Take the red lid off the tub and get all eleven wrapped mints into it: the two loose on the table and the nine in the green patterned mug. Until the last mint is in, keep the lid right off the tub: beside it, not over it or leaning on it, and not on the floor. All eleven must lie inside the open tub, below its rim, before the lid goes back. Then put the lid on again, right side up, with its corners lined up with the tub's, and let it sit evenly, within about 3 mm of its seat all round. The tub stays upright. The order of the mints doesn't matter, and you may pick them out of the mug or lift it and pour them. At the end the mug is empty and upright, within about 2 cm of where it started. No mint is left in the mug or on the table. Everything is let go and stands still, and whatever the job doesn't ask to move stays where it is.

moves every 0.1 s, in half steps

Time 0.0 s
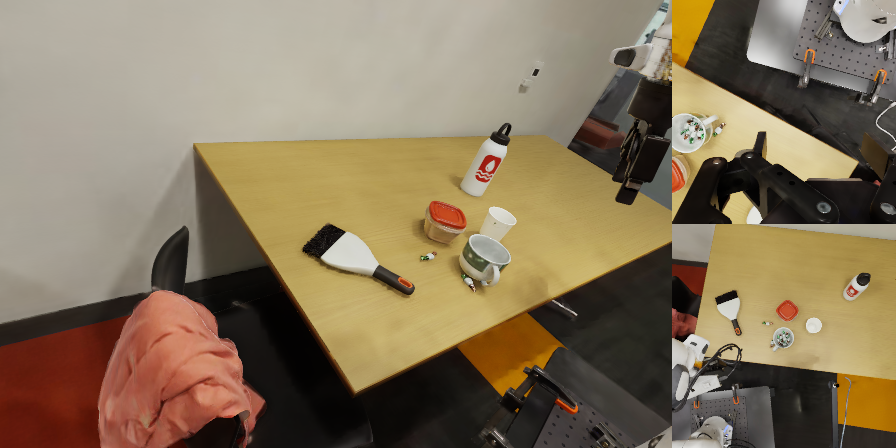C534 R629553389519598491451501413087e687480299

R502512516502504499460
R503522533503510501460
R508548568505520502460
R512568597507528501460
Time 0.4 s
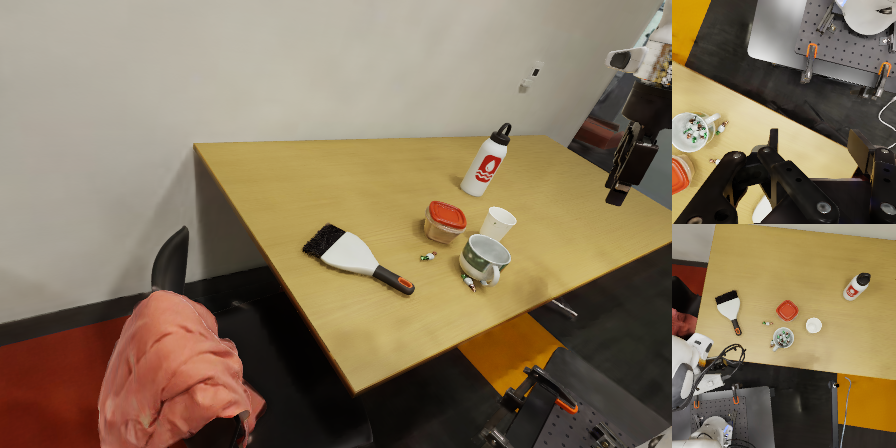C534 R629556393516598492447502415062e685479301

R517586621509536501460
R519594635508538499468
R519598641507540497477
R520596643507540497486
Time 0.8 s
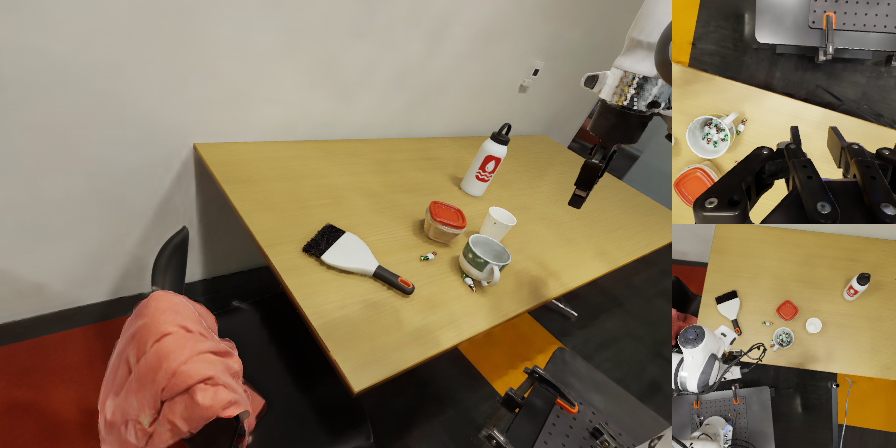C534 R631570410512599493433503426028e677476311

R517592647507542497495
R516590649507542497500
R511590649508542499500
R509592650507544501500
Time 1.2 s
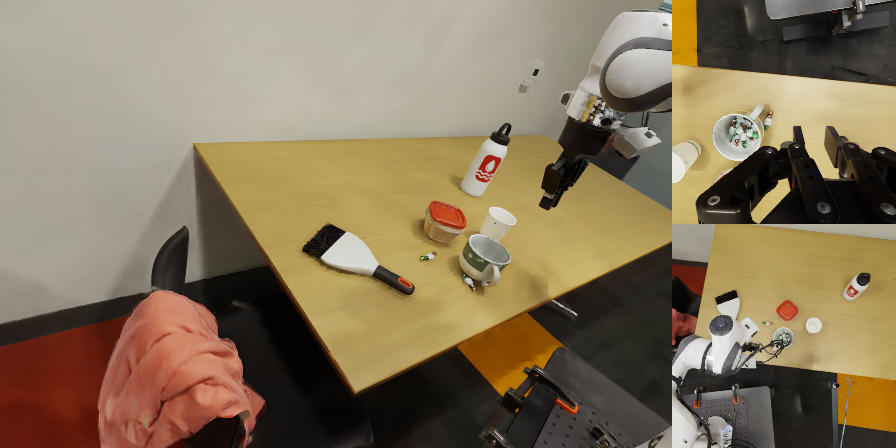C534 R634583429511599495420506441025e666475327

R508594650505544502500
R510596651505544502500
R511596653505542502500
R511598653505542502500
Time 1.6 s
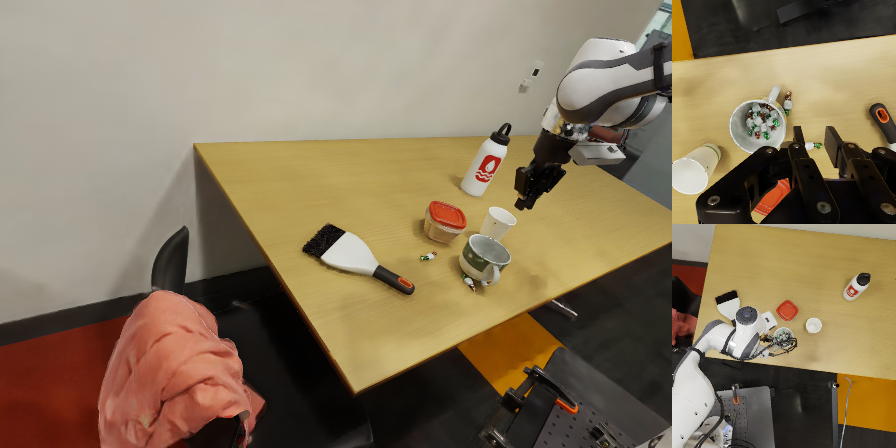C534 R636597448507600496409505459025e654479345

R510598656505542502500
R510598656505542502500
R511598658505542502500
R511600658506542504500
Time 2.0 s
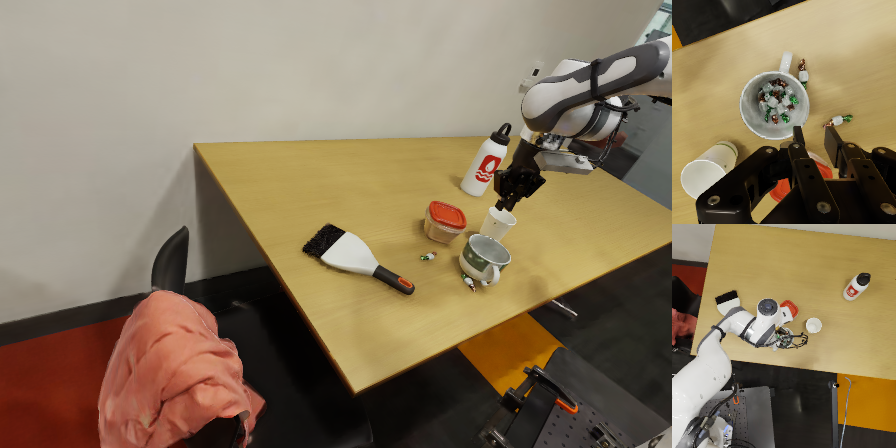C534 R639610467505600497403504478025e646490363

R509600659506542504500
R507602659504542505500
R505598654504542505500
R503596646503540507500
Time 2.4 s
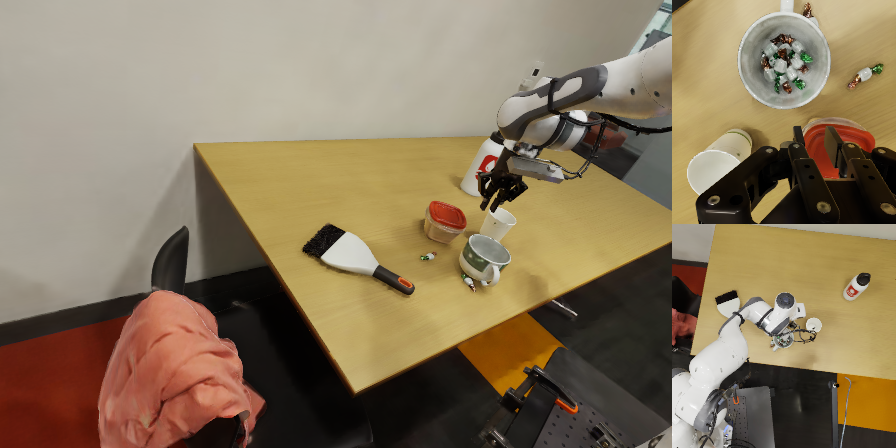C534 R642624487503600500400503498025e642506379

R499590613500530506500
R494584587500522504500
R490566556498514505500
R487548536498508505500
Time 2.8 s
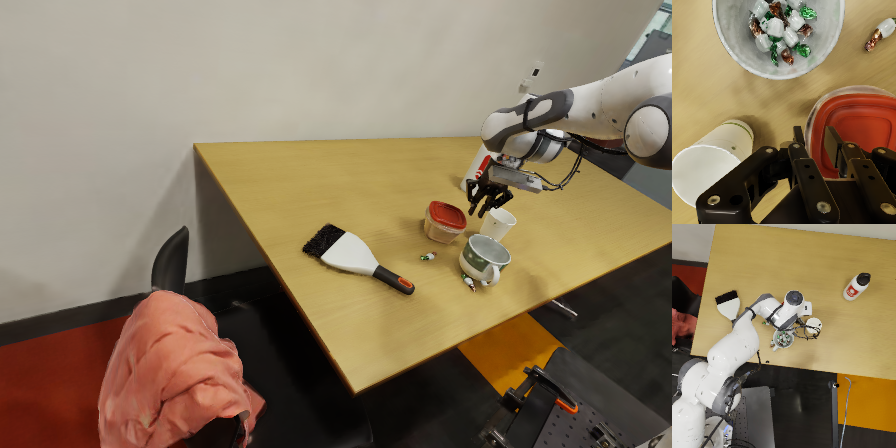C534 R643637497502600501400502508025e642520389

R488526522498506505500
R489508515498506505500
R490498513498506505500
R491496510498504505500
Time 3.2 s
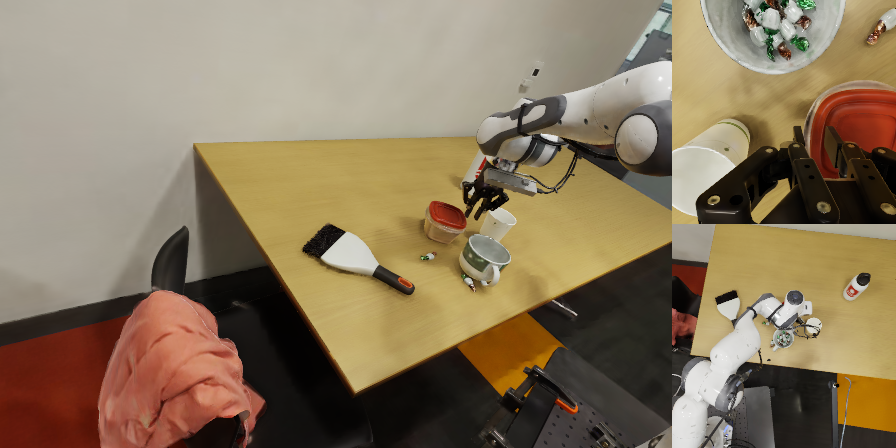C534 R642639499502600501400502508025e642523390

R492498507497504503500
R493500505497504503500
R495502504
R497502503
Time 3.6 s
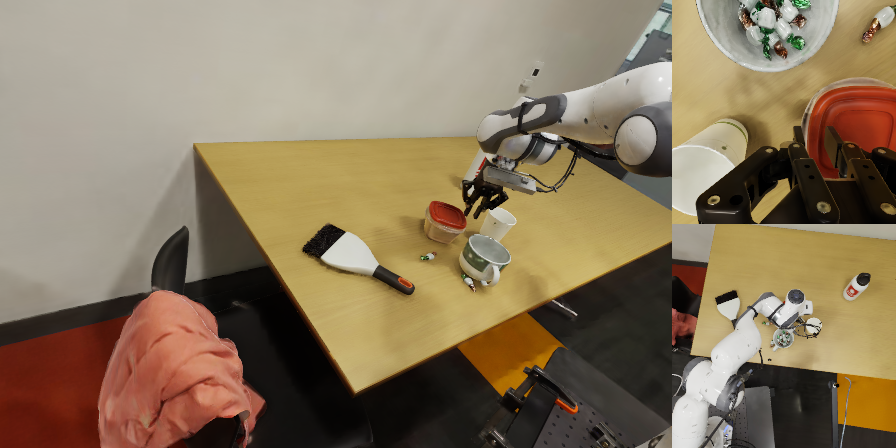C534 R642639500501600500400501510025e642524391

hold
hold
hold
hold
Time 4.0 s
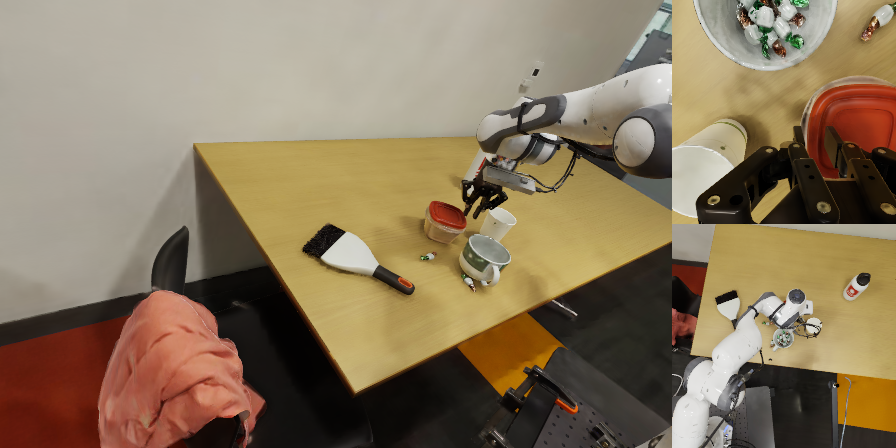C534 R641639500500600500401500510025e642525391

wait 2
R499500503
R499502507
R497504510
R497508514
R498510516
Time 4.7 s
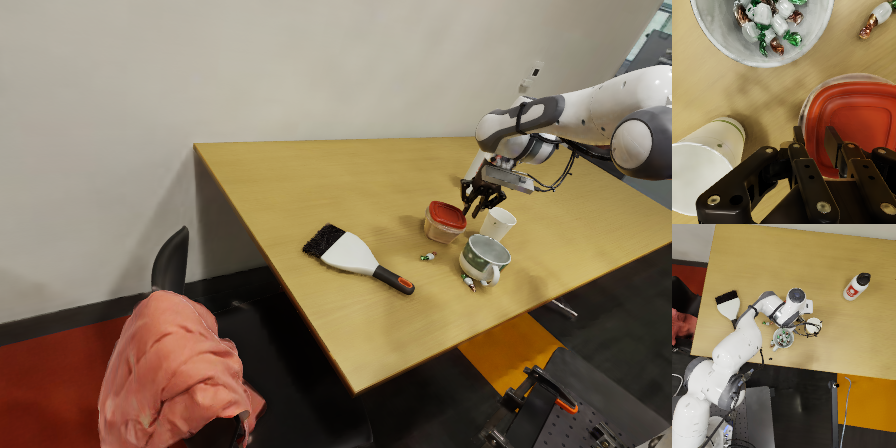C534 R641639501500600500401500510025e642526392

R499510518
R500512515
R500512511
R500512506
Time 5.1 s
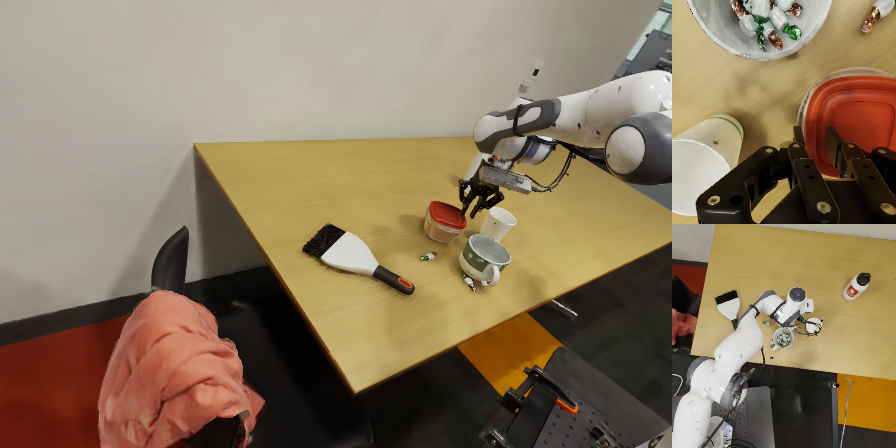C534 R641641502501600500401501510025e642528393

R500510504
R500510504
R500508504
R500508504
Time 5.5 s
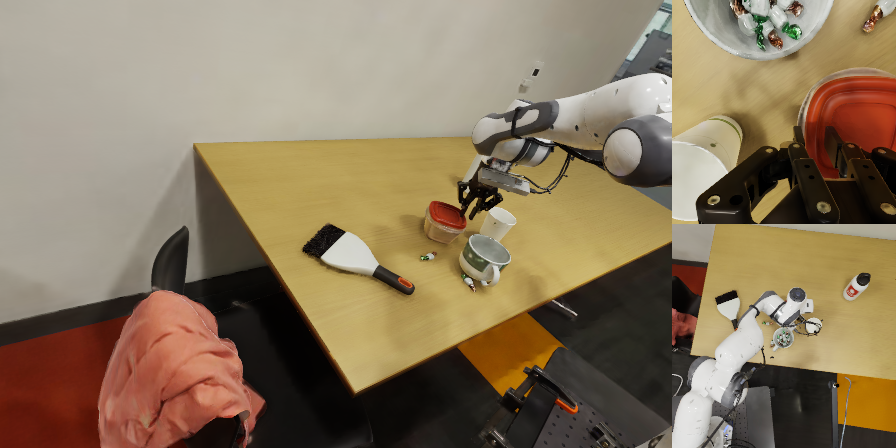C534 R641642503501600500401501510025e642530393

R500508504
R501510502
R502510499
R500510500
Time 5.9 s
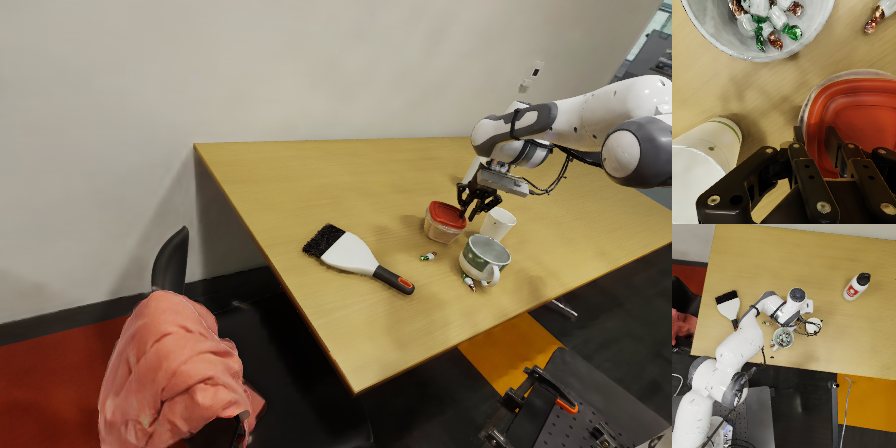C534 R641643502501600499401501510025e642530393

R498510501
R498506501
R499506503
R499506503
R499506503
R499506503
R499506503
R499504503
R501504502
R501504502
R501504502
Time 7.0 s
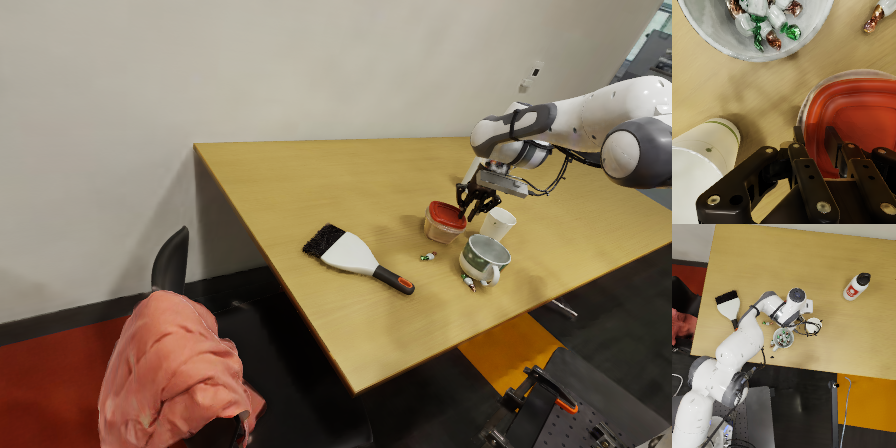C534 R640644502500600500401500510025e642530393

R502504499
R501504497
R503504497
R503504497
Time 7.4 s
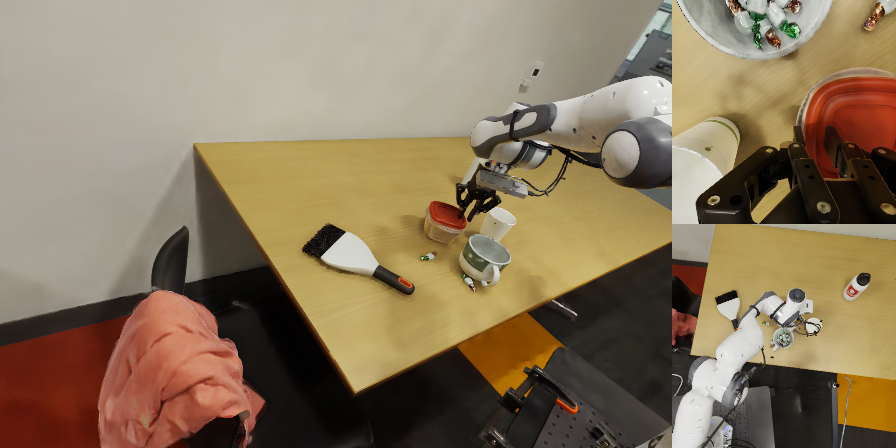C534 R640644503500600500401500510025e642530393

R501504497
R500504496
R500504496500500500475
R500504496500500500475
R500504496500500500478
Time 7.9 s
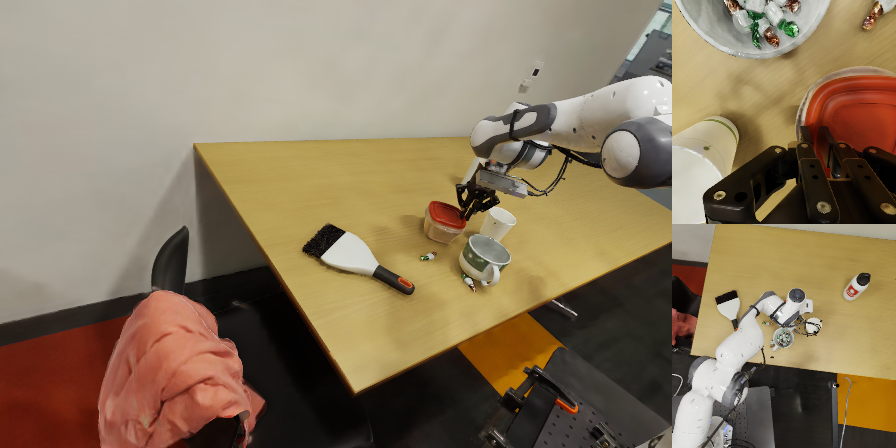C534 R640644503500600501401500510011e642530393

R502504495498500501487
R502504495498500501491
R502504495498500501491
R502502495497498499491
R502502495
R502502495
R502502495
R502502495
R502498495
R502492495
R502486495
R502480495
R504472494
R504464494
R501446493
R499430492
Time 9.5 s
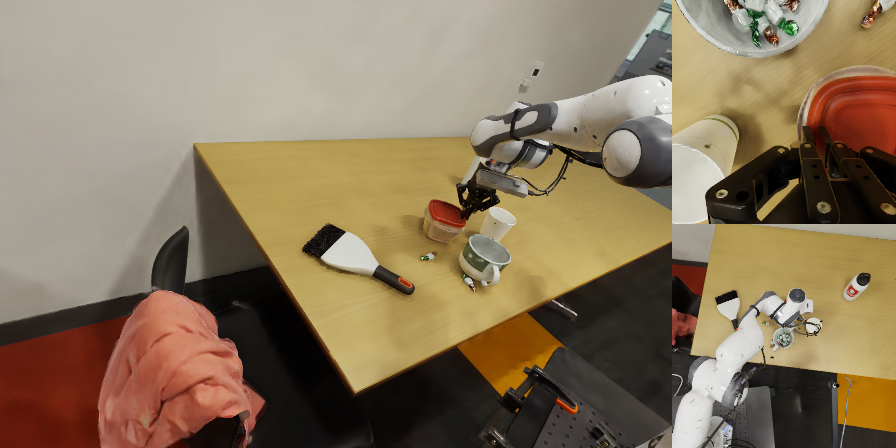C534 R640643504500600502401499511009e642530393

R463430472
R428438450
R392454426493498499491
R370466410494500496491
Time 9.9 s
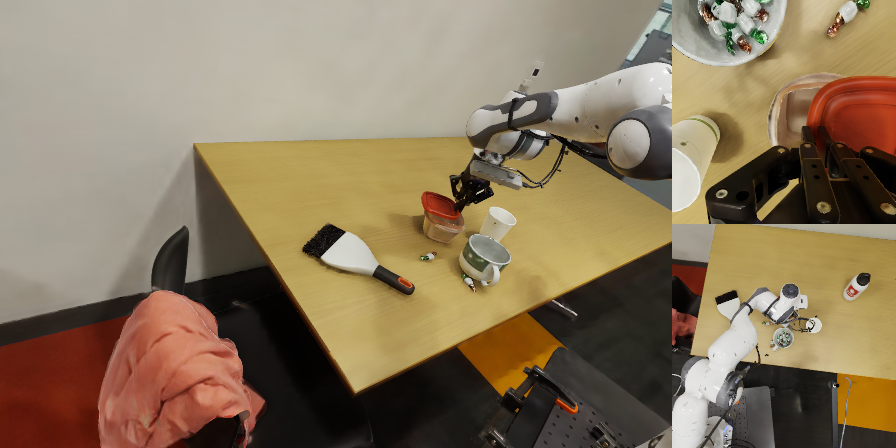C534 R628638500498600502401498510009e638525390

R370472409496500495491
R376474413
R393482418
R408492428
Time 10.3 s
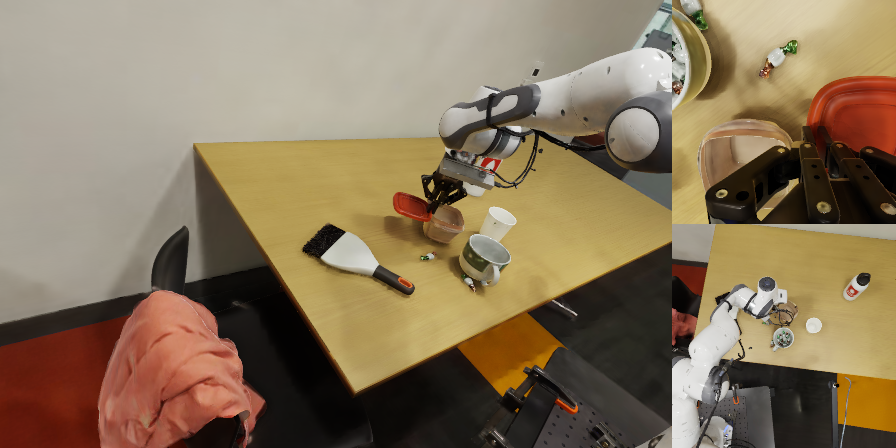C534 R606638489498600500401498511009e629521384

R432514439
R450536451500498494491
R478556468500498494491
R496570484500498494491
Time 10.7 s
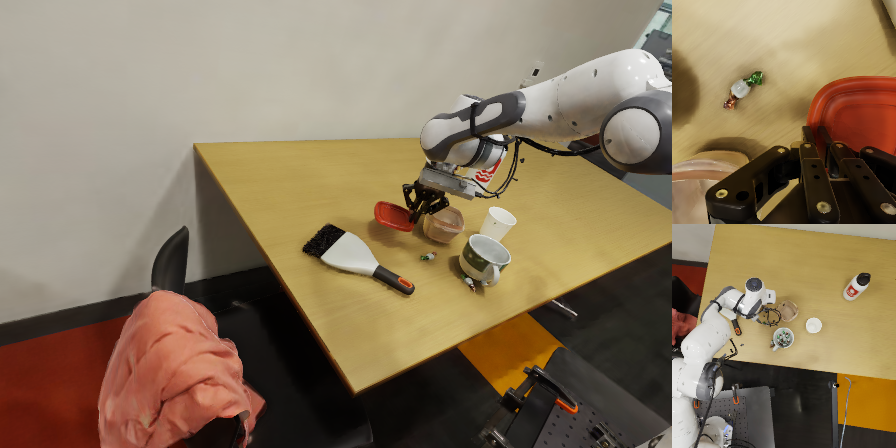C534 R596645482498600500401498510009e625522382

R507574497501500493491
R510570504
R507556508
R503544512
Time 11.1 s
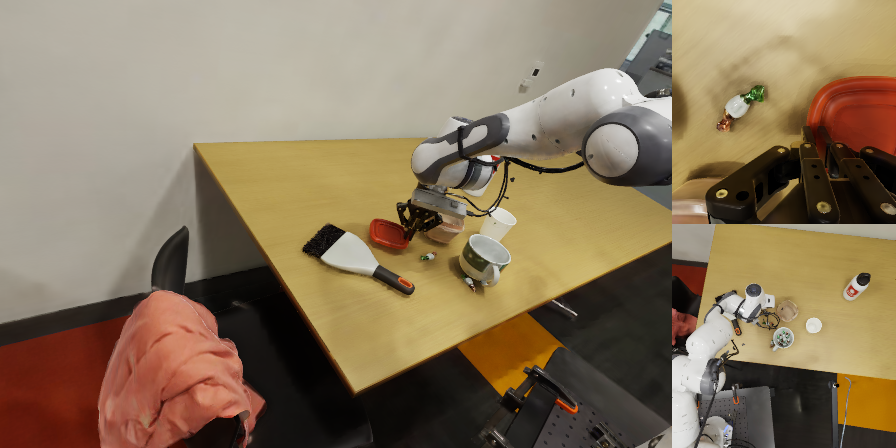C534 R597658480500600500401500511009e623527384

R500526515
R499514518
R499506518
R498500516
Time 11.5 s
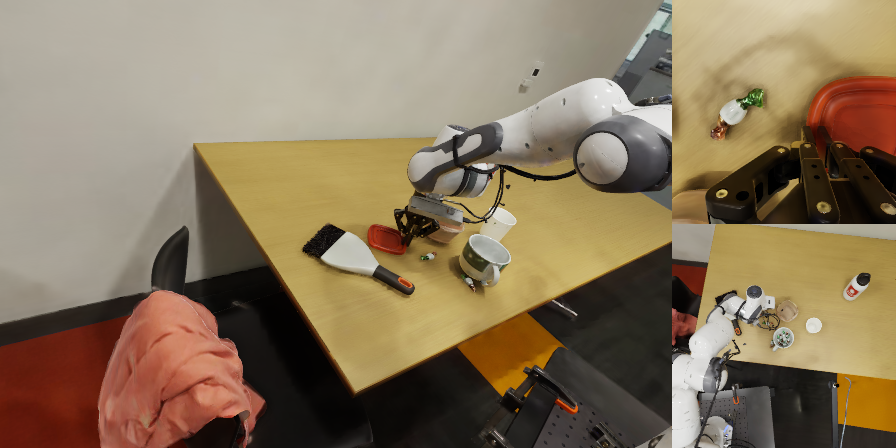C534 R597662480500600500401500511009e623531385

R498500516
R497500514
R497498514
R498496512
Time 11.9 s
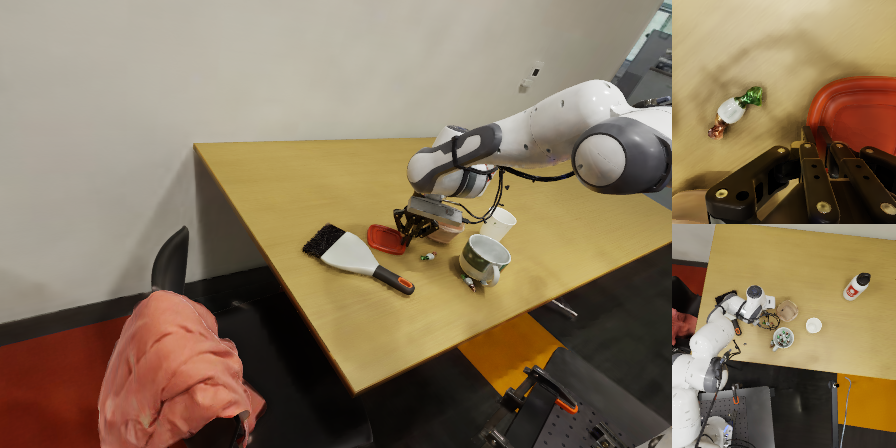C534 R597663480500600500401500511009e623531386

R498496512
R499496509
R499496509
R499496509
R500496506
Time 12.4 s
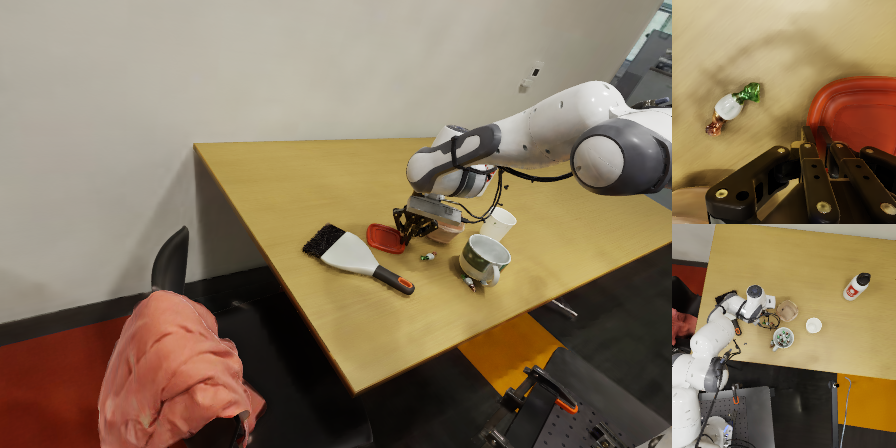C534 R597663482500600501401500511009e623532386

R502496504
R502496499
R503496497
R502496495
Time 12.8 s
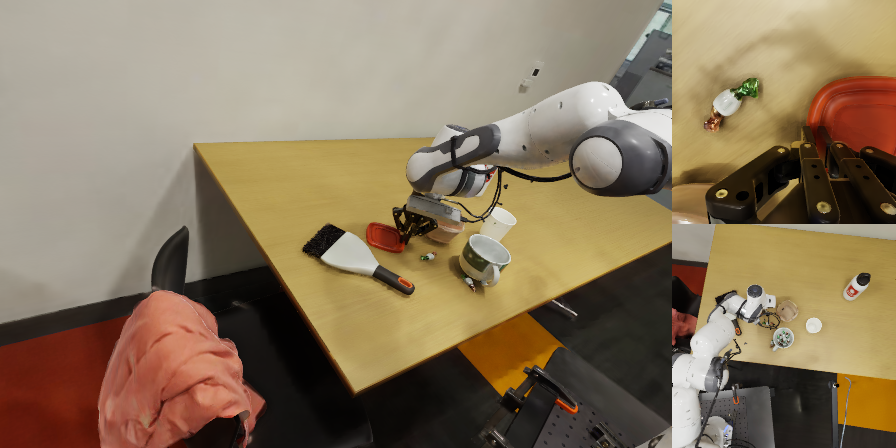C534 R597662482500600501401500511009e623533386

R502498495
R502498495
R503498497
hold
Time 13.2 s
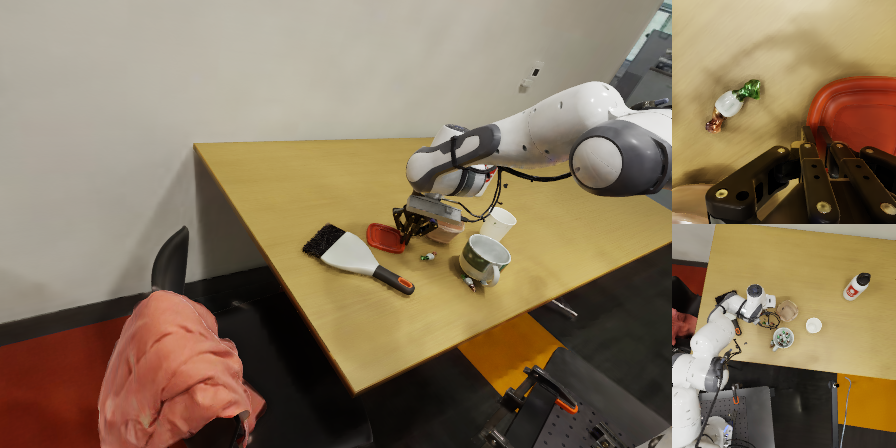C534 R597662482500600500401500510009e623533386

hold
hold
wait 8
R499496498498500501514
R500494496498500501506
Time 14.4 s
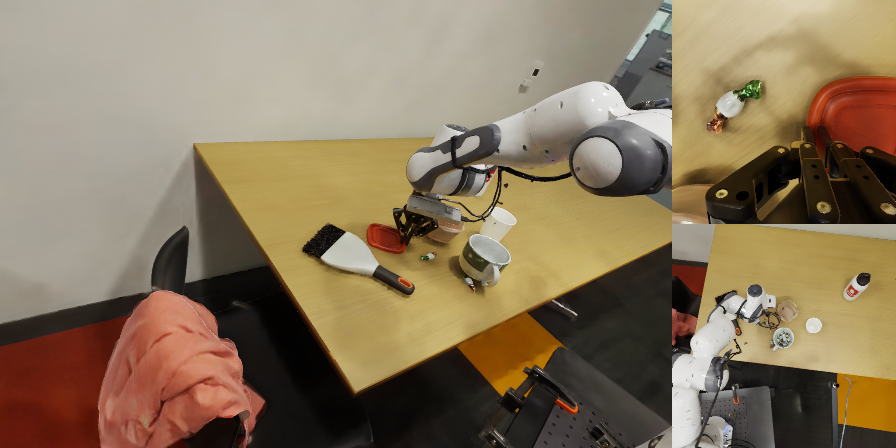C534 R597662482501600500401501511014e623533386

R500490496500500500510
R500490496
R501488493500498500505
R504486490500498500505
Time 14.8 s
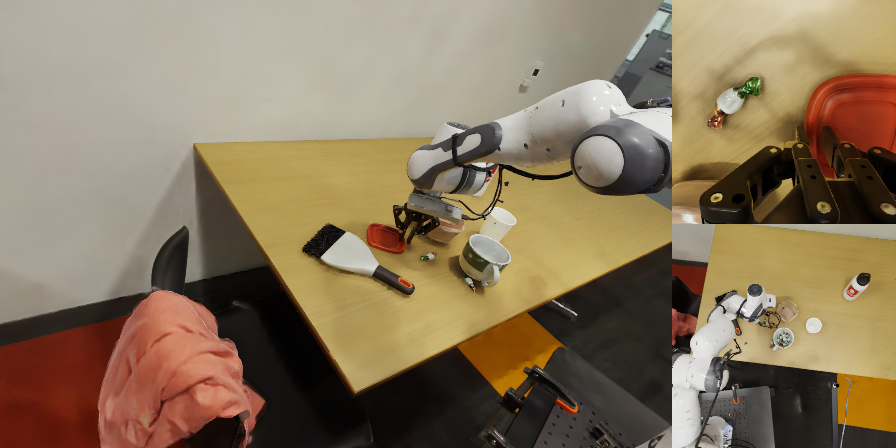C534 R597661482500600500401500510022e624532386

R504472488
R505456487
R514428481498502501540
R524406475498504501540
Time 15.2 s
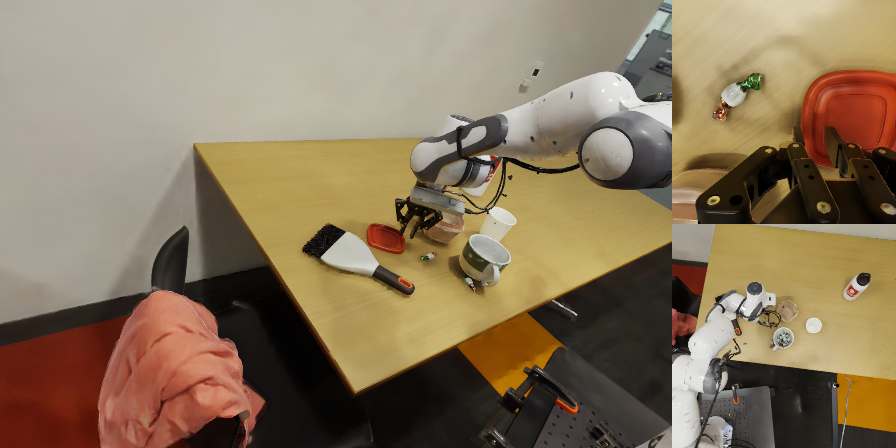C534 R597655483500600501401499511030e624528385

R537426470497526499540
R548454463499550498540
R554492458498564496532
R553518455499570498524
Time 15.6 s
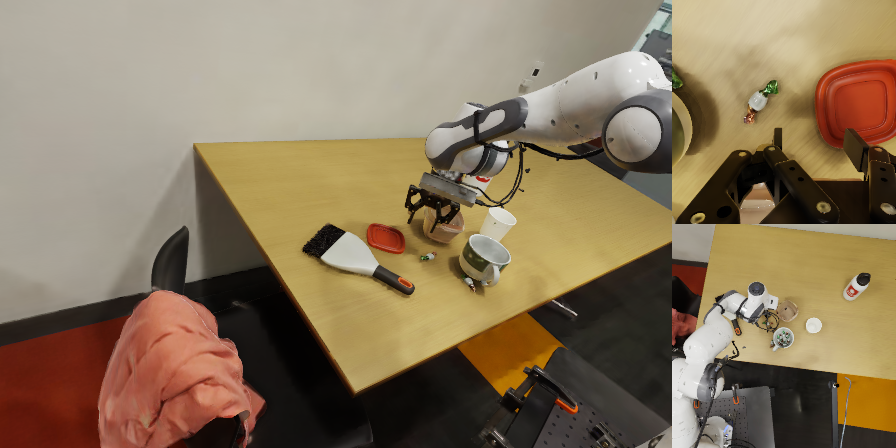C534 R603647480500600499405501533064e626520382

R548530459502570499515
R547530466504566500507
R542528472506562500500
R540524477507558501500
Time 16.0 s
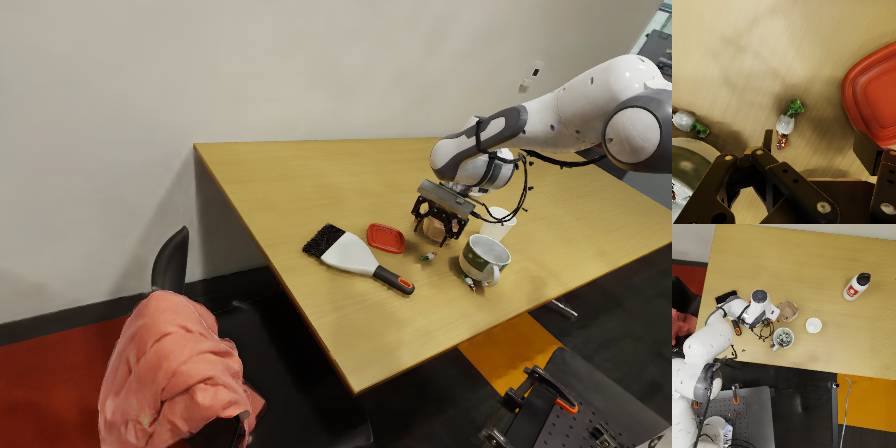C534 R610653475501600497421503561075e625519381

R534520482507552501500
R529520486507548501500
R524528490508534499500
R519540494508522499500
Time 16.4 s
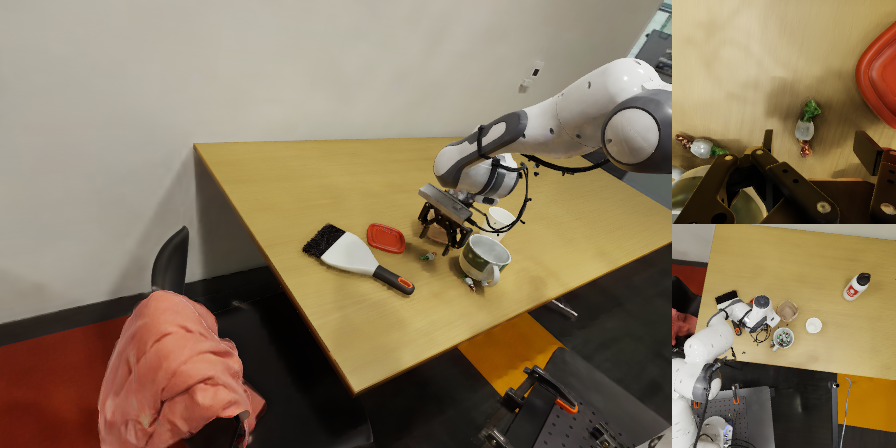C534 R614656472500600496435503576075e625520381

R514546498508512499500
R510550503508508499500
R505546507508506499500
R502540510509504501500
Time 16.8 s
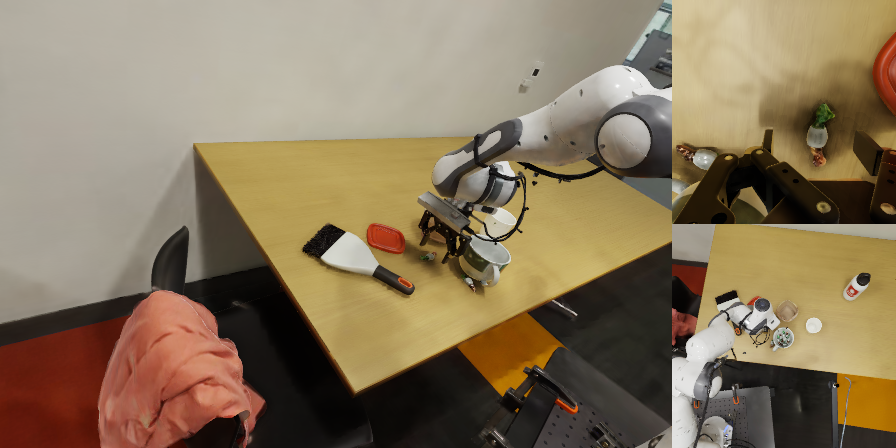C534 R615661471501600496437504577075e624522382

R499530513509504501500
R497524514509504501500
R498518516510504503500
R496516517510504503500
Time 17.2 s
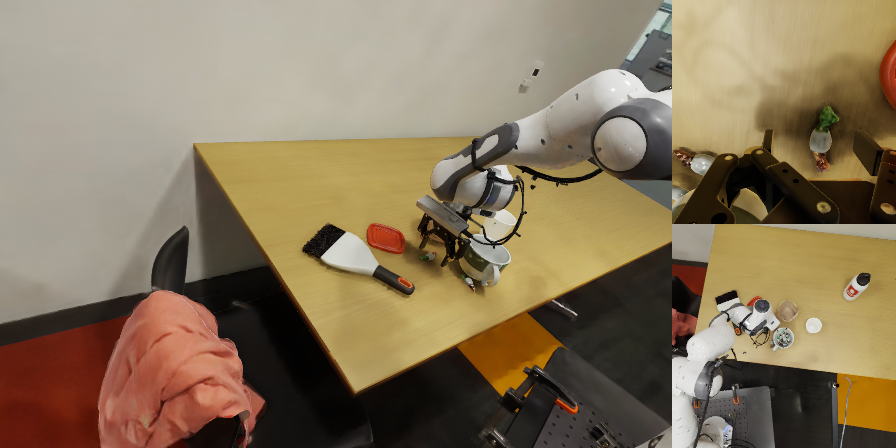C534 R615663470501600496437504578075e624523382

R496514517510502503500
R498514516507502501500
R500514515507502501500
R500514515507502501500
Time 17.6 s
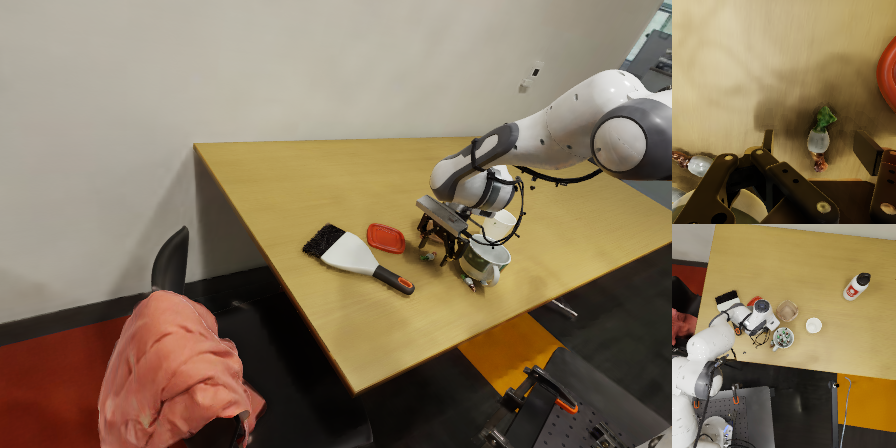C534 R615663471501600497438503578075e624523382

R499514513507502501500
R499510509
R500506504
hold
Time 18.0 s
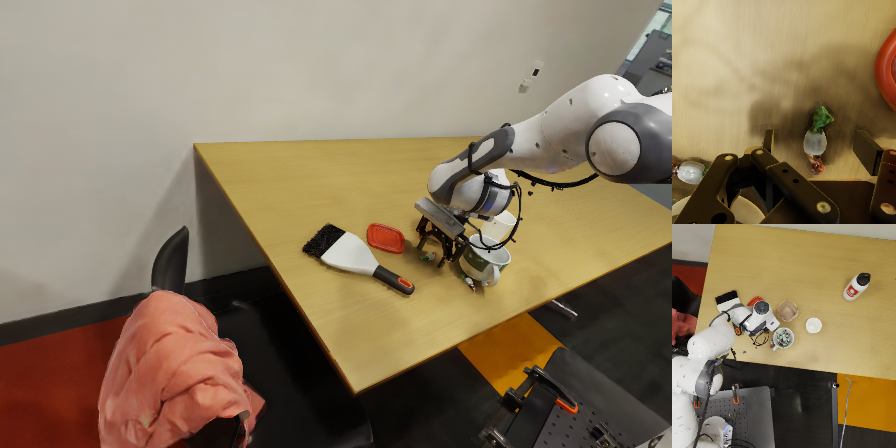C534 R615665472500600500439500579075e623524383

R501496502
R503496501
R504496500
R504498498
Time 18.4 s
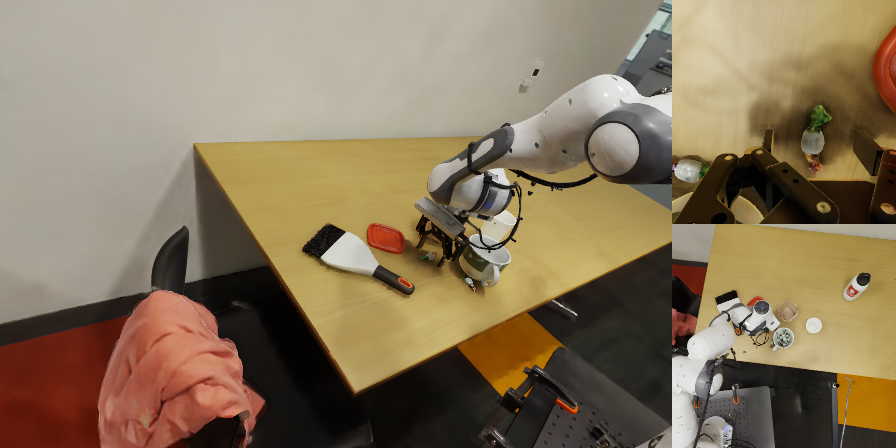C534 R615665473500600500438500578075e623525383

R503498497
hold
hold
R500500496
R500500496
R501500497
R503500497
R503500497
R500500496
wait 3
R499498498500500500460
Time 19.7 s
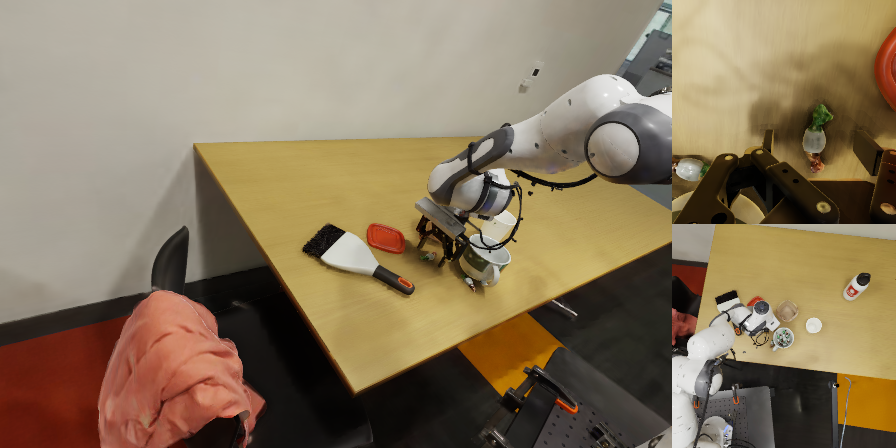C534 R615665472500600500438500578074e623525383

R499498498500500500460
R499498498500500500460
R500498500500500500460
R500498500500500500460
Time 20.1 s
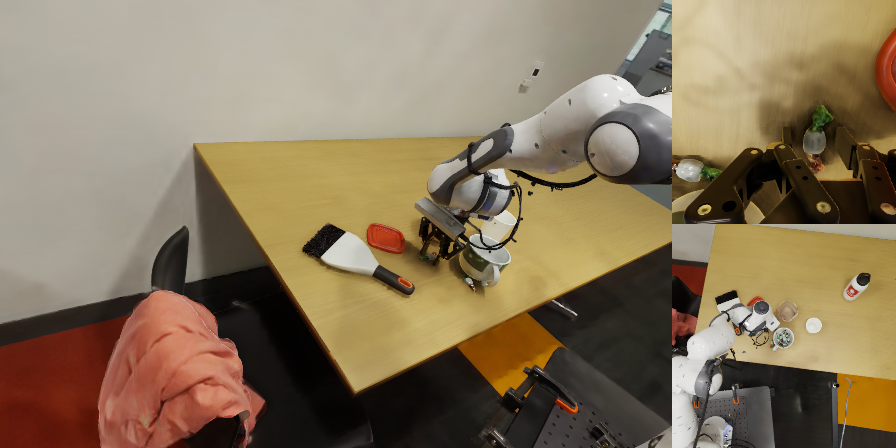C534 R615665472500600500438500578041e623525383

R500498500500500500460
R499500498500500500464
R499502498498500501473
R500496496498500501481
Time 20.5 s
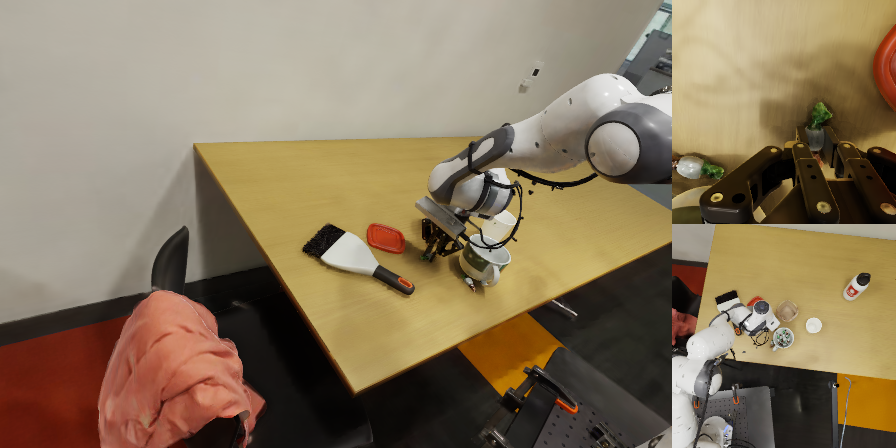C534 R615664473500600500438500578019e623524382

R500496496498500501481
R500496496498500501481
R500496496
R500496496
R500496496
R500496496
R500478496
R499458498
R500416500
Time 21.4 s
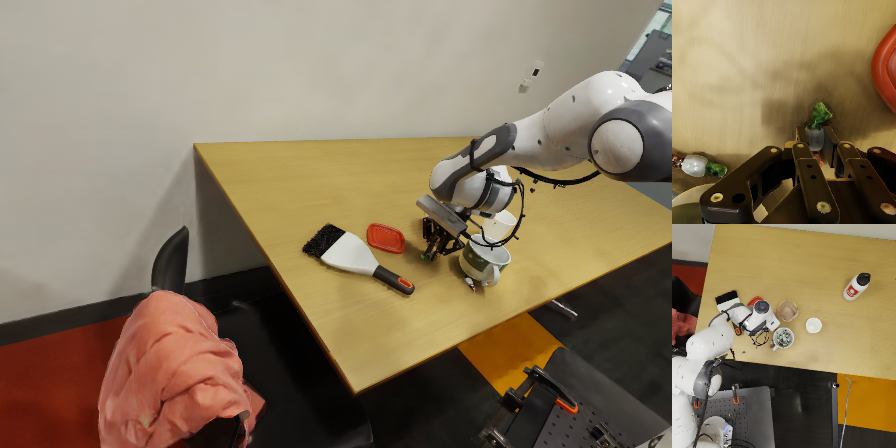C534 R615662472500600500438500579019e623522382

R500382500
R510360520
R520354537
R537390574
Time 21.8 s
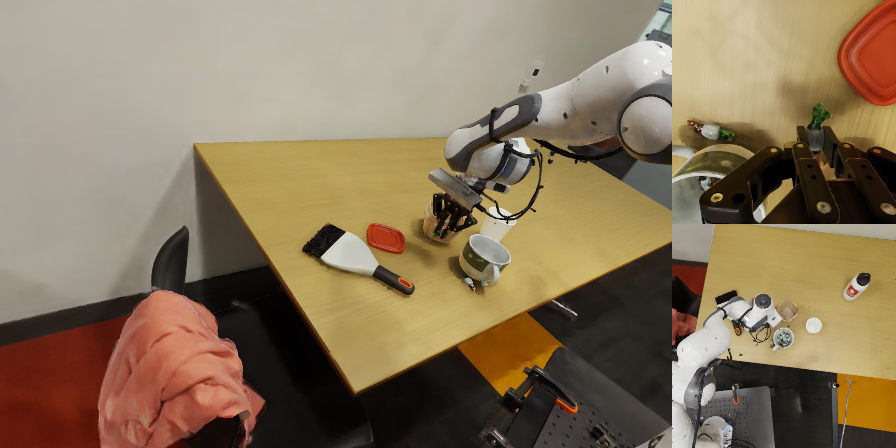C534 R616642476498600499438499578019e626514378

R550428605500498496490
R555472629501498493490
R558502641501498493490
R551540635501496493490
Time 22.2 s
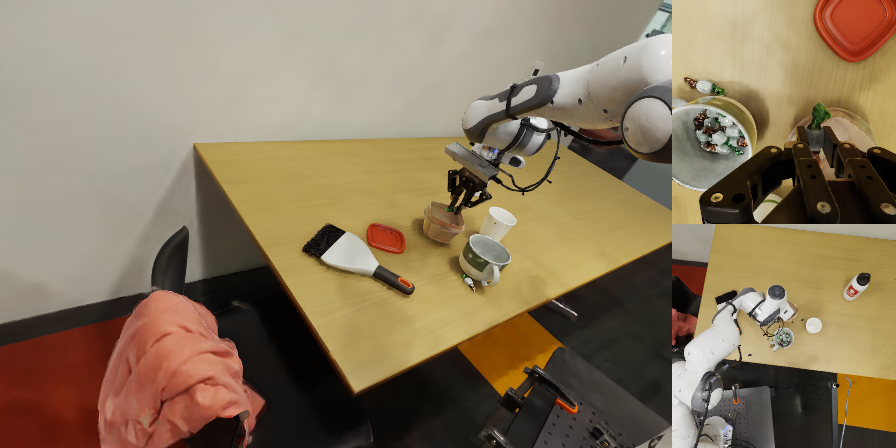C534 R623632490497600499439499579019e631516382

R541566626501494493490
R522592597501494493490
R509606570501494493490
R498604548502496495490
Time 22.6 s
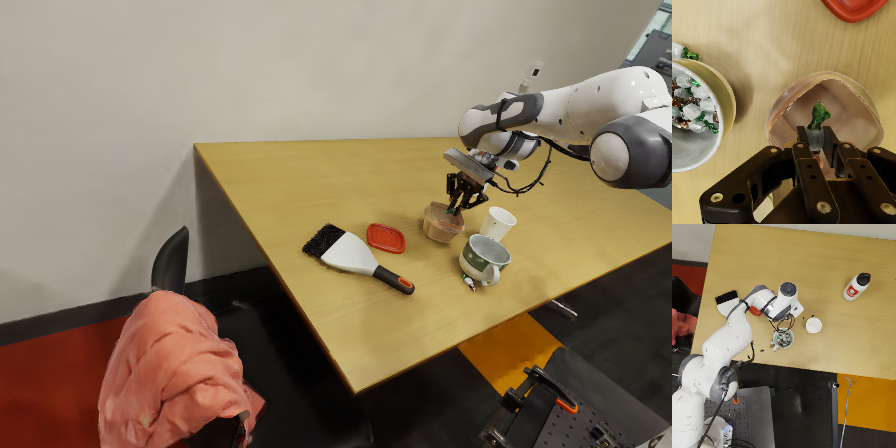C534 R628642500499600499438500578019e634530390

R493594535
R494576533
R494562533
R497548534506500500490
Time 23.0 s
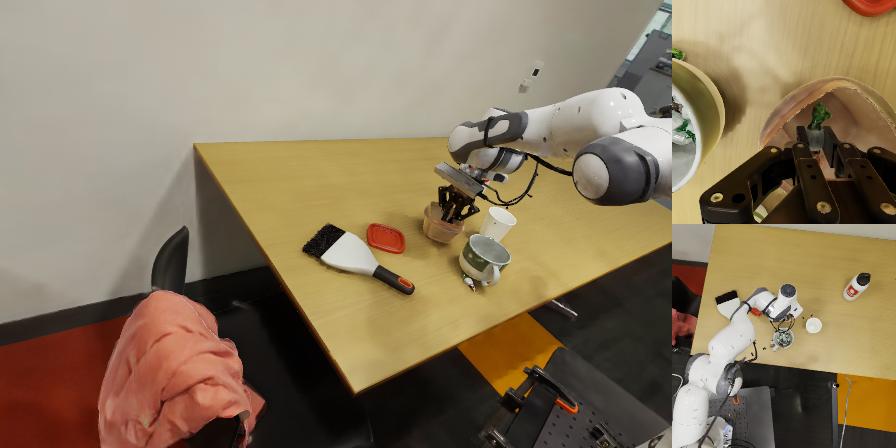C534 R628652500500600497436503577019e634538393

R496540532506502500490
R498530531506502500490
R497524529507502501490
R496520528507502501490
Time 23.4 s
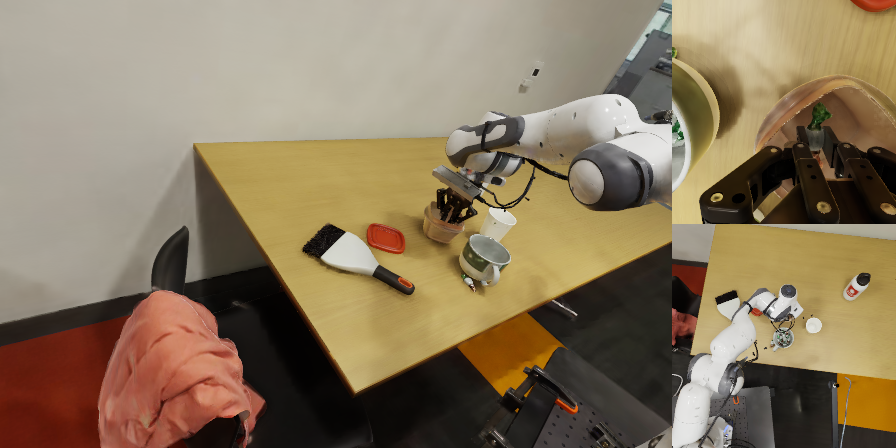C534 R628654501500600497436503577019e635540394

R495516526507502501490
R495516526506502500490
R495516526506502500490
R497516525506502500490
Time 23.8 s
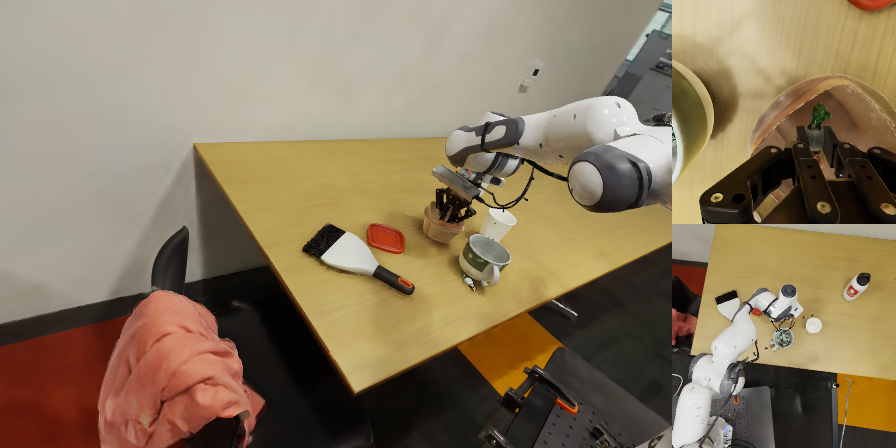C534 R627655502500600498436501577019e635542394

R501514519506502498490
R503508512
R502502506
hold
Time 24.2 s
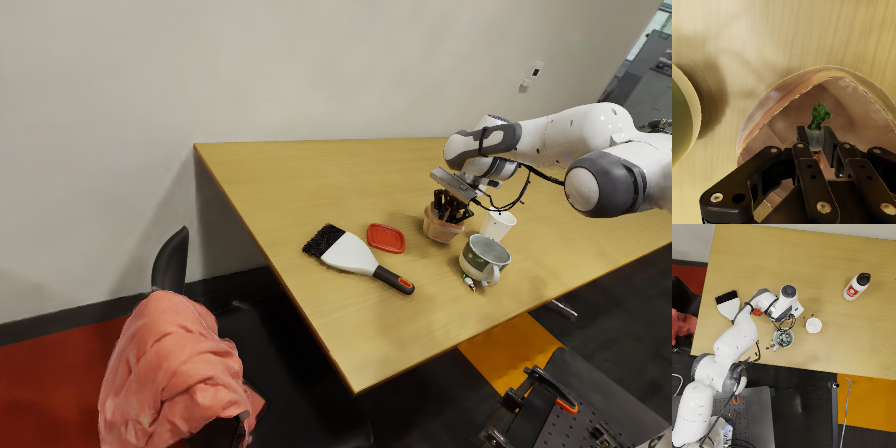C534 R628657505500600500437500577019e636544395

R499494498
R501496497
R500498496
R500498496
R500498496
R500498496
R500498496
R500498496
R500498496
R500498496
R500498496
R500498496
R500498496
R500498496
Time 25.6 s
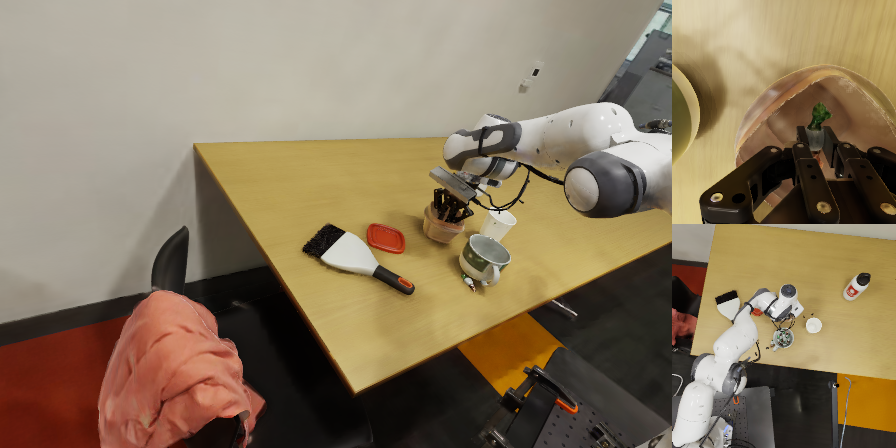C534 R628656505501600500436500577019e636544395

R500498496498500501514
R500498496498500501507
R500498496500500500507
R500496496
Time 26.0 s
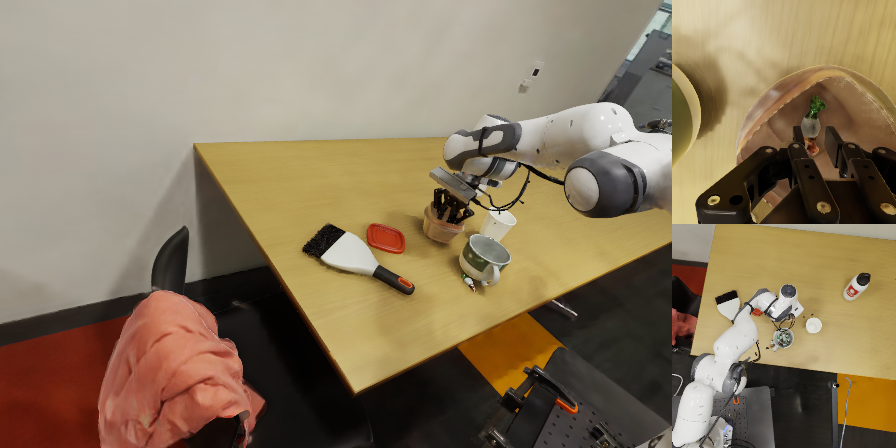C534 R628656505501600500437500577026e636544395

R498496496
hold
hold
hold
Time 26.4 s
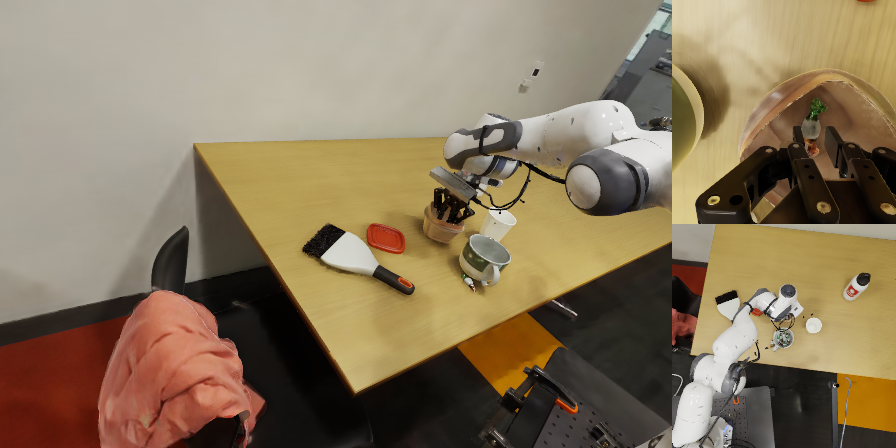C534 R627656504501600500437501577026e636543394

R502502504
R502502504
R502484504
R502466504
R502426504
R503392501
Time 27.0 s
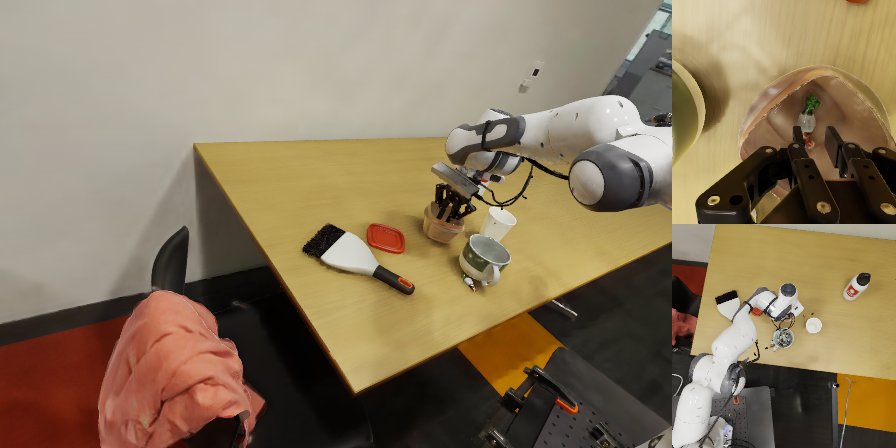C534 R627651505500600502437499577026e635539393

R504372477501498497517
R507368449501498493517
R510402407508494484514
R507442411507494486506
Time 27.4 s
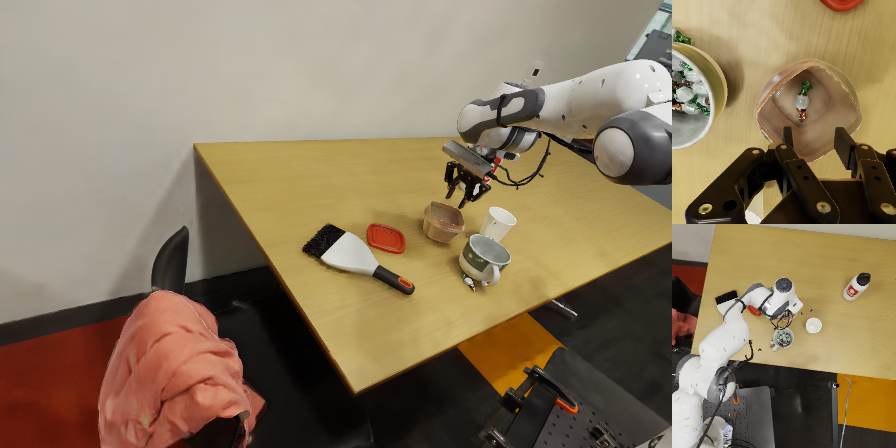C534 R627633502504600506435498576043e632525387

R508474387517490478500
R517496368524488473500
R523506346532486467500
R521506329534486467500
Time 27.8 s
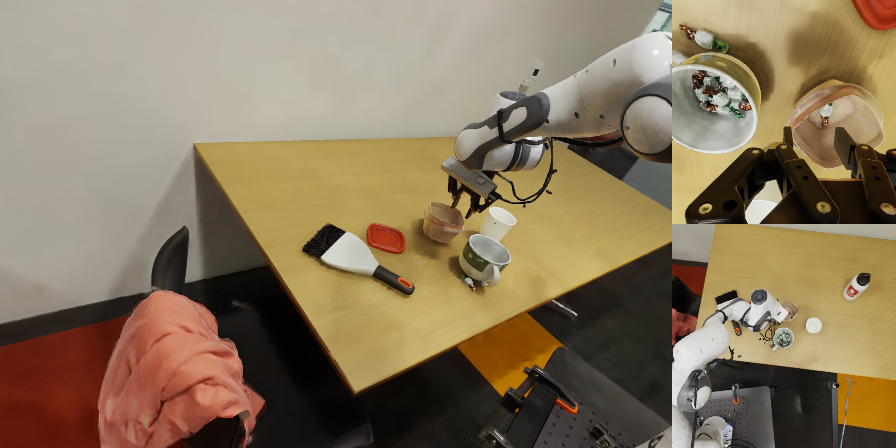C534 R628633486518596520429499571043e623510373

R520502321535486469500
R521496329535486470500
R522494342535486470500
R524498374534488473500
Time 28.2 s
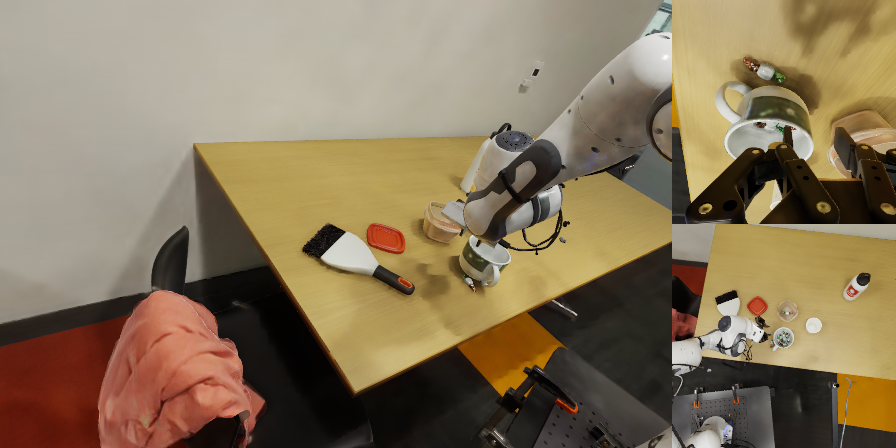C534 R629635460531588537423500564043e610504353

R524502406534488473500
R529518449530492477500
R534530482527494480500
R535546518522496485500
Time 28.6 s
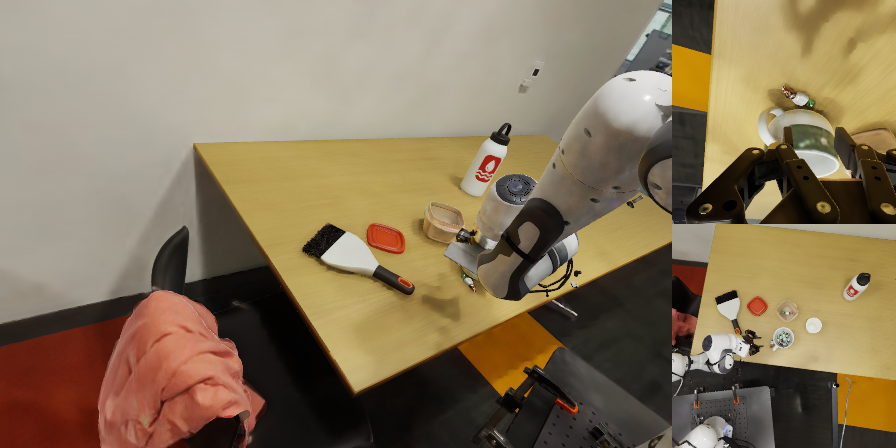C534 R632640444536581546420502560043e599509340

R535558542518500491500
R526566554513502495500
R521568561512502497500
R514560566510502498500
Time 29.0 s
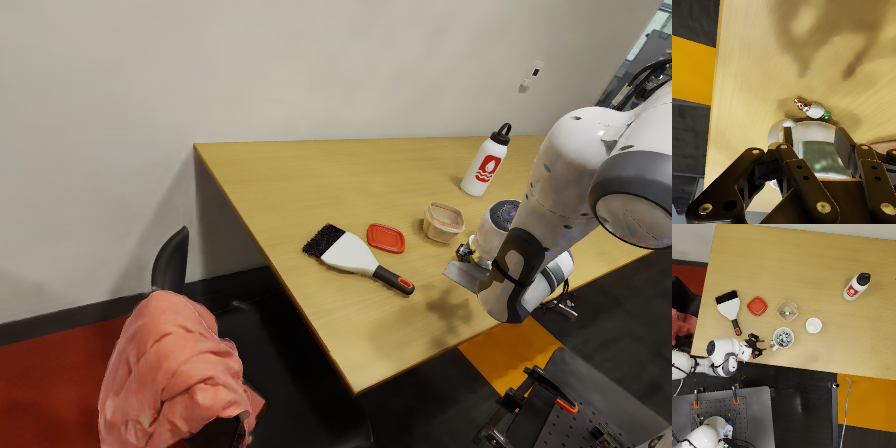C534 R636649445538578549419503559043e594519343

R509554563509502501500
R502542558509502501500
R500532552509500501500
R497520546509500501500
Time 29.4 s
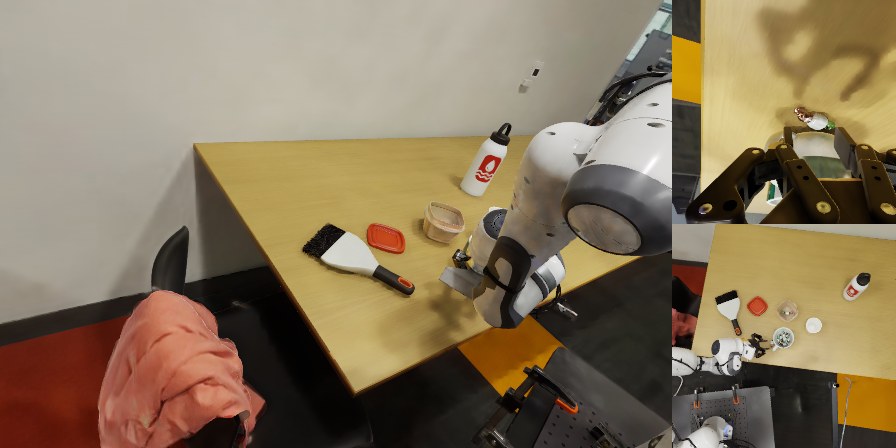C534 R638655448539578549419503559043e593525348

R495512541509502501500
R494508539507502501500
R495506536507502501500
R495504536507502501500
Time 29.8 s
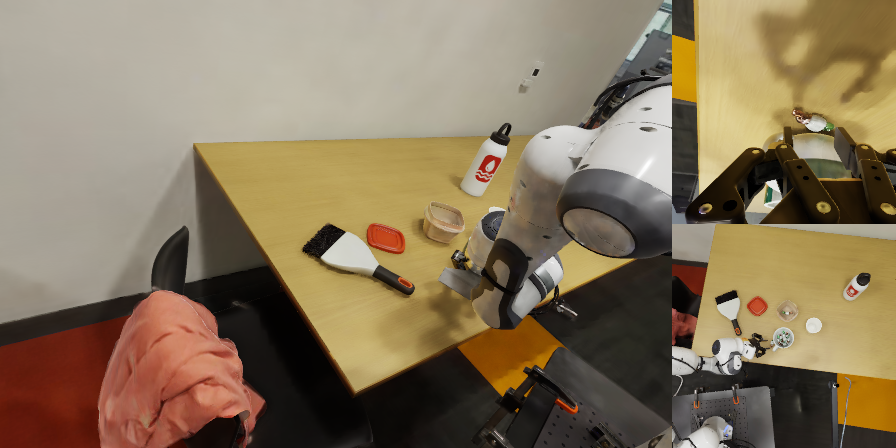C534 R638655448539578550419502559043e592526349

R497504534507502501500
R498506531506502500500
R500506522
R501504513
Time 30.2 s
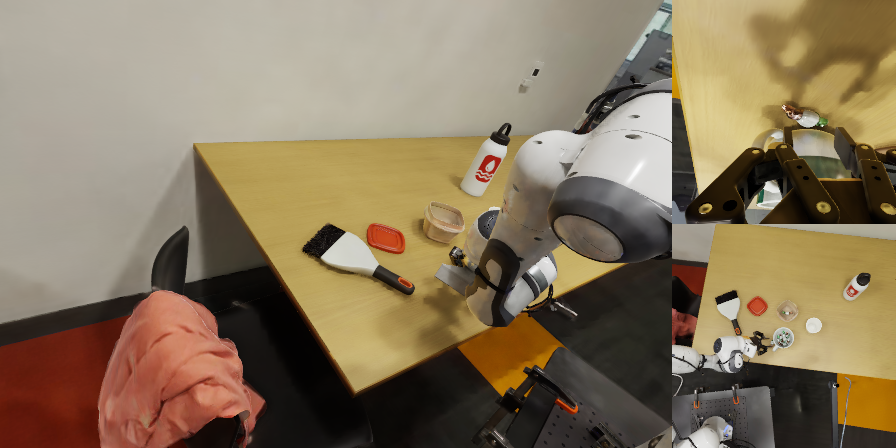C534 R637656452539576551420500560043e592529350

R500502504
hold
R498496496
R498496496
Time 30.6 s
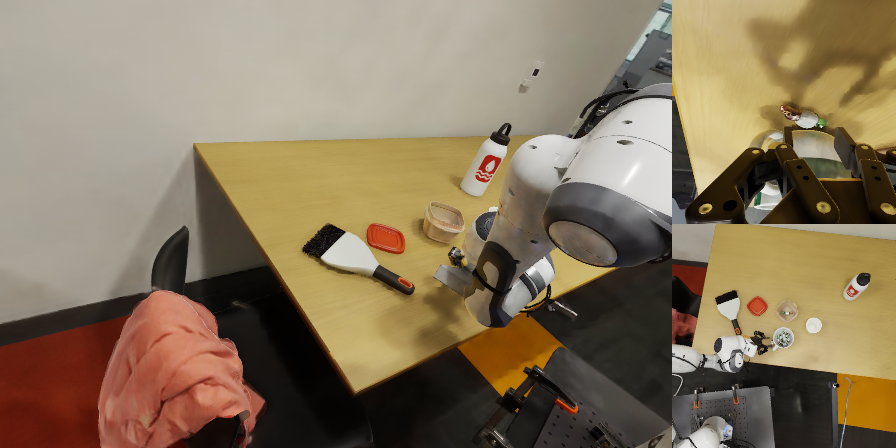C534 R637657453539576552420500560043e591530350

R498496496
R498496496
R498496496
R498496496
R498496496
R498496496
R498496496
R498496496
R500496496
R500496496
R502496495
R502498495
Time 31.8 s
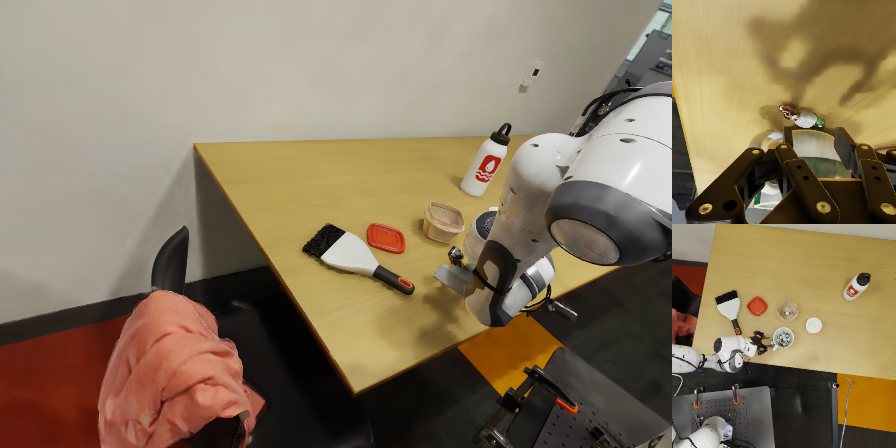C534 R637656453539576552420500560043e591530350

R503498497
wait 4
R504506505
R506512508
R510518513
R513524516
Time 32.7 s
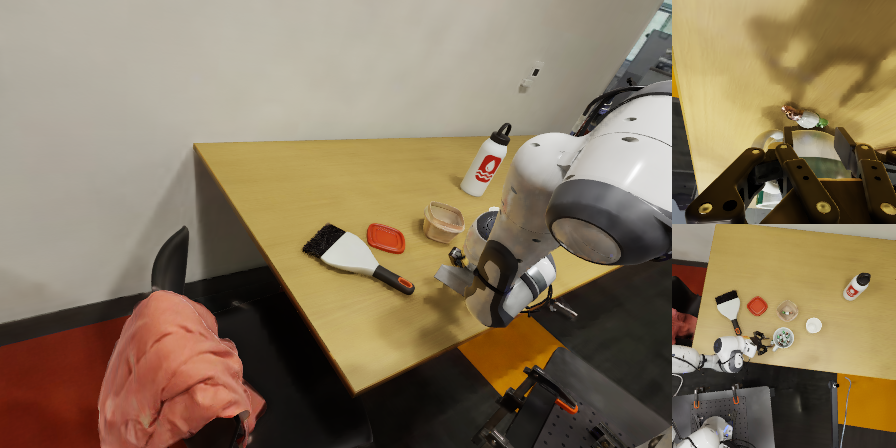C534 R638656452539576551420501560043e591529350

R511526515
R509530518
R506532519
R504534520
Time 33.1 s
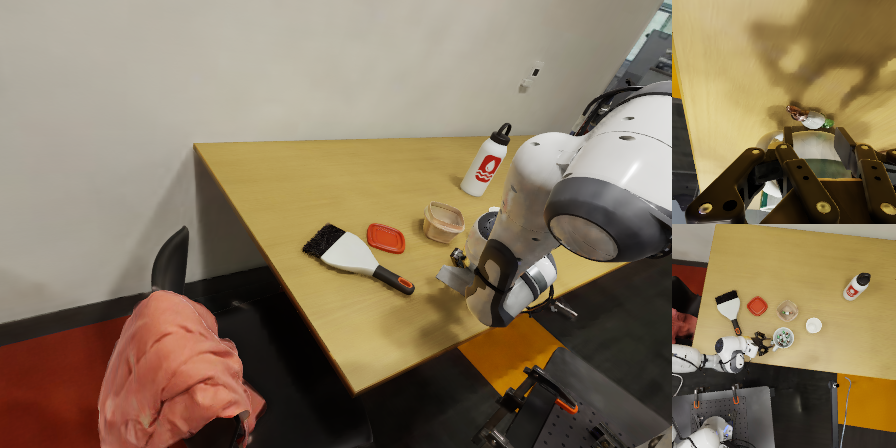C534 R639657453540577550421501561043e592530351

R505534522
R505534522
R504532520
R504530520
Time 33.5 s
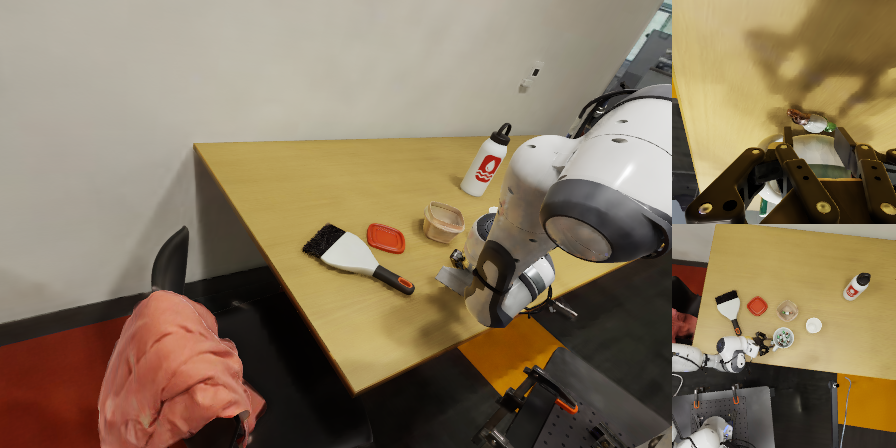C534 R640659453540577550421501561043e592531353

R501530519
R501528519
R501526517
R500524515
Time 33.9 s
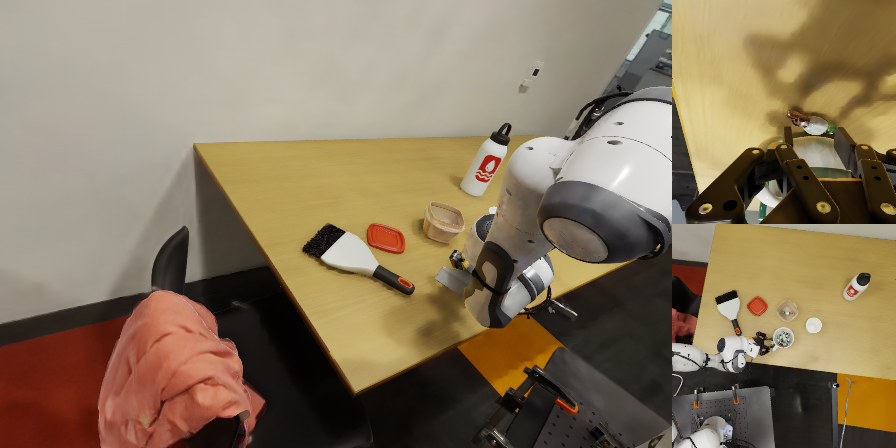C534 R640660454540577550421502561043e592532353

R500522515
R500522515
R500522515
R501520513
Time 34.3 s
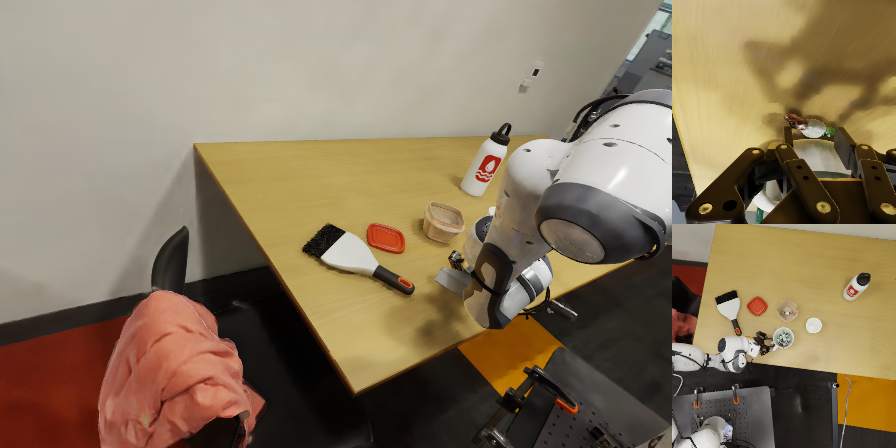C534 R640661455539577551420501560043e592533354

R502514510
R500508506
hold
R496498500
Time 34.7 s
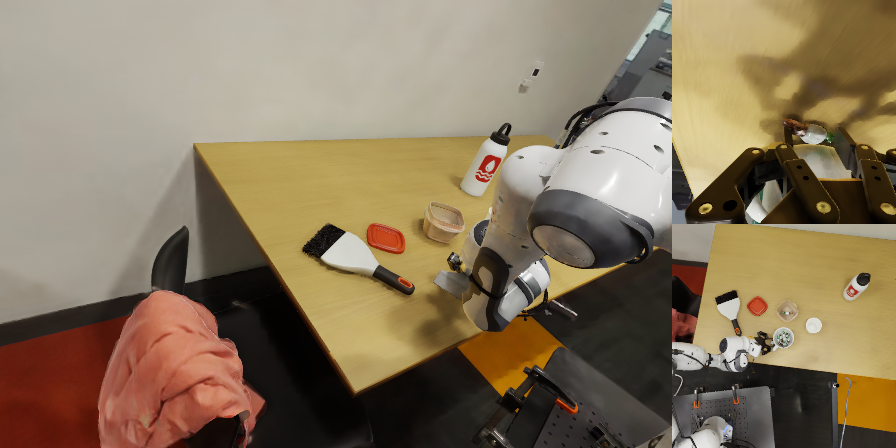C534 R640663456539576552420501559043e592536355

R497496497
R498496496
R498496496
R498496496
R498496496
R498496494
R498496494
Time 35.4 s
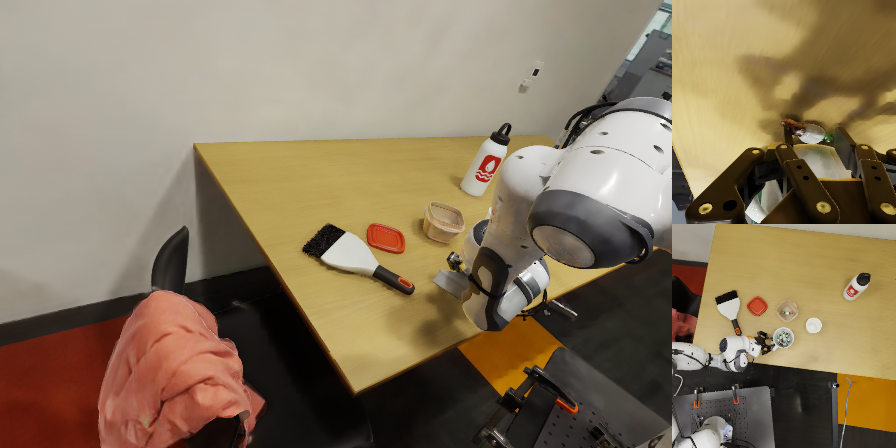C534 R640663456539576552420501560043e592536355

R498496496
R500496496
R500496496
R502496495
R502496495
R503498497
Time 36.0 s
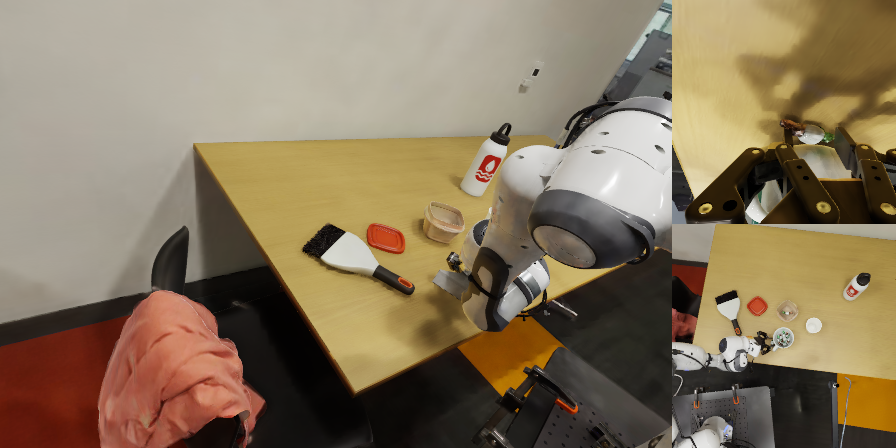C534 R640663456539576552420500560043e592535355

hold
hold
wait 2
R501500502500498500491
R502502504500498500491
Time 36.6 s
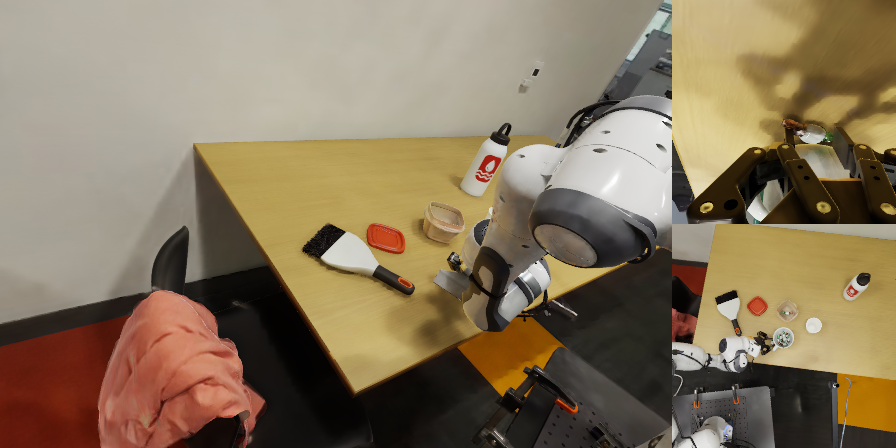C534 R640662456539576552420500560037e592535355

R502502504500498500460
R502502504500498500466
R502502504500498500469
R502502504500498500476
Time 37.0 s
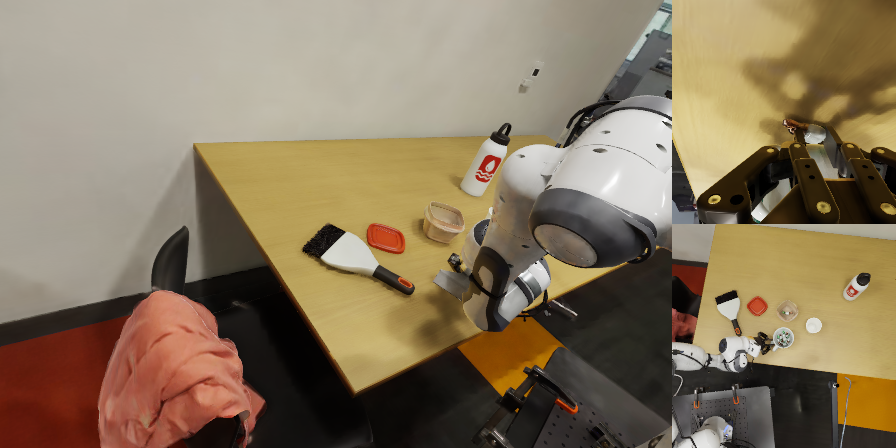C534 R640662456539576552420500560024e592535355

R502502504500498500476
R502502504500498500476
R502502504
hold
hold
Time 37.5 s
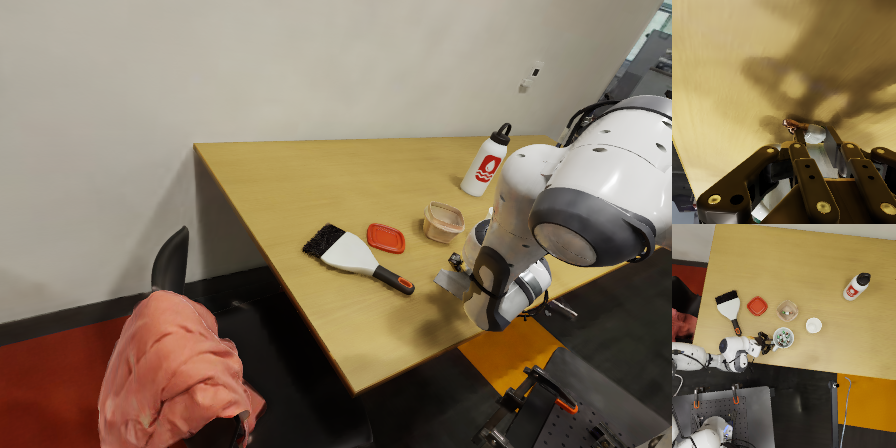C534 R640662456539576552420500560024e592535355

hold
R493486494
R488468487
R480426473
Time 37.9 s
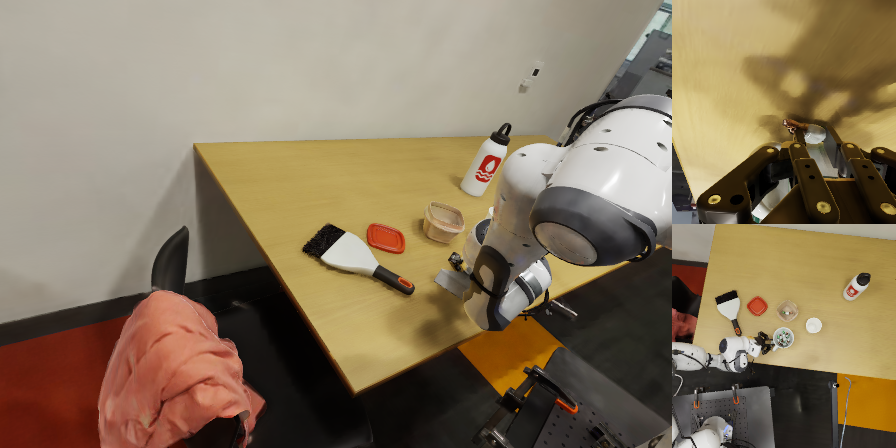C534 R640661456538576552419500559024e592533354

R471388460
R463360463496502502490
R462350466491506504490
R467380503476514516490
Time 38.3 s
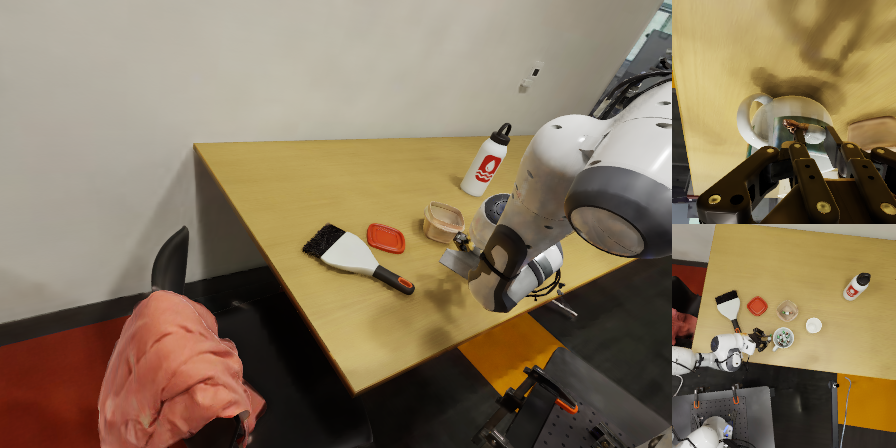C534 R635643456538575554419499558024e594521347

R475414538464518528490
R482446587457520537490
R486458629455520542490
R481464655455520544490
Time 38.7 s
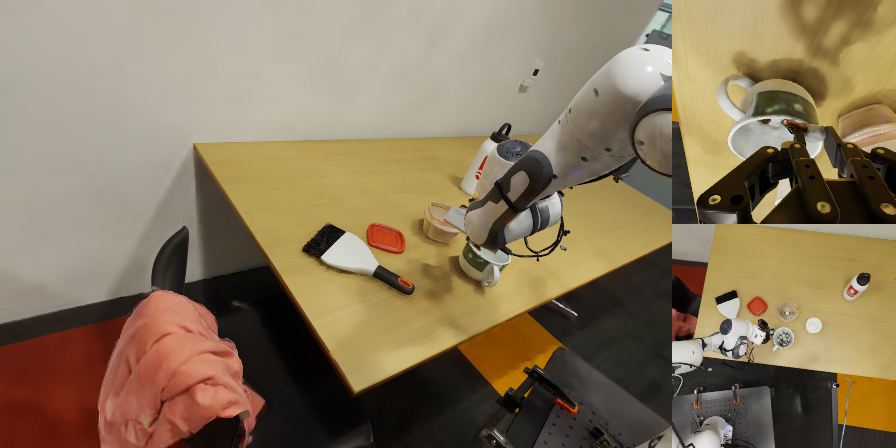C534 R633636467530589536425499566024e611506358

R474468662455520544490
R465480651458518541490
R450498637458518539490
R445526613461516536490
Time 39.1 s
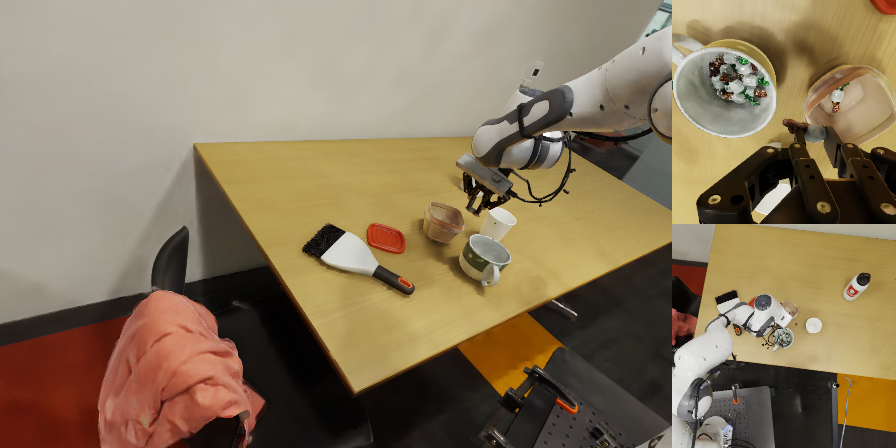C534 R634627490513598516432496574024e630508376

R444550601461514531490
R449586581470510523490
R454608567478506515490
R457624542484502509490
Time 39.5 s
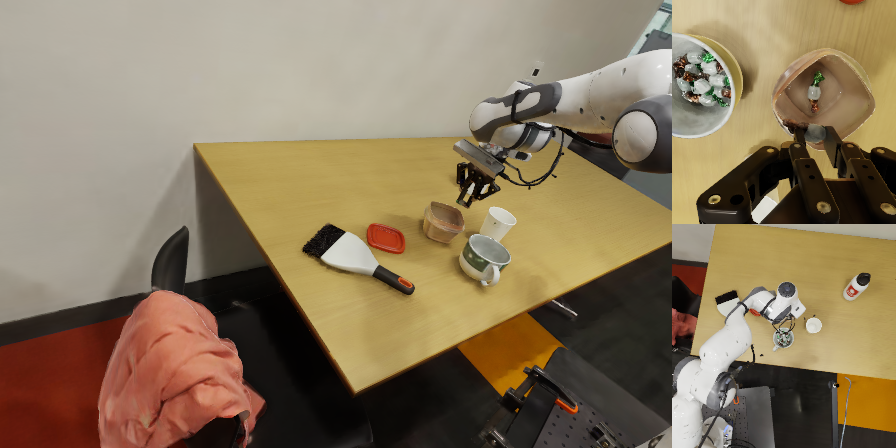C534 R633633503502600505437498577024e637522388

R455626523487500505490
R457614507489500505490
R459600500491500504490
R464582495493502503490
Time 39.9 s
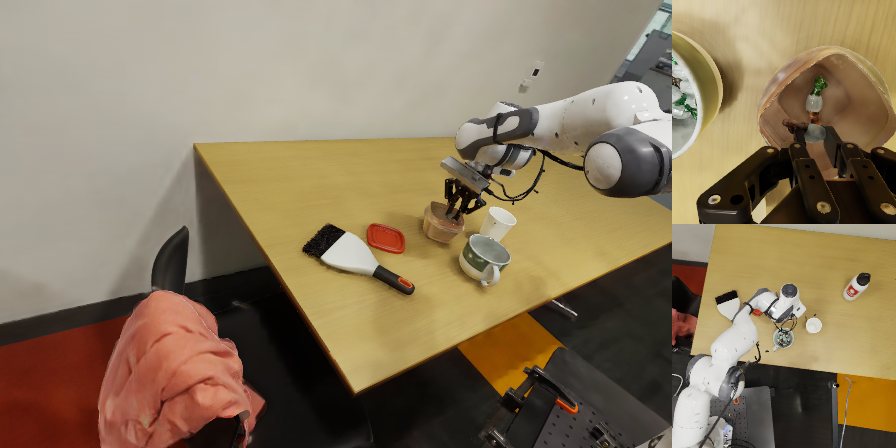C534 R632647505502600503436499577024e637535393

R465568495493502505490
R466556497495502504490
R468548496495504504490
R468538496495504504490
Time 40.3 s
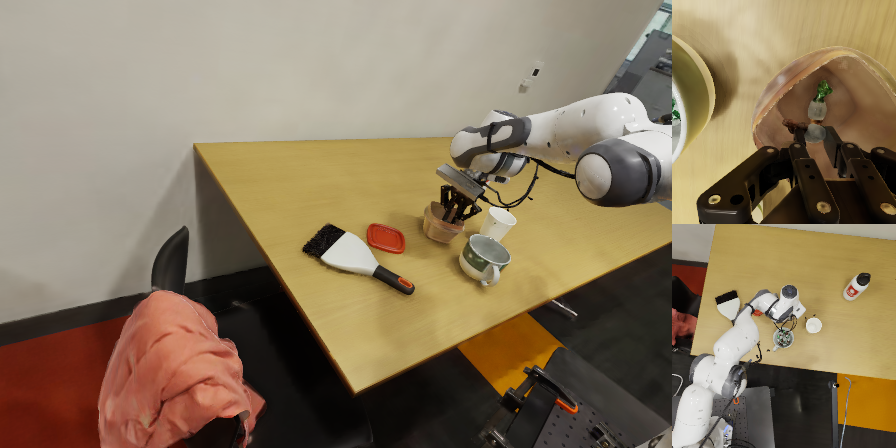C534 R632653505503600502436500576024e637539394

R467532494496504506490
R467528494496504506490
R468526491496504506490
R468524491495504504490
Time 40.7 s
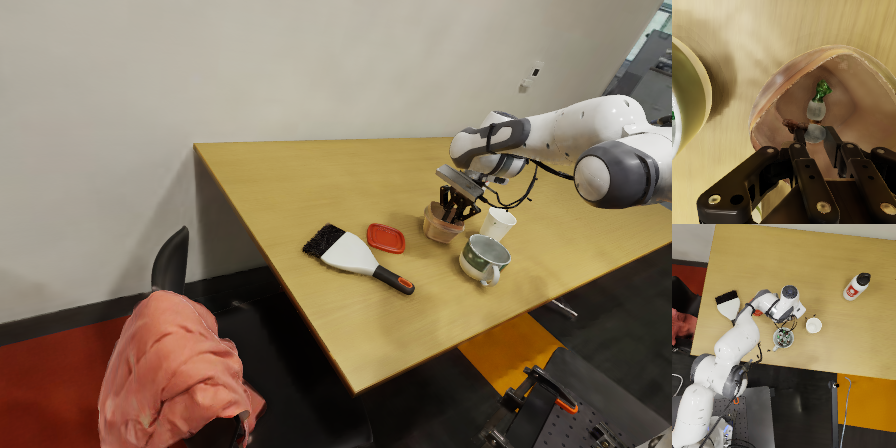C534 R631653505502600502436500577024e638541395

R468526491495504504490
R473524492
R482516492
R491506493
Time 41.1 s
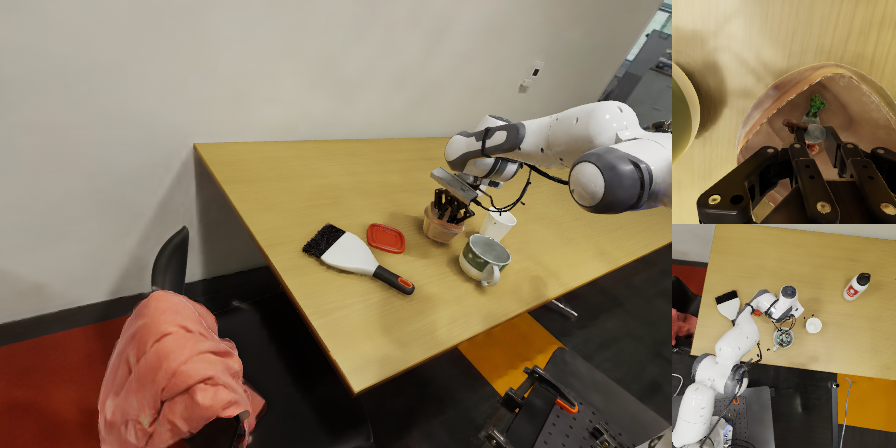C534 R628657505500600501436499577024e637543395

R496498495
R500494496
R503494497
R505496496
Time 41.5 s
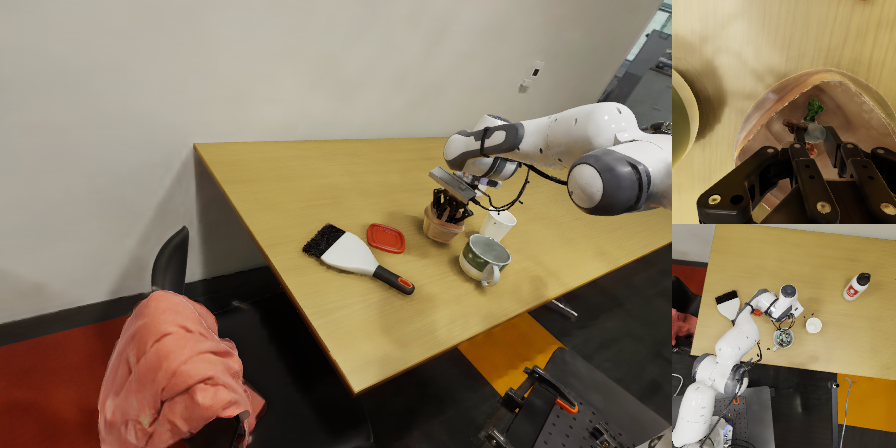C534 R627657505500600500437500578024e637544395

R505498496
R506498498
R506498498
R503498497
R501498497
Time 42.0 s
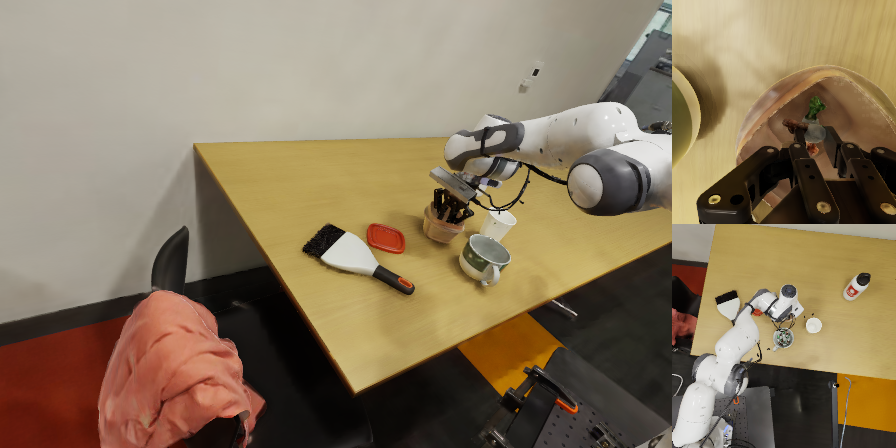C534 R628656505500600500437500578024e637544395

hold
hold
hold
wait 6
R499498498500500500514
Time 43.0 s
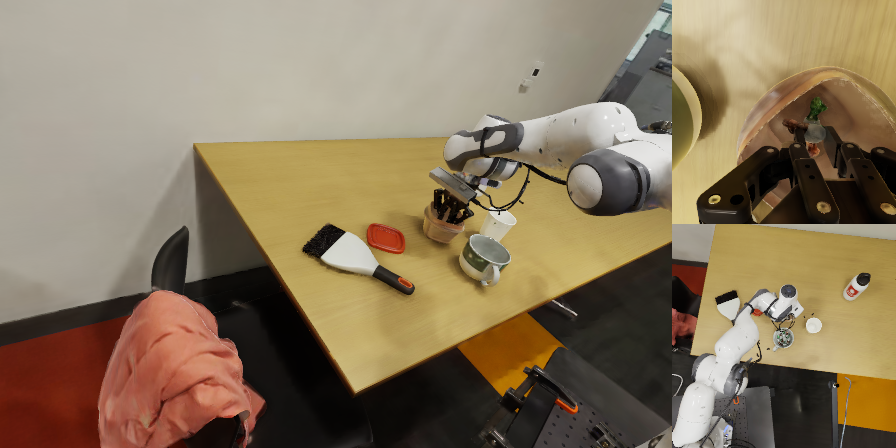C534 R628657504501600500437501578024e637544395

R499498498500500500507
R500498500500500500507
hold
hold
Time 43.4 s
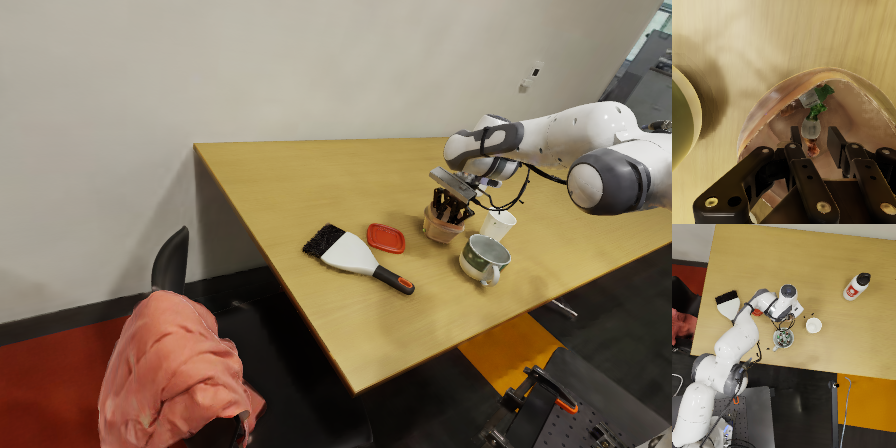C534 R627656504501600500437500578031e637544395

hold
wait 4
R500482500
R500466500
R501430497
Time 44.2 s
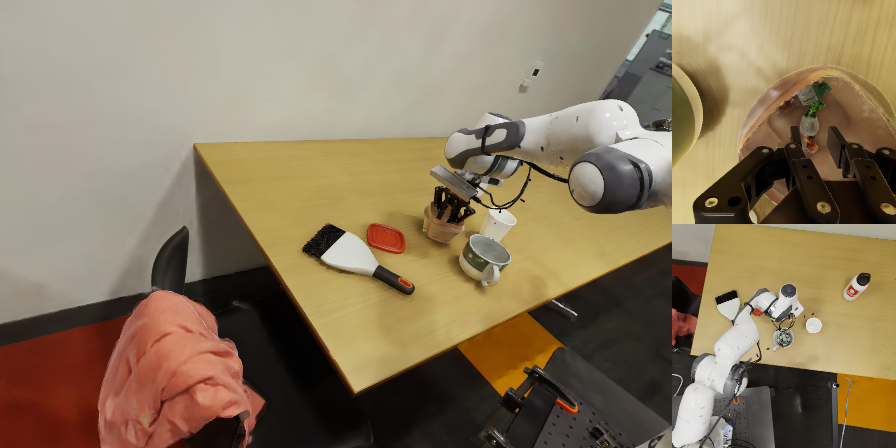C534 R628654505500600500437500578031e637542395

R501400493
R506398472490488502508
R511406452480476504508
R521438429467456509505
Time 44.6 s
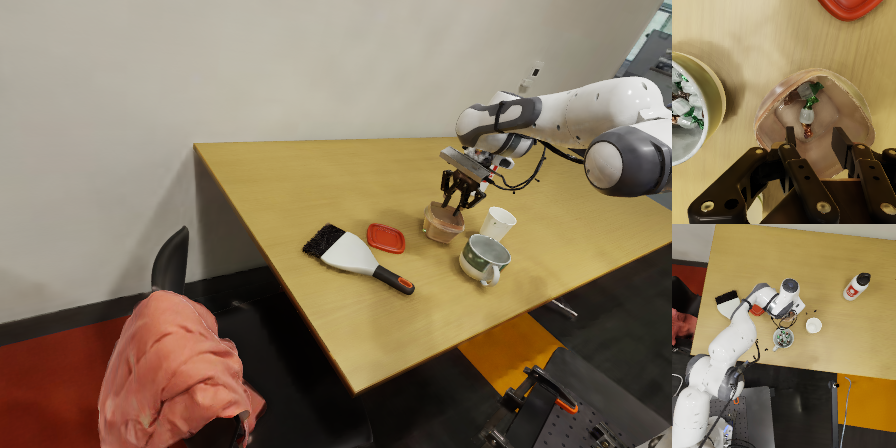C534 R627640502498600495434503575039e638533393

R530464414458442513500
R535486410454436521500
R534494415454434525500
R531496427458438528500
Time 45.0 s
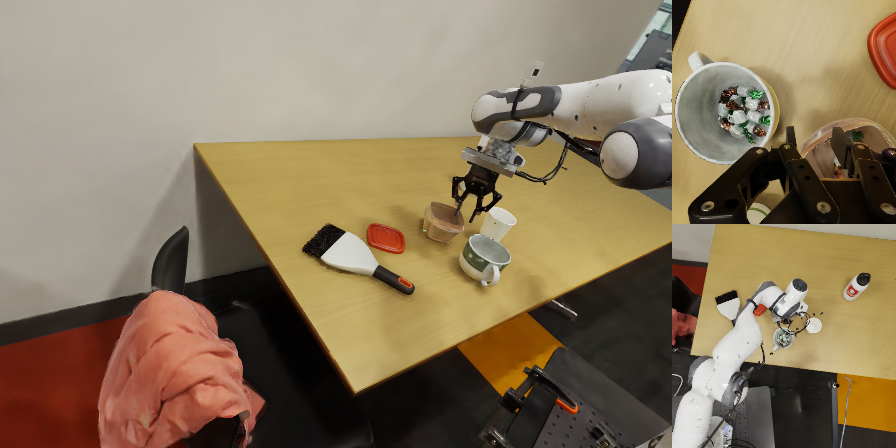C534 R631635485494595469415511552038e643531394

R527498439463442530500
R523506456470450527500
R521512468474456526500
R520518479480464521500
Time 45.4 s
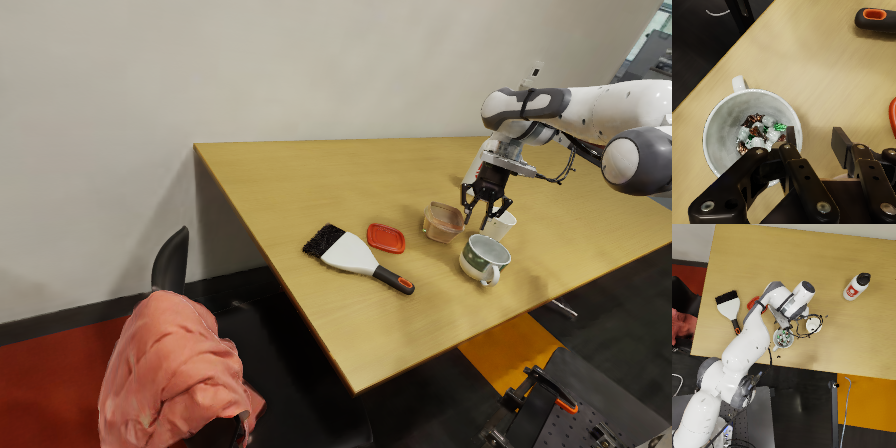C534 R634633474489586450405506530038e648536396

R517520489486470519500
R515528500495478513500
R514534507499486507500
R512528513502490504500
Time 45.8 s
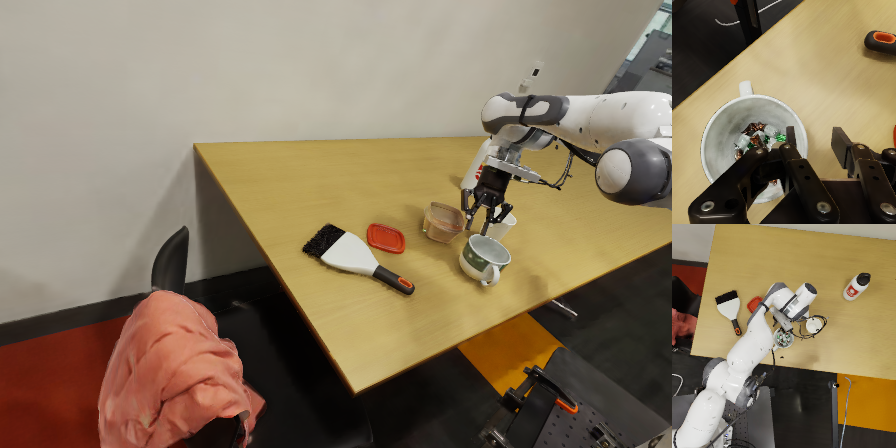C534 R635635471488582444403501523038e650541397

R510522513503492501500
R511516515503492503500
R511512515503492503500
R511512517503492501500
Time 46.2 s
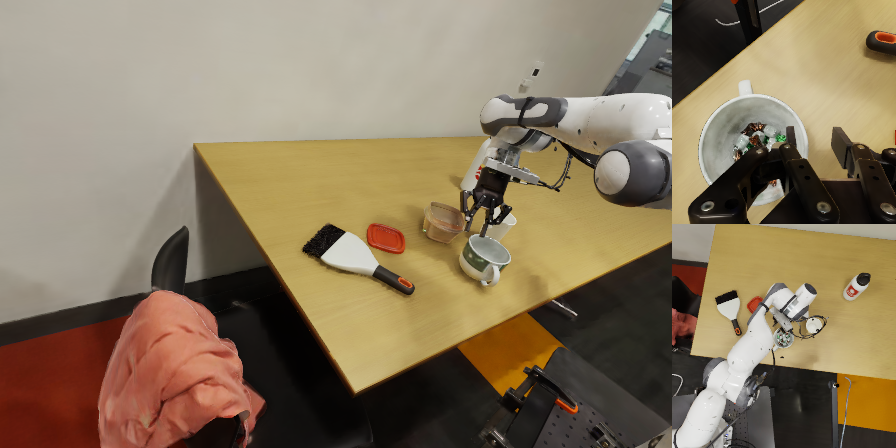C534 R635636471489582444402501522038e650542398

R511512515503492501500
R509512516503494501500
R506506515
R501500513
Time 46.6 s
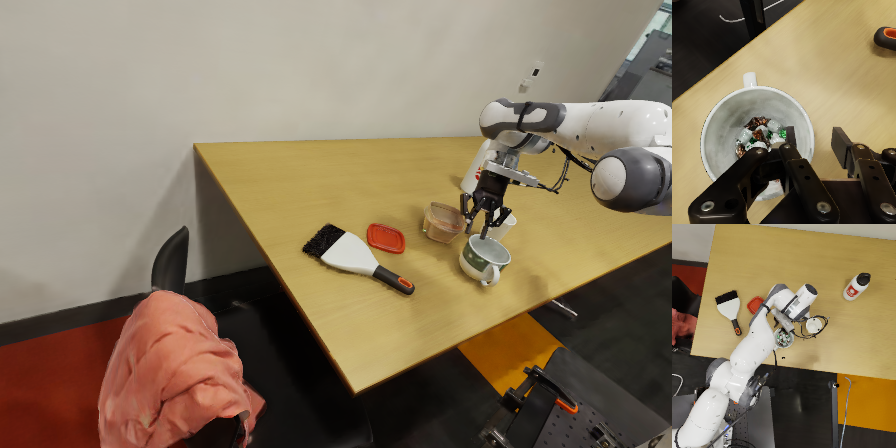C534 R636638472490582444402501519038e651545398

R499494509
R496494506
R496496502
hold
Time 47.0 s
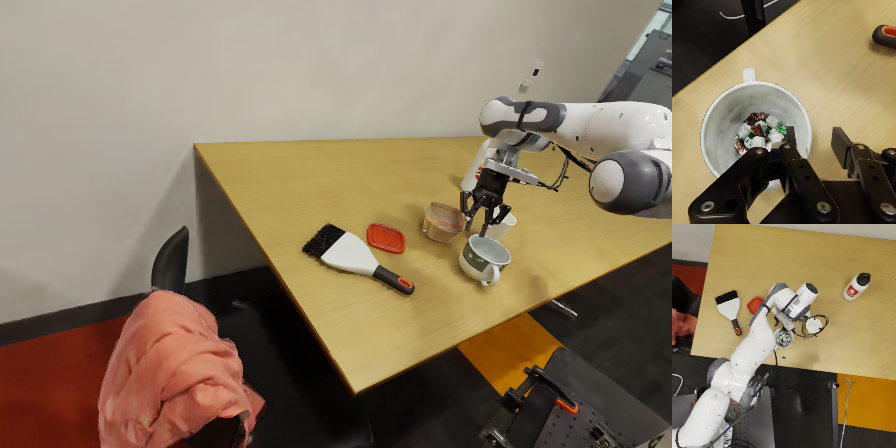C534 R636637474490583445402500519038e651546398

hold
R500502496
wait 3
R499512492
R497526488
R496538484
R495546487
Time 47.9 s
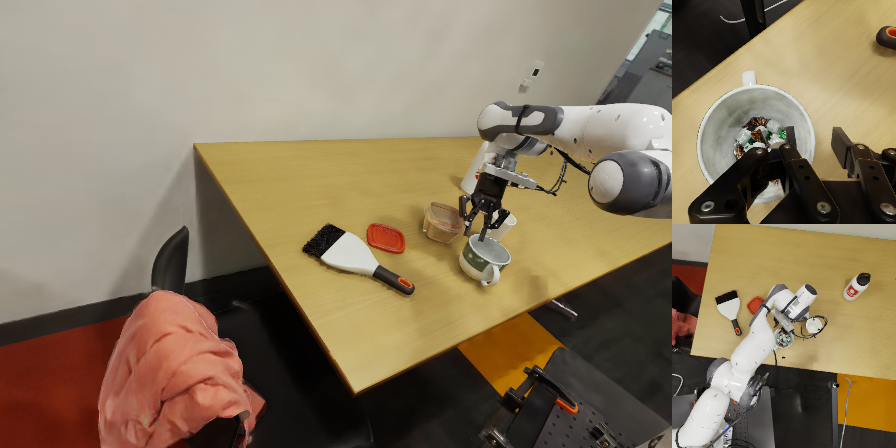C534 R636640471490582443402501519038e651546398

R496548491
R497546493
R496540495
R497538497
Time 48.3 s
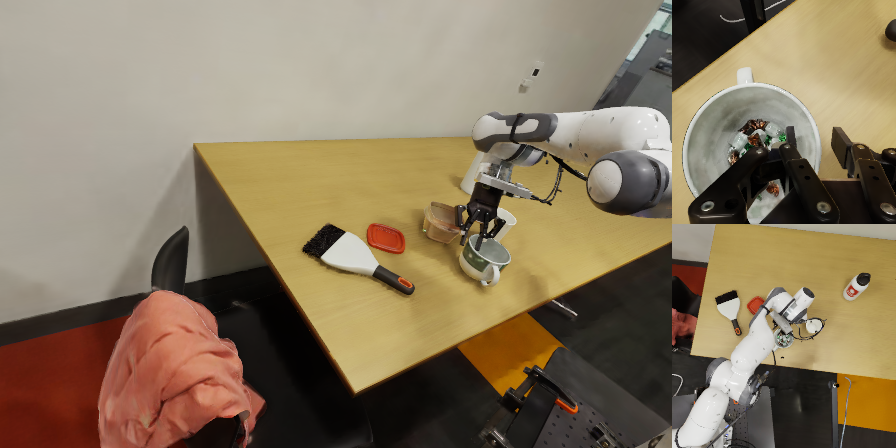C534 R636646469490581443402501519038e650546398

R496528500505500502500
R497522503505500502500
R496516506505500502500
R497512508507500501500
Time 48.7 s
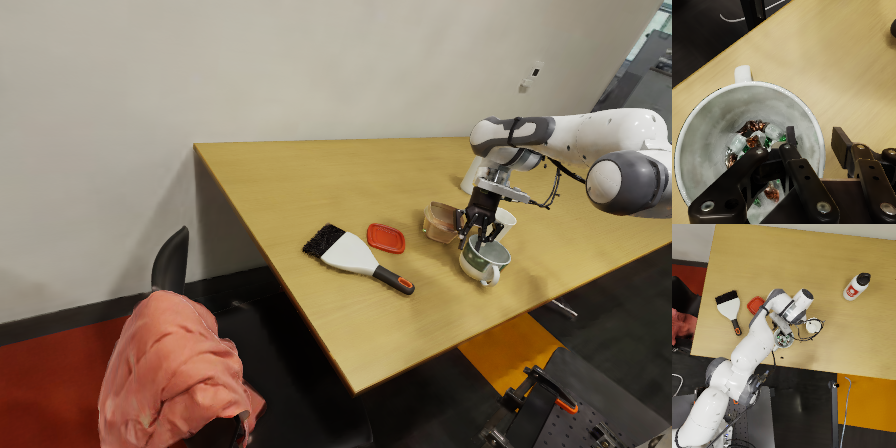C534 R636649468490581443402501519038e650546398

R497510508507500501500
R496510506505500502500
R498506505505500502462
R496506506505502502462
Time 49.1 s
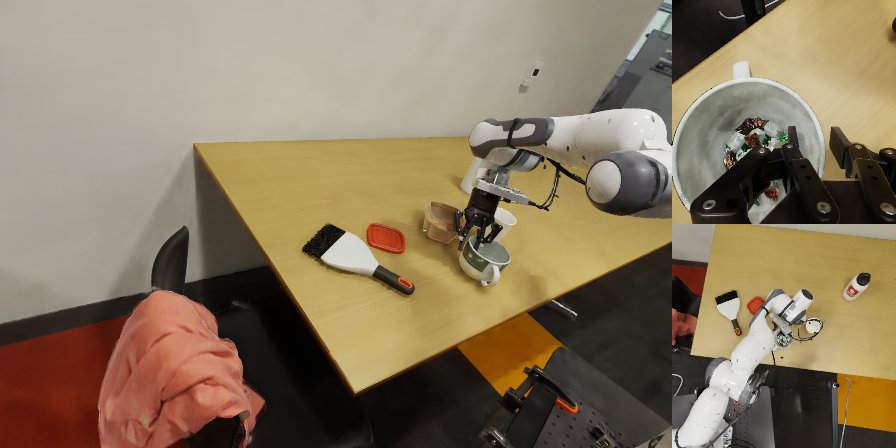C534 R635650469490582444402501518031e650546398

R498504505504502500466
R496498502503502501474
R496494500501502502483
R497492499501502502491
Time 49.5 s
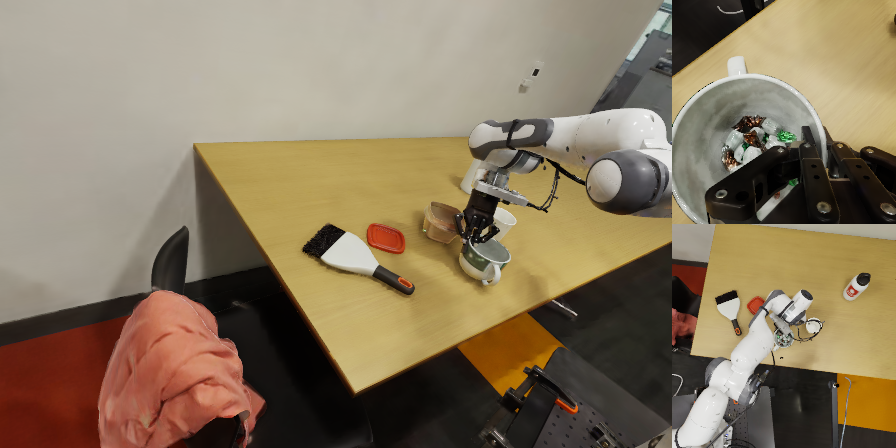C534 R635651469490583445402501519010e650546398

R497492499501500502491
R497492499499500503491
R497494499
R497494499
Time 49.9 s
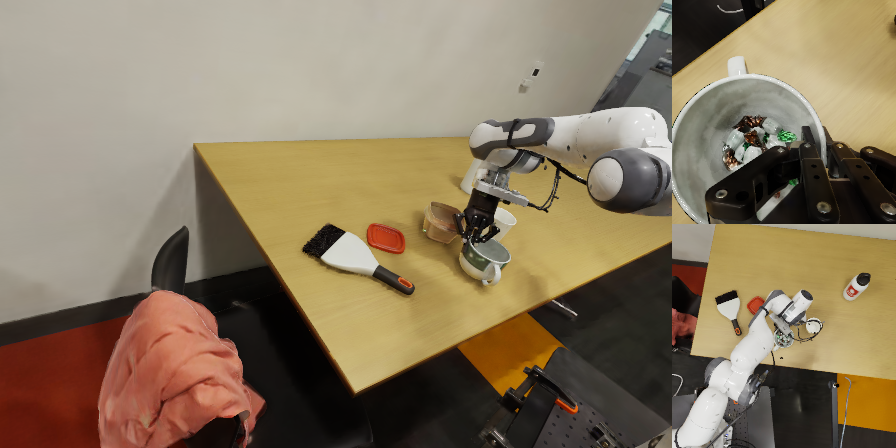C534 R635651469490583445402500518010e650545398

R497494499
R497494499
R497482499
R499470498
R500456496
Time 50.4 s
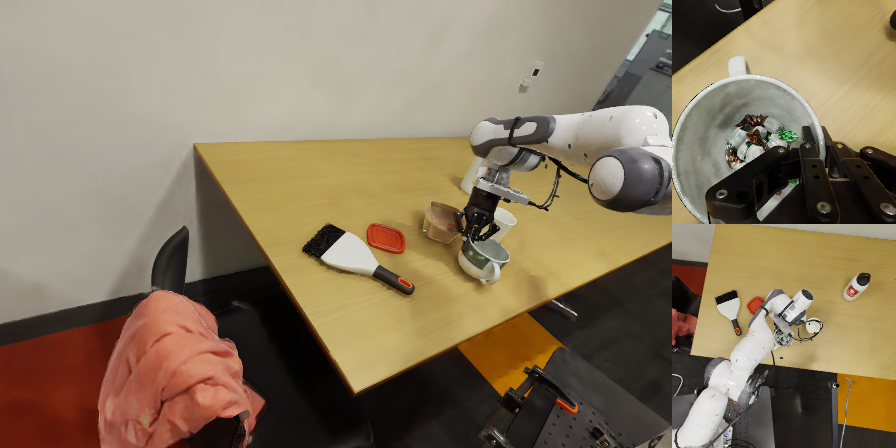C534 R635649470489583446402499519009e650544398

R501444493
R503444492
R503448490
R504462490
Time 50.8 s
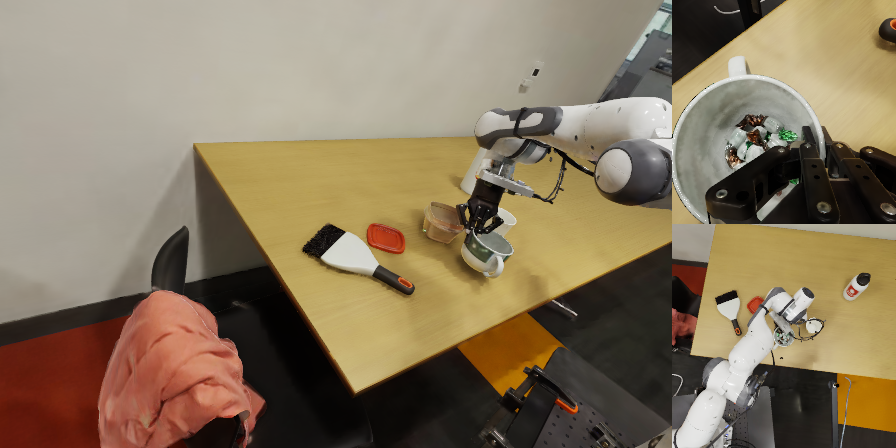C534 R634643470488584446402498519009e650541397

R504476490
R504486490
R504490490
R504490490
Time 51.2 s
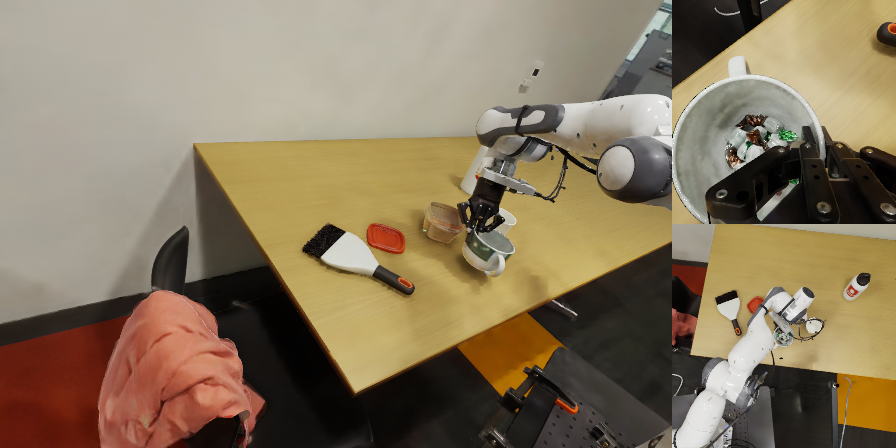C534 R634642470488583446402498519009e650540397

R505488491
R504488494
R506490498
R506494500
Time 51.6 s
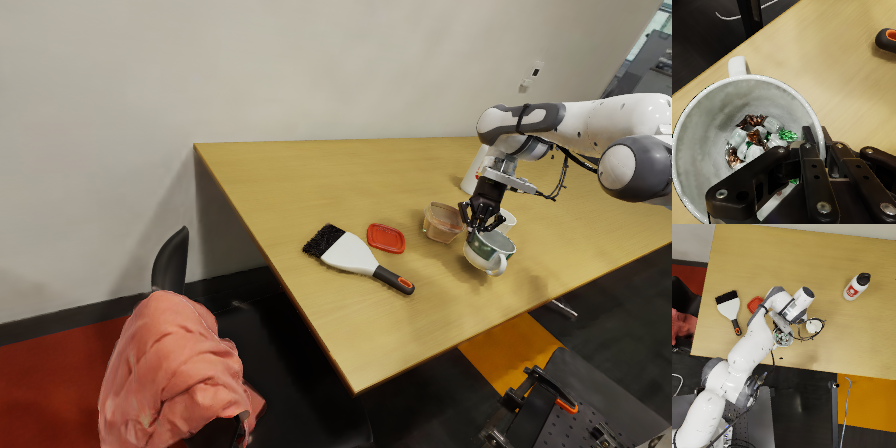C534 R634641469488583445402499519009e650539397

R506498500
R506502500
R504502500
hold
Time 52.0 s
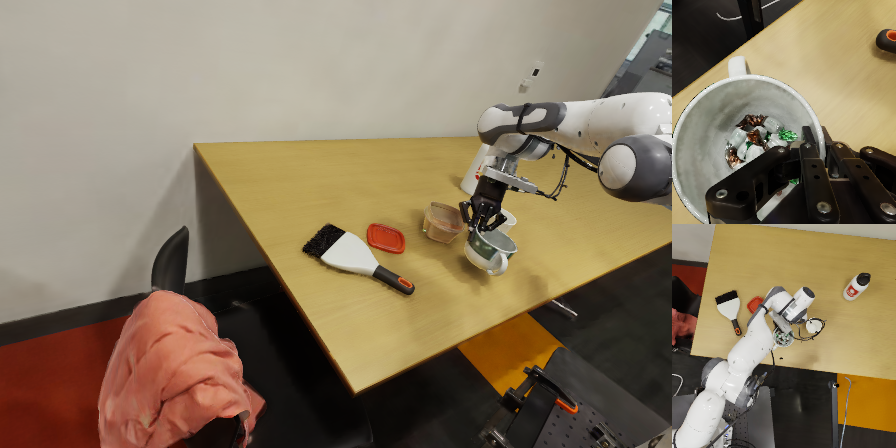C534 R635641469489583445402499519009e650539397

hold
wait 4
R500488504504502498492
R497472508507504501492
R490440517513508505492
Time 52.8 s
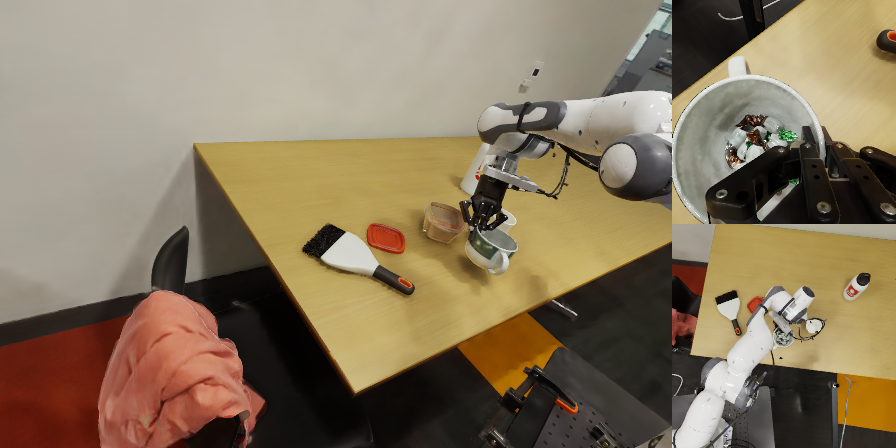C534 R635639469489583445402499519009e650537397

R485414526519510509492
R474400543526514515492
R463394552529516518492
R452414563533520528492
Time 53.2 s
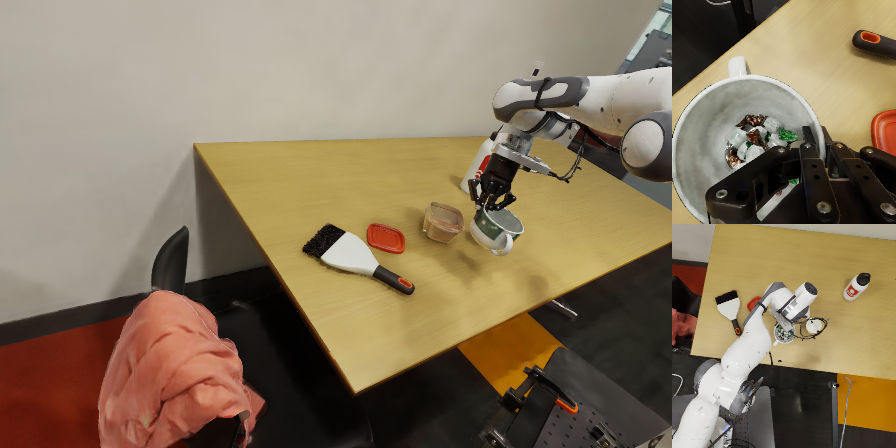C534 R633625475484588455403493522009e650527394

R446434570534520536492
R443456577535520542492
R444470584535518544492
R456482572529514538492
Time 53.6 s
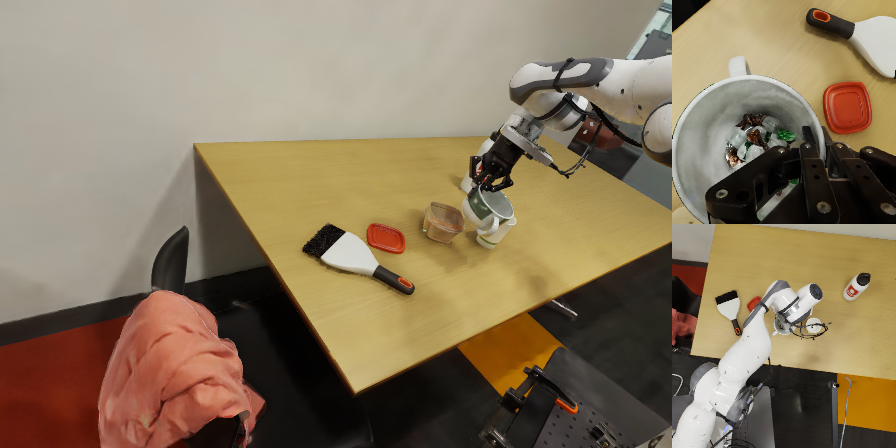C534 R626617485467590470407475528009e653521391

R456482577530514537492
R452478584533514538492
R456478577530512535492
R454472584532514536492
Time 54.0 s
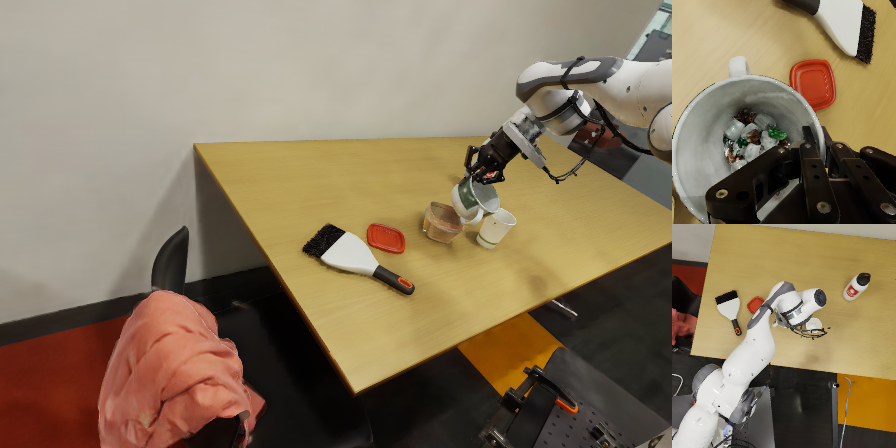C534 R621615494453587483414459530009e655521392

R453470591533516538492
R460476581531514533492
R465478583532514536492
R465482588536516539492
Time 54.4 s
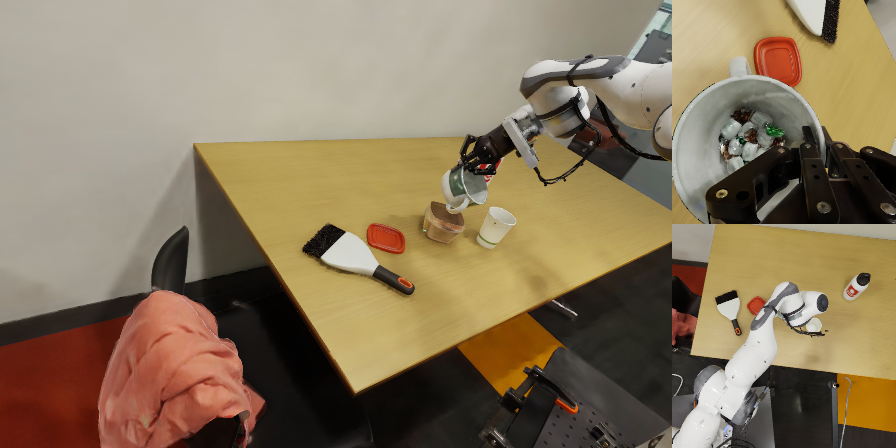C534 R614610503440580496422444529009e657521392

R467488589543520543492
R475494586545522542492
R488502570547522541492
R498506559548522539492
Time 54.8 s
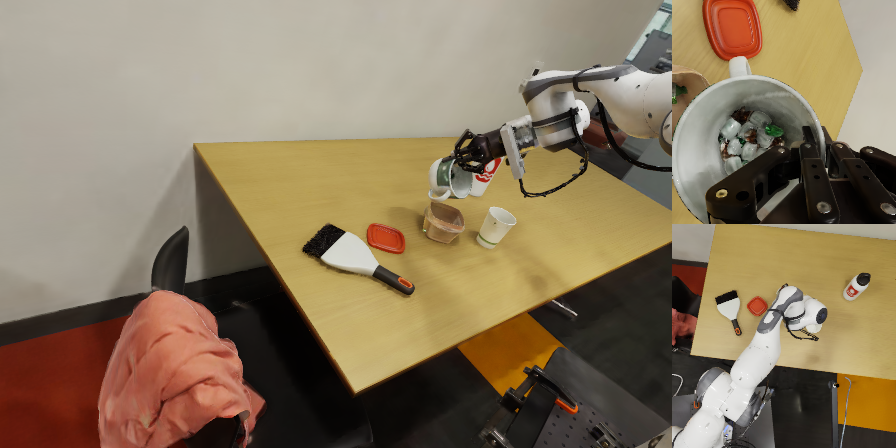C534 R609610512426566515437425521009e660521392

R507506545547524537492
R516506534547524535492
R522504521545524531492
R528502515544524527492
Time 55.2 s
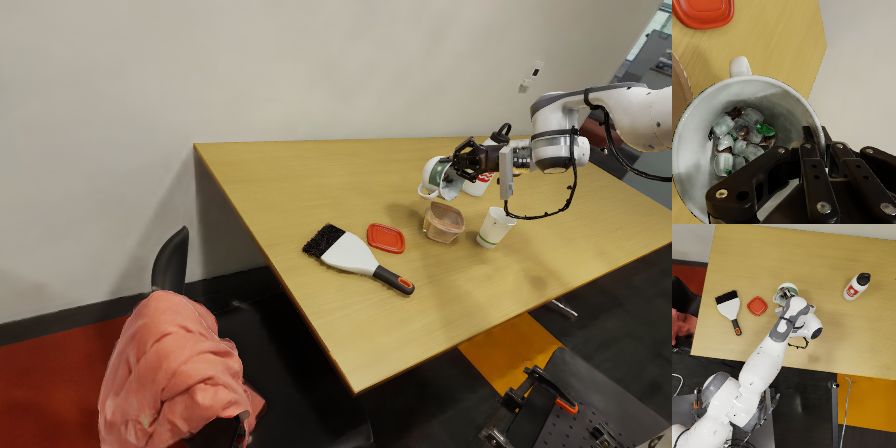C534 R609611515418547533453412509009e666521392

R533502506542524524492
R534500499541524522492
R536500494541524520492
R536500492541524520492
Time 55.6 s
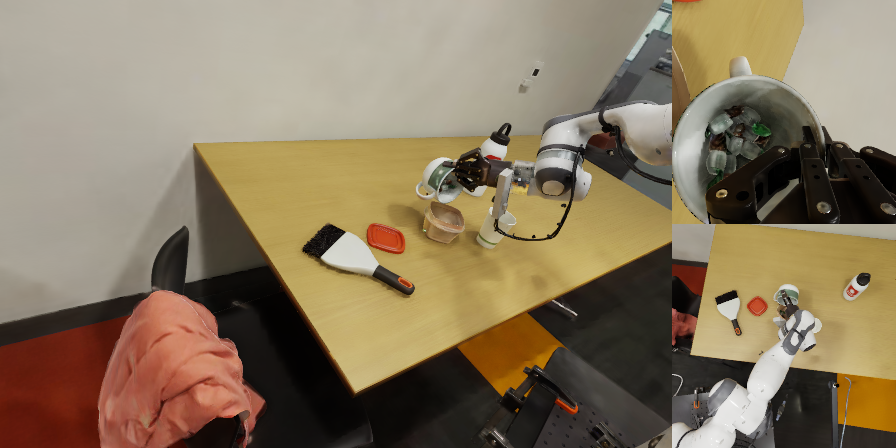C534 R612612513417529547464407495009e673521391

R535500490537522517492
R532496489535520518492
R530494490533520517492
R529494490533520517492
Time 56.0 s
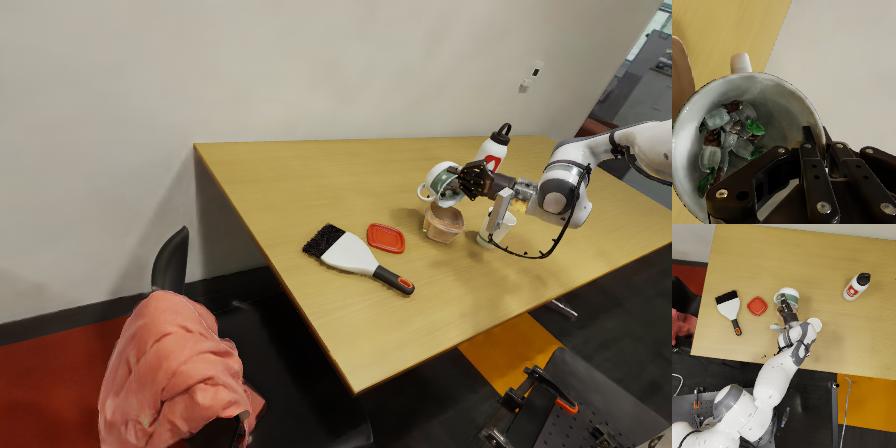C534 R615613509418516556470406483009e679521390

R526494489533518517492
R524494490533518517492
R525494492533516517492
R526494494531514518492
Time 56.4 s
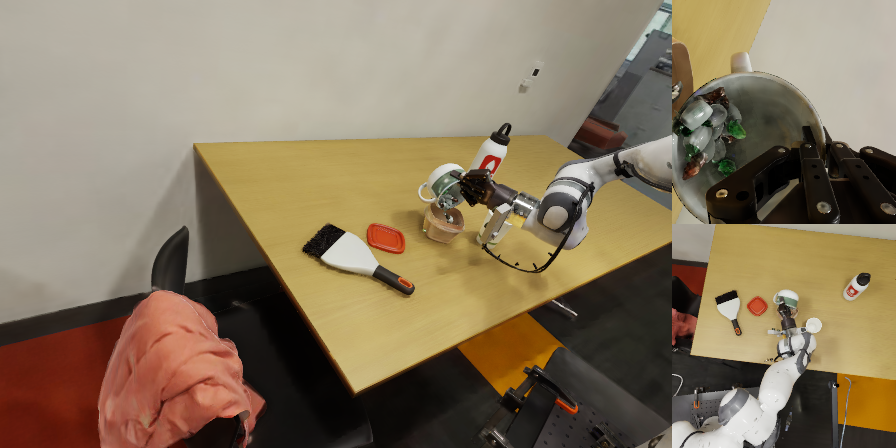C534 R616613505420502559476407471009e684523390

R526494496530514516492
R527494498528512515492
R523492504522512512492
R521492504522512512492
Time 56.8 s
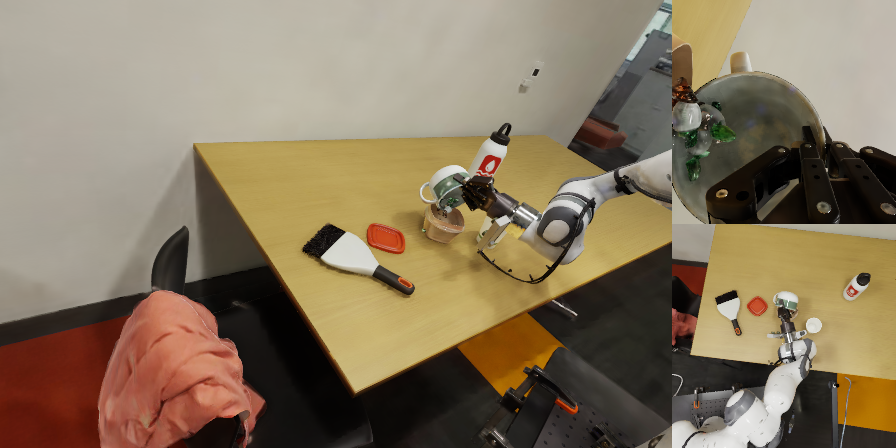C534 R618613502420492560481410461009e687527390

R520492502522512512492
R518492501522512511492
R520496502519512509492
R520496502517512510492
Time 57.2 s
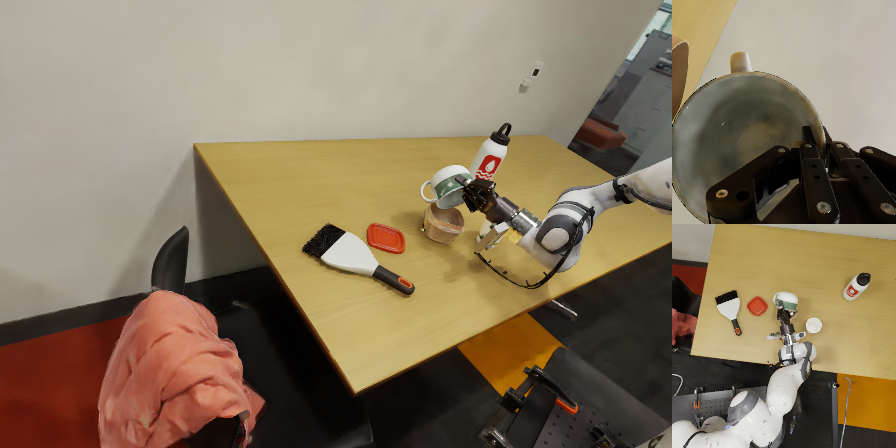C534 R619613500421484559484412455009e689529390

R518496508514510507492
R517496510511510506492
R515496511509510505492
R513494512509510505492
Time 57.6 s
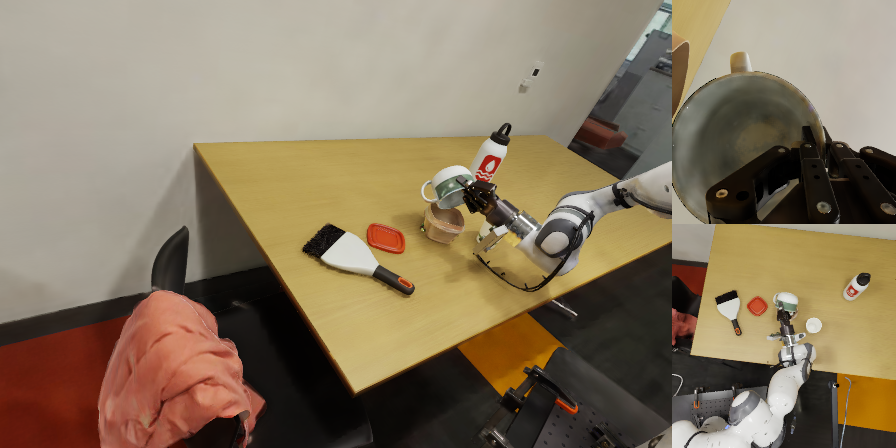C534 R619613500421482559485413453009e690531391

R514496514508510503492
R513498512506508504492
R511500511503508503492
R506500510502506504492
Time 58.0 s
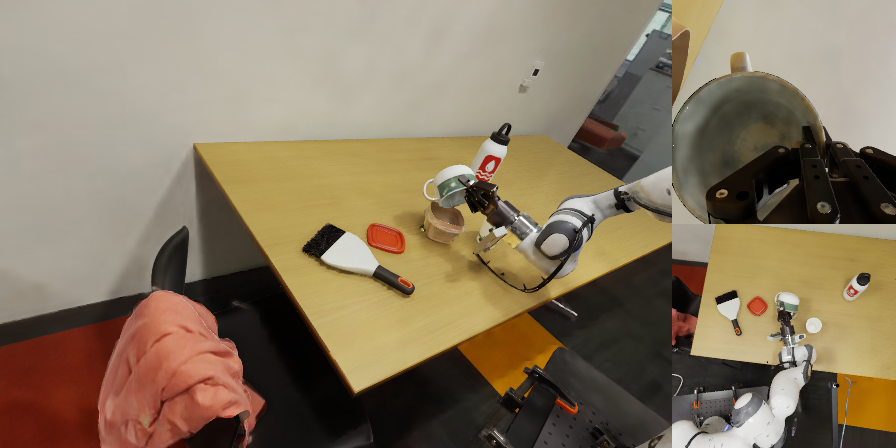C534 R621613500424479561484414451009e692532390

R501500508
R498500505
R497500503
hold
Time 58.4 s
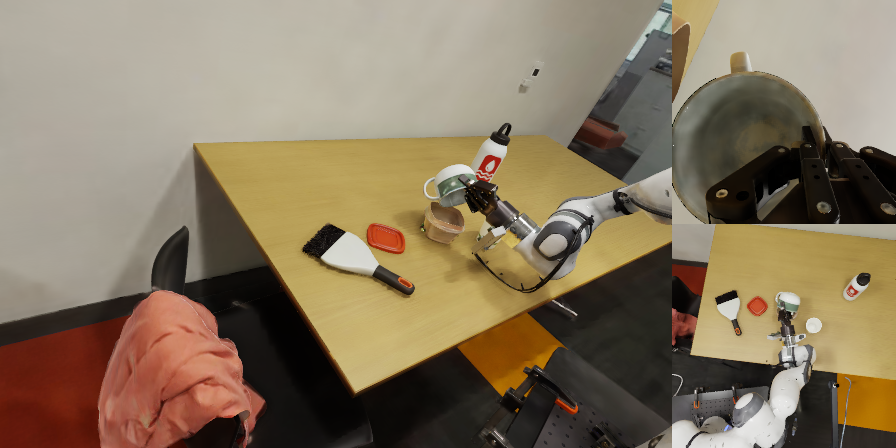C534 R621612501425478562485414451009e692533390

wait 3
R495500504494498496492
R491500510488496492492
R488496522475494486492
R483494533462492481492
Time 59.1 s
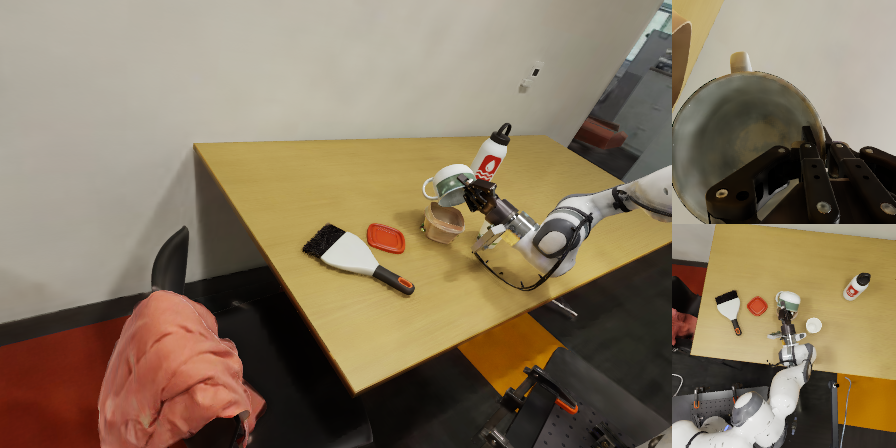C534 R620613503424482562484413454009e691532391

R476488542448488474492
R474480547440486469492
R470478547433482463492
R473478546431482459492
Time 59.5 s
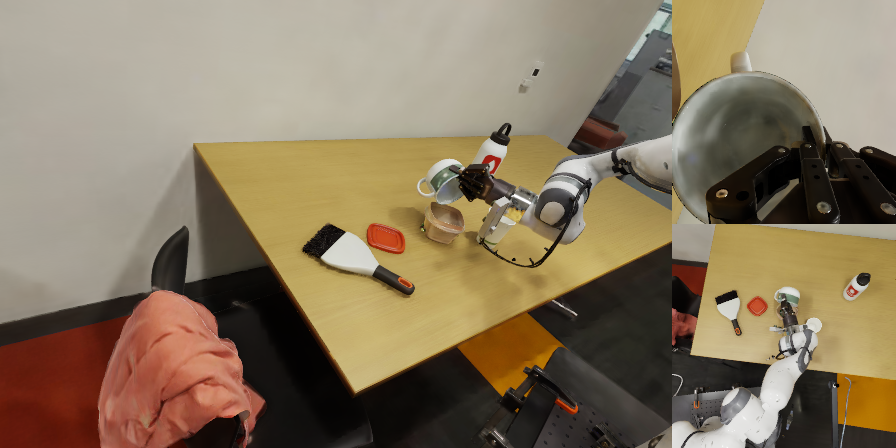C534 R615611510419507558476406477009e682524391

R479482543432480456492
R485486543433480454492
R497490534435482453492
R507494527436486450492
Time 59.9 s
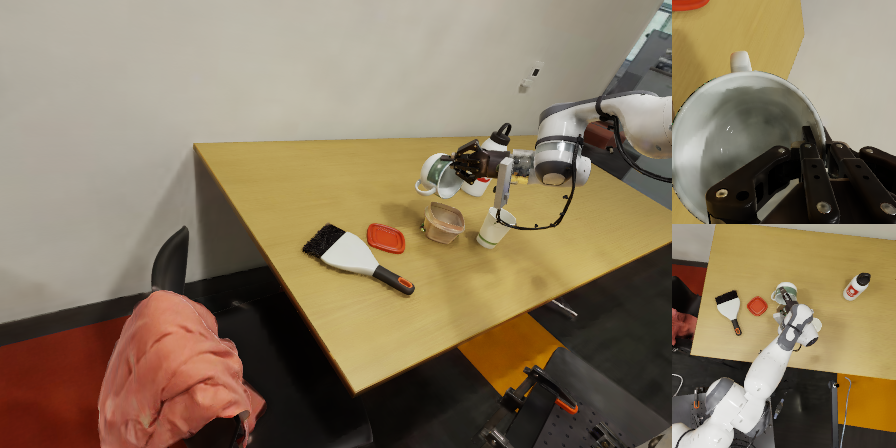C534 R608609514416540537458409502009e669520391

R520494511439488447492
R526490496440486449492
R543494474443486446492
R556500458447486444492
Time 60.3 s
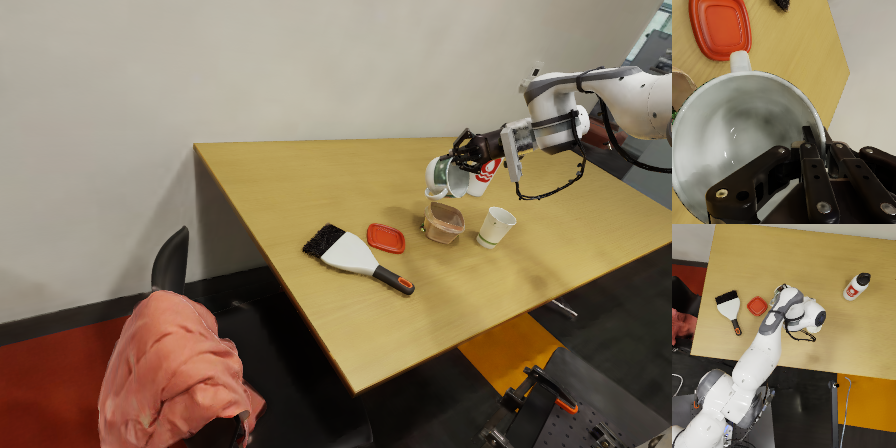C534 R608608509426567511436426520009e660521392

R574516437450488441492
R583526423453488439492
R589532416458488439492
R589528412460488439492
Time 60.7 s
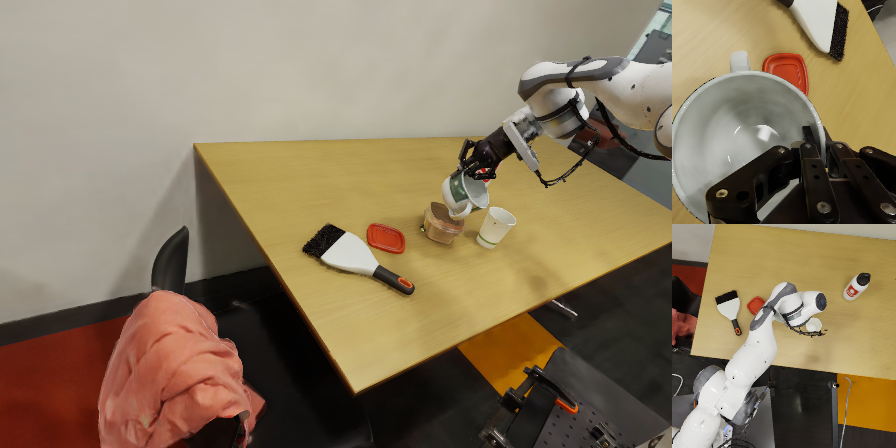C534 R616614495447583484416451525009e656521392

R584522416463490442492
R582516421466490443492
R577512430470492448492
R576512437472492449492
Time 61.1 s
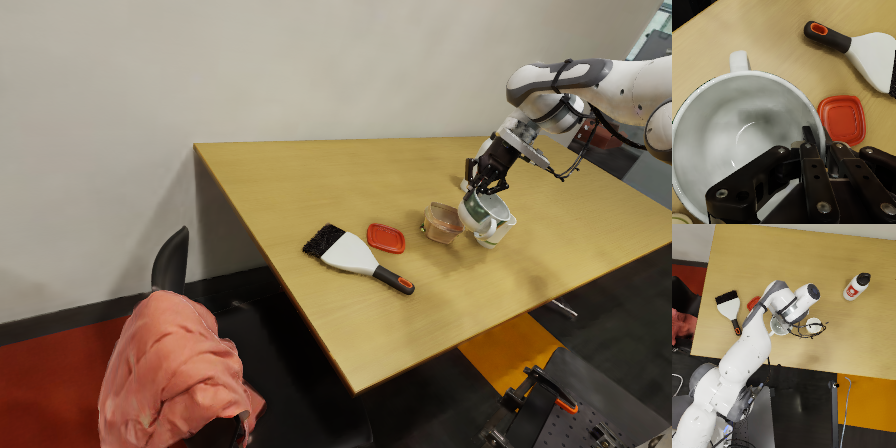C534 R624618479469588463405477523009e652521391

R569514448476494452492
R565518458478494453492
R557526470483496459492
R552536479487498464492
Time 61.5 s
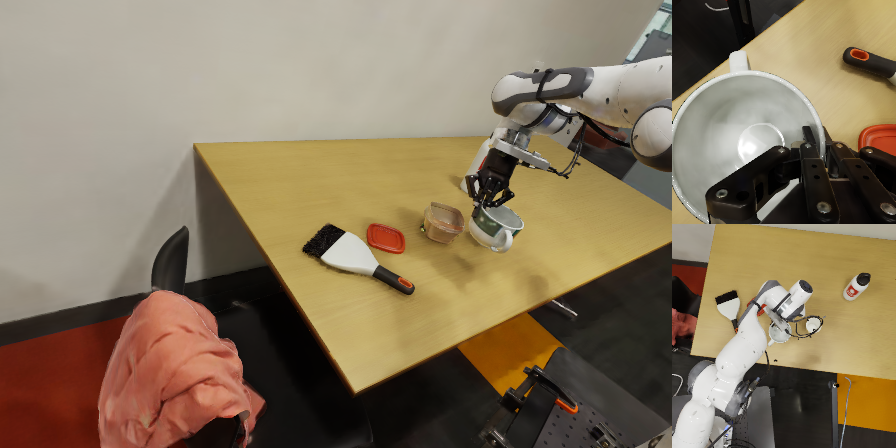C534 R629623470486586451402495518009e648524392

R548552491493500473492
R545564499498502479492
R540570507501504482492
R535576518507504484492
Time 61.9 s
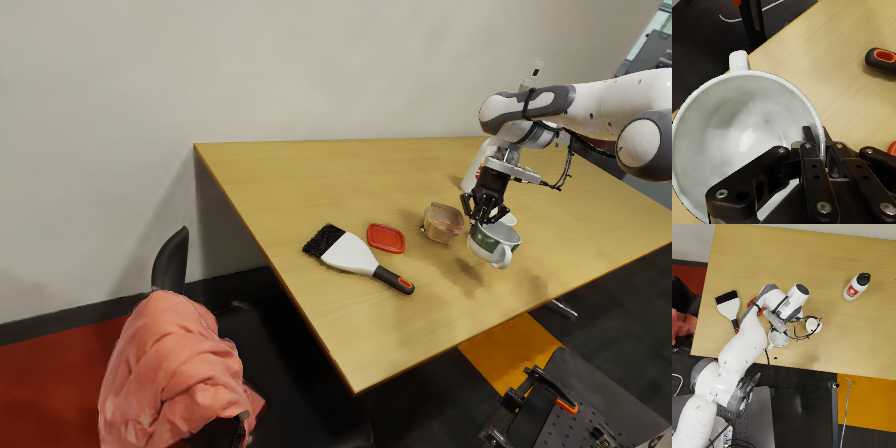C534 R631634465491584446401500517009e647529394

R532572526509504485492
R528564527510504487492
R527552528510504487492
R524540531509504490492
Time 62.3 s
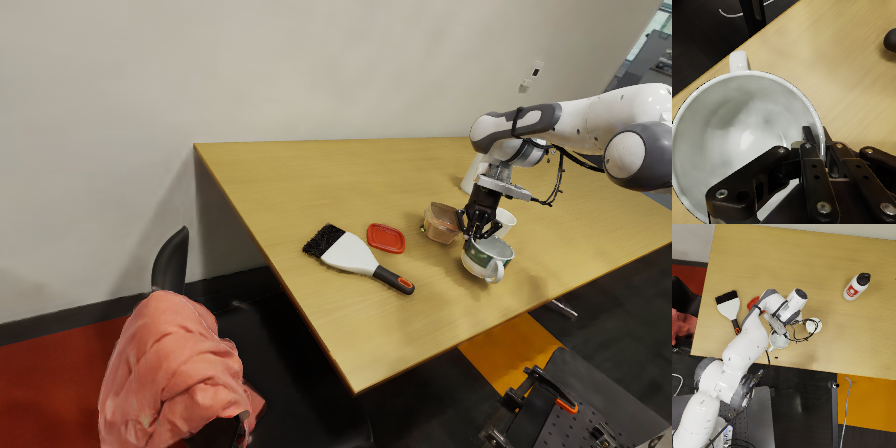C534 R632646464492584446402502518009e647534395

R522526532509504490492
R520518533509504490492
R520510533510504492492
R522506532510504492492
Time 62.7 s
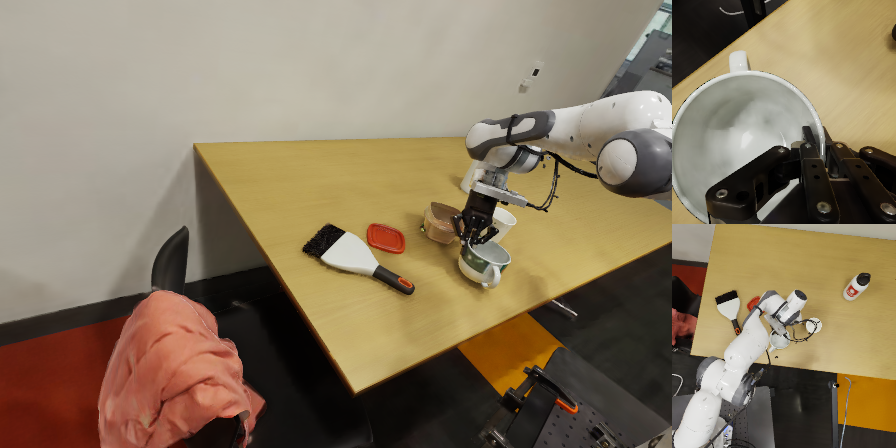C534 R633650465493584446402503517009e646537396

R522502532510504492492
R521502530510504492492
R521502530510504492492
R521502530510504492492
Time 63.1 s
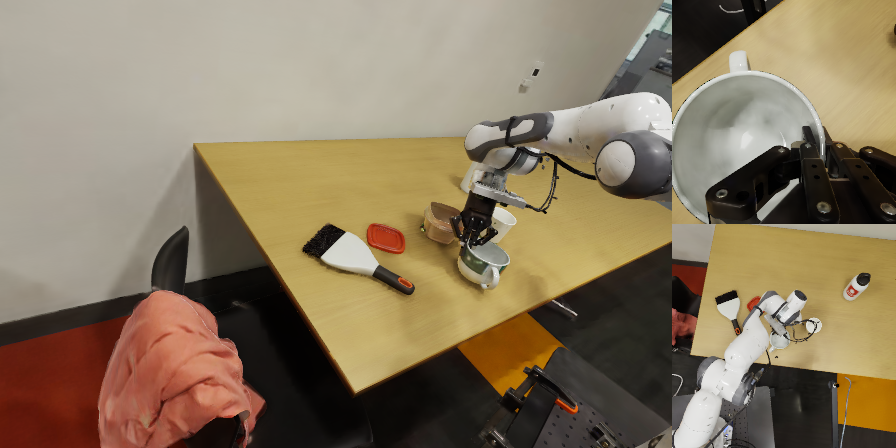C534 R633651465493584446402503517009e646538396

R521500530510504492492
R520498528508504493492
R520498528508504493492
R520498528508504493492
R520498528508504493492
R521498524507504491492
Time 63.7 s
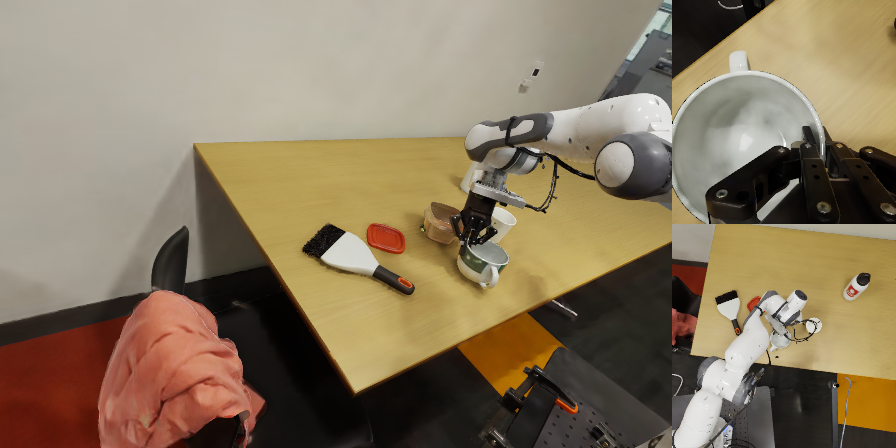C534 R633651467493585448402503518009e647538396

R518498518505504491492
R513498510504502494492
R506498504
hold
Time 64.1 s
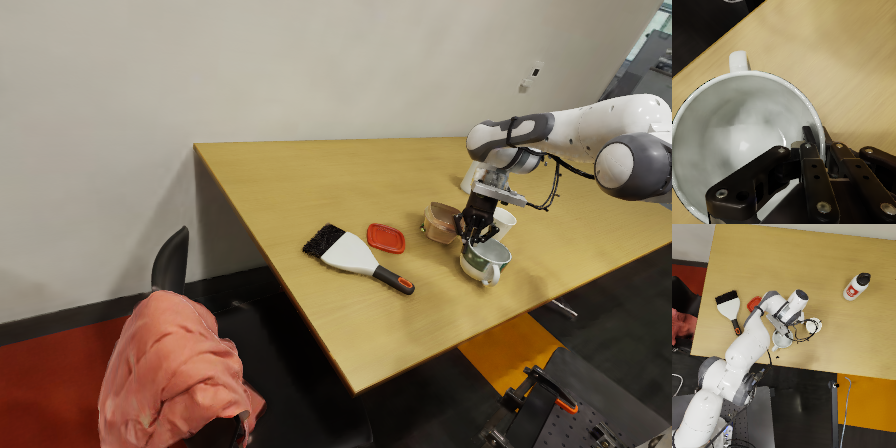C534 R635651469495586450402505519009e647538396

hold
R498498496
R498498496
R498498496498500501529
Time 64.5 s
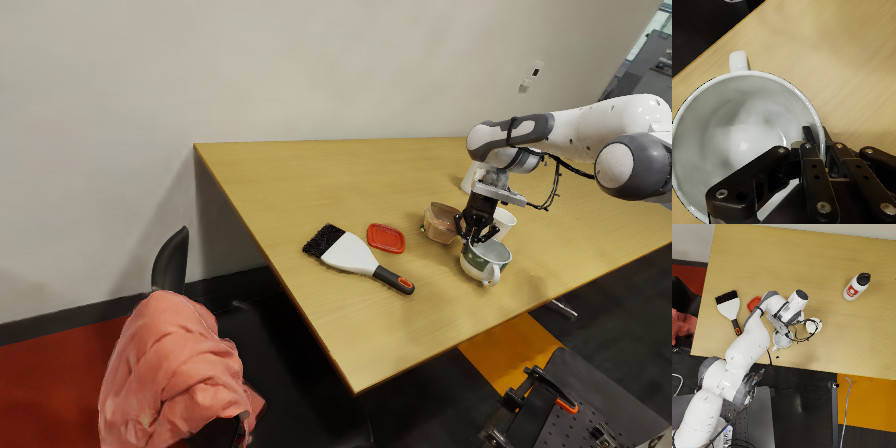C534 R635651469495586450402505519010e647538396

R498498496498500501530
R498498496498500501528
R498500494498500501519
R498500494498500501511
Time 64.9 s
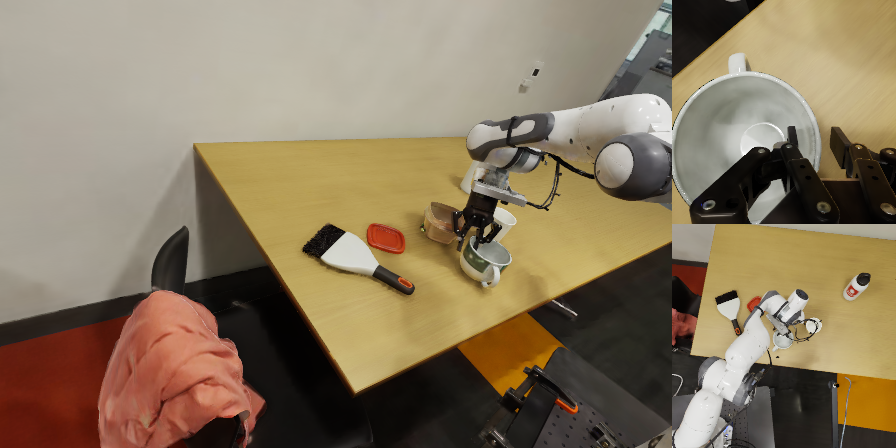C534 R635651469495587450402505520037e647538396

R498500494
R500500494
R500500494
R500500494
R500500494
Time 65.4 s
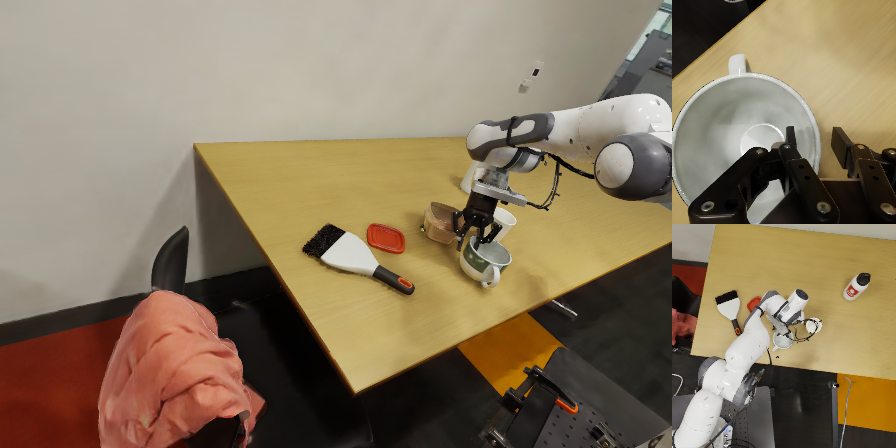C534 R635651469495586450402506519038e647538396

R498500496
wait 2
R499480498
R499460498
R488424503502498499487
R478394505502498499487
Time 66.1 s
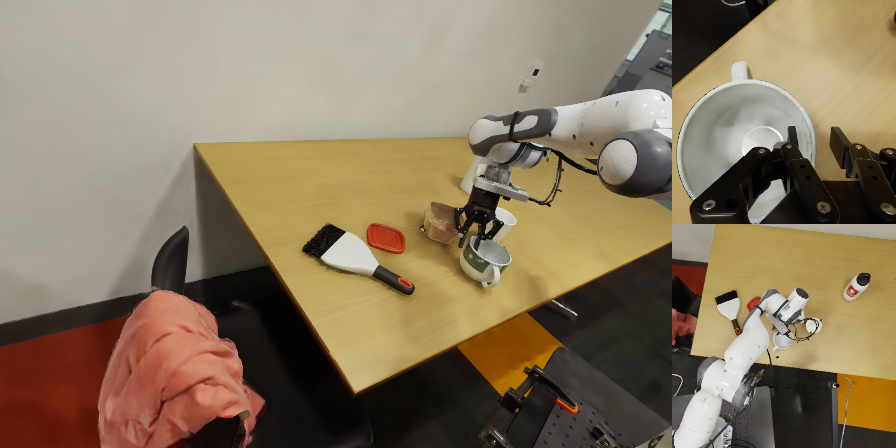C534 R634645469495586450402505519031e646536396

R444424516519496499490
R418466527536494498500
R396518532548492496500
R385552530552492496500
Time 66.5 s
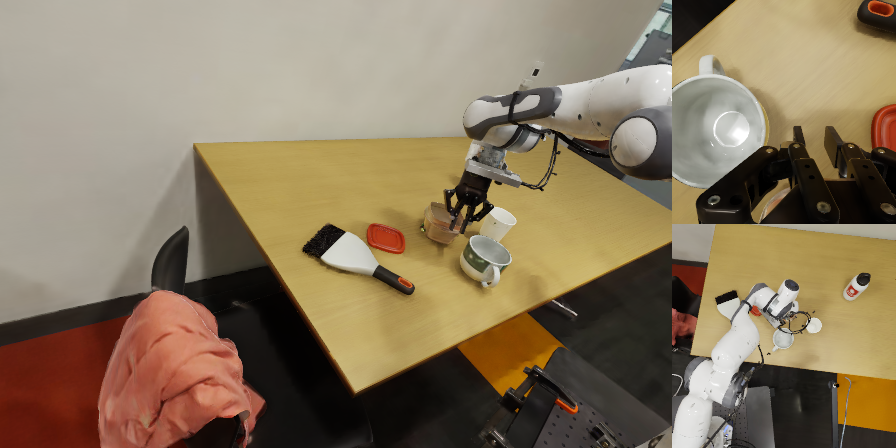C534 R621639475496593464401502517025e641527391

R392562527550492495500
R403560527548492496500
R420550531543492495500
R431540533541494494500
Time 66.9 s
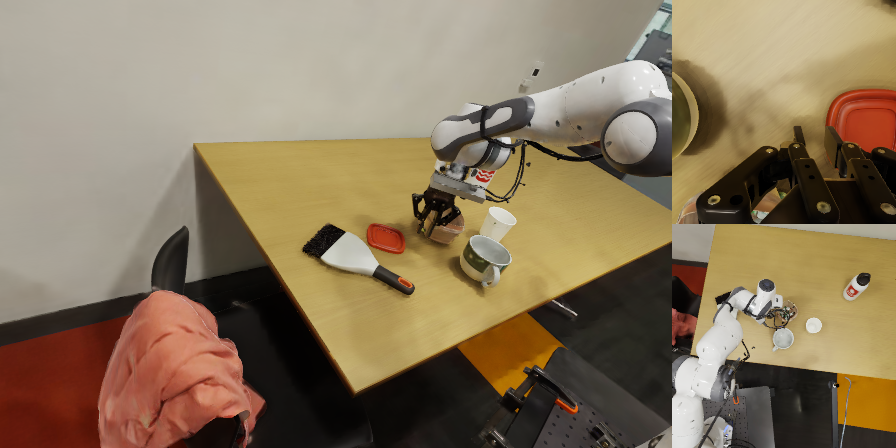C534 R603649478498599486401500512025e632525387

R450536531533496495500
R465540530526496496500
R485544528520498496500
R501550528514500497500
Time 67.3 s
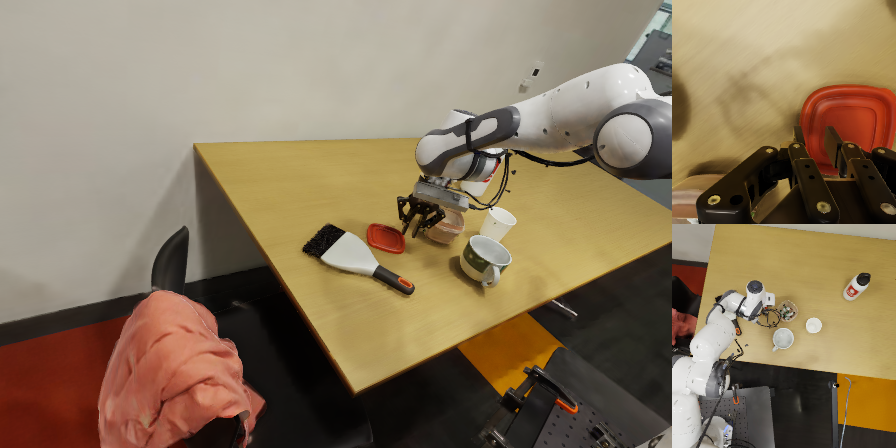C534 R596654479499600496401499510025e627526386

R508546525512500497500
R510540524510500498500
R506530526508500499500
R506524526508500499500
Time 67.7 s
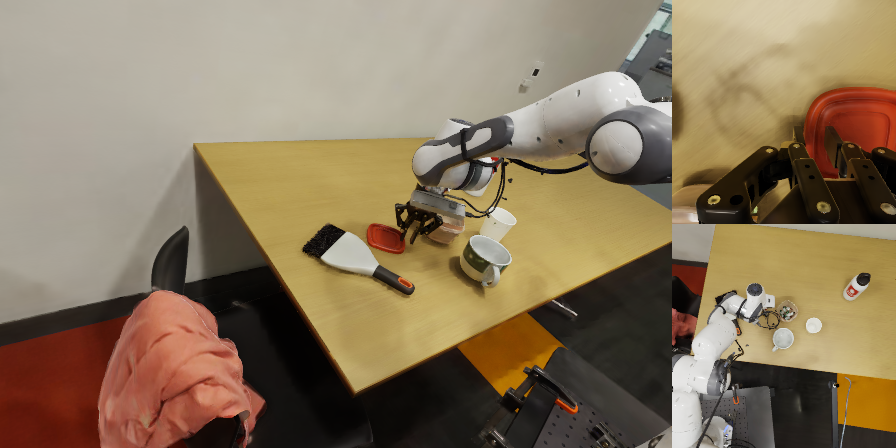C534 R597659479500600497401500510025e627528386

R504520526508500499500
R502518527508500499500
R502518527508500499500
R501518528508500499500
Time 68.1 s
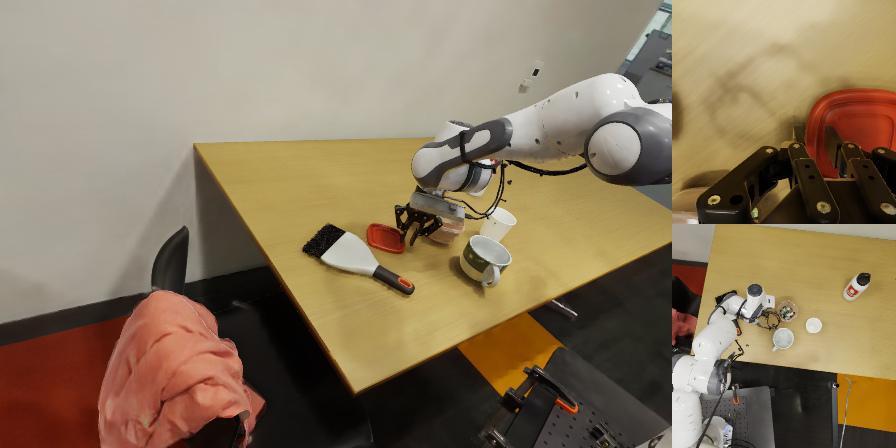C534 R597660479500600497401500510025e626529387

R501520528508500499500
R501520528508500499500
R501520528508500499500
R500520530508500499500
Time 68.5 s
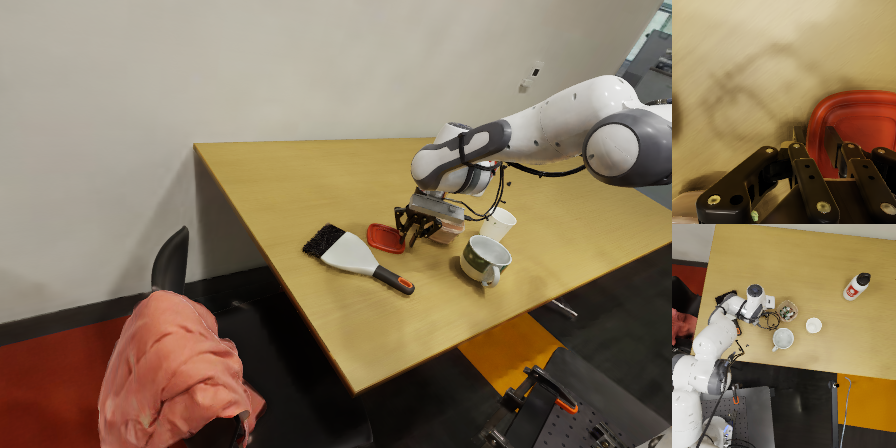C534 R597661478500600497401501510025e626529387

R500518530508500499500
R500514530508500499500
R499514529509500501500
R501512528509500501500
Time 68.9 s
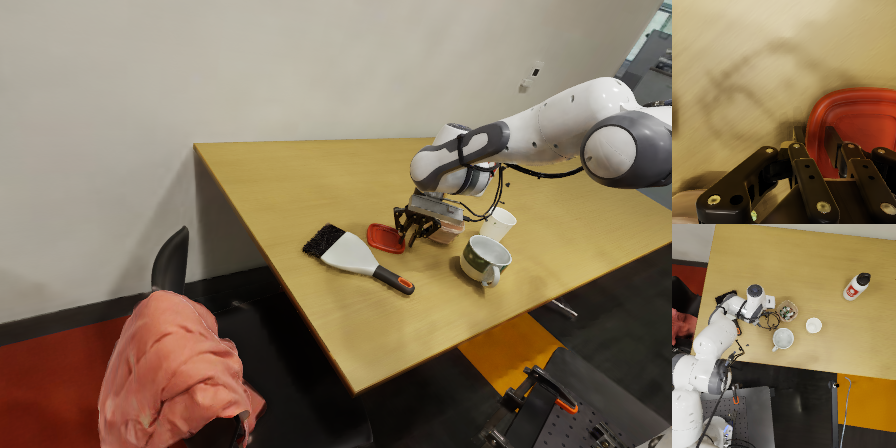C534 R597662480500600498401500510025e626530387

R501512523
R502508516
R502504510
R502504506
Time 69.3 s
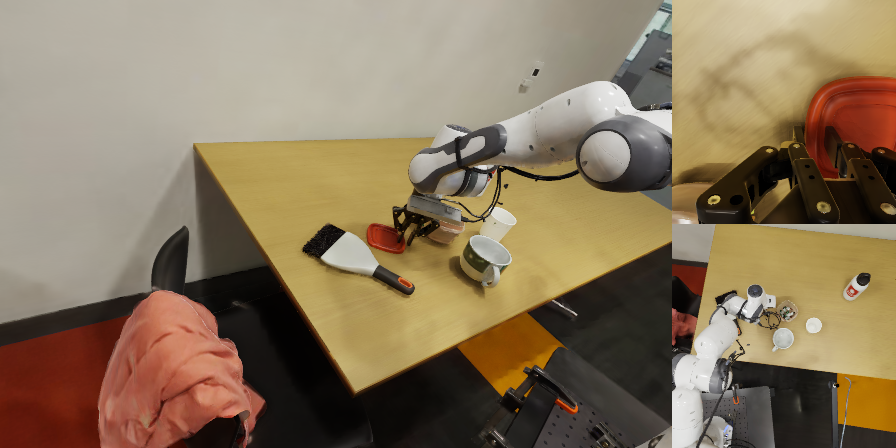C534 R597662482500600500401500510025e626532388

R503504501
R502504499
R503504497
R501502497
R501502497
R501502497
R501502497
R501502497
R501502497
R501502497
R501502497
R501502497
R501502497497500499475
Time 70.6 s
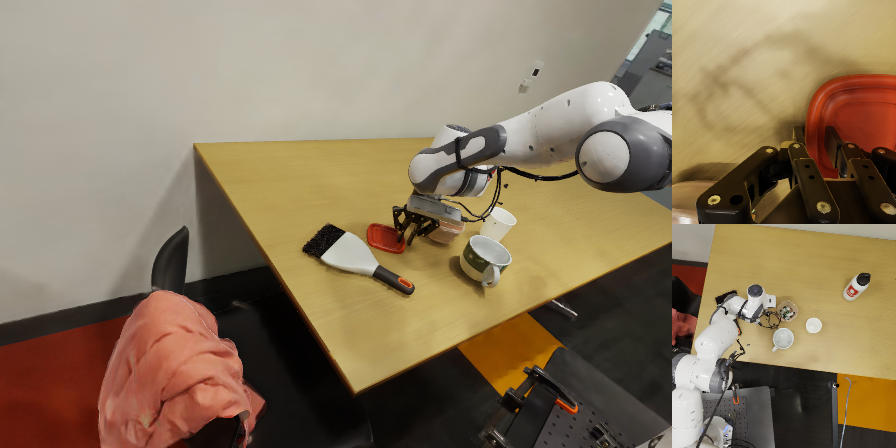C534 R597662482500600501401500510024e626532388

R501502497497500499475
R503502497497500499478
R500504496498500501487
R498502494498500501491
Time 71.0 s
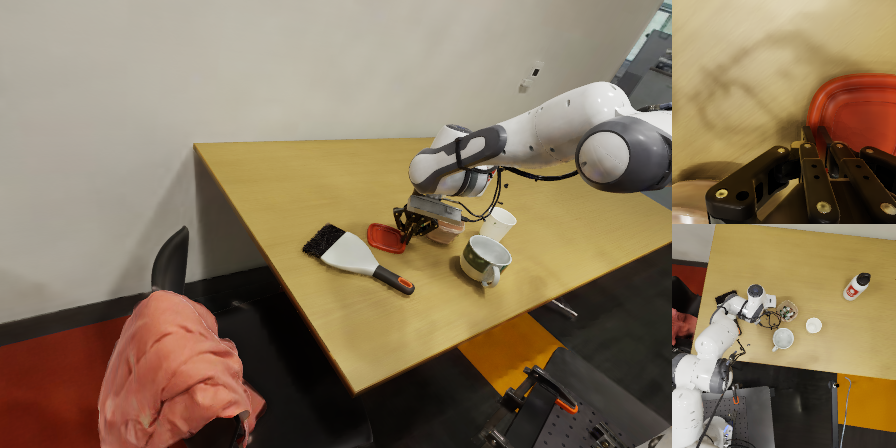C534 R597663483500600501401500510009e626532388

R498502494498500501491
R498502494498500501491
R498502494
R498502494
R498502494
R498502494
R498484494
R498466494
R498424494
R498382494
R515346500
R537324500
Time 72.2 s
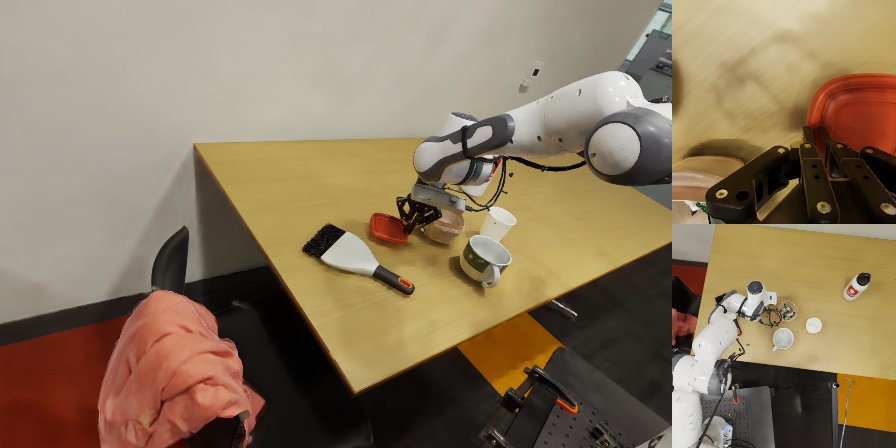C534 R597652486500600503401500510009e628528387

R577348509494500500491
R607380519494500500491
R625422525494498500491
R628452528492494501491
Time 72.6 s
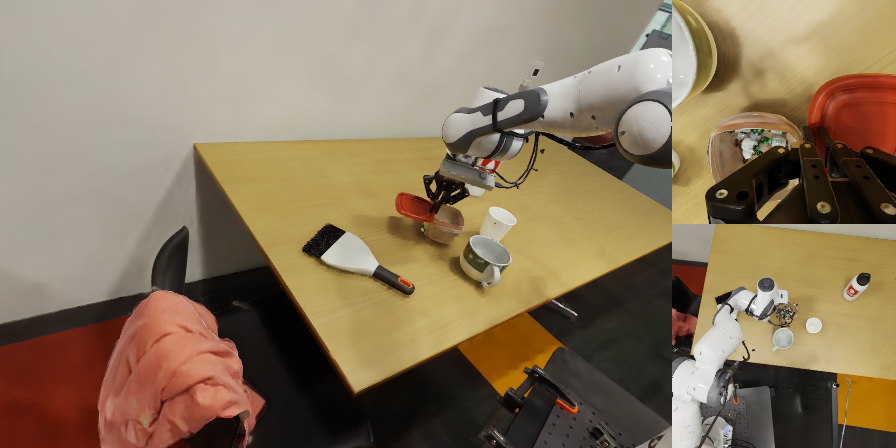C534 R613638493501600503401500513009e634520386

R615466528492494501491
R599468531494492502491
R581468534494492502491
R568472535496492502491
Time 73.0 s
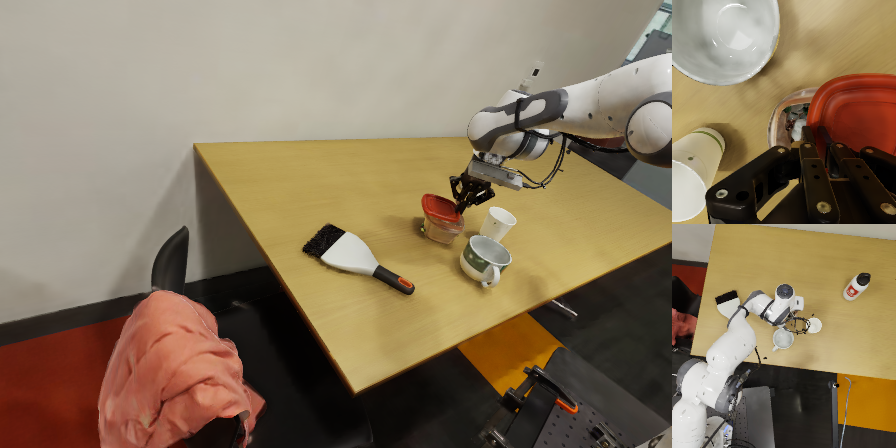C534 R632636498501600502401501514009e642520389

R555478534496492502491
R548482532496492502491
R529494523496492502491
R513504516496492502491
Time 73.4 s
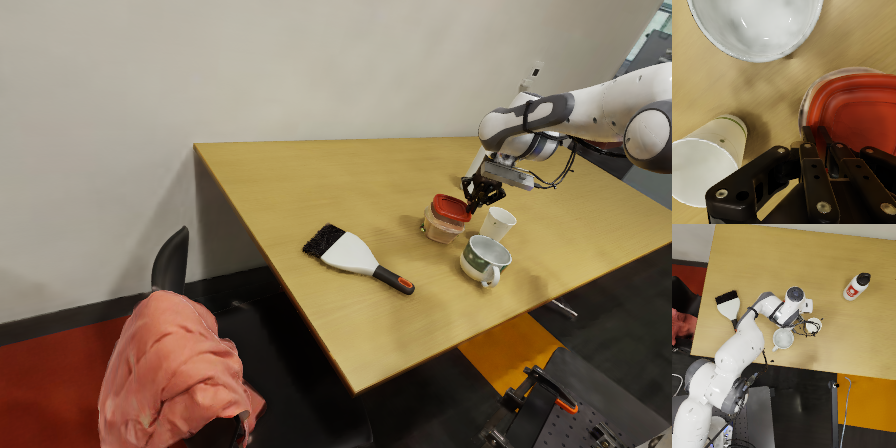C534 R641637502502600502401501514009e646524391

R499506509497492503491
R490504506497492503491
R485494506497492503491
R485484506498492505491
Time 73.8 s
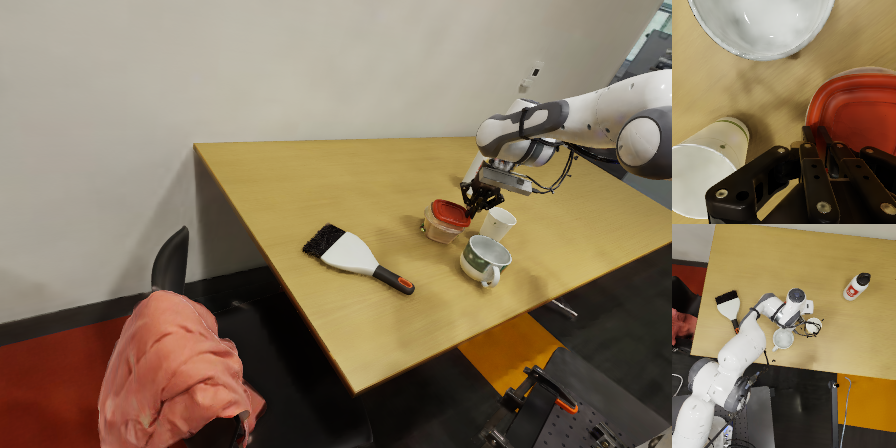C534 R642641502502600501401502513009e646527393

R485478506498492505491
R487474505498494505491
R486474503498494505491
R486476503498494505491
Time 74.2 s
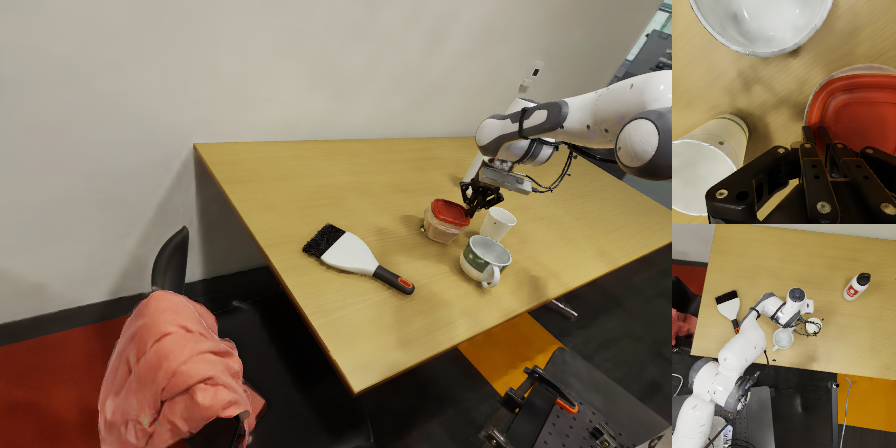C534 R642640503502600501401502512009e646527393

R487478501498494505491
R488484498
R494490496
R498494496
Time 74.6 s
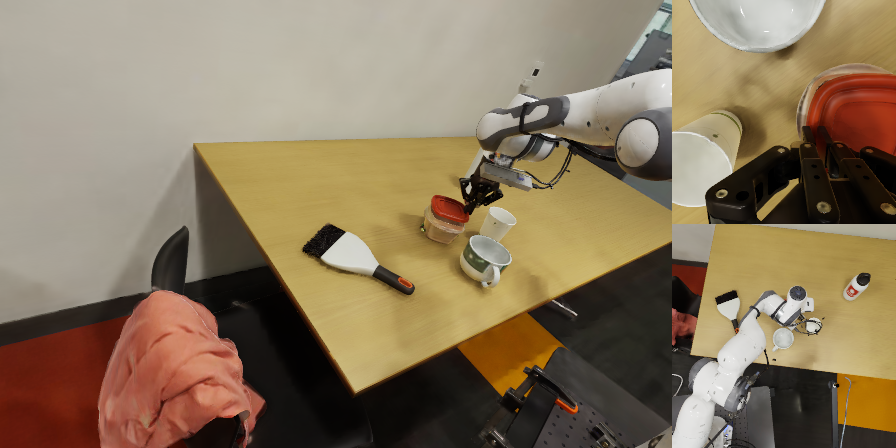C534 R640638503500600500400500509009e646527393

R502496495
R502498495
R500498496
R500498496
R500498496
R500498496
R500498496
R500498496
R500500496
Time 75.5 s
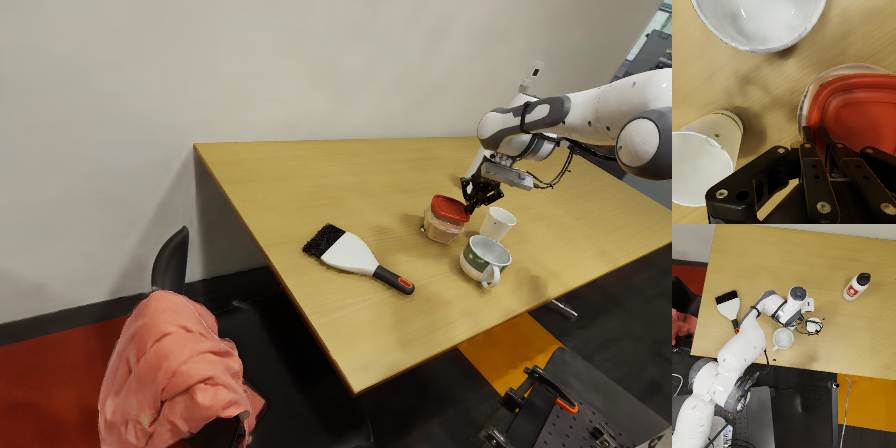C534 R640638503500600500400500510009e646527393

R498500496
hold
hold
hold
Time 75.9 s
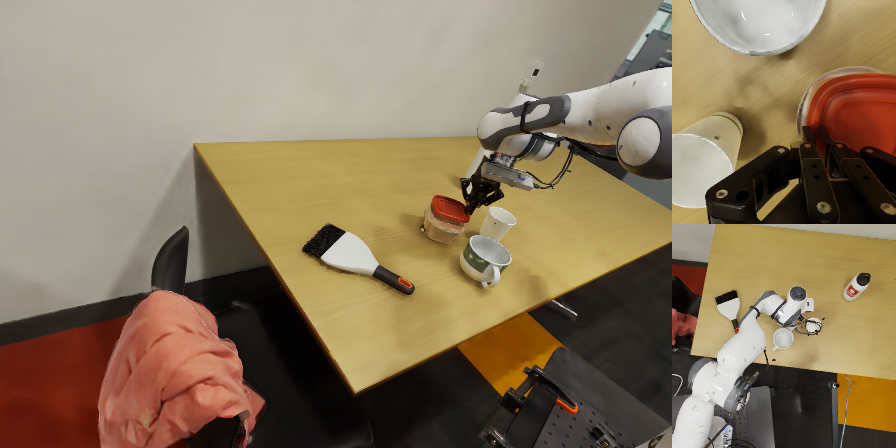C534 R640638502500600500400500510009e646526393

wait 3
R501504502
R499508503
R499512503
R498514505
R498516505
R497518508
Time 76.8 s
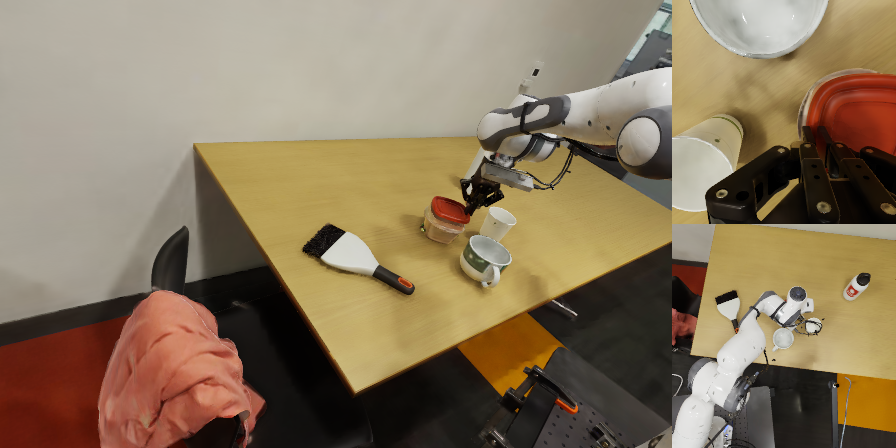C534 R640639502500600499400500510009e646526393

R497518508
R497516510
R497516510
R498516512
R496514512
R496514512
R496514512
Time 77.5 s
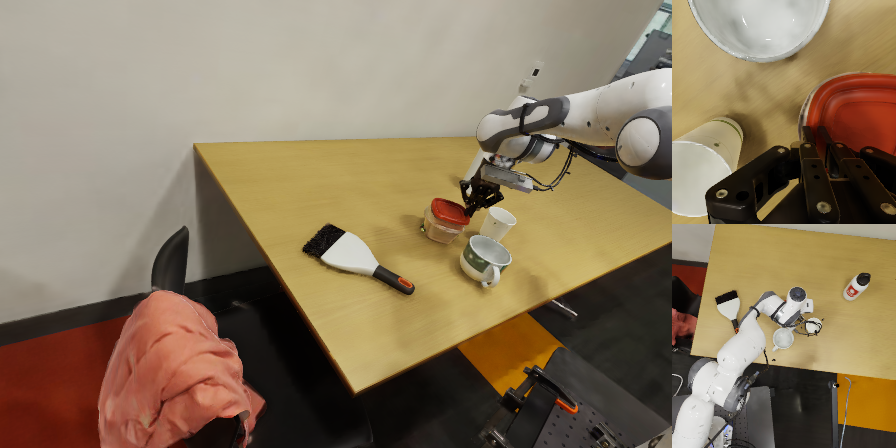C534 R640640501500600499400500510009e646527393

R497510514
R497506514
R496502512
R497500510
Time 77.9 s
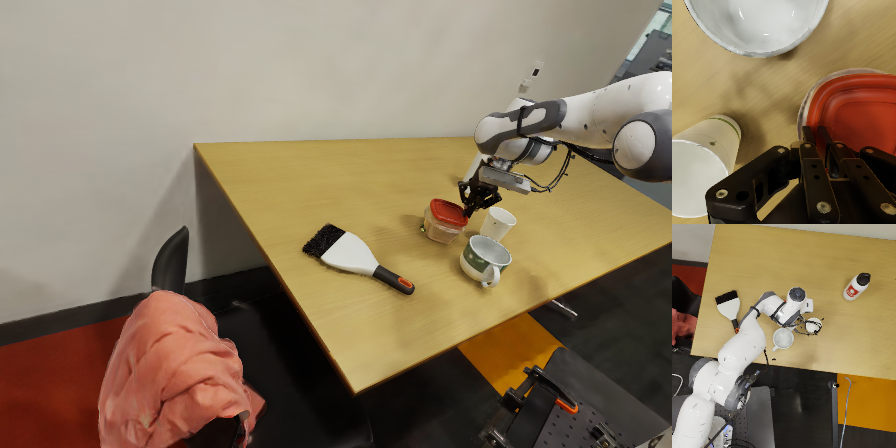C534 R640641502500600500400500509009e645528393

R500498504
hold
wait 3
R502504499
R503506501
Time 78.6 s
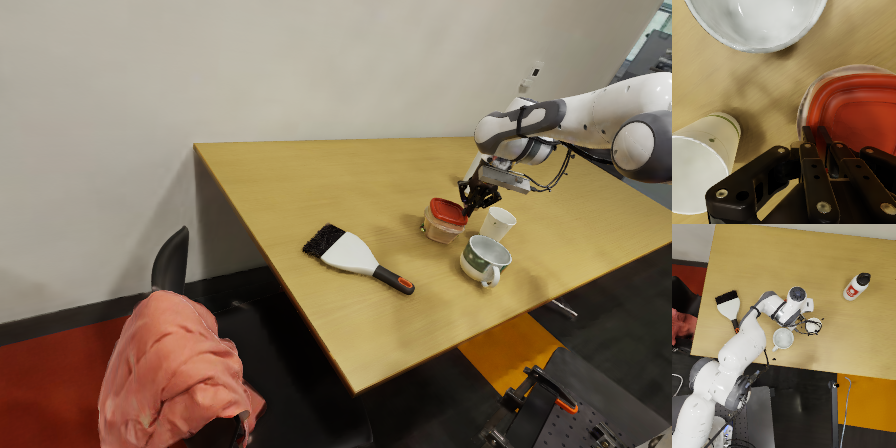C534 R640641503500600500400500509009e645528393

R500510500
R500510500
R498510501
R498510501
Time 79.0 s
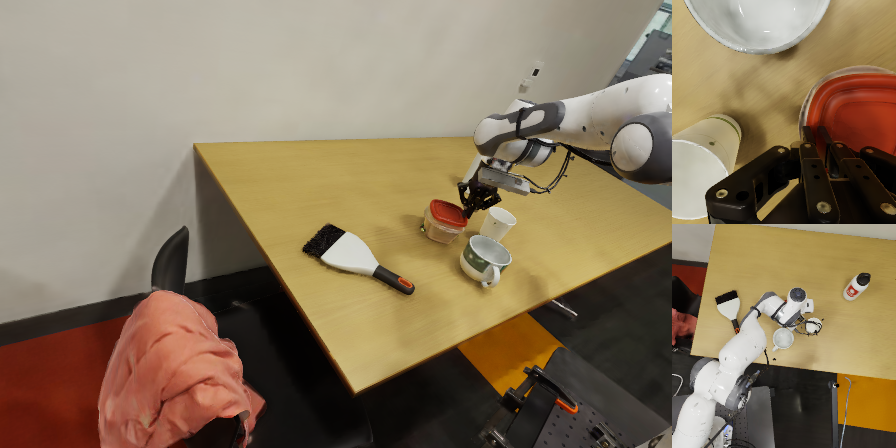C534 R640642503500600500400500510009e646529393

R498510501
R498510501
R498508501
R497506499
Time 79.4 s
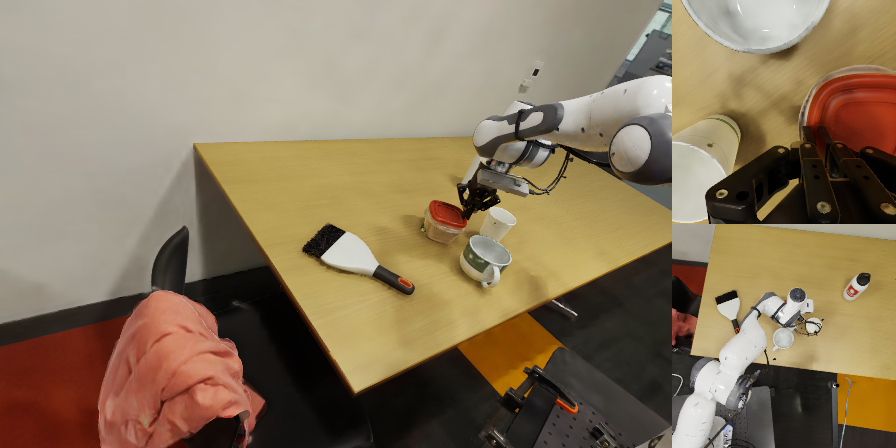C534 R640643503500600500400500510009e645529394

R497504499
hold
hold
hold
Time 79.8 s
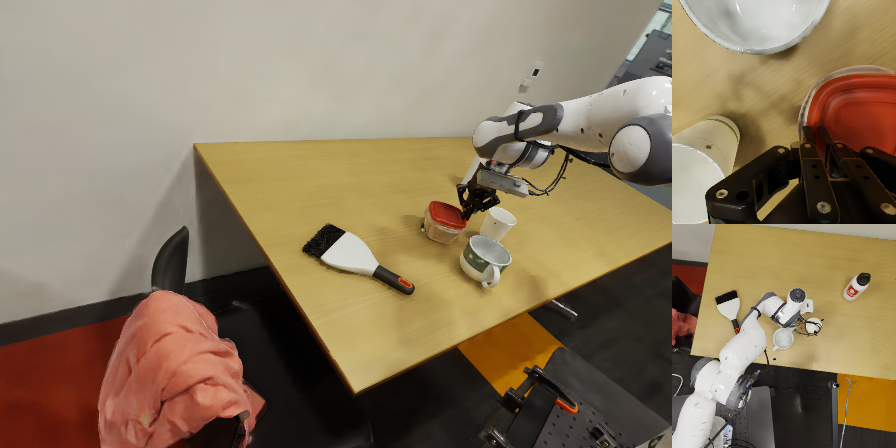C534 R640644503500600500400500510009e646530394

hold
hold
hold
R502496499499500498514
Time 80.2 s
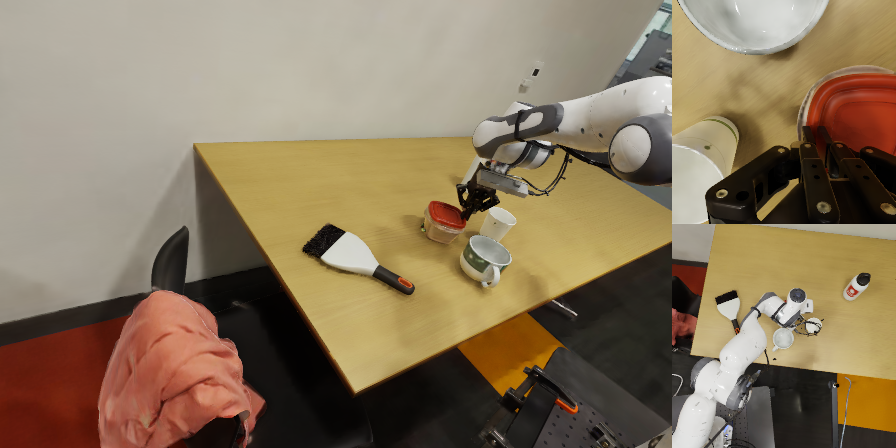C534 R640644503500600500400500510009e646530394

R501490497499500498506
R503488497499500498510
R502486495
R503484490499500498507
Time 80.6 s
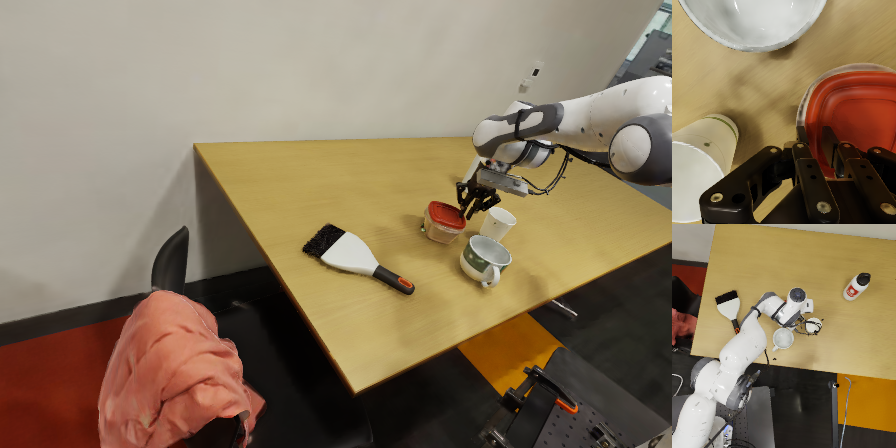C534 R640643503500600501400500510020e646530394

R504480488
R504468488
R504456488
R505432491499500498517
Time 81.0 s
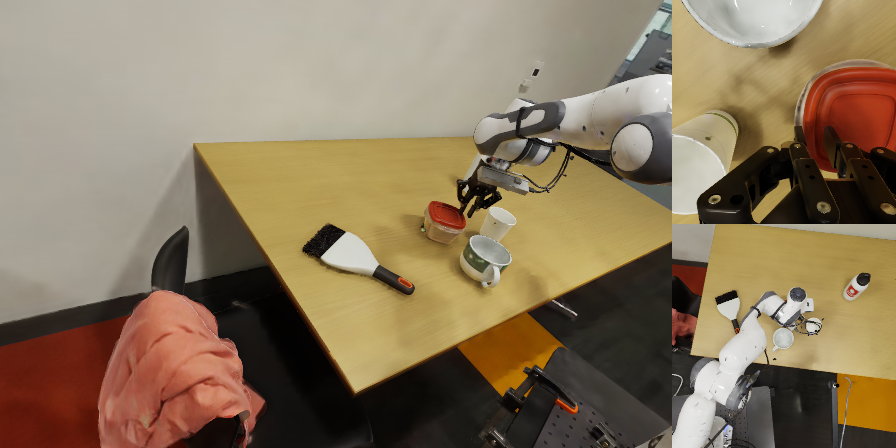C534 R639641505499600502400499510025e646529393

R506412493497500499517
R509402501497500499514
R511400506497500497505
R514418507
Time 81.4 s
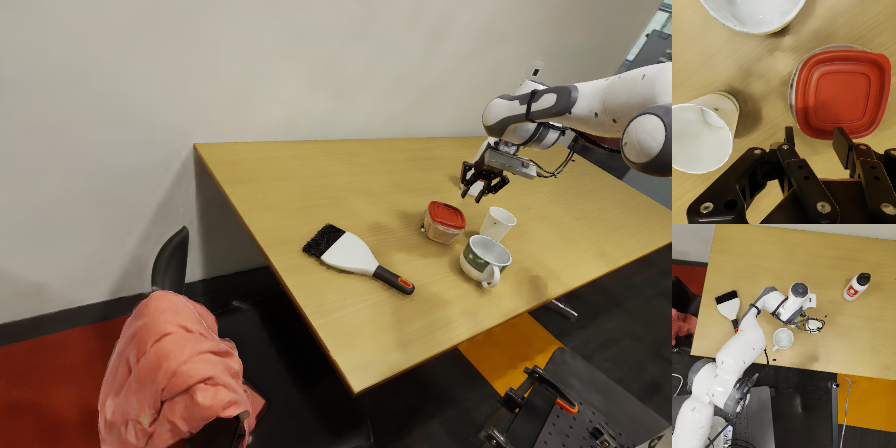C534 R639628508497600505401497510040e647525392

R514438503496500495500
R515464494495500493500
R514482486495500493500
R514490481495500493500
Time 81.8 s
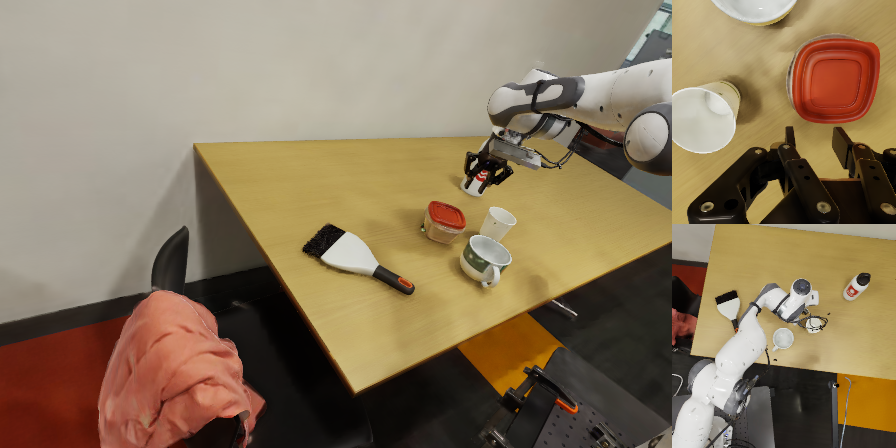C534 R639624510497600506401496510040e647524392

R514490481493500494500
R514490481493500494500
R514490481493500494500
R512490482495500493500
R507490486496500495500
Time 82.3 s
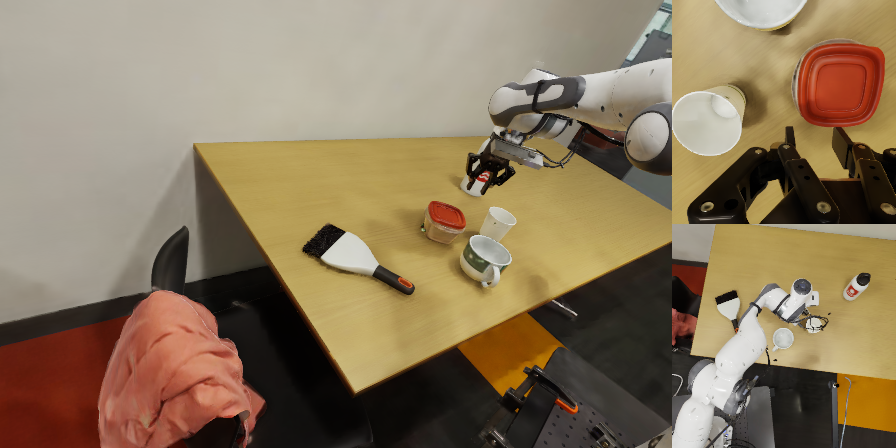C534 R640623509499600504401498510040e647524392

R503492490
R499496492
R498500494
R498502496
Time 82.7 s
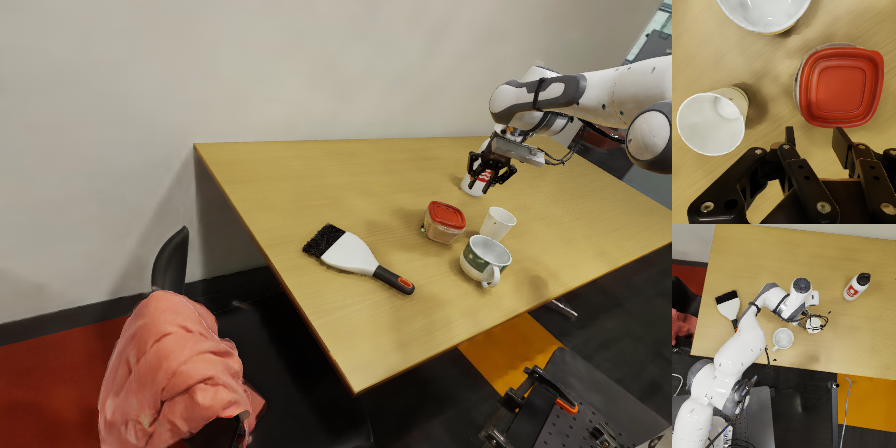C534 R640622508500600503400499510040e647523392

R501504497
R501502497
hold
hold
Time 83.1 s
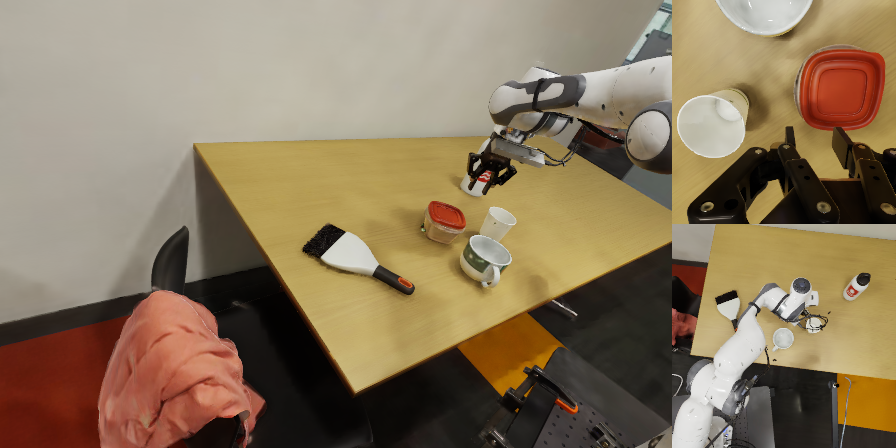C534 R641623508500600502401500510040e647523391

hold
hold
hold
hold
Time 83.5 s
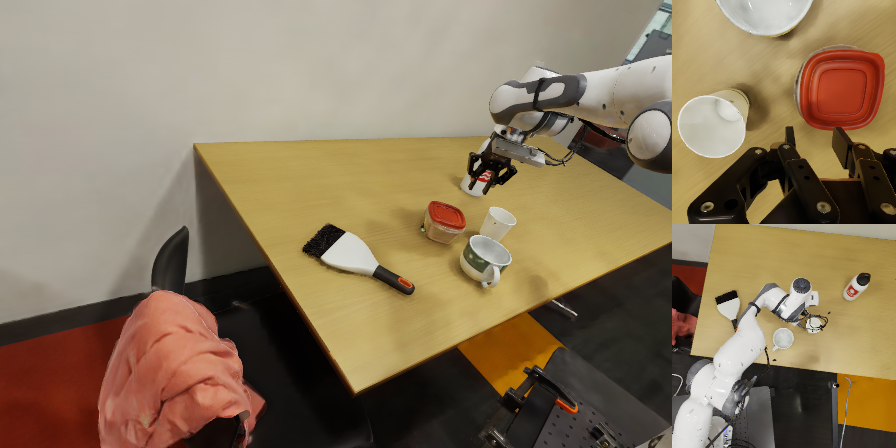C534 R641622508500600502401500510040e647523391

hold
hold
hold
hold
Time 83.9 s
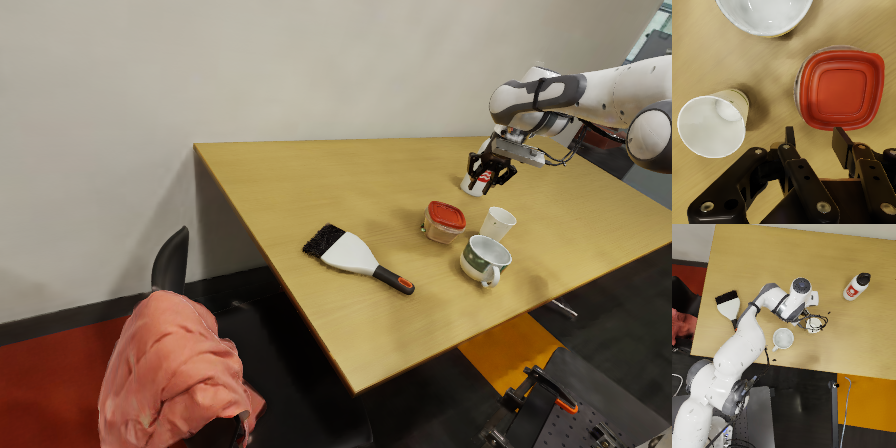C534 R641622508500600502401500510040e647523391

hold
hold
hold
hold
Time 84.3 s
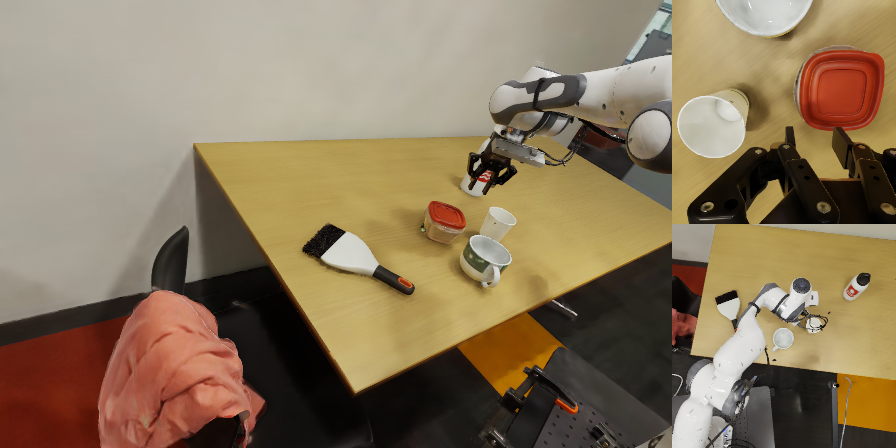C534 R641622508500600502401500510040e647523391

done
